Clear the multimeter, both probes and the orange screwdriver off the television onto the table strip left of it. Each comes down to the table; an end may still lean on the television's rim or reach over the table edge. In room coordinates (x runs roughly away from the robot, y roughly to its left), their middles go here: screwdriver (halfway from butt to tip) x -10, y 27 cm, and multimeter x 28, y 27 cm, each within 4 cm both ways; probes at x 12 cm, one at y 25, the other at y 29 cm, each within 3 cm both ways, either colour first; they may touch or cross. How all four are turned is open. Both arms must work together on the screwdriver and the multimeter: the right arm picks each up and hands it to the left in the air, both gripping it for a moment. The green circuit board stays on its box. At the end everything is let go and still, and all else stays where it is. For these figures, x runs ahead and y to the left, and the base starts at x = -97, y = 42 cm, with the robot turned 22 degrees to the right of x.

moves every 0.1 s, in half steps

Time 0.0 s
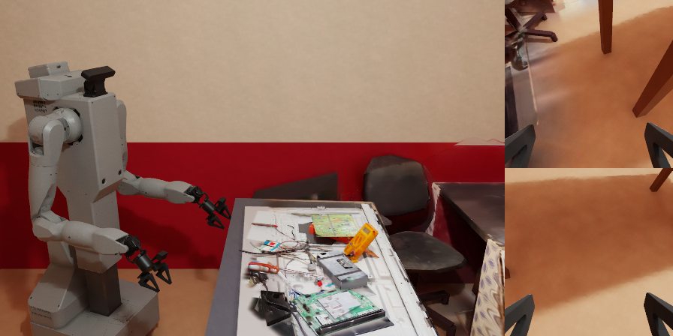C520 R410771644567563460463482409089e275736711 L468768777575562476460513409089e326736829 E500529

R493470494504508498500 L498476512499506503500 B500500501
R481448490509516501500 L497456525500512504500
R476412484512524497500 L500426543500516506500
R476396484514528497500 L504414563502518506500
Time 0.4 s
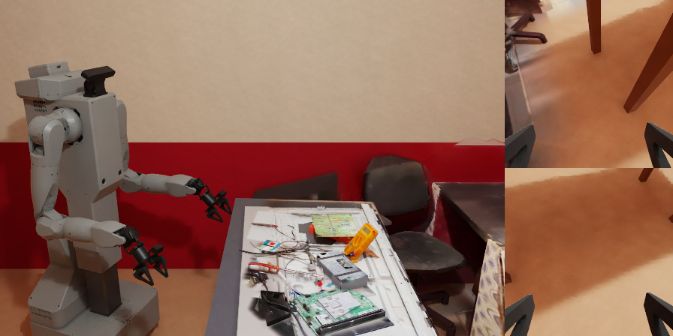C520 R406759641561565455451487414089e278736716 L467757780569564467451508413089e330735838 E500529

R477388486514530497500 L500408563502520506500
R482386488516530496500 L498410559503522507500
R480382489516528498500e442458305 L496408558502522510500
R465370473517532504500e448460282 L499400556500520506500
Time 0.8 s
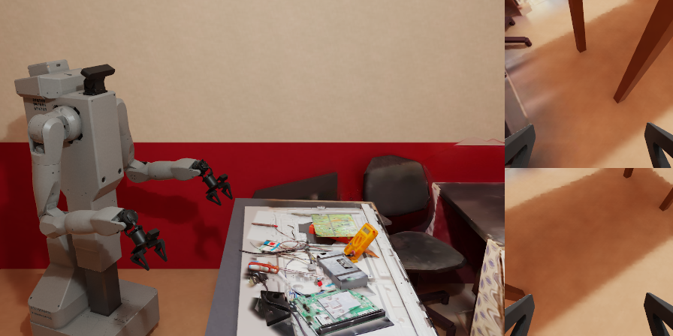C520 R405742640558565451437497422089e281734714 L467740789560567456439503421089e337727856 E500529

R453354465516532507500e463442303 L505400554502520506500
R456338472516528508500e477428349 L498394548504524509500e569366649
R467332483512516502500e482414378 L500382543505530511500e580340642
R474376489510512509500e488418418 L502406538505524507500e559354612
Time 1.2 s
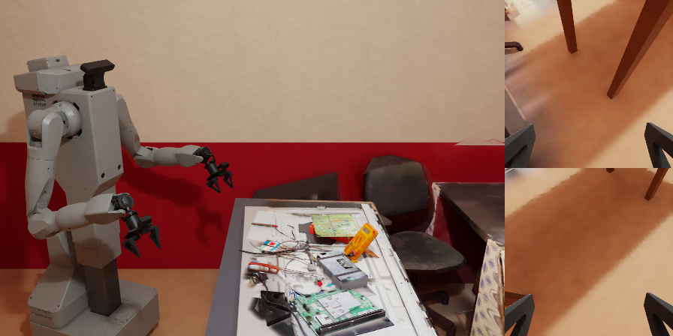C520 R400723635551568448427502431089e277726698 L466726794552569450431500428089e346712873 E500529

R479394487502504504500e487420443 L508404536507528508500e567344607
R493436494500500506500 L508434525507520506500e548368575
R497442497502500506500 L511430517512524504500e560358568
R496432495500498500500 L512420514515530505500
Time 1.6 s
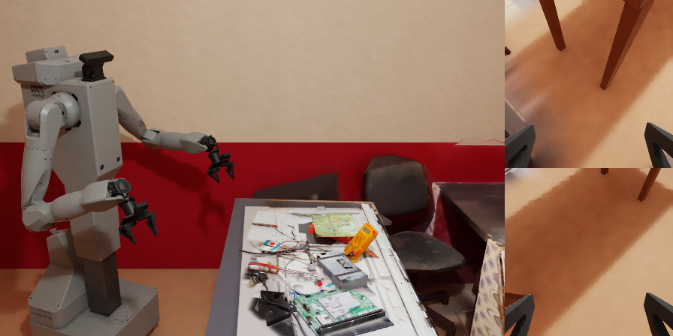C520 R399709633550569448426502432089e277714691 L466716796540573445420498440089e355690887 E500529

R495444498502500504500 L513432512512520502500
R496438495499498503500 L523422510512520497500e557370535
R497458497502500506500 L513452505508512499500e538392524
R493444494502500506500 L507442501510520504500e550378523
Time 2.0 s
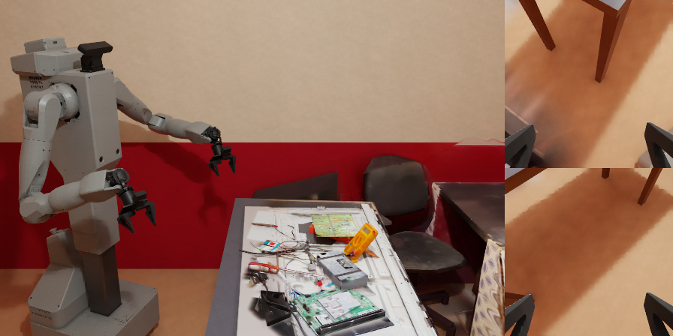C520 R399699633550569448427502432089e276705691 L467707795532576444413500450089e363672892 E500529

R494428491498498501500 L522414502514526503500
R495444493500500504500 L524424501511518500500
R494436491 L532412500511520495500e555388502
R494424491500498500500 L522412495513528501500e562382499
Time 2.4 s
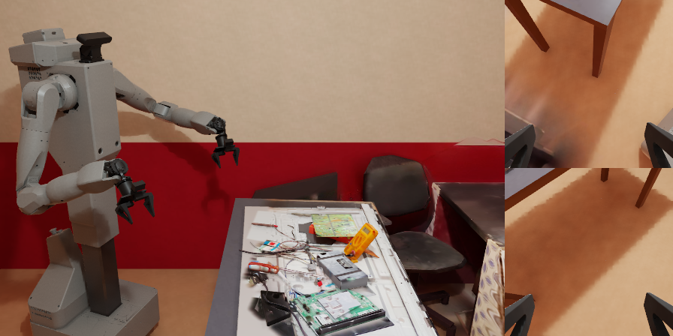C520 R398689632550569448427501432089e276695689 L470697794524580445408501462089e372655893 E500529

R496442495502500506500 L513436499512522502500e544398497
R494436490499500503500 L528418499513522499500e551398488
R497456497502500506500 L526436505508514499500
R496442495502500506500 L524422497509518501500
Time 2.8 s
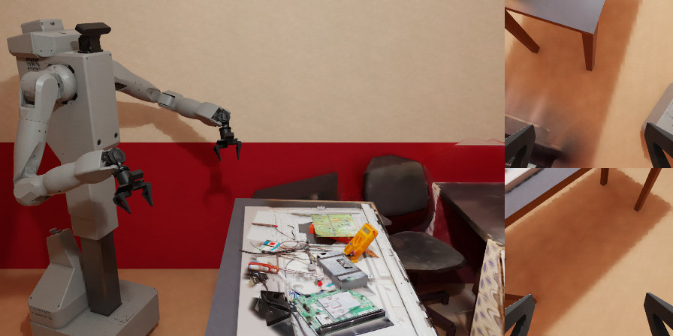C520 R398678630550569448427502432089e275684688 L471687792514583447403501476089e381639891 E500529

R494426491500498500500 L519418492512526504500
R496444495502500506500 L515438494510518503500
R495446493500502506500 L523432493506516498500e532424478
R496446495 L517434495509518501500
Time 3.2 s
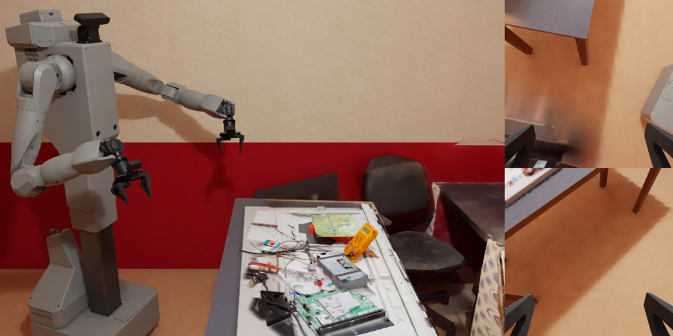C520 R397667629550569448427502432089e275673687 L472677790504587451400500492089e387626887 E500529

R497462497 L508454499507512501500
R497482499 L513466499
R497494499e493492494 L504484505e501492502
R498500501e494506491 L499500509e500504504
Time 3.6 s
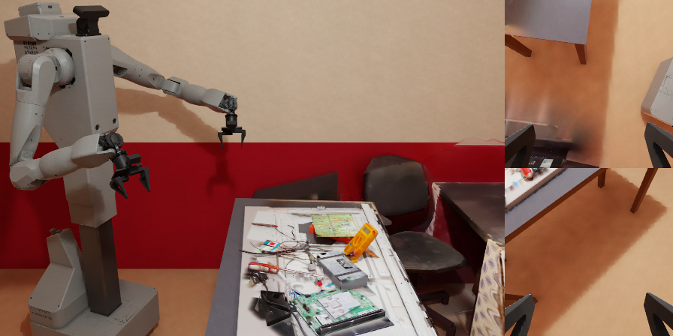C520 R397663628549570448426501433089e275667687 L474671789503588452400501495089e390619885 E500529

R496506502e493510492 L497508508e500508504
R496506502e494512491 L498506505e500508506
Re494512491 L500502504e502508506
Re496512491 Le502508504
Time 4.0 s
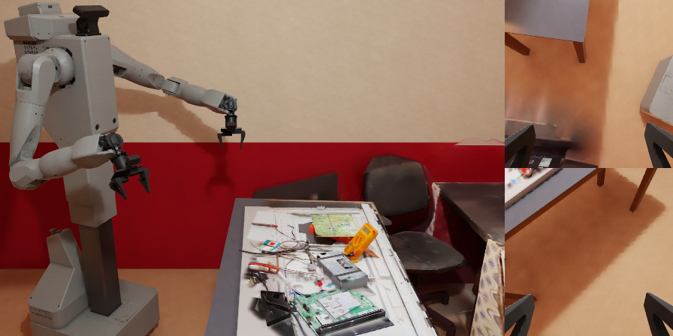C520 R396664628548570448426501433089e275666687 L474672789502588453400500495089e389619885 E500529

Re496512491 L501496502e502508504
Re496512491 Le502508504
Re496512491 Le502506504
Re496512491 Le502506504
Re496512491 Le503508503
Re498512490 Le503508503
Re498512490 Le503508503
Re498512490 Le503508503
B505498502
B509497503
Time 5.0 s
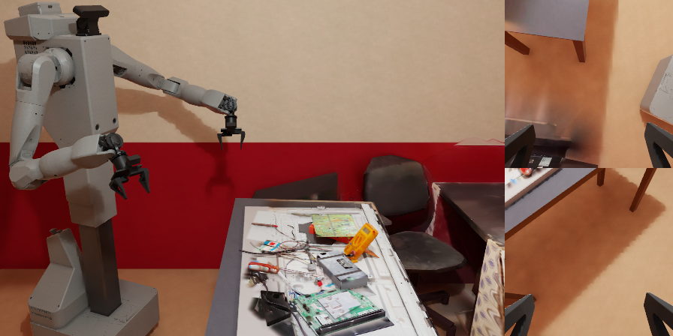C520 R396664628548570448426500433089e275666687 L474672790502588453400500495089e389619885 E500529

B514495503
B517494504
R502496499 B519494504
R502496499 B519494504
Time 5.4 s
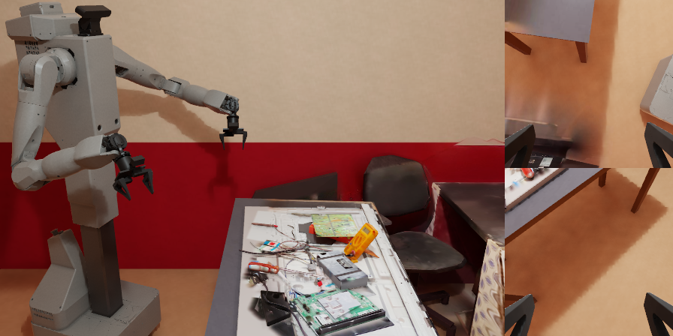C520 R401664626549570448427500432089e279666684 L477672789503588453400500494089e391619883 E500529

B520493504
B519493505
B519493505
B519493504
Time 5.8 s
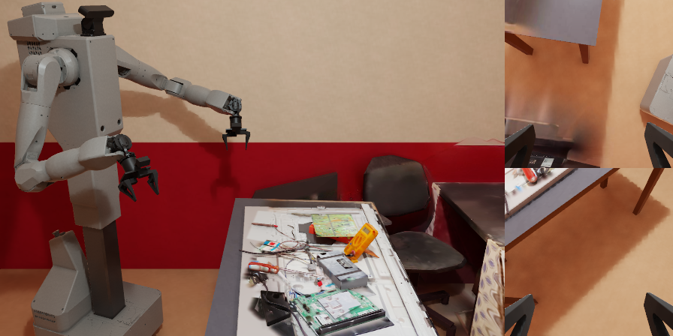C520 R406664624549570449427500431089e283666681 L480672787503588453400500493089e394619881 E500529

B519493504
B520494504
B520494504
B520494504
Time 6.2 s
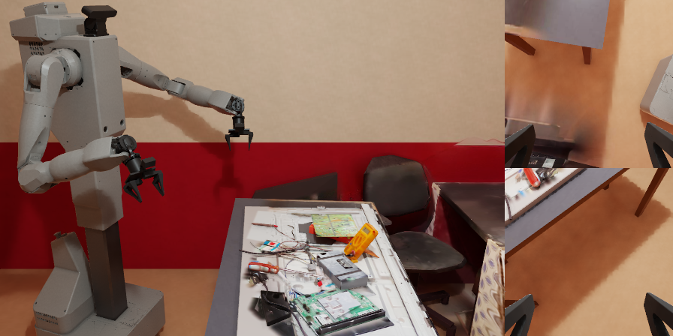C520 R411664622550570449428500430089e288666678 L484672785503588453400500492089e397619878 E500529

B519493505
B519493505
B519493504
B519493504
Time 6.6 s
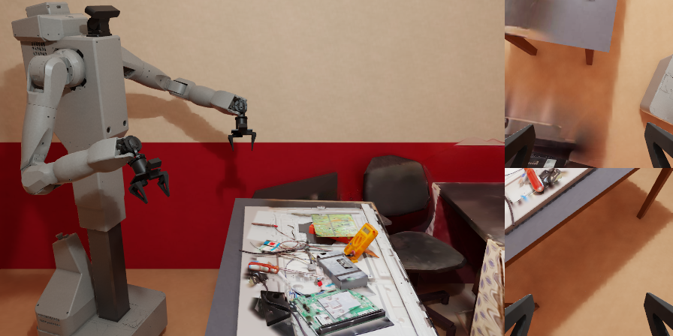C520 R416664620550570449429500430089e292666675 L487672784504588453400500492089e400619876 E500529

B519493504
B519493504
B519493505
B519494505
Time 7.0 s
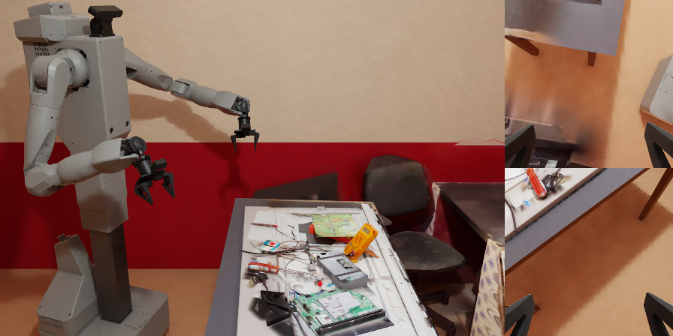C520 R421664618550570450429500429089e297666671 L491672782504588453400500491089e403619874 E500529

B519494504
B519494504
B519493504
B519493504
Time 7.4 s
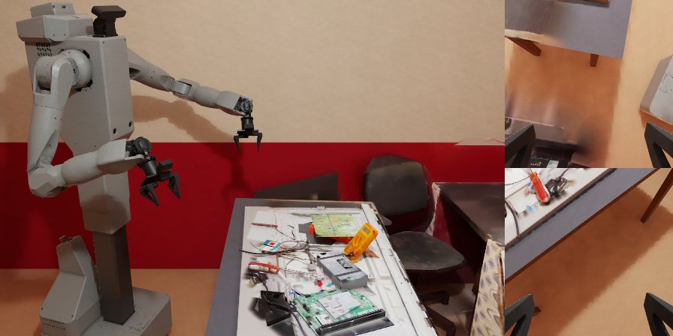C520 R427664616551570450430500429089e302666668 L495672781505588453401500490089e406619872 E500529

B519493504
B519493504
B520493505
B520493505
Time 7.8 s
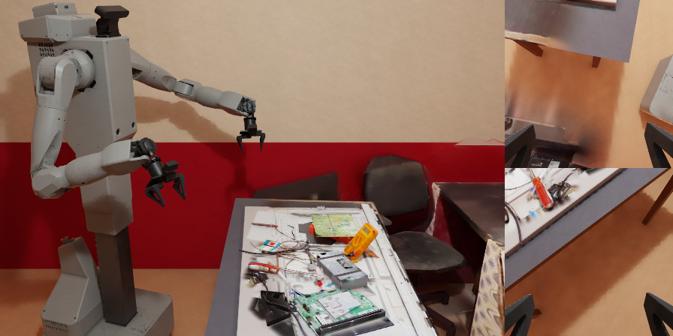C520 R431664614551570451431500428089e306666665 L498672780505588453401500489089e408619870 E500529

B520493504
B519493504
B519494504
B519494504
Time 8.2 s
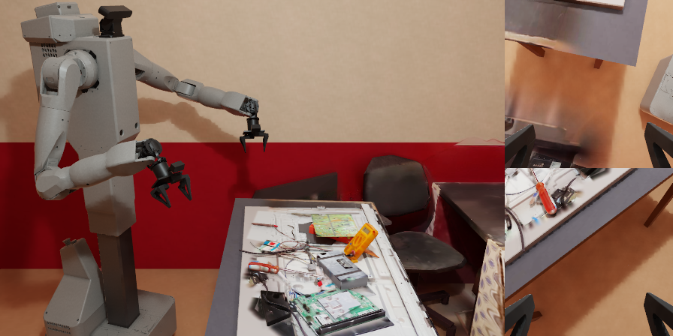C520 R437664612552570451431500427089e312666661 L503672778506588453401500488089e411619867 E500529

B519494505
B519493505
B519493504
B519493504
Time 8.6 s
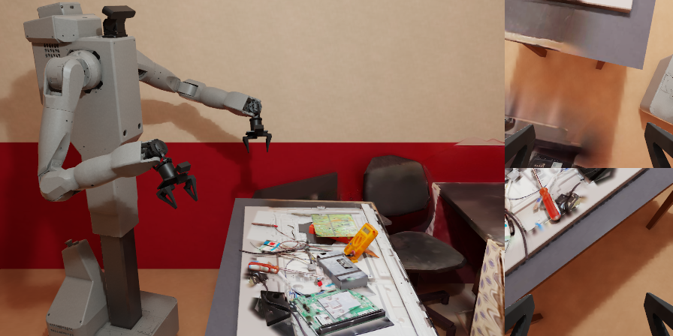C520 R443664610552570452432500427089e317666658 L506672777506588453401500487089e414619865 E500529

B519493504
B519493504
B519493504
B519493504
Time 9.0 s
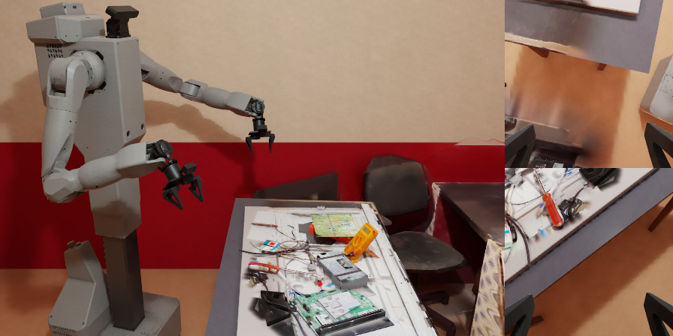C520 R448664608553570452433500426089e321666655 L510672776507588453401500486089e417619863 E500529

B519493505
B519494505
B519494504
B519494504
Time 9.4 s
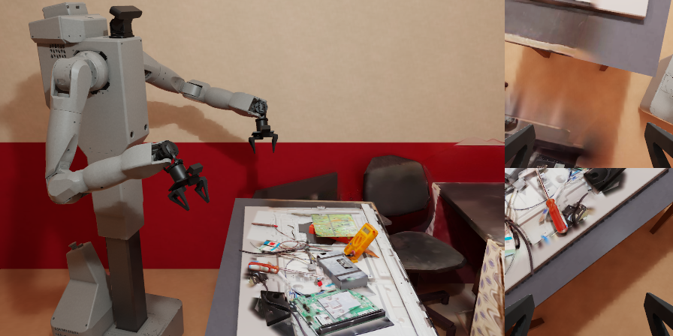C520 R453664606553570453434500425089e326666652 L514672775507588453401500485089e420619861 E500529

B519493504
B520493504
B520493504
B520493505
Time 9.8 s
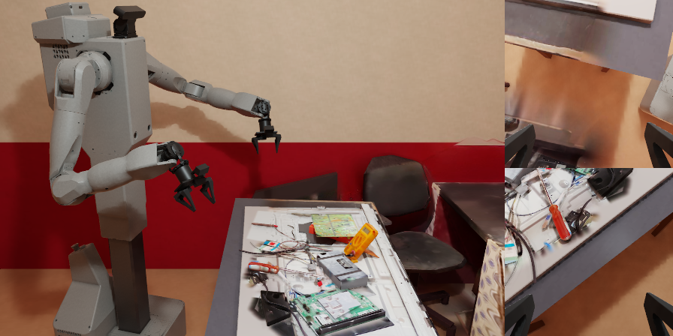C520 R459664604554570453434500425089e331666650 L518672773507588453401500484089e423619859 E500529

B519493505
B519493504
B519493504
B519493504
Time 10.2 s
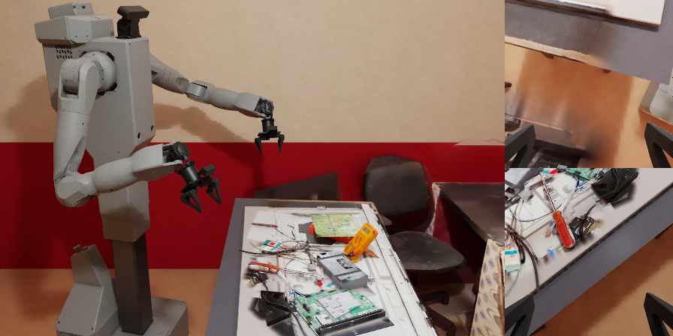C520 R464664603554570454435500424089e336666647 L521672772508588453401500483089e426619857 E500529

B519493504
B519493505
B519493504
B519494504
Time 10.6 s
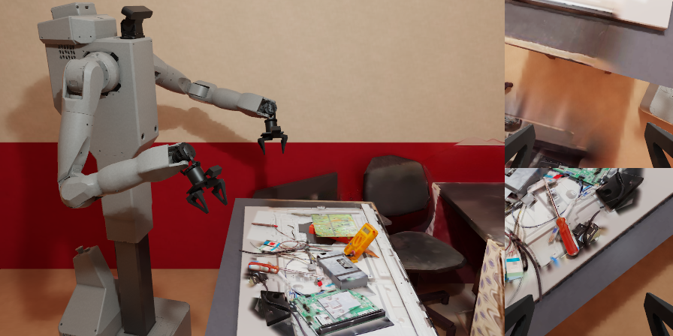C520 R469664601554570454436500423089e341666644 L525672771508588453402500482089e429619855 E500529

B519494504
B519494504
B519493505
B519493505
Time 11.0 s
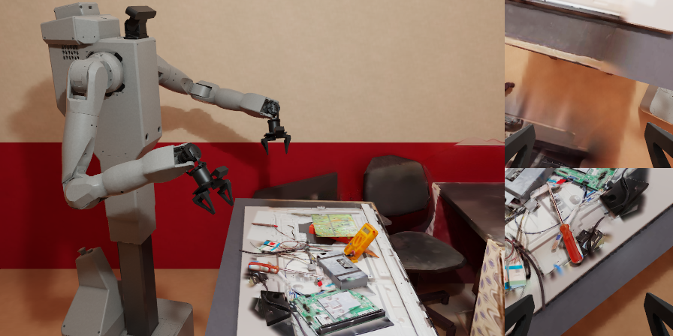C520 R475664599555570455436500423089e346666641 L529672770509588454402500481089e432619853 E500529

B519493504
B519493504
B519493504
B519493504
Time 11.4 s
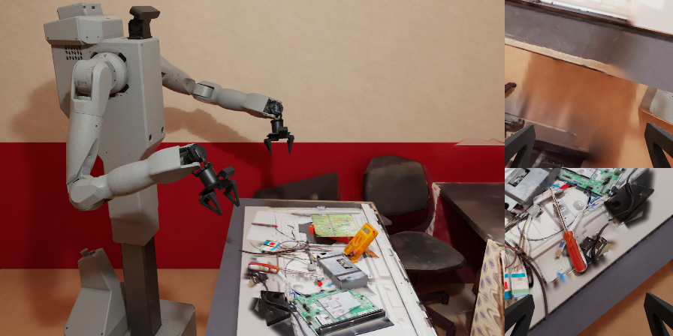C520 R480664598555570455437500422089e351666638 L533672769509588454402500480089e435619851 E500529

B519493504
B519493504
B519493505
B519493505
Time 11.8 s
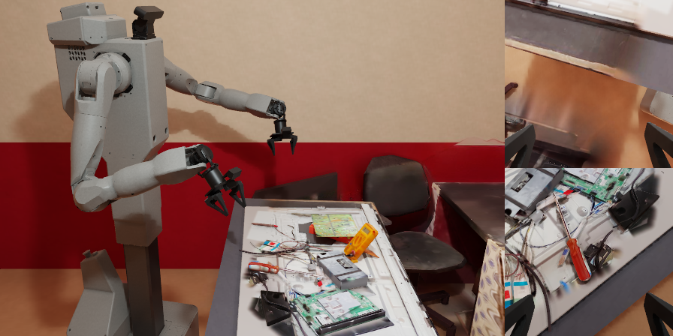C520 R485664596556570456438500422089e356666635 L537672768510588454402500480089e438619849 E500529

B519493504
B519493504
B519494504
B519494504
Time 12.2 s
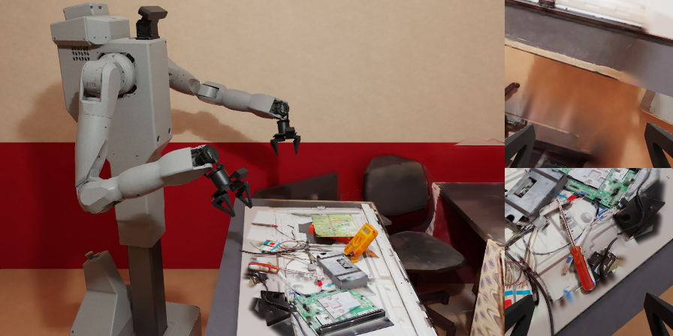C520 R491664595556570456438500421089e361666633 L540672767510588454402500479089e441619847 E500529

B519494505
B519493505
B519493504
B519493504
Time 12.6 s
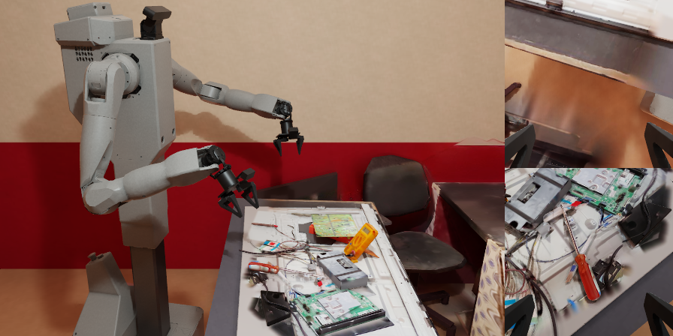C520 R496664594557570457439500421089e366666631 L544672766510588454403500478089e444619845 E500529

B519493504
B519493504
B519493504
B519493505
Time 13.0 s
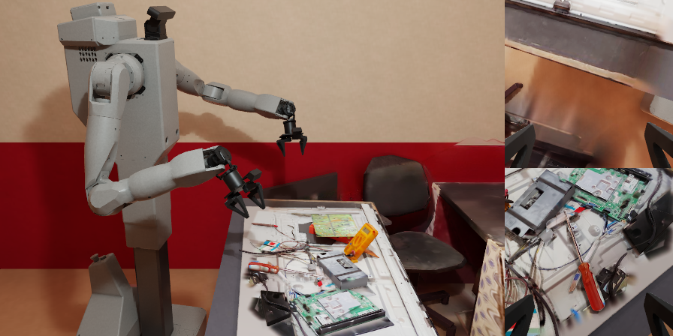C520 R501664592557570457440500420089e371666628 L548672765511588454403500477089e447619843 E500529

B519493505
B519493504
B519493504
B519493504
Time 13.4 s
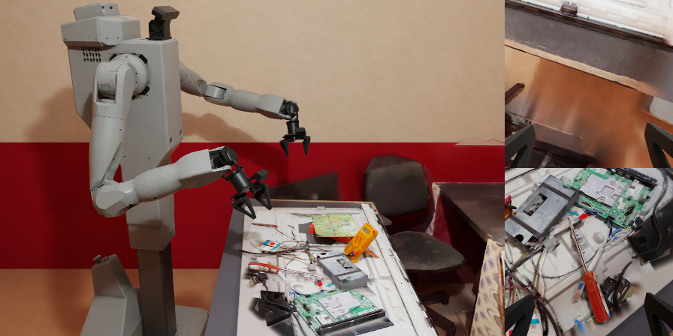C520 R507664591557570458441500419089e377666625 L552672764511588454403500476089e451619841 E500529

B519493504
B519493505
B519493504
B519493504
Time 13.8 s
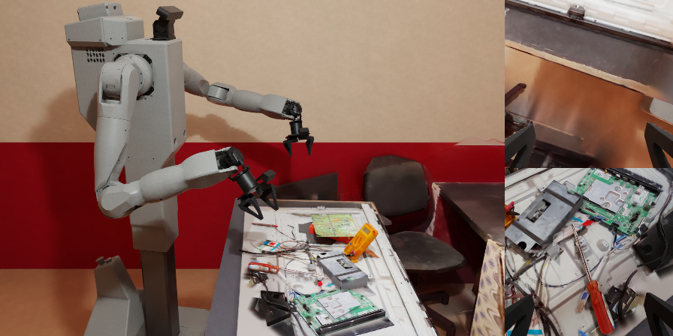C520 R513664590558570459442500419089e382666623 L556672763512588454403500475089e454619839 E500529

B519493505
B519493504
B519493504
B519494504
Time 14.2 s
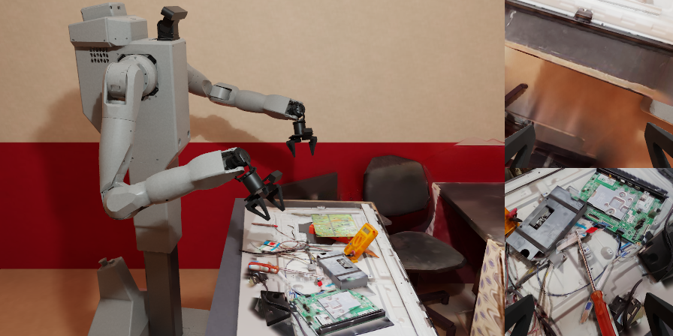C520 R518664588558570459442500418089e386666621 L559672763512588454403500474089e457619838 E500529

B519494504
B515495503
B510496502
B505497501
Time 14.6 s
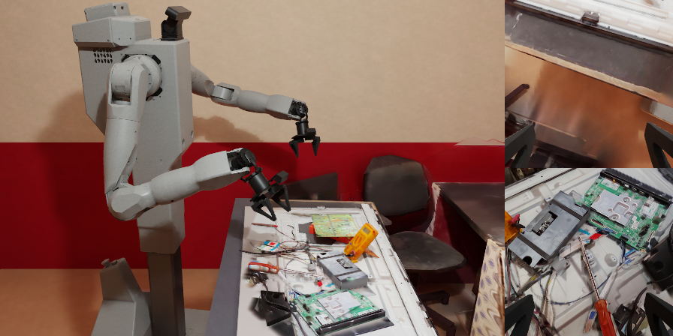C520 R523664587558570459443500418089e391666619 L563672762512588454404500473089e460619836 E500530

hold
hold
E499618
E499618
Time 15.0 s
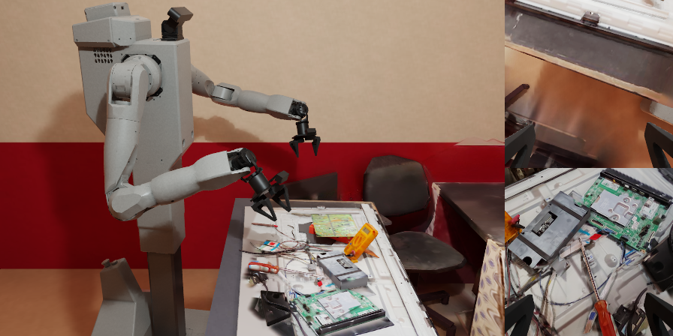C520 R523664587558570460443500418089e391666618 L563672762512588454404500473089e460619836 E500537

E500574
E500516
hold
hold
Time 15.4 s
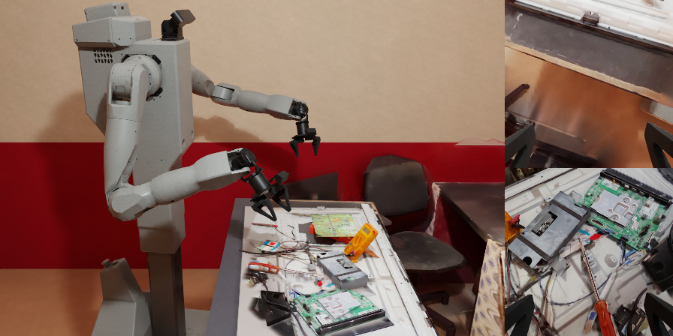C520 R523664587558570460443500418089e391666618 L563672762512588454404500473089e460619836 E500553

L491502485504510497460
L483506470505520493460
L471506450509530490468
L469504436511534490489
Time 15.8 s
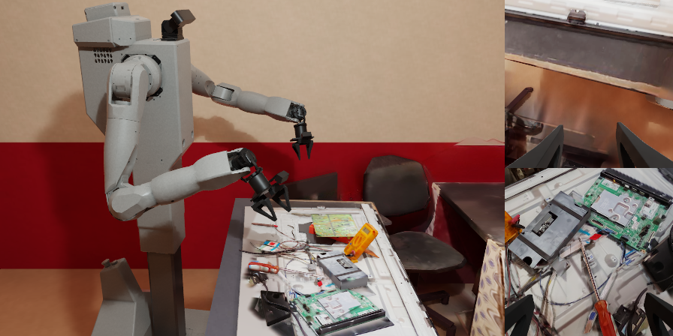C520 R523664587558570460443500418089e391666618 L559675757510590458401505487042e461619836 E500553

L470500430510538488500
L470498430508538487500
L471500434508536488500
L469504436510536488500
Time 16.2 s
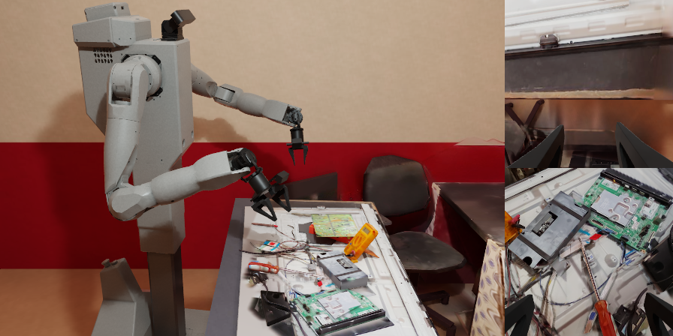C520 R523664587558570460443500418089e391666618 L552678745507593463402513514042e464620833 E500553

L470504432510538488500
L468500430508538488500
L470500432508536488500
L468502432510538488500
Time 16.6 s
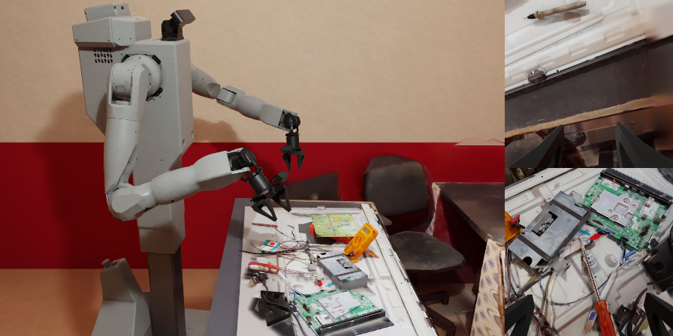C520 R523664587558570460443500418089e391666618 L546680734506595468409518536042e467622829 E500553

L468502432510538488500
L468500430510538488500
L468500432510536488500
L470502430510536488500
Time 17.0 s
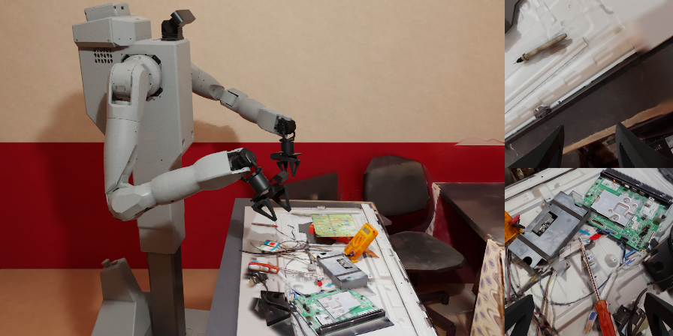C520 R523664587558570460443500418089e391666618 L539683721507597476425521563042e472624822 E500553

L468502430508538488500
L468502430508538488500
L468500432510538488500
L468502432510538488500
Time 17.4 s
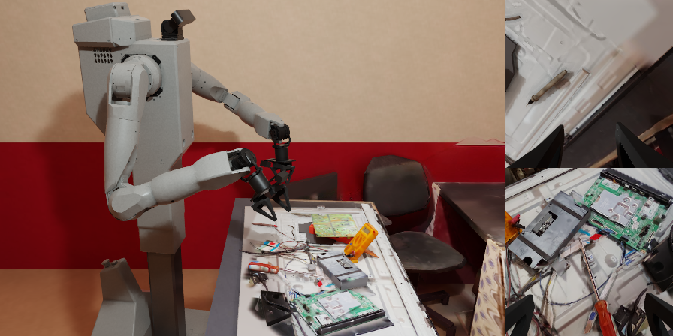C520 R523664587558570460443500418089e391666618 L532686709509598482446520581042e477626815 E500553

L468500430510538488500e522516452
L468502430510536488500e520516450
L464506429510536488500
L462506429511538490500
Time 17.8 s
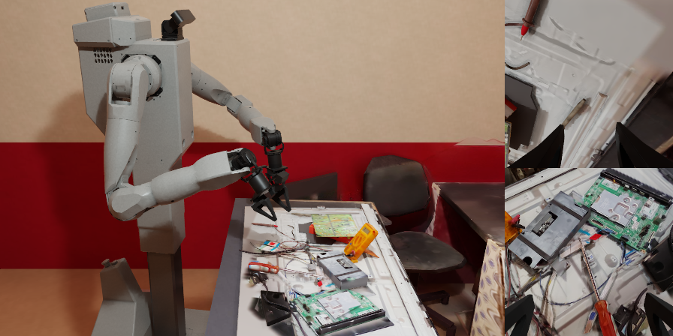C520 R523664587558570460443500418089e391666618 L525688697513598487470516594042e481629805 E500553

L466502431510538488500
L470500432510538488500
L471502434510538488500
L471502436511534490500
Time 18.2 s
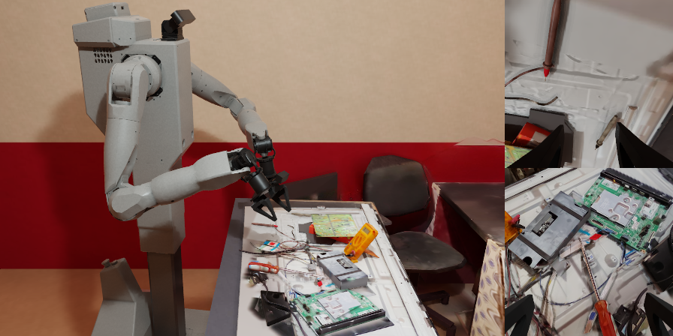C520 R523664587558570460443500418089e391666618 L518690684518598491496510599042e485630796 E500553

L483498456505522493500
L488496464505518493500
L487500470507518493500
L488500467505518493500
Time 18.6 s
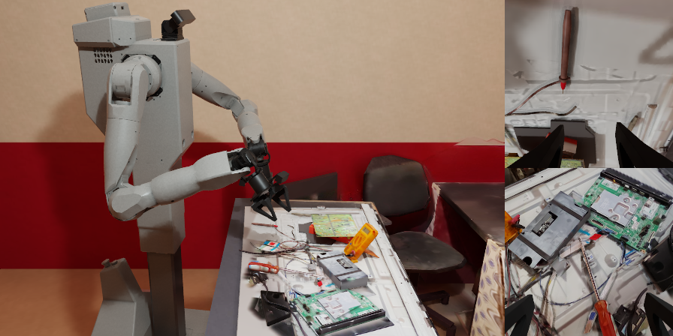C520 R523664587558570460443500418089e391666618 L515691678522597493510505599042e488630789 E500553

L484500466503518495500
L492498479504510497500
L498496486502508498500
L496498487502508498500
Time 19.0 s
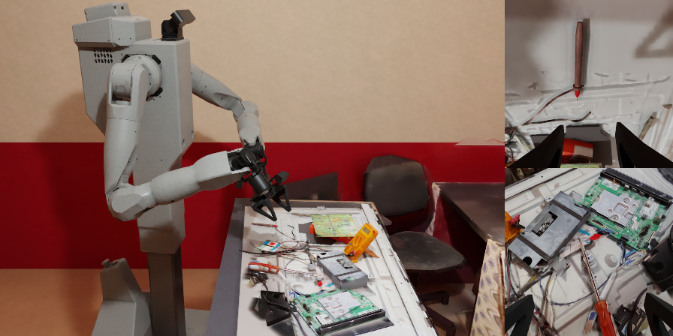C520 R523664587558570460443500418089e391666618 L513692674523597493517503598042e489631786 E500553

L495496485504508497500
L493498483504508497500
L493498483503510495500
L496498487501510496500
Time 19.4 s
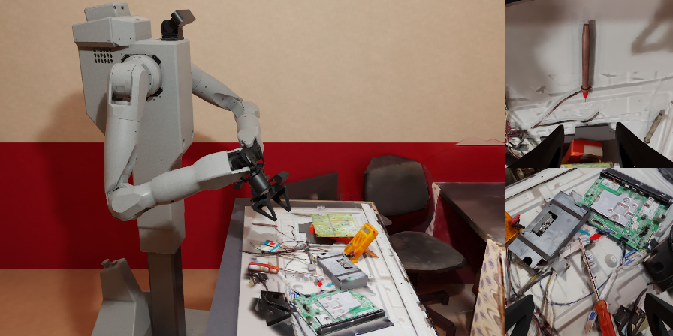C520 R523664587558570460443500418089e391666618 L511693671525597493523501597042e489631783 E500553

L499498492
L501496496
L504496497
L502496498
L502496498
L502496498
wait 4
L500528498500500500490
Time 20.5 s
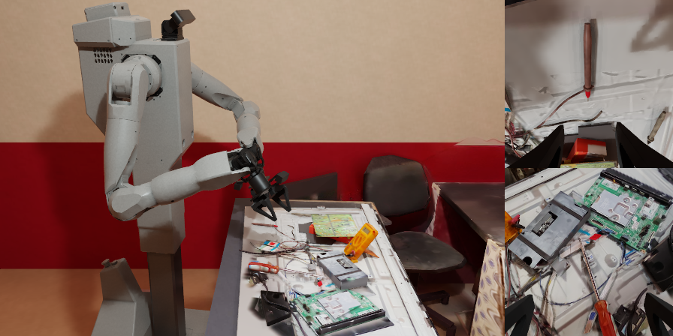C520 R523664587558570460443500418089e391666618 L512693670525596493525501597039e489631782 E500553

L499558496502498500490
L496554499502498502495
L488552498
L491548497
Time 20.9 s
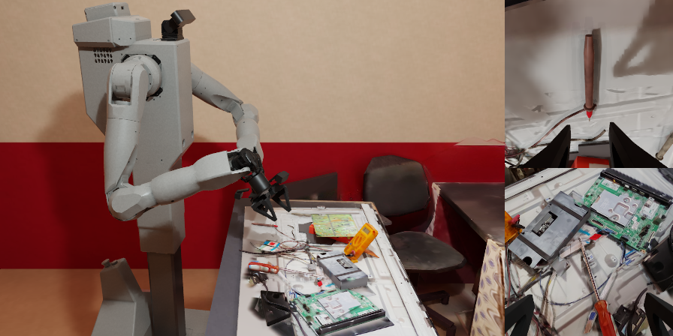C520 R523664587558570460443500418089e391666618 L512703670525596493525500597031e488634780 E500553

L498546498
L496534499e479522493
L492528499e479522495
L488528500
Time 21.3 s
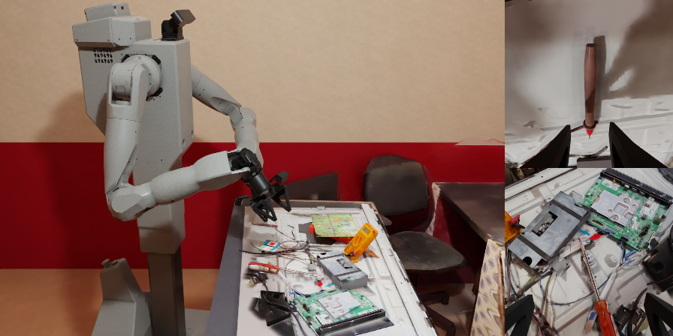C520 R523664587558570460443500418089e391666618 L513710669526596493524500597031e485637779 E500553

L492524501
L496516501
L496514501
L494514499
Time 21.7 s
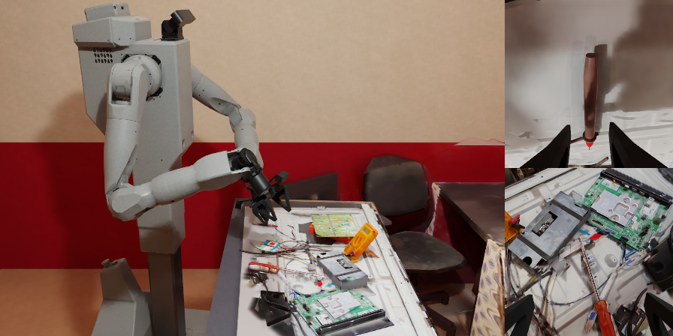C520 R523664587558570460443500418089e391666618 L513712669526596493524500597031e484638779 E500553

L494516499
L492516501e484514499
L492512501500500502469e486512500
L488508502500500502469
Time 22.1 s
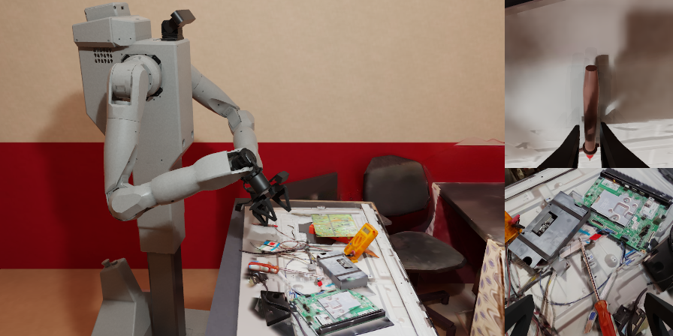C520 R523664587558570460443500418089e391666618 L512715669526596493524500597012e483640778 E500553

L494502501500500502484
L496500501500500500493
L498500500500500500493
L496500501500500500493
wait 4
L500468500500496500493
L498438500500494500493
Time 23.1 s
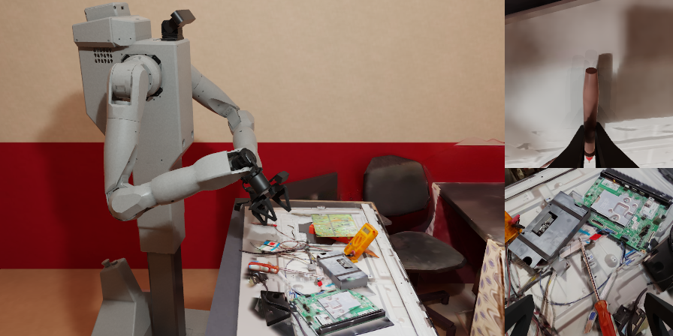C520 R523664587558570460443500418089e391666618 L511713669525597494524500597008e483639779 E500553

L502402502498490502493
L513382508498488500493
L539408530499490496493
L552446546499492496493
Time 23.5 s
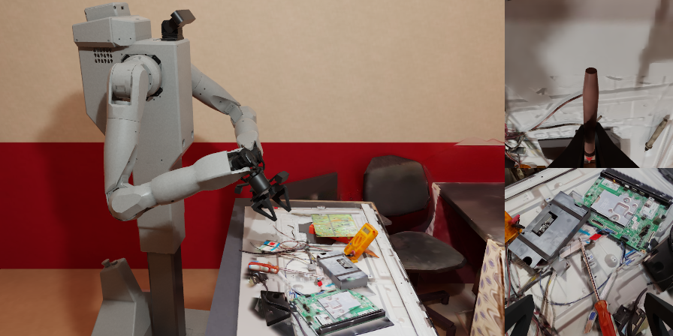C520 R523664587558570460443500418089e391666618 L514694671526596494518502598008e486635782 E500553

L555472560502492500493
L553486564502494502493
L553492562
L557494560500496500493
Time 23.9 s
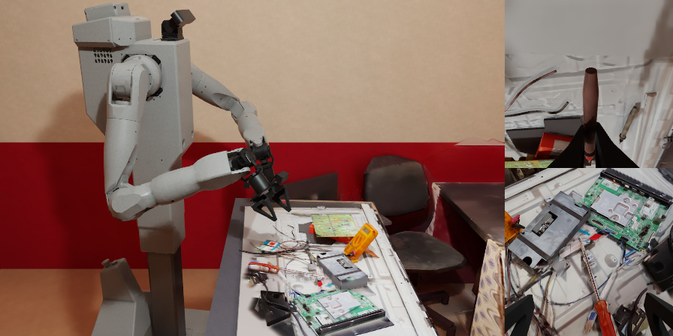C520 R523664587558570460443500418089e391666618 L522694682525597496515500599008e486631790 E500553

L542492544
L544494543
L547496549500496500493
L554494558
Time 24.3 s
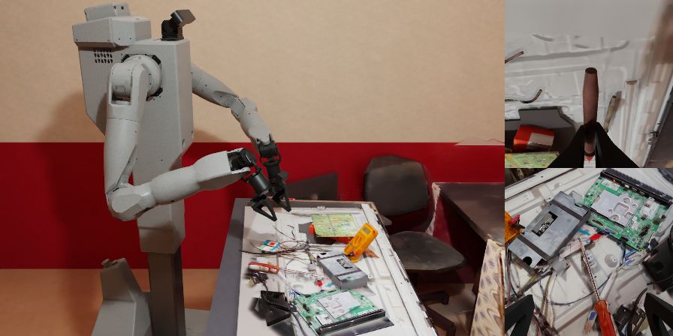C520 R523664587558570460443500418089e391666618 L530694690525597496513501599008e486629796 E500553

L544492547
L546494547500494498493
L549494549
L554494558500496500493
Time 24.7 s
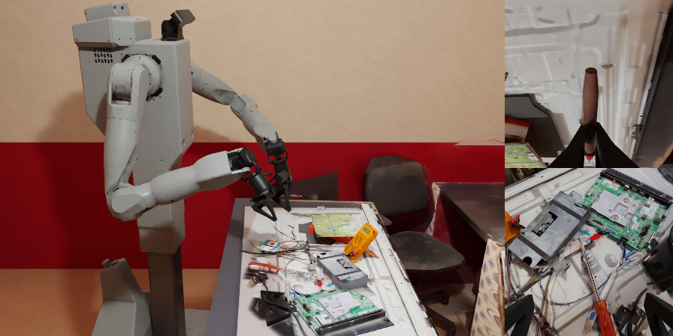C520 R523664587558570460443500418089e391666618 L537695697525597496512501599008e486626801 E500553

L545492549
L546492547
L546494547500496500493
L554492556
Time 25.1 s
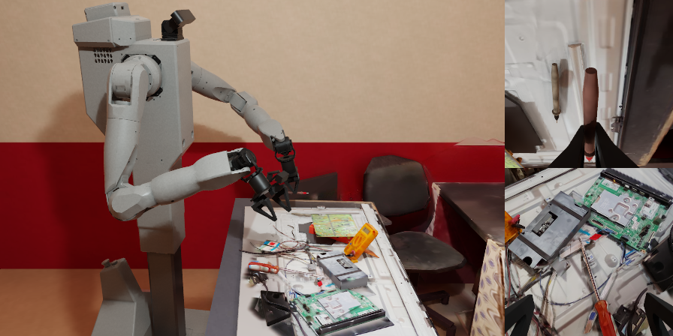C520 R523664587558570460443500418089e391666618 L546695708525597497509501600008e485623805 E500553

L544490545
L544490547500494498493
L549492549
L554494558500496500493
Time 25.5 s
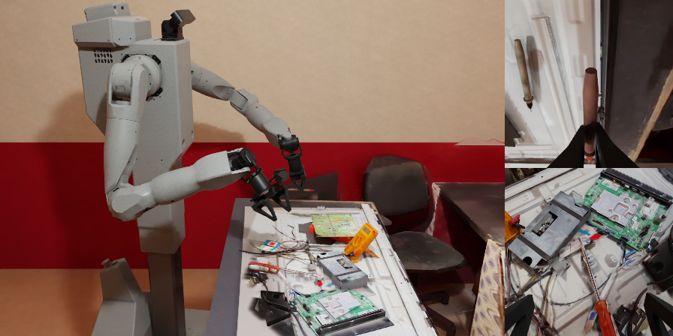C520 R523664587558570460443500418089e391666618 L554696716525597497507501600008e485621809 E500553

L544492547
L546490547
L548490547500496498493
L556492558
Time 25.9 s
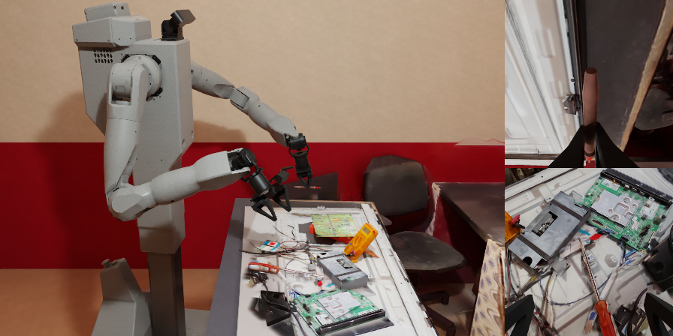C520 R523664587558570460443500418089e391666618 L562696725525597498505501600008e485619811 E500553

L544490543
L542504544502496500493
L543520541500496500493
L544524543
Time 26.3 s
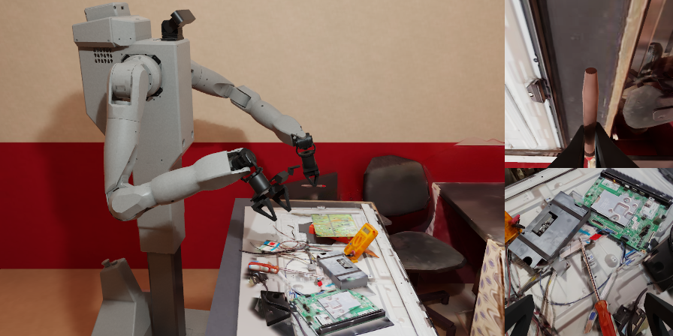C520 R523664587558570460443500418089e391666618 L571699735526597499502500600008e485618812 E500553

L527540528
L512554510
L502546498
L495544493
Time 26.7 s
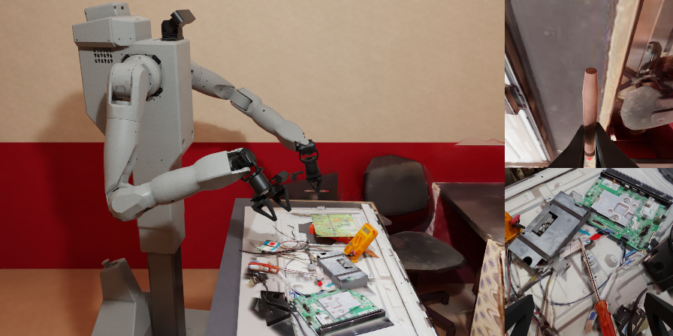C520 R523664587558570460443500418089e391666618 L574707738526597500502500600008e485620810 E500553

L500538498
L504532499
L502526500
L502520498
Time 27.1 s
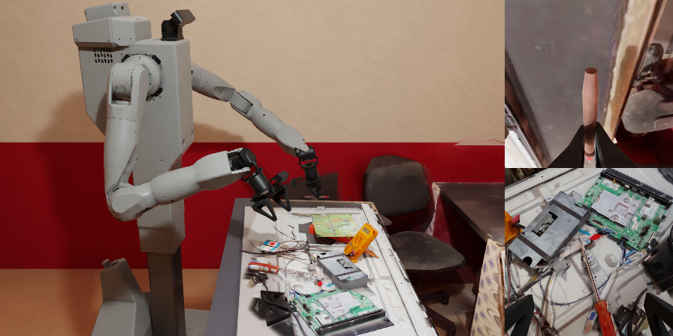C520 R523664587558570460443500418089e391666618 L574714737526597499502500600008e485623807 E500553

L500512498
L499510496
L504510497
L504510497
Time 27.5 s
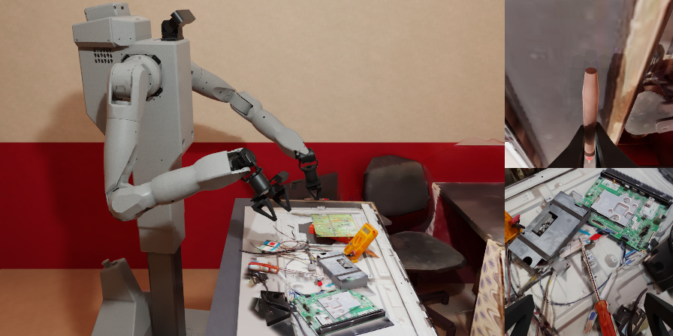C520 R523664587558570460443500418089e391666618 L574717737526597499502500600008e485624806 E500553

L500510498
L500508498
L502508500
L502504500500498500517
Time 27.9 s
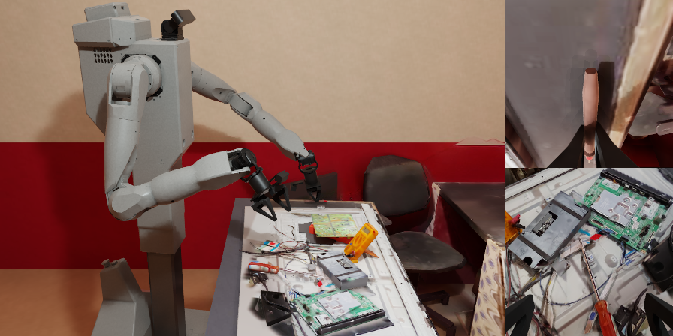C520 R523664587558570460443500418089e391666618 L574719737526597499502500600008e485625805 E500553

L502500498500498500517
L502496498498498500513
L502496500
hold
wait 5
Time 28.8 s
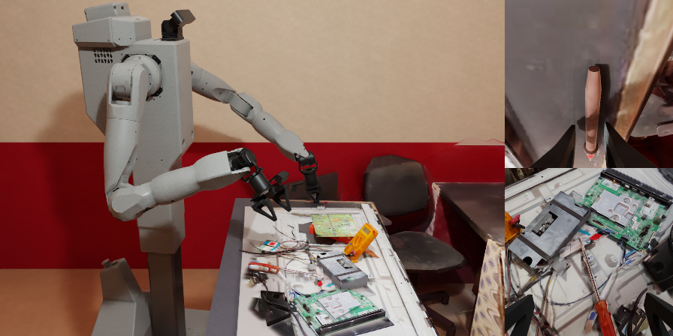C520 R523664587558570460443500418089e391666618 L574720737526597499501500600023e485625805 E500553

hold
L500470500500504500500
L500444500500506500500
L499412496500510500500
L509388494501510496500
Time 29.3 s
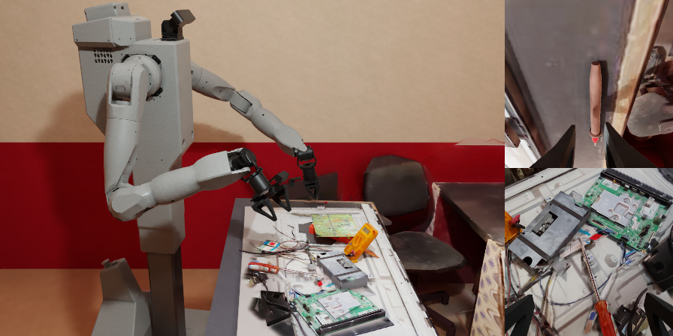C520 R523664587558570460443500418089e391666618 L571714736524597498505500600023e485622808 E500553

L498398464499512496519
L481420436500514498519
L469456422500512500510
L464480417498512500500
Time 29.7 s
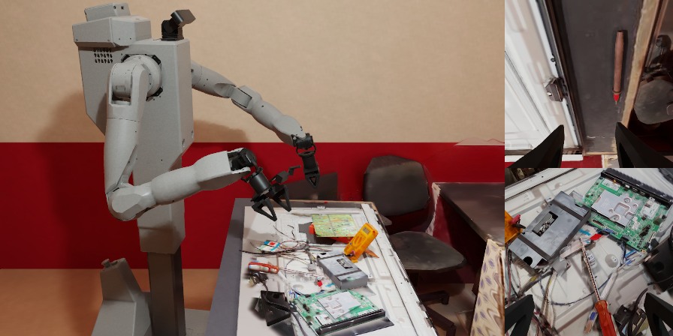C520 R523664587558570460443500418089e391666618 L570697728526597497511500599041e487618810 E500553

L468490426498510500500
L470490430500508500500
L470488430500508500500
L470488428500508500500e517498469
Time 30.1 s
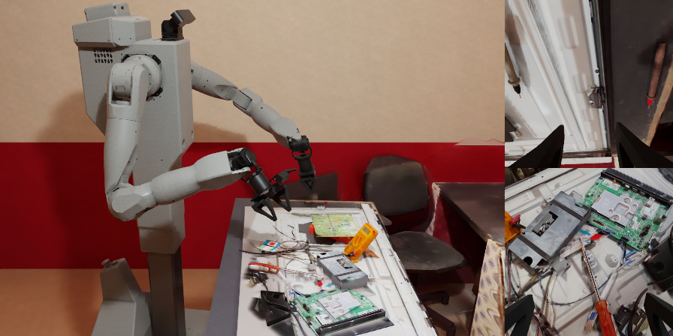C520 R523664587558570460443500418089e391666618 L562697713525597495517500598041e489620803 E500553

L470488430498508500500e517496469
L477486437500508498500
L487478445499506496500
L488480453
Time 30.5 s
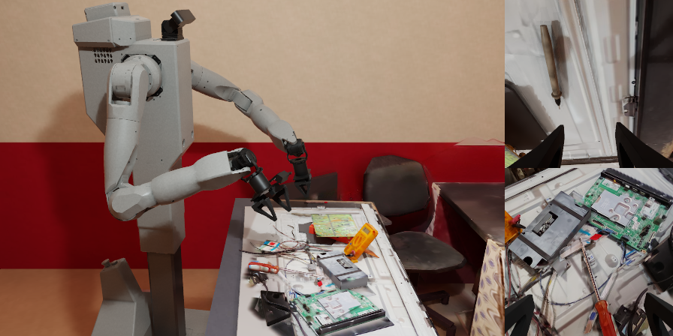C520 R523664587558570460443500418089e391666618 L557697703525597495521500598041e491621798 E500553

L493486471
L494490477500504500500
L494490479
L494488477
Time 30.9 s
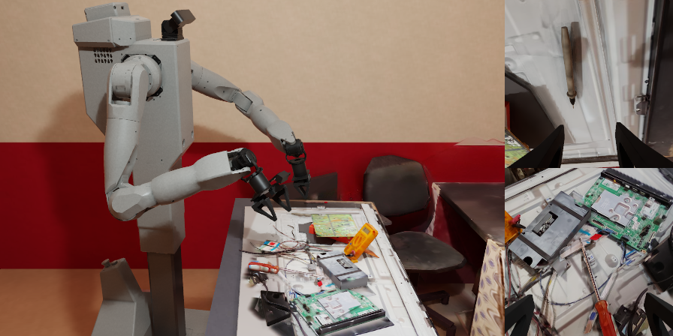C520 R523664587558570460443500418089e391666618 L556696699525597494522500598041e491621796 E500553

L494488477
L497488480
L497488480500502498500
L497490480
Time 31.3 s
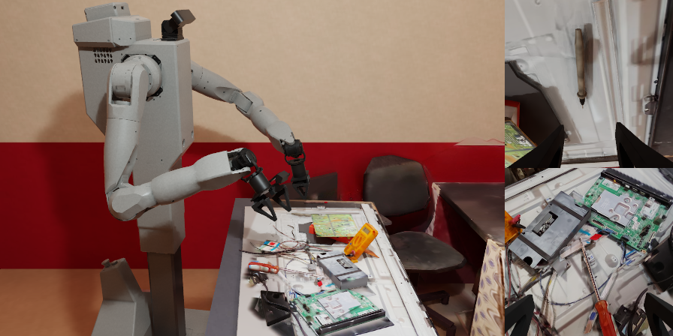C520 R523664587558570460443500418089e391666618 L554695696525597494523500597041e492622794 E500553

L497490482500504498500
L498490490
L501490496
L503490495
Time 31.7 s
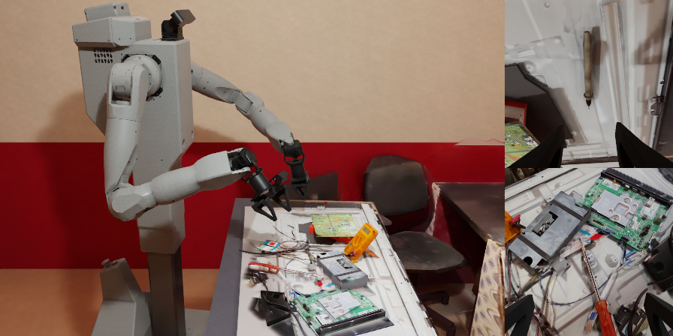C520 R523664587558570460443500418089e391666618 L553695694524597493524501597041e492622793 E500553

L504490497
L504490497
L504492497
L502494498
hold
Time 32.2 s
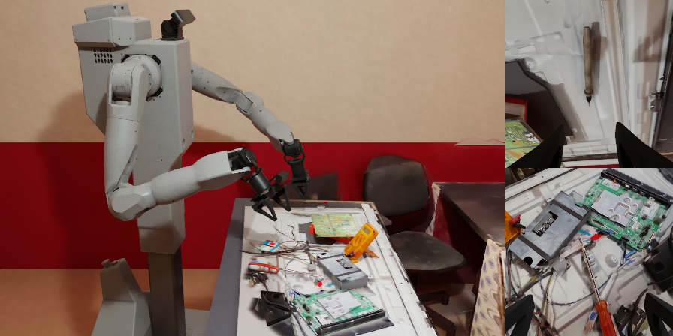C520 R523664587558570460443500418089e391666618 L554695694525597493524500597041e492622793 E500553

hold
L500528498500498500490
L500556498500498500490
L498550498
L490552500
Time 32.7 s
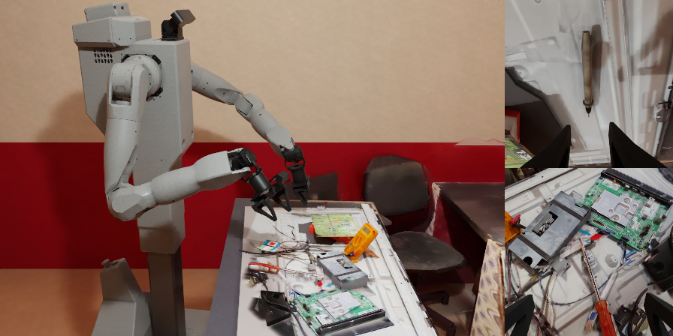C520 R523664587558570460443500418089e391666618 L555701694526596494524499597031e492624791 E500553

L496546499498496502500
L500542498
L498536498
L498530500
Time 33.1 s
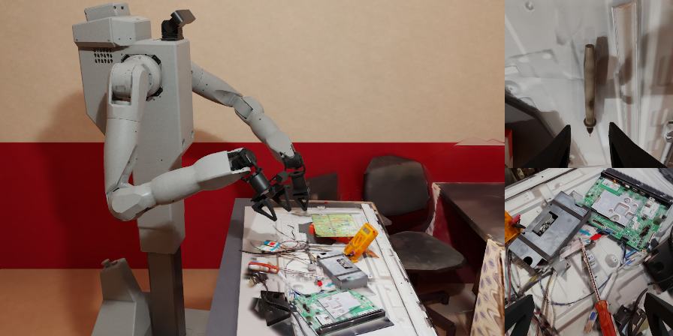C520 R523664587558570460443500418089e391666618 L555708693526596494523500597031e491626789 E500553

L496524501
L494522501
L496514501
L496514501
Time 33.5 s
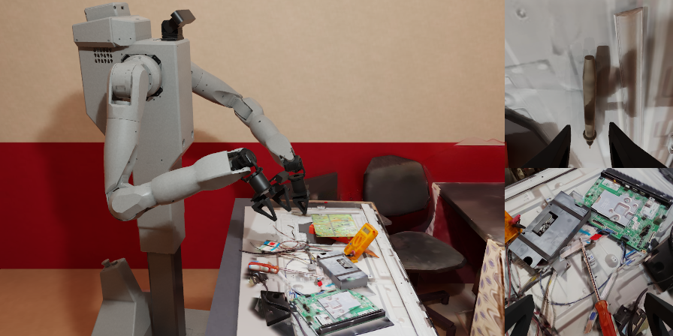C520 R523664587558570460443500418089e391666618 L555712693525596494523500597031e490628788 E500553

L496516501
L496520501
L496518501
L496512501500498500469
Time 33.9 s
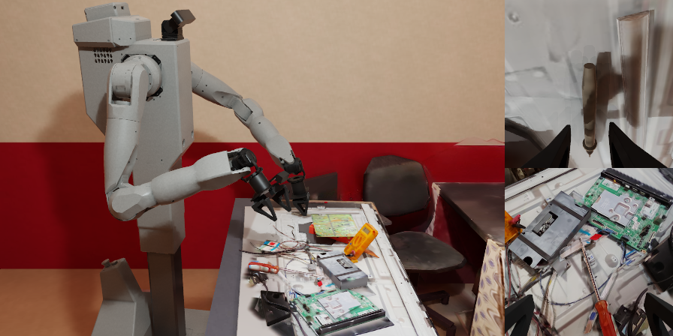C520 R523664587558570460443500418089e391666618 L555714693526596494523500597023e490628787 E500553

L496506501500498500469
L498504500500500500484
L496504501500500502493
L496504501500500502493
L498504502500498500493
L498502502
L496502503
L496502503
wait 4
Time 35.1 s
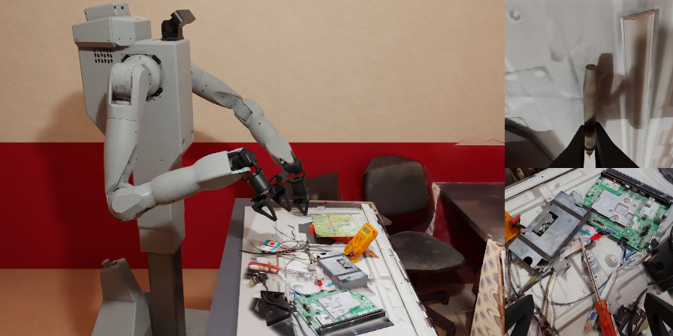C520 R523664587558570460443500418089e391666618 L555714693526596494522500598008e490629786 E500553

R478518504500494498470 L498472500500498502493
R455538508500490498470 L498442500500494502493
R454540502496492503483 L501444496
R458536501496494503500e437474460 L525442518497492496493
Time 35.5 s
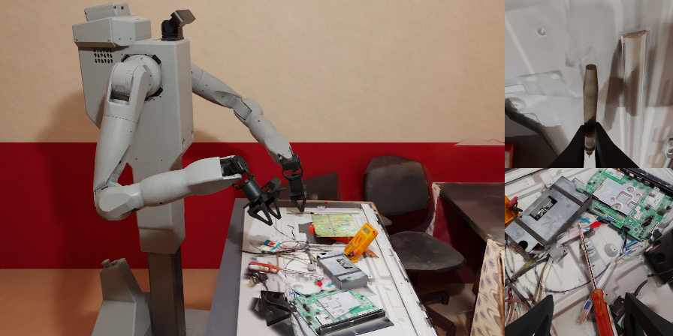C520 R517671589561570463447501415058e380664613 L552710693523597495519500598008e490628789 E500553

R464526506500492498500e440470453 L537438539499488496493
R458528501498492500500 L540432548500488498493
R454538502498492502500 L548452559499490496493
R458534505498492500500 L549472563499492496493
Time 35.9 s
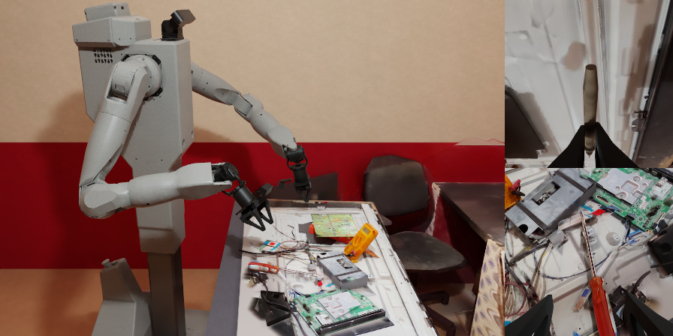C520 R510677590564569467453501412058e369659607 L558702702525597497511501599008e490624795 E500553

R458536503498492500500e441462463 L548484569500492498493
R470522501e462468464 L537488551
R470520501498494500500 L536488549500496498493
R468524505500492498500 L541486554500494498493
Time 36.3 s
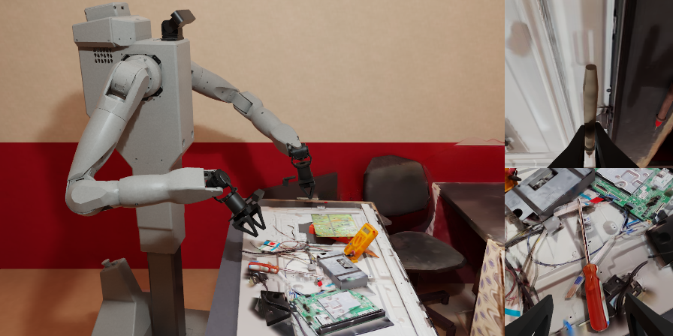C520 R505681591567568469456502410058e361654601 L563704713524597498507500600008e489622800 E500553

R461532509498492500500 L547486565500494498493
R466526502 L541484552
R466526504498494500500 L541498550502494498493
R461532507500490498500e456462477 L540512546500494498493
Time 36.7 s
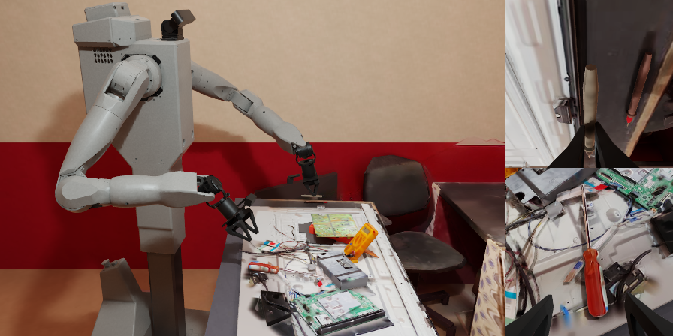C520 R499686592569567472461502408058e353650599 L569706724525597499503500600008e488621803 E500553

R456536503498492500500 L535516541
R456536503498492502500 L524522522
R464530506500494500500 L513528506
R468524503498494500500 L504530499
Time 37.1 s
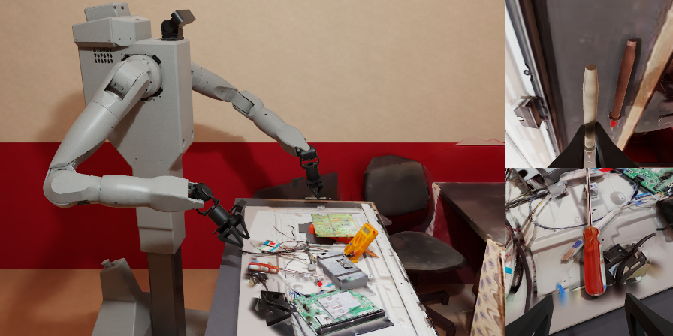C520 R492692593571566475466501406058e346644596 L573712730525597500501500600008e488622803 E500553

R474522500 L500522490
R480518501500496500500 L507512491
R488508502 L511498494
R492502499 L511496494
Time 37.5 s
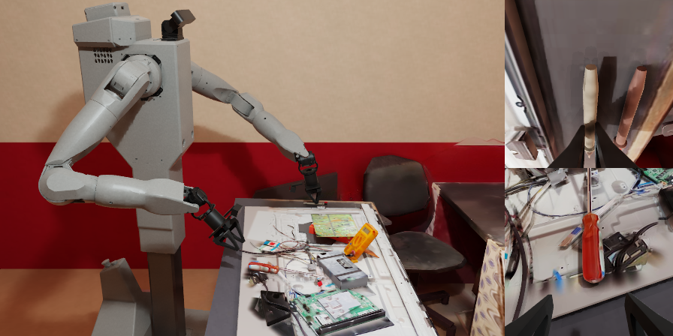C520 R488695594571566477468501405058e343642596 L572718729524597500502500600008e487624801 E500553

L511496494
L511500494
L509500492e496508490
L509500492e497508492
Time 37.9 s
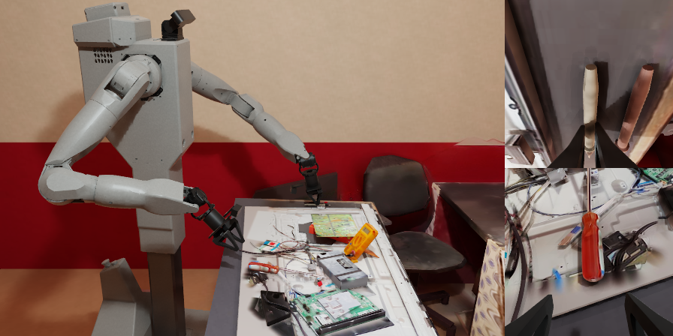C520 R488696594571566477468501405058e343642596 L573719729526597500501500600008e487626799 E500553

L503504493
L503498493500500500517
L501498496498500500517
L499496496498500500513
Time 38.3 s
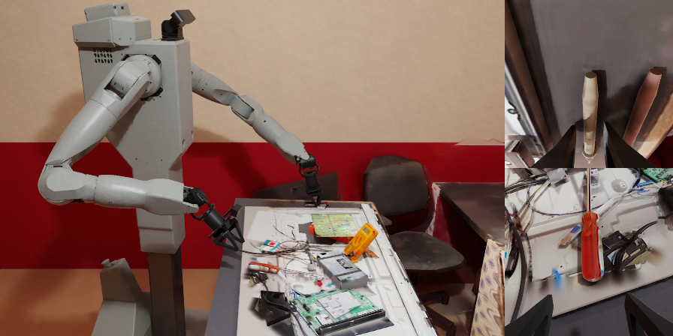C520 R488696594571566477468501405058e343642595 L573720729526597500501500600023e486626799 E500553

L503490495
L506488497
L506488497
L506490497
L504492497
L504492497
L504494499
L502494500
hold
R513514494500498500500 L500472500494494503500
R526528488500496500500 L500444498489490506500
R532532483498496502500 L502424502487486508500
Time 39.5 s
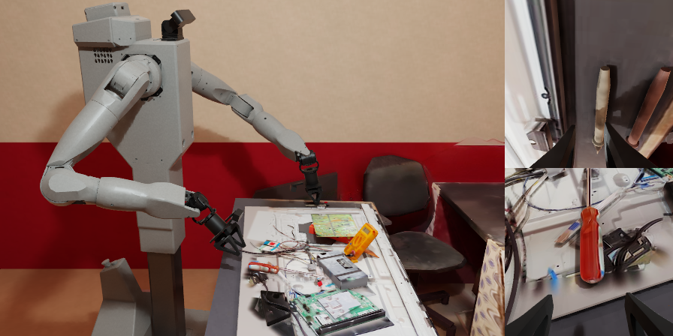C520 R490700592571567478469501405058e345642595 L572715726522597494496507600023e486625801 E500553

R534520482498496500500 L504420510487484508500
R528514487 L503430508489486506500
R528520487500496498500 L495440497487484508539
R530530487500494498500 L488440488482480511539
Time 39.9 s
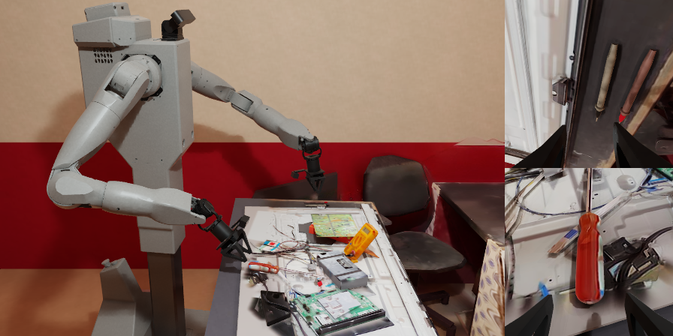C520 R495704591572567479472500404058e350644593 L572702726517598488486515598038e486622805 E500553

R526526488 L478450479480480511524
R522514488 L478462479482480511505
R515504493 L482486491491486508500
R512504500 L478496491493490507500
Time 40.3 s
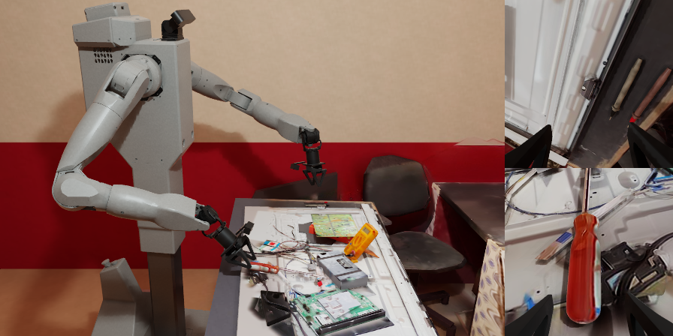C520 R498709588572567480473500404058e354645593 L569693721513596476472526592061e485622808 E500553

R510504500 L480494487491488508500
R510506500 L482490487489488508500
R510504500 L487490494493490505500
R508502501 L492494499496494503500
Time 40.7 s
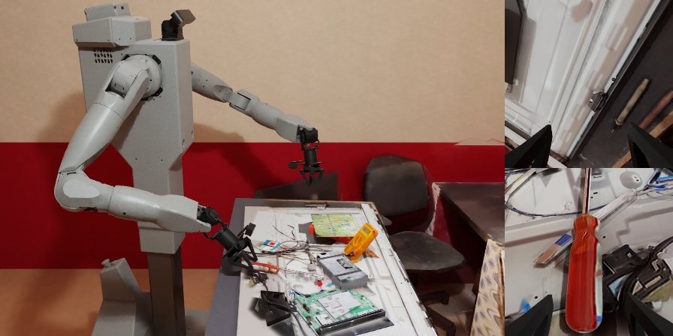C520 R500710588572566480473500404058e356646593 L565691717510595471464531588061e484623809 E500553

R506502501 L492498499498496502500
R508504501 L491496497496494503500
R509506503 L489492494495494505500
R510504500 L489492496495494505500
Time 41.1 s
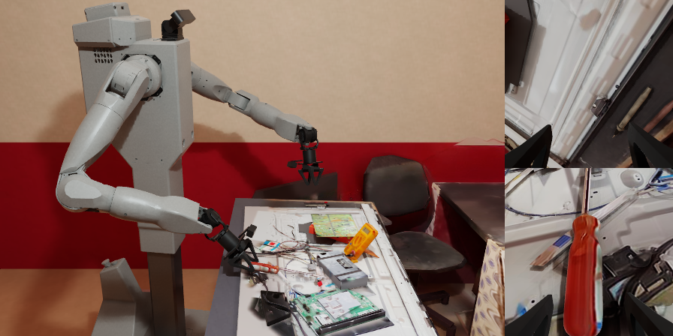C520 R501712587572566480473500404058e357647593 L564690716508594467460533585061e483623809 E500553

R510502500 L492496499496494503500
R506500501502500500460 L494498501
R505498503502500500460 L497502505
R503498504502500500460 L499500504
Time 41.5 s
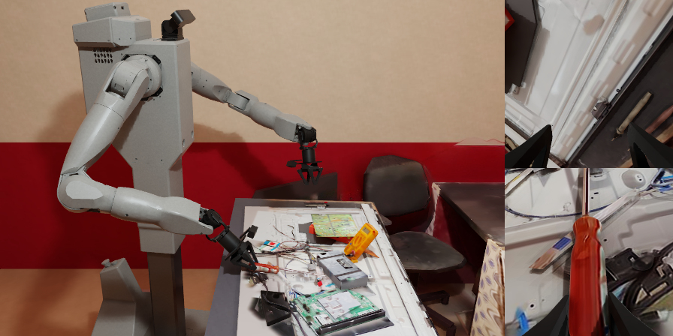C520 R501712587572566480474500404030e357647593 L563689715508594466458534584061e482623810 E500553

R502498502500500500470 L501500504
R502498502500500500470 L501500504
R500498502500500500470
hold
Re499504508
Re499504508
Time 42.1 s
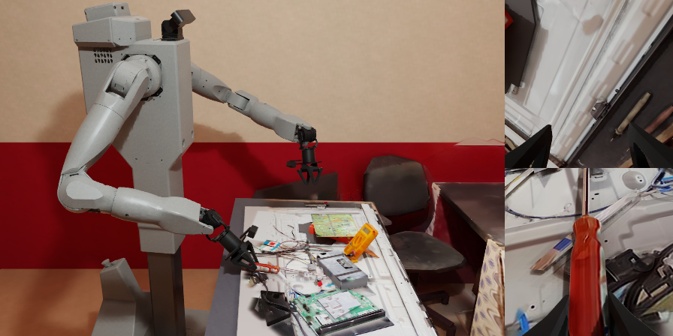C520 R502712588572566480473500404030e358648594 L563690715508594466458534584061e482624810 E500553

hold
hold
hold
R500468500 L493492493496496503500
R500438500 L487486484491490506500
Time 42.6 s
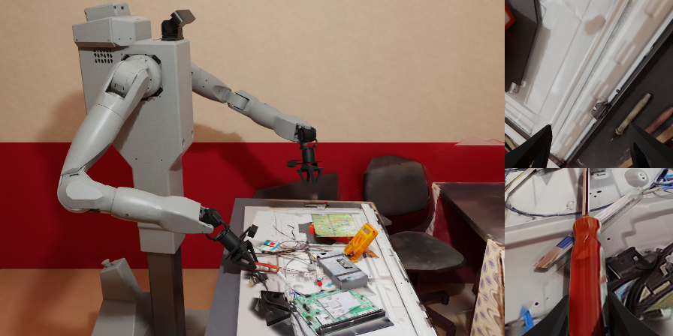C520 R501710589571568481474501404030e357648594 L562689715508593465455535582061e482624810 E500553

R502446500 L488490488493494505500
R505442495 L486492488493494505500
R502432498 L485486484491490506500
R501416496 L481484481489488508500
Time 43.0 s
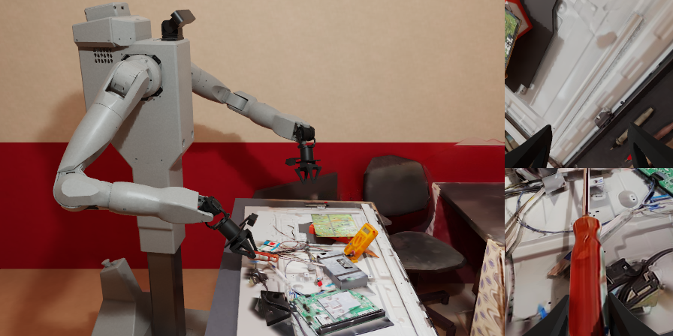C520 R501699588571568481474501404030e355646592 L560687712507591460449538577061e481625811 E500553

R504438497e494496501 L486490488493494505500
R502444498e496498503 L486490488493494505500
R500434500 L485486484491490506500
R503418504 L482482479487490506500
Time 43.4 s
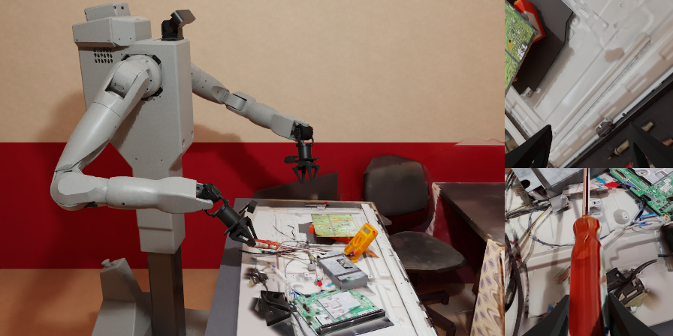C520 R501690588571568481474500403030e354645592 L558685710506590456443539572061e479626812 E500553

R504440501 L485490484491494506500
R512446510500496498490 L483490485491492506500
R514440524502492502490e518474463 L480484479489488508500
R518440521500492500490e521468456 L483484481489490508500
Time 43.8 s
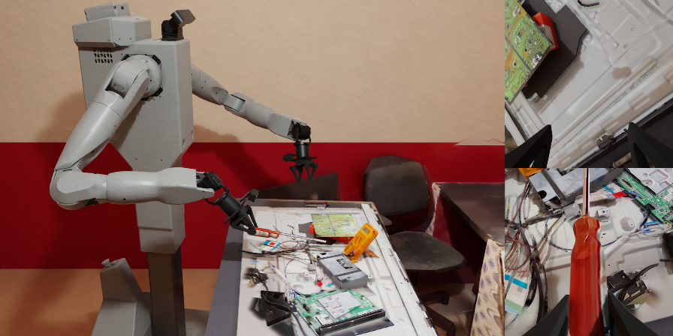C520 R501681591570570484476503403030e355643589 L555682706505586450436542565061e478627813 E500553

R528448524500480498490 L480482479487488508500
R528472532502470502490 L477478473483484509500
R530488548507464503490e542436426 L470476468482484511500
R533492549505464503490e554432424 L468482469484484511500
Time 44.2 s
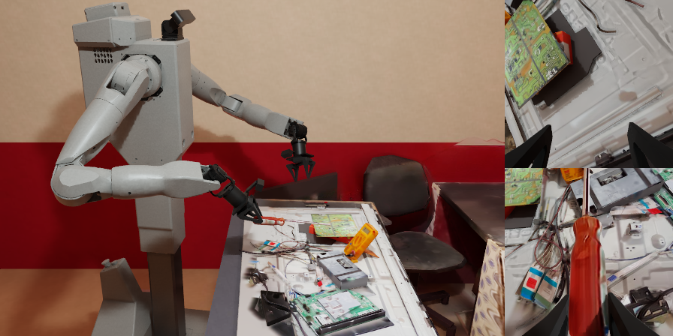C520 R506675602571571503498507400030e362635577 L550677700506580440426544551061e474630814 E500553

R539492552505460503490e565440430 L469480471484482511500
R547486549504462501490 L469478471482482511500
R550484544504464499490 L469478471482484511500
R549486549506464499490e574476469 L471480470484484511500
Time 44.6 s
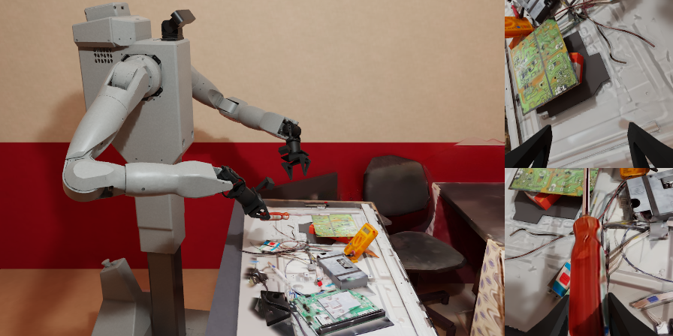C520 R511677613565572524521513403030e372628569 L546673695508573432418544537061e470633815 E500553

R547488553506464499490e579478475 L470480468484484511500
R550490557506460501490e584484482 L470476466482484511500
R553488562506456501490e592494491 L471480470484486511500
R557488572508452501490e601500499 L473486472486488511500
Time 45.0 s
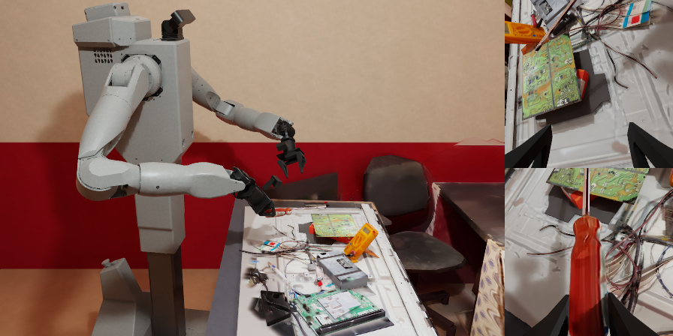C520 R516679624555572542543519412030e385626566 L541669690512565425411540520061e466636815 E500553

R559490577509448503490e612504506 L483492483493494505500
R563492585511444502490e624508512 L490496491
R566492594513440504490e635512520 L499494494
R569492600513438504490e647512528 L501494496
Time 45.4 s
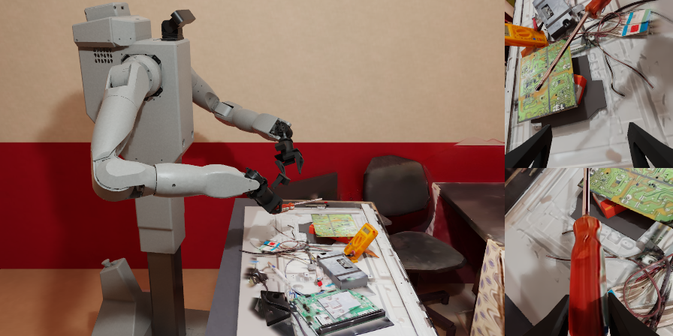C520 R522680633543571555559524423030e397627567 L539669689512564424410539518061e464638815 E500553

R571492608515434506490e656512537 L499494496
R574492613515430506490e668512547 L499496496
R576492617515428506490e678510558 L499496496
R574492617513428506490e681506565 L500496498
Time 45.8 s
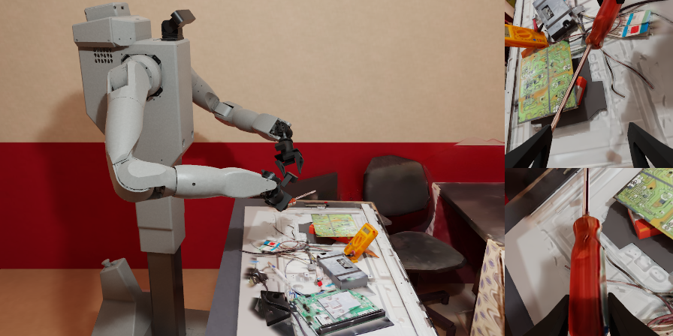C520 R527681644527568568574530440030e411630571 L539669689512564424410539518061e464638815 E500553

R565488599511438504490e656502559
R560488591509442505490e646500561
R556486580509450503490e632496559
R550484569508458501490e610496555
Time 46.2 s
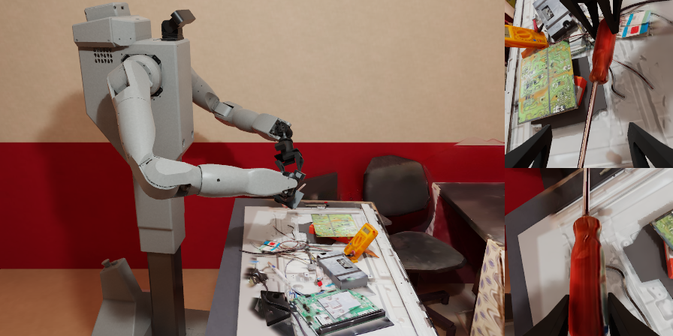C520 R532683655507566575585535461030e427631577 L539668689512564424410539518061e464638815 E500553

R543482554506470499490e585496547
R534480531503488495490
R519486515502494498490
R510496509502492500490
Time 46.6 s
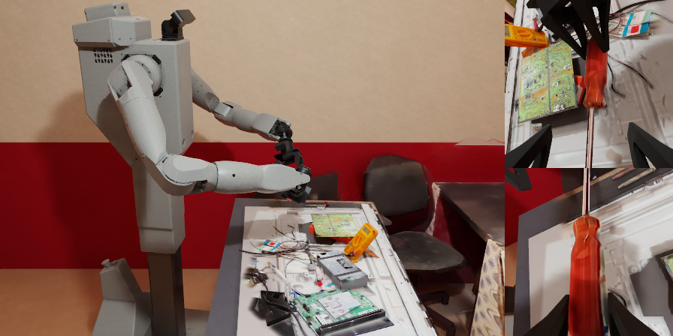C520 R537681663495563577590537476030e439631584 L539668689512564424410539518062e464638815 E500553

R514498510502492500490
R513492518502492500490
R511490520502492498490
R513490520504492497490
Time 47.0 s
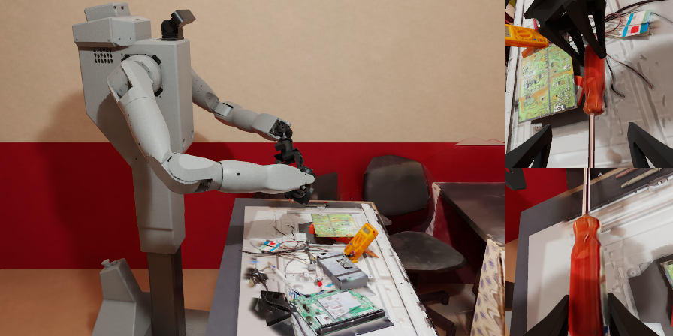C520 R538682665491562578591537481030e442630587 L539668689512564424410539518062e464638815 E500553

R510492511502494500490
R507494505
R504492501
R502494502
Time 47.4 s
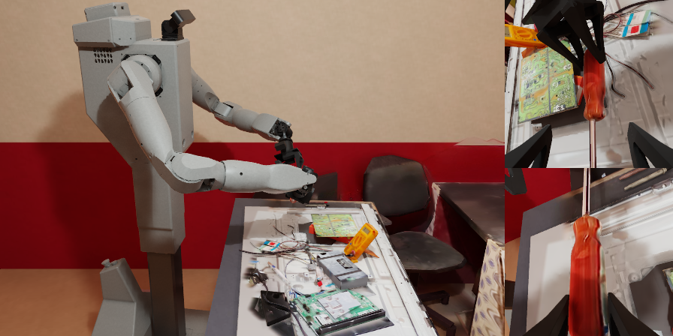C520 R539682666489562578591538483030e444631588 L539668689512564424410539518062e464638815 E500553

R502494502
R502494502
R502494500
R502494500
R502496502
R500498502
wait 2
L505518481500500500494
L510538460500500500494
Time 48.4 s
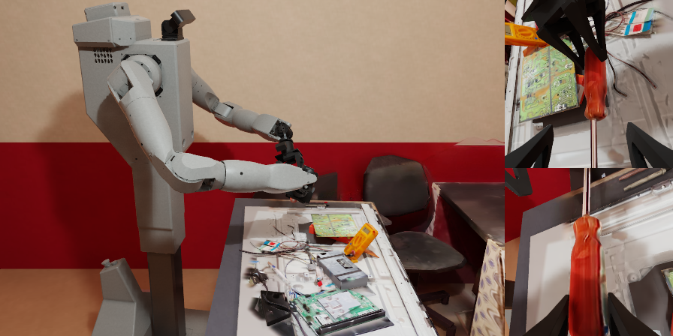C520 R539682666489562578591537483030e444630588 L541671688514564424410539517057e464639813 E500553

L504530465
L500522464
L507520466
L514526471
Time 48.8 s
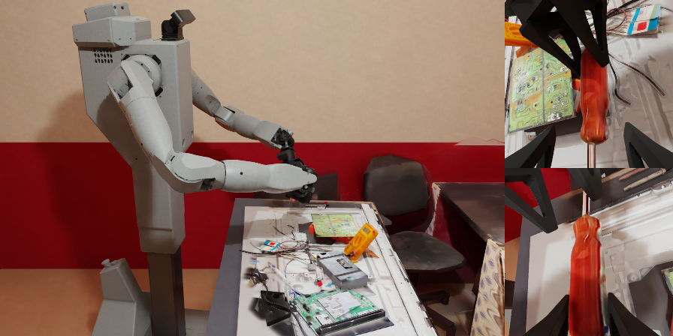C520 R539682666489562578591537483030e444630588 L542677682513564424409539517055e465642807 E500553

L504514477
L501510480
L505508483
L508510485
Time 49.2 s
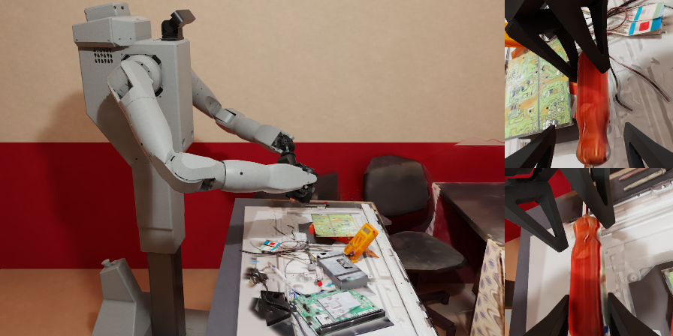C520 R539682666489562578591537483030e444630588 L542680678513564424409539517055e466644804 E500553

L504502485
L502504486
L504504487
L504504487
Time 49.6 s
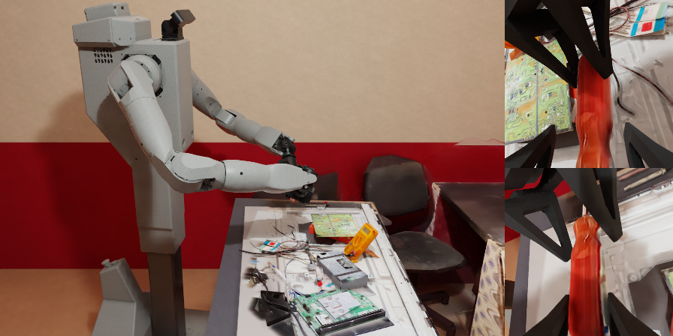C520 R539682666489562578591537483030e444630588 L542682676513564424409539517055e466644802 E500553

L504504485
L502502488
L503498491500502500460
L501496496500500500460
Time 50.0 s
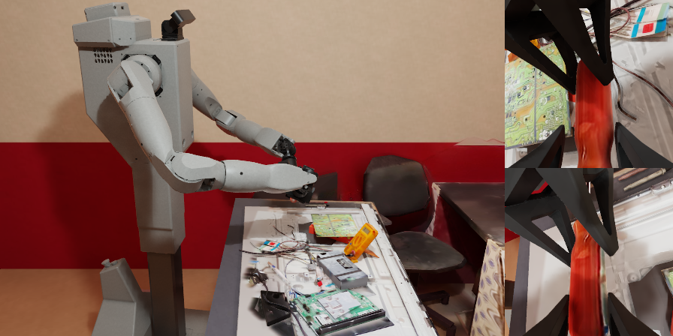C520 R539682666490562578591537482030e444630588 L542683674512564424409538518035e467645800 E500553

L504496499500500498460
R498496500 L504494497498500498471
R498496500 L504496499498500498471
R498496500 L502496498500500500471
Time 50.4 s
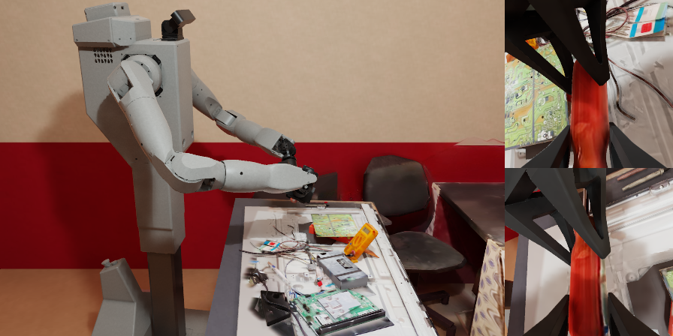C520 R540682666490563577591537482030e444630588 L542684674512564424409538518030e467645800 E500553

R498496500 L500496498
R498496500
R498496502 L502496500
R498496502
R498496500
R500496500
R500496502
R498496502
R498496502
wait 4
R500496500500500500528
R500496500500500500528
R500498500500500498525
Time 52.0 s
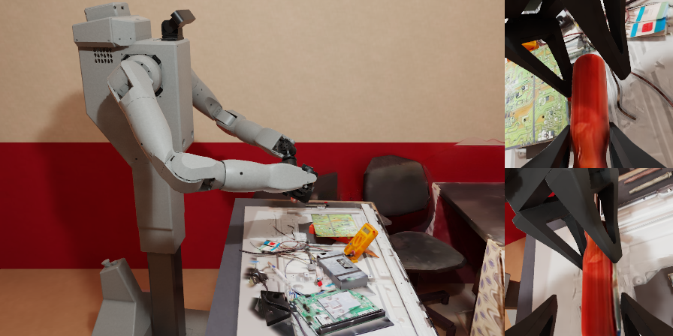C520 R538681667488561579591538485054e444630588 L542684674512564424409538518030e467645800 E500553

R509506492497502496506 L498496498
R505506493 L498496498
R505502495 L498496498
R504500497 L498496498
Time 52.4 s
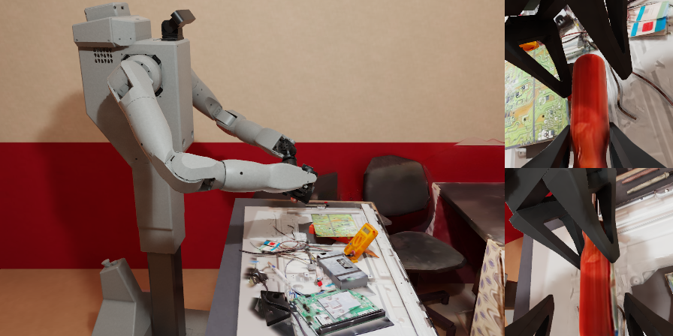C520 R539681667488561578591538484056e444630588 L542684674512564424409538518030e467645800 E500553

R505486483 L500496514
R505474467 L505494530
R508460448 L508496549
R515448433 L509502565
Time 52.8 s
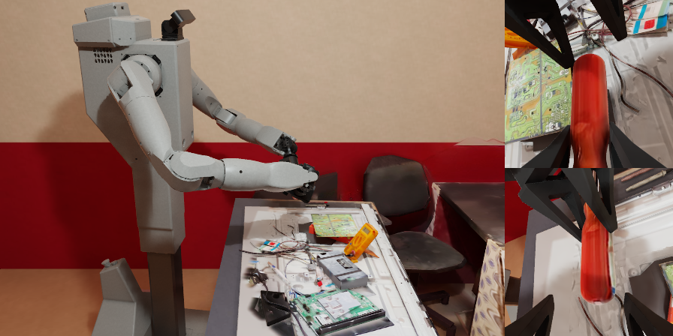C520 R539677661488562578591538484056e444628586 L545681679513563424410540518030e466644803 E500553

R513462453 L502506548
R518472459498506498533 L492514538497486505490
R517476457498510498533 L487514534493472509490
R519484454497518496520 L481522542494464513490
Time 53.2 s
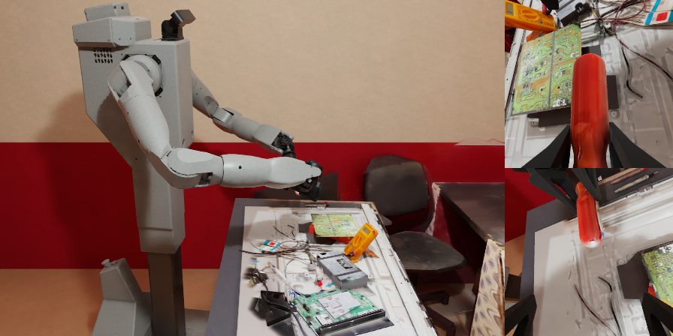C520 R543671653493563578591536479087e443625582 L546681686522561424407538504030e461644808 E500553

R522490450495524495500 L476532549496464513490
R522498452493526495500 L478532550496462511490
R520504460493524497500 L475530547494464513490
R518506465495524497500 L475530545494464513490
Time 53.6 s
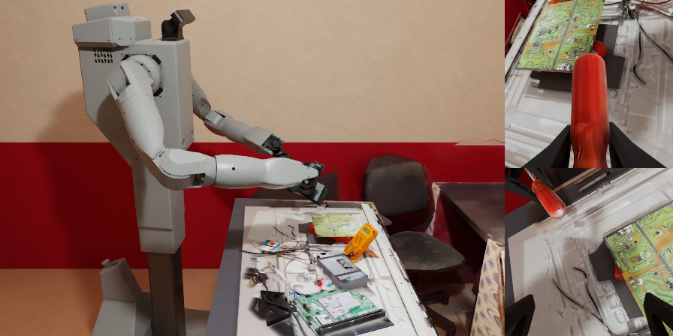C520 R549671643510566574587530461088e439624578 L544685696538560430408531476030e449649813 E500553

R520504464495524497500 L475530545494464513490
R520504462495524497500 L475528545494464513490
R522504460495524497500 L474530541494464513490
R522502462495524497500 L472530537494464511490
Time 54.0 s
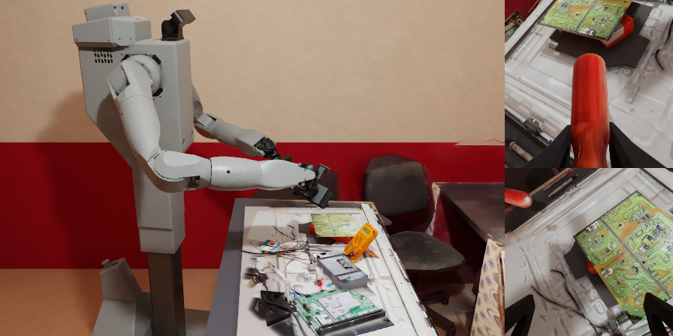C520 R555672636525568568580525445088e435626577 L543689706552561441416524451030e436653814 E500553

R520504462495524497500 L471528533492464511490e419534477
R520504464495524497500 L469528535492464513490
R520504462495524497500 L471528533492464513490
R520504464495524497500 L471528531490464514490
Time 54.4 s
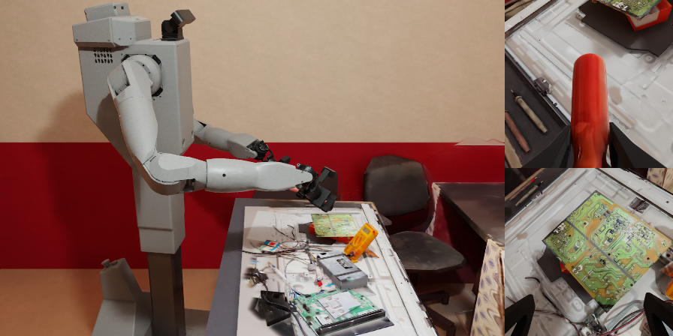C520 R561672628539570560569520431088e432628577 L541693715563562453432516429030e422659808 E500553

R520504464495524497500 L473526533490462512490
R521506466495524497500 L473526533492462511490
R521506468495522497500 L470528529492464513490
R522506472495522497500 L474526529490464512490e441518451
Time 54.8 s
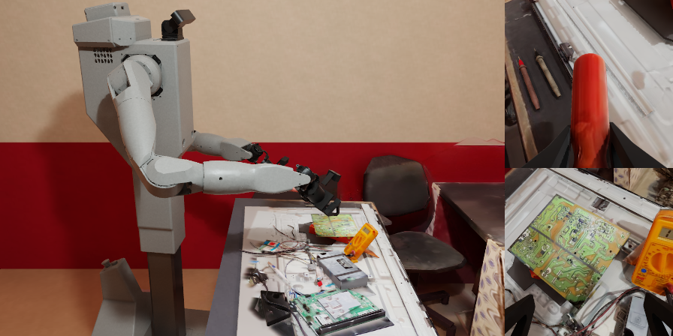C520 R565673620550571550558515420088e430630578 L539697723569565467450509414030e410665800 E500553

R523504470497524494500 L477524530490464512490e445516450
R523504468497524494500 L480524526492464511490
R521508470495522497500 L484524527493462509490
R522508472496522499500 L480544511491476508490
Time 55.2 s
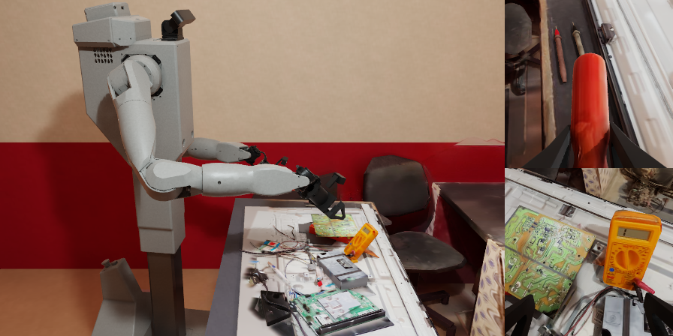C520 R571673612562570535542508410088e430633581 L537701731572568485478502402030e400668787 E500553

R524504474497524496500 L480564511493486507490
R522508474497524494500e502508512 L484578515499494504490e492494513
R517516483497522496500e502506510 L492574511e503494520
R509512492498512498500 L495550507
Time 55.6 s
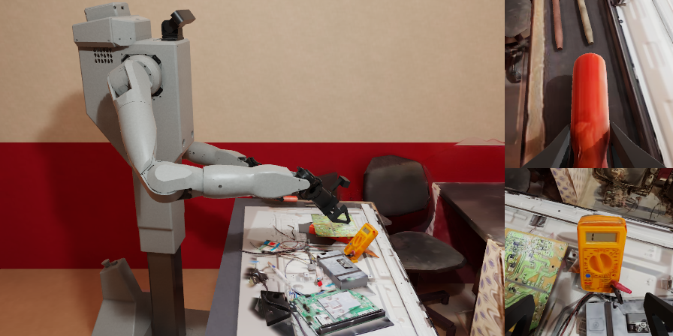C520 R575674607569569523528505404088e430636583 L534714733571569487482499402030e398669786 E500553

R513522496 L500524502
R520528497 L506506499
R521530492 L504504497
R518520499500502500500 L500506498
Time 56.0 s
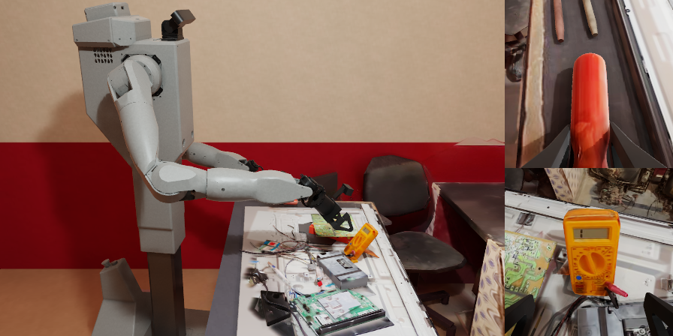C520 R579681604569569521525505403088e433637586 L534718734571570487483500402030e398669786 E500553

R514514502 L500504498
R511512504e512490500 L500504498e506494511
R509510507e512488498 L500502498e506494513
R508508499 L500502500
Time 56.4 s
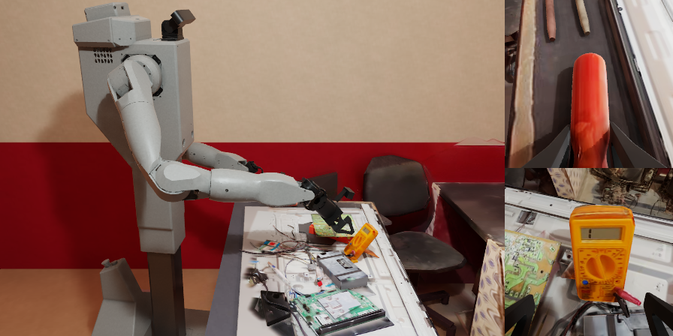C520 R580685608568570522526505404088e435636587 L534719732571569486482499402030e399668787 E500553

R509504492 L501504504
R510506496 L501506504
R506504501 L498506502
R505500505 L496506503500500502517
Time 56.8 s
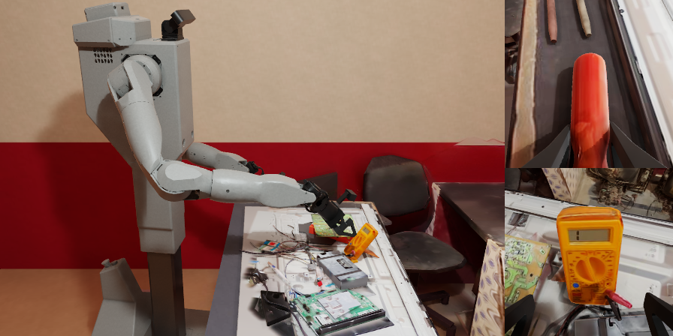C520 R582686605569569521524504403088e436636588 L535719732571569486482499402030e399668787 E500553

R503498504 L496504503500500502517
L496504503500500502515
hold
hold
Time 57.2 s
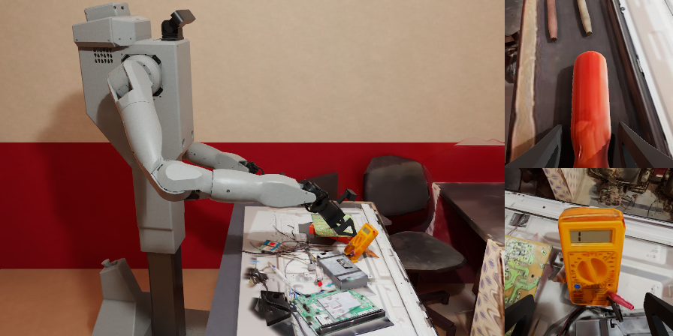C520 R582686606569569521525505403088e437636588 L534719732571569486482499402045e399668788 E500553

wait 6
R511512502 L500468500498510498500
R521528505500496500500 L500438498496520499500
R528534508 L503420504497522496500
R530528511 L509420505497524496540
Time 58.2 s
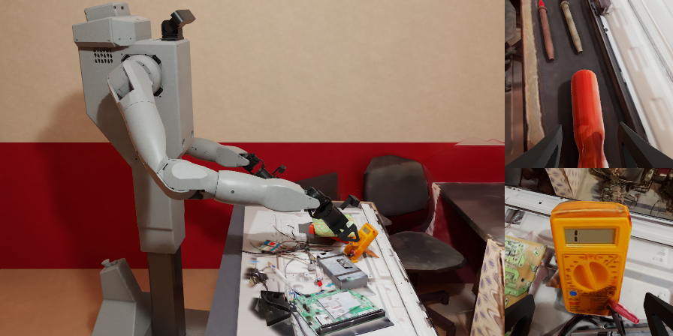C520 R585691606569569522526504404088e440636591 L534711732569569478472497404045e401666794 E500553

R532524509502498500500 L510422496495526497540
R528518510 L510432498497522496530
R526518508 L519440495497524494510e551466567
R524516508 L523452490497524494500e557464566
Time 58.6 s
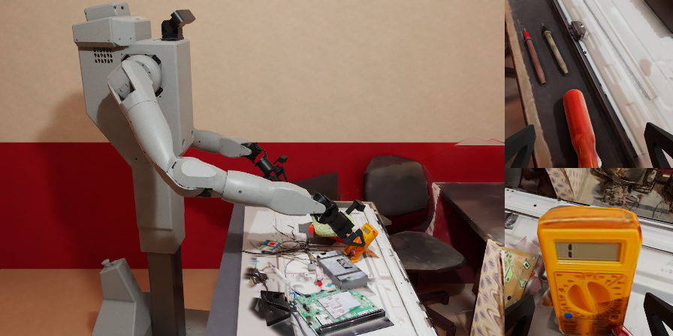C520 R590696607569569523527505404088e446636596 L535699731565567464456493410089e406662806 E500553

R520514509 L528458495499522494500
R511506508 L522468500499512496500
R511504504 L518478497497510496500
R511506502 L513482490496512499500e535478527
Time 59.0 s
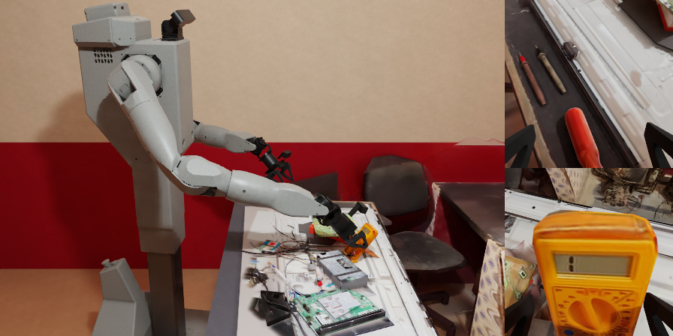C520 R593699609569569523527505404088e450636600 L539693729561565454445493417089e415657814 E500553

R510506500 L513484490498512498500e537476530
R509504507 L520478501499510496500
R510504509 L522476500499508494500
R509504505 L515482493499508496500
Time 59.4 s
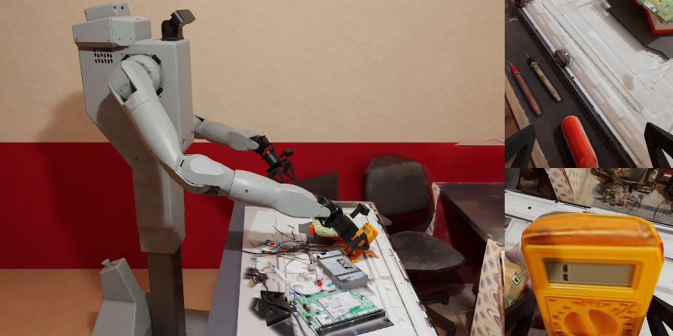C520 R595701609569569523527505404088e452636602 L541691728558564449439492421089e421654819 E500553

R509504505 L513484494500508498500
R507502503 L509488494500506498500e525482516
R502498502500500500460 L508490499e517484515
R500498502500500500460 L507492503
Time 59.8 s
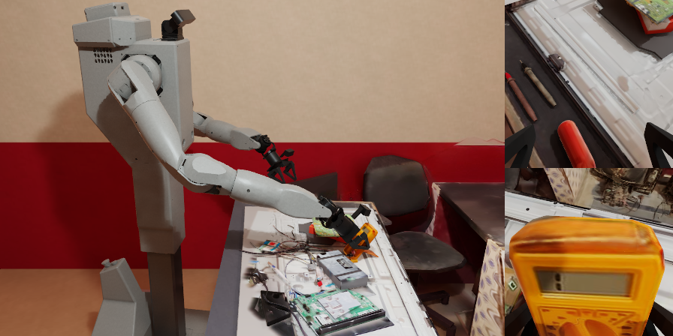C520 R596702609569569523527505404072e454635603 L541691727556564447436492424089e424652821 E500553

R500498500500500500460 L504494501
R498498502500500500460 L504494499
R498498502500500500460 L504494497
R500500498500500500460 L504494499
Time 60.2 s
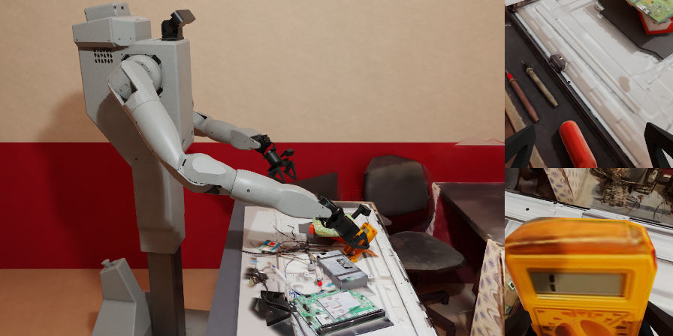C520 R596702609569569523527505404069e454635603 L541690727556564447436493423089e424652821 E500553

L502496500
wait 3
R499486496 L507490495498508500500
R498474490 L515482491496514499500
R499458484 L527468490495520497500
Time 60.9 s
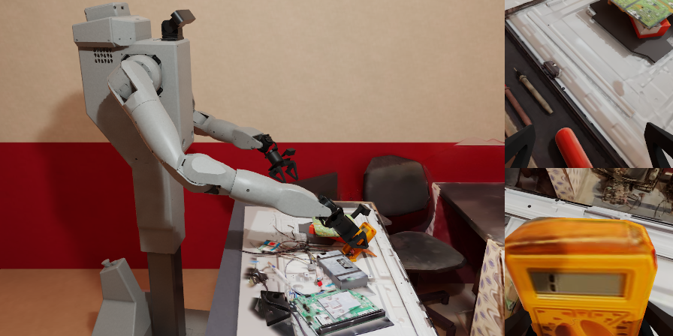C520 R595701610567570523528505404069e453635602 L543689725552562442431490428089e428650822 E500553

R502444475 L531464491497524496500
R504424477 L534464494499522496500
R503412481 L532468495499518496500
R504406485 L525474492497518496500
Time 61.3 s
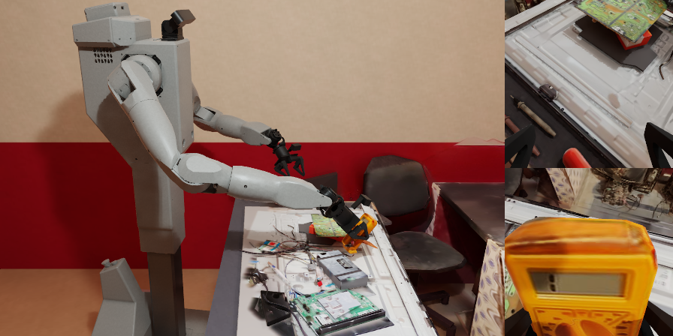C520 R594692607567571523528505404069e451633597 L548683723545560434422491438089e436646824 E500553

R504436489 L513486496498510498500
R499442504500496498490 L518482497500512498500
R491434518500494498490 L517478491498518498500e537476506
R492430528502492498490 L521476494500516498500
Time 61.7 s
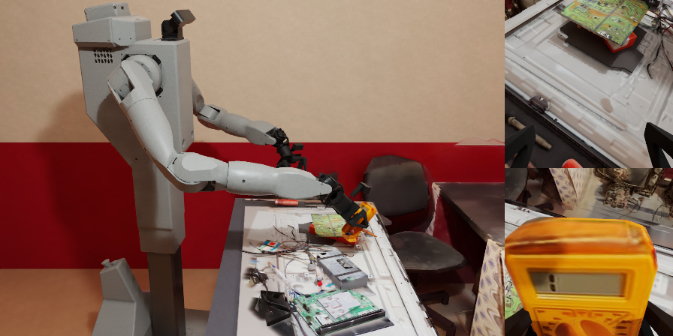C520 R592679610566570525531504405069e448631592 L550681720536558428415490449089e443643824 E500553

R490450540502484498490 L528466495497516496500
R484472553502476498490 L527468492497518496500
R484480551500478498490 L523476492497516496500
R485482557500478498490 L521476492498516498500
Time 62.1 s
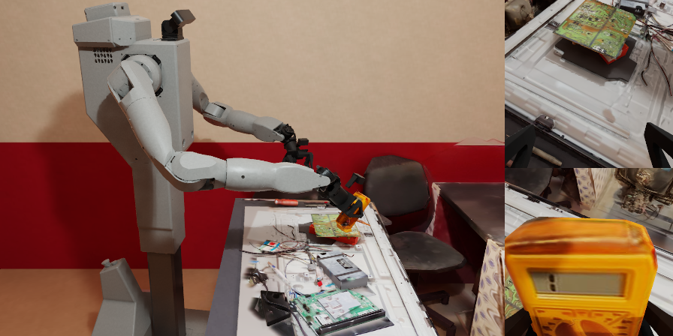C520 R588676620562570535545506411069e447629590 L554676719529556422409490459089e450640824 E500553

R486482565499476496490 L519476491498518498500
R489478567501476496490 L523474490497516496500
R488478563499476496490 L525470490497516496500
R486480563499476496490 L522472488498518498500
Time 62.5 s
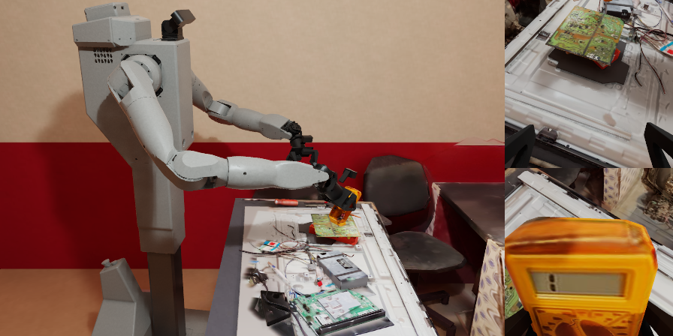C520 R585676632556570544558506419069e448629589 L558672718521555419405491469089e456638822 E500553

R485480567501476496490 L520474485496518499500
R487480567502476498490 L524472484495518497500
R487482567500474498490 L522474486497518496500
R487480571501474496490 L522474486498516498500
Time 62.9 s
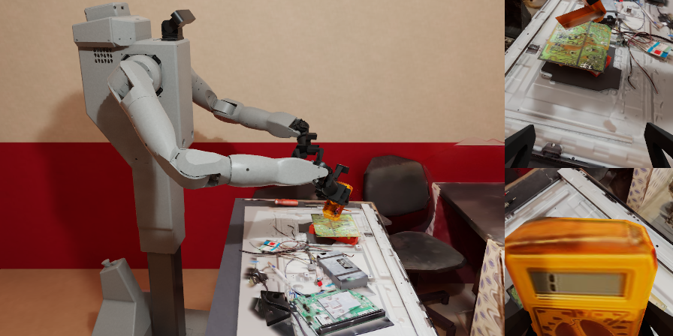C520 R579677647545571554573505432069e450628590 L562668715510552415402492484089e464635818 E500553

R488476575501476496490 L522472486496518499500
R486480573502476498490 L522472486495518497500
R486482573502474498490 L522474484497518496500
R488480573501474496490e520500525 L520472485498518498500
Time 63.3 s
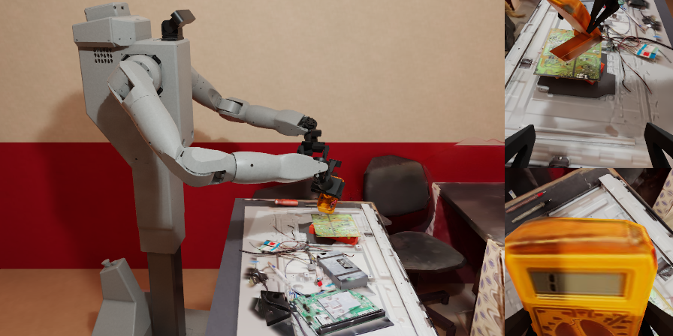C520 R575676659536570561583506444069e453627592 L565664713501550414400493495089e470633814 E500553

R488480573501476496490e521502527 L520472485496518499500
R488484575502476498490 L522472484495516497500
R482486576502474500490 L520474485497516496500
R489484567502478498490 L516478485498516498500
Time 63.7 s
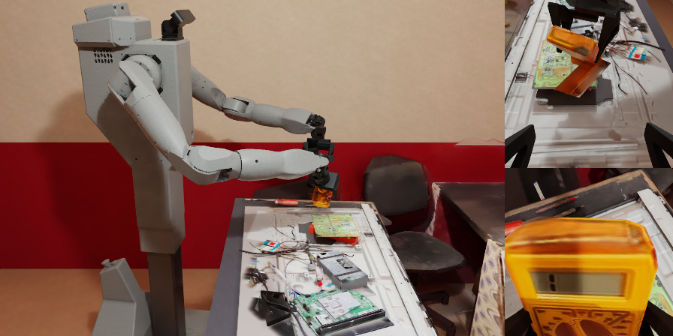C520 R570676675523570567592506462069e457627598 L569660711490548413401494509089e478630808 E500553

R493482556501482496490 L516478485498514498500
R497482543501486496490 L514482490498512498500
R500484526502492498490 L507488491498508500500
R501484520502494500490 L505492493500506500500
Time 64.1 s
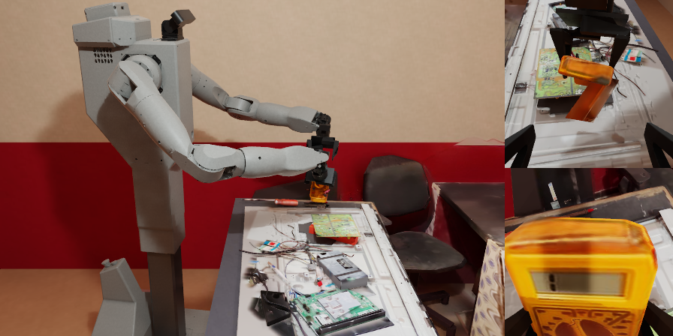C520 R568675683518570570596505471069e460627601 L571657710484547413401495515089e482629804 E500553

R499488520502492498490 L501494494500506500500
R500486522502492498490 L503494493500506500500
R501488518 L503492493
R501486518500494498490 L503492495500506500500
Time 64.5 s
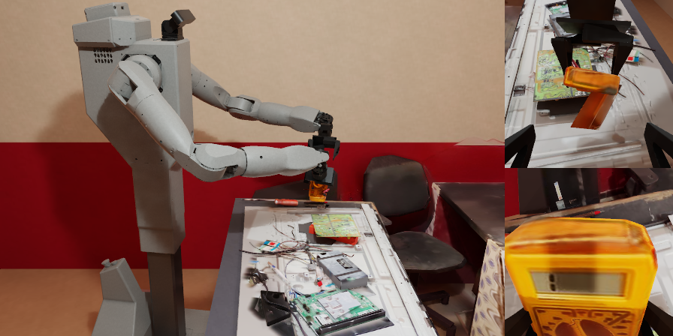C520 R567676686514570570597505475069e461627602 L572656709481547414402495518089e484628802 E500553

R503486516500494498490 L501494496498506500500
R503484518502494498490 L501494496
R503484518 L499492494500504500500
R502486512 L499494496
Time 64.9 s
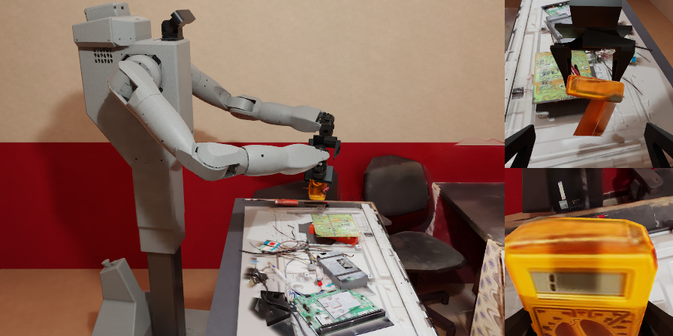C520 R566675689513570571597505478069e462626603 L573656709480546414402495521089e485627801 E500553

R503490504 L501494496
R504490501 L497496496
R504490501 L496500499
R504490501 L496502499
R504490501
R504490501
R502490502
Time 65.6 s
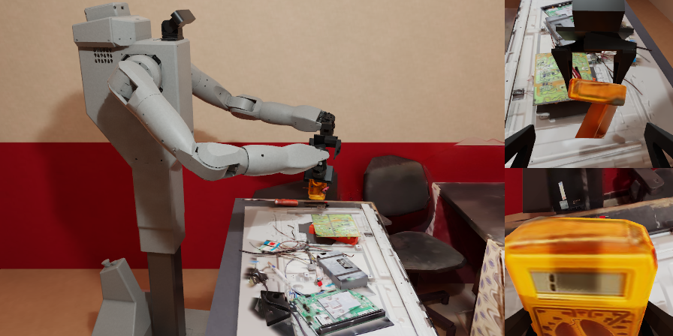C520 R566675689512570571598504478069e462626603 L573655708479546414402496521089e485627800 E500553

R502492502
R502494500
R500496500
R500496500
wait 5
L491512481
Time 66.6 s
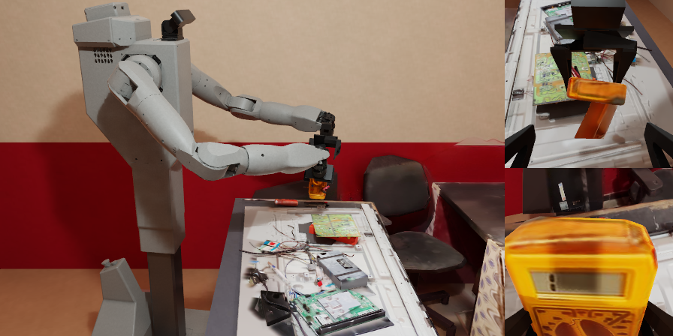C520 R567674689513569571598504478069e463626603 L573655708479547414402496521089e485627800 E500553

L482528462
L478534453
L476534453
L487520472
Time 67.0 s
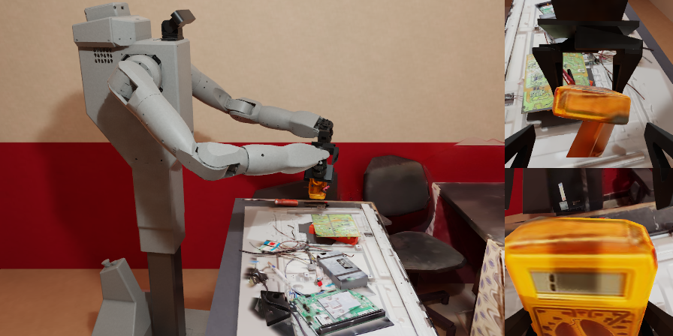C520 R567674689513569571598504478069e463626603 L569661701478547414403495522089e485630797 E500553

L494510477
L498506478
L499510480
L497504484
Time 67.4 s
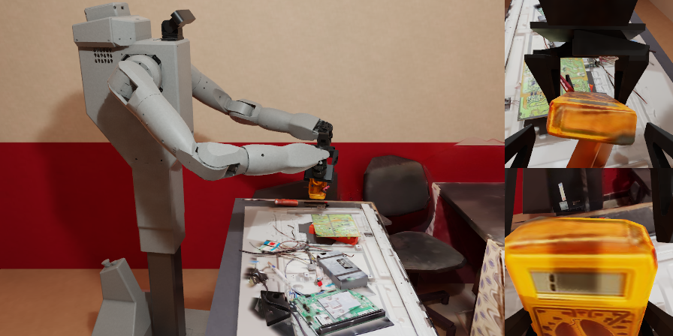C520 R567674689513569571598504478069e463626603 L568663696478546414403496522089e485631794 E500553

L498506488
L498508490
L498508488
L496508487
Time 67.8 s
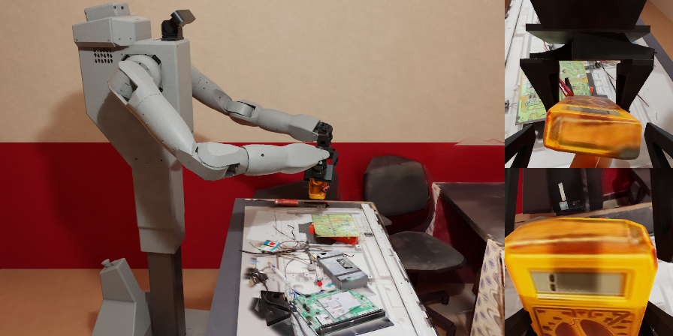C520 R567674689513569571598504478069e463626603 L568664694478546414403496522089e485632793 E500553

L498510486
L498508488
L499506494500500500460
L500502500500500500460
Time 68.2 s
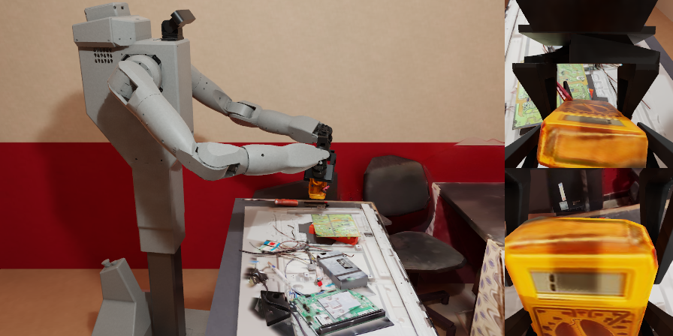C520 R567674689513569571598504478069e463626603 L567665692478546414403496523074e485633792 E500553

L502502502500498500460
L502500502500498500460
L500500502500498500460
L500500502500500502460
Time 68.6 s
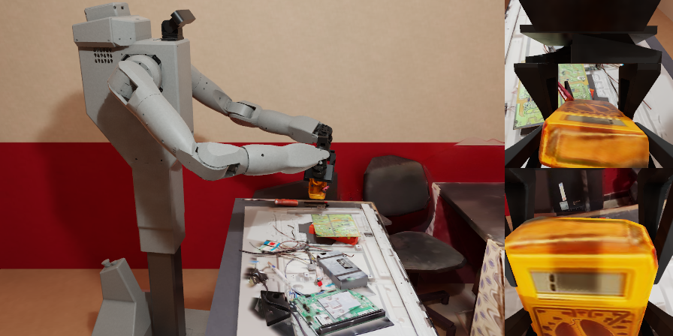C520 R566674689512570571598505478069e463626603 L567665691478546414403496522069e485633792 E500553

hold
hold
R502496500
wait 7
R500496500
hold
hold
R500496502500498500521
R500496502500498500521
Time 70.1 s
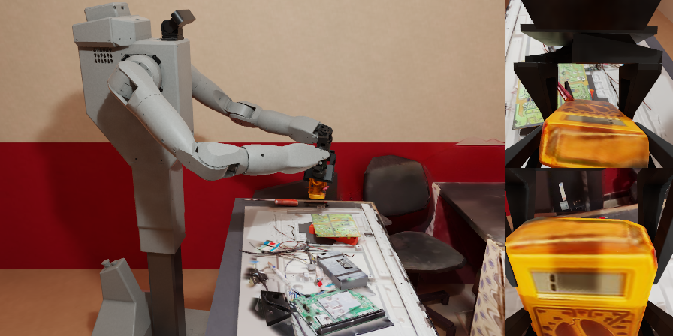C520 R567674689513569571598504479077e463626603 L567666692478547414403495522069e485633791 E500553

R500496500500500500519
R498506498 L497492496
R492510499 L497490496
R494510499 L499490496
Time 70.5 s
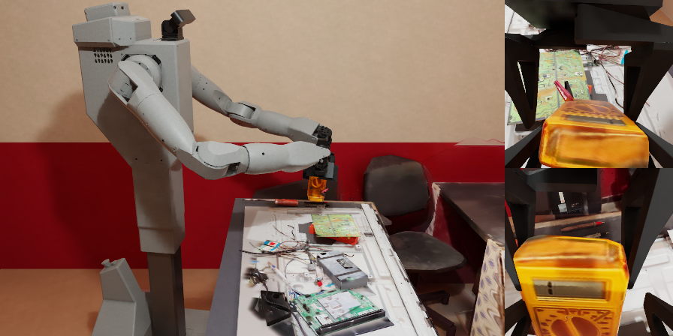C520 R568672690513569572598503479088e463625603 L566668692478547415403494522069e484633792 E500553

R496506499 L500492498
R495486483 L505494515
R493468467 L507494531
R493458455 L516498550
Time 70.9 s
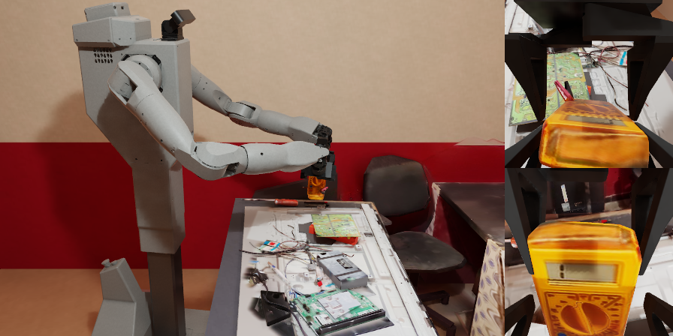C520 R565671689512569572598504480088e462625602 L567667693477546414403495523069e484633792 E500553

R497454446 L523502563
R500448449 L527504552502482500490
R498450452 L527500538500468500490
R497468472 L519502529500462500490
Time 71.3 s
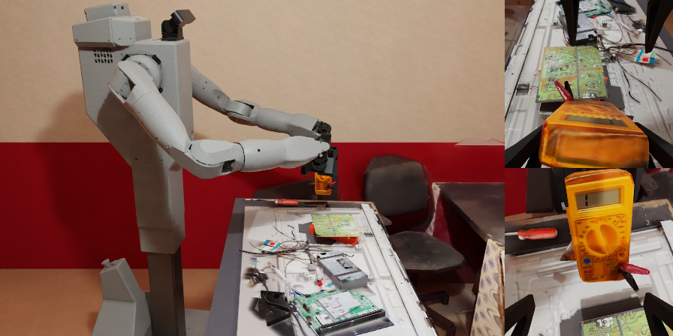C520 R565663678513569571598504479088e460621594 L574665703492546411400497508069e481633799 E500553

R500486488 L511518529502462502490
R502496498 L511524529503462504490
R500496502 L515518528501462504490
R500494502 L517514528500462502490
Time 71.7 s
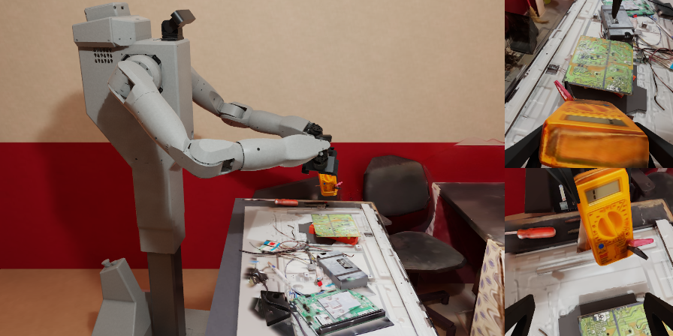C520 R565661677513569571598503478088e459621593 L578669708516547413402495479069e473637805 E500553

R500496502 L518508525500462500490
L516512526500462502490
L516516524500462502490e457534497
L516514524500462502490e458536489
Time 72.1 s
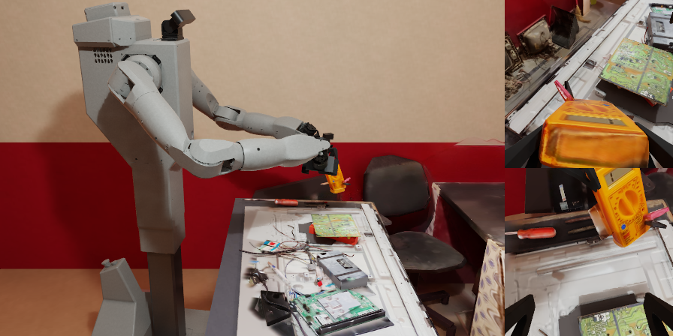C520 R565661677513569571598503478088e459621593 L584668714538546420411496455069e466641807 E500553

L513518518500462502490
L508518509498466502490
L510516509498466502490
L517512515498462502490
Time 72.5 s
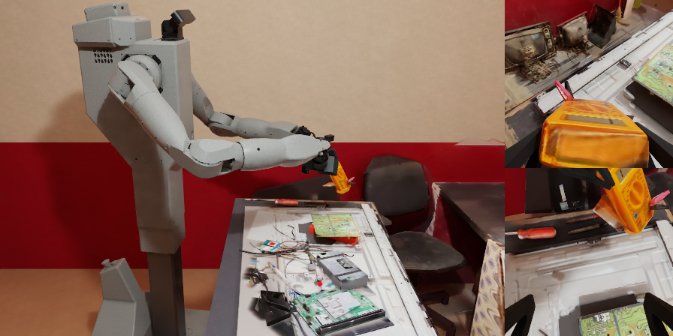C520 R565661677513569571598504478088e459621593 L589672721561547437430495429069e458649803 E500553

L519508517498462500490
L518506511498464500490
L516512510500464502490
L516512510500462500490
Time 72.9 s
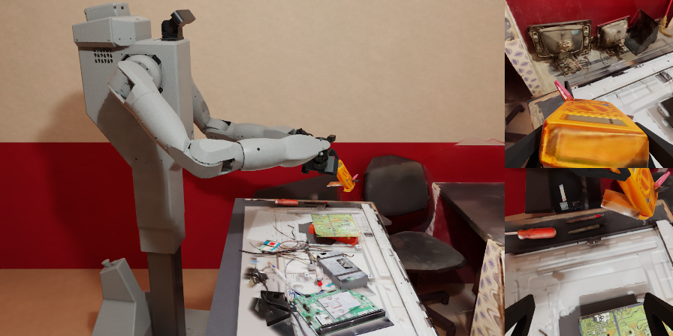C520 R565661677513569571598504478088e459621593 L594673726575548454450495413069e454655796 E500553

L516508510498462500490
L515510508498464500490
L515510506498464500490
L517514505498462500490
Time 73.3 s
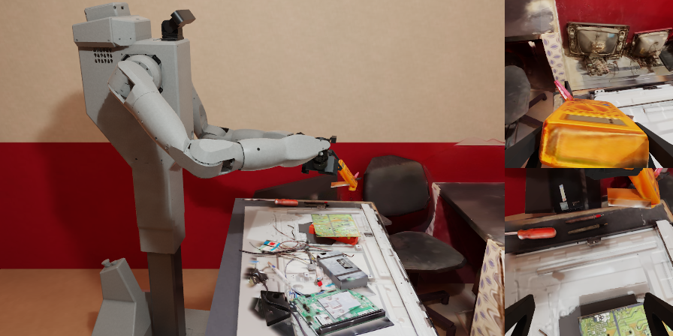C520 R565661677513569571598504478088e459621593 L598675730585547477476495403069e452660783 E500553

L517516503500462500490
L522534500500476498490
L531548501498490498490
L532552507
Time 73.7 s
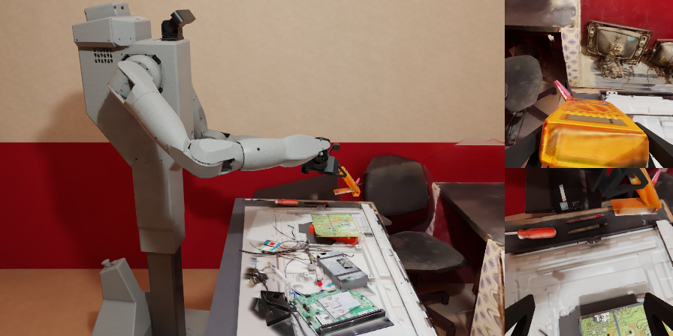C520 R565661677513569571598504478088e459621593 L602682730587548491494492400069e452662771 E500553

L527544514e515492479
L520532501e511494480
L513522492
L508516489
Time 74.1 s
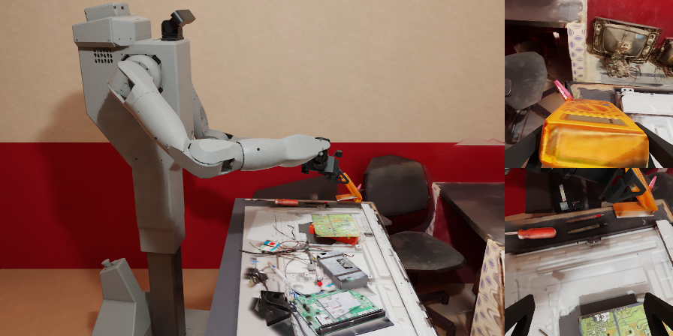C520 R565661677513569571598504478088e459621593 L606692734587548494497493400069e454661769 E500553

L509512492
L507510495
L505506495
L505504495
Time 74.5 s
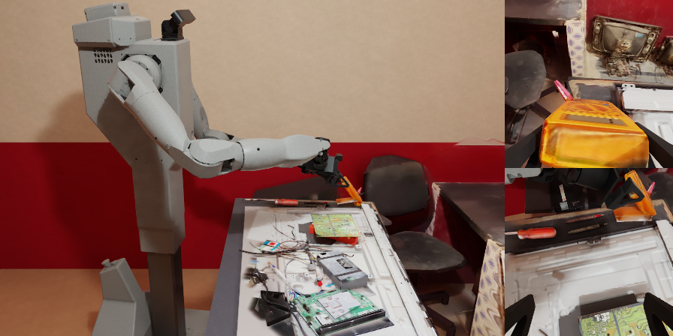C520 R565661677513569571598504478088e459621593 L606696734587548494496493400069e455661768 E500553

L505504493
L505504495
L505504495
L503500495
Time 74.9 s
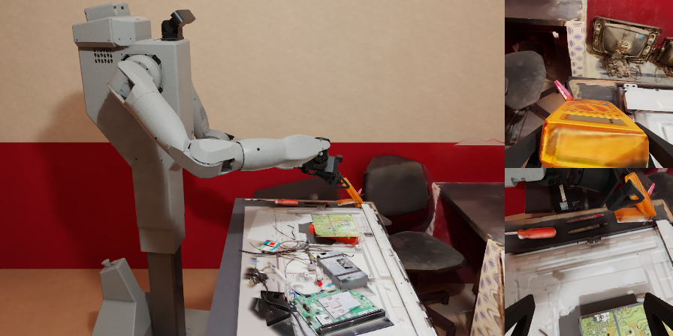C520 R565661677513569571598504478088e459621593 L607698734588547494497493400069e455661768 E500553

L501498494
L501498494
L501498494
L501498494
L501496494
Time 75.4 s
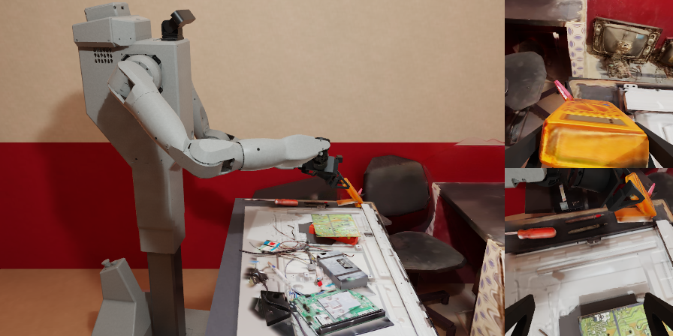C520 R565661677513569571598504478088e459621593 L607698734588547494497494400069e455661768 E500553

L499496496
L499496496
hold
L500498498502500500522
L500498498500500500522
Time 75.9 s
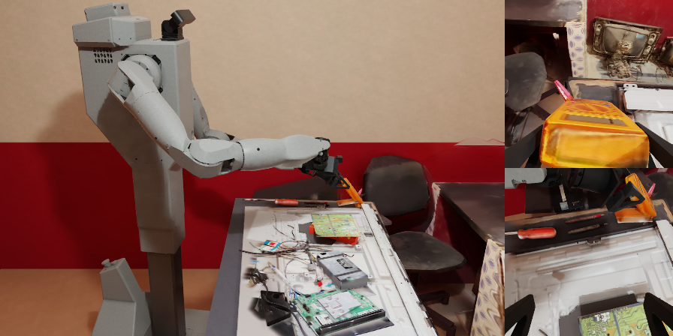C520 R565661677513569571598504478088e459621593 L607698733588547494496494400078e455661767 E500553

L500498500500500500519
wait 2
L499500504
hold
L472460505
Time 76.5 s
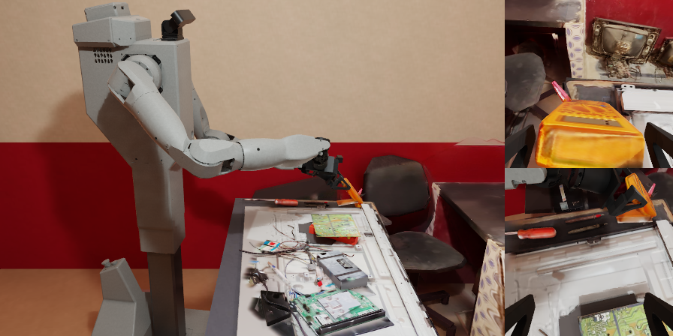C520 R565661677513569571598504478088e459621593 L607697733588547494496494400089e455661767 E500553

L446422505
L432402503
L427412512
L453452508
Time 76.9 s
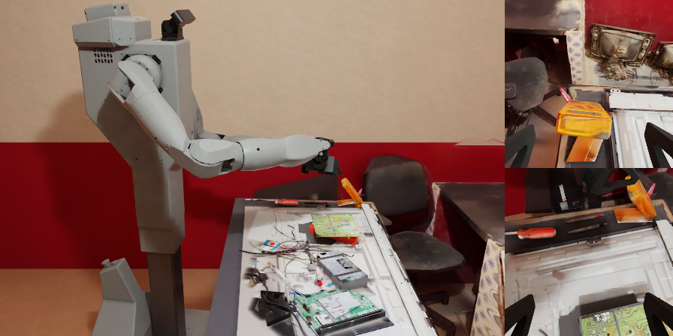C520 R565661677513569571598504478088e459621593 L596677733589546493496494400089e446665772 E500553

L480488501
L495510505
L498504502
hold
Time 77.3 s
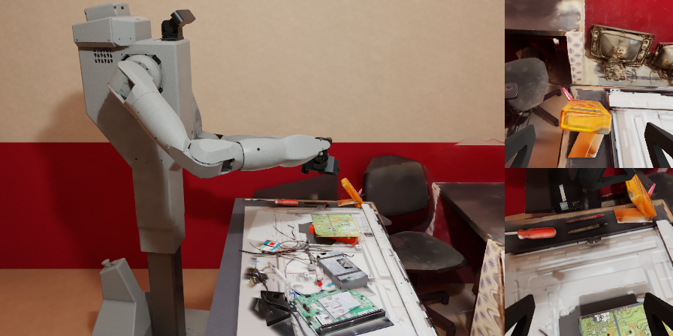C520 R565661677513569571598504478088e459621593 L594677733589546493496494400089e445665773 E500553

hold
hold
hold
hold
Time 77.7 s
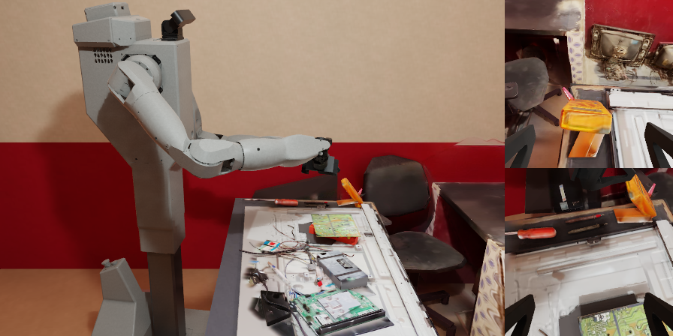C520 R565661677513569571598504478088e459621593 L594677733589546493496494400089e445665773 E500553

hold
hold
hold
hold
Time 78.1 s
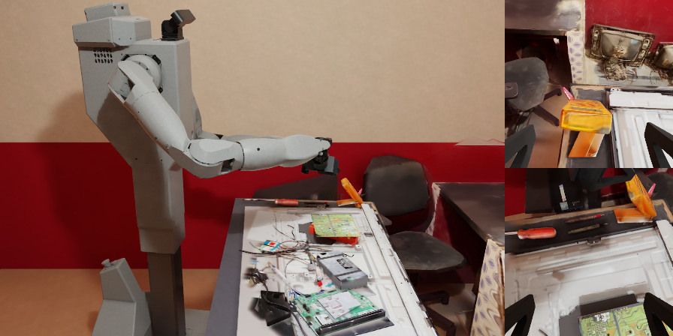C520 R565661677513569571598504478088e459621593 L594677733589546493496494400089e445665773 E500553

hold
hold
hold
hold
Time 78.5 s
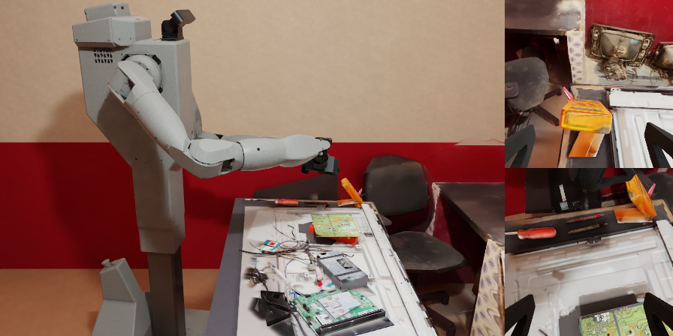C520 R565661677513569571598504478088e459621593 L594677733588546493496494400089e445665773 E500553

done
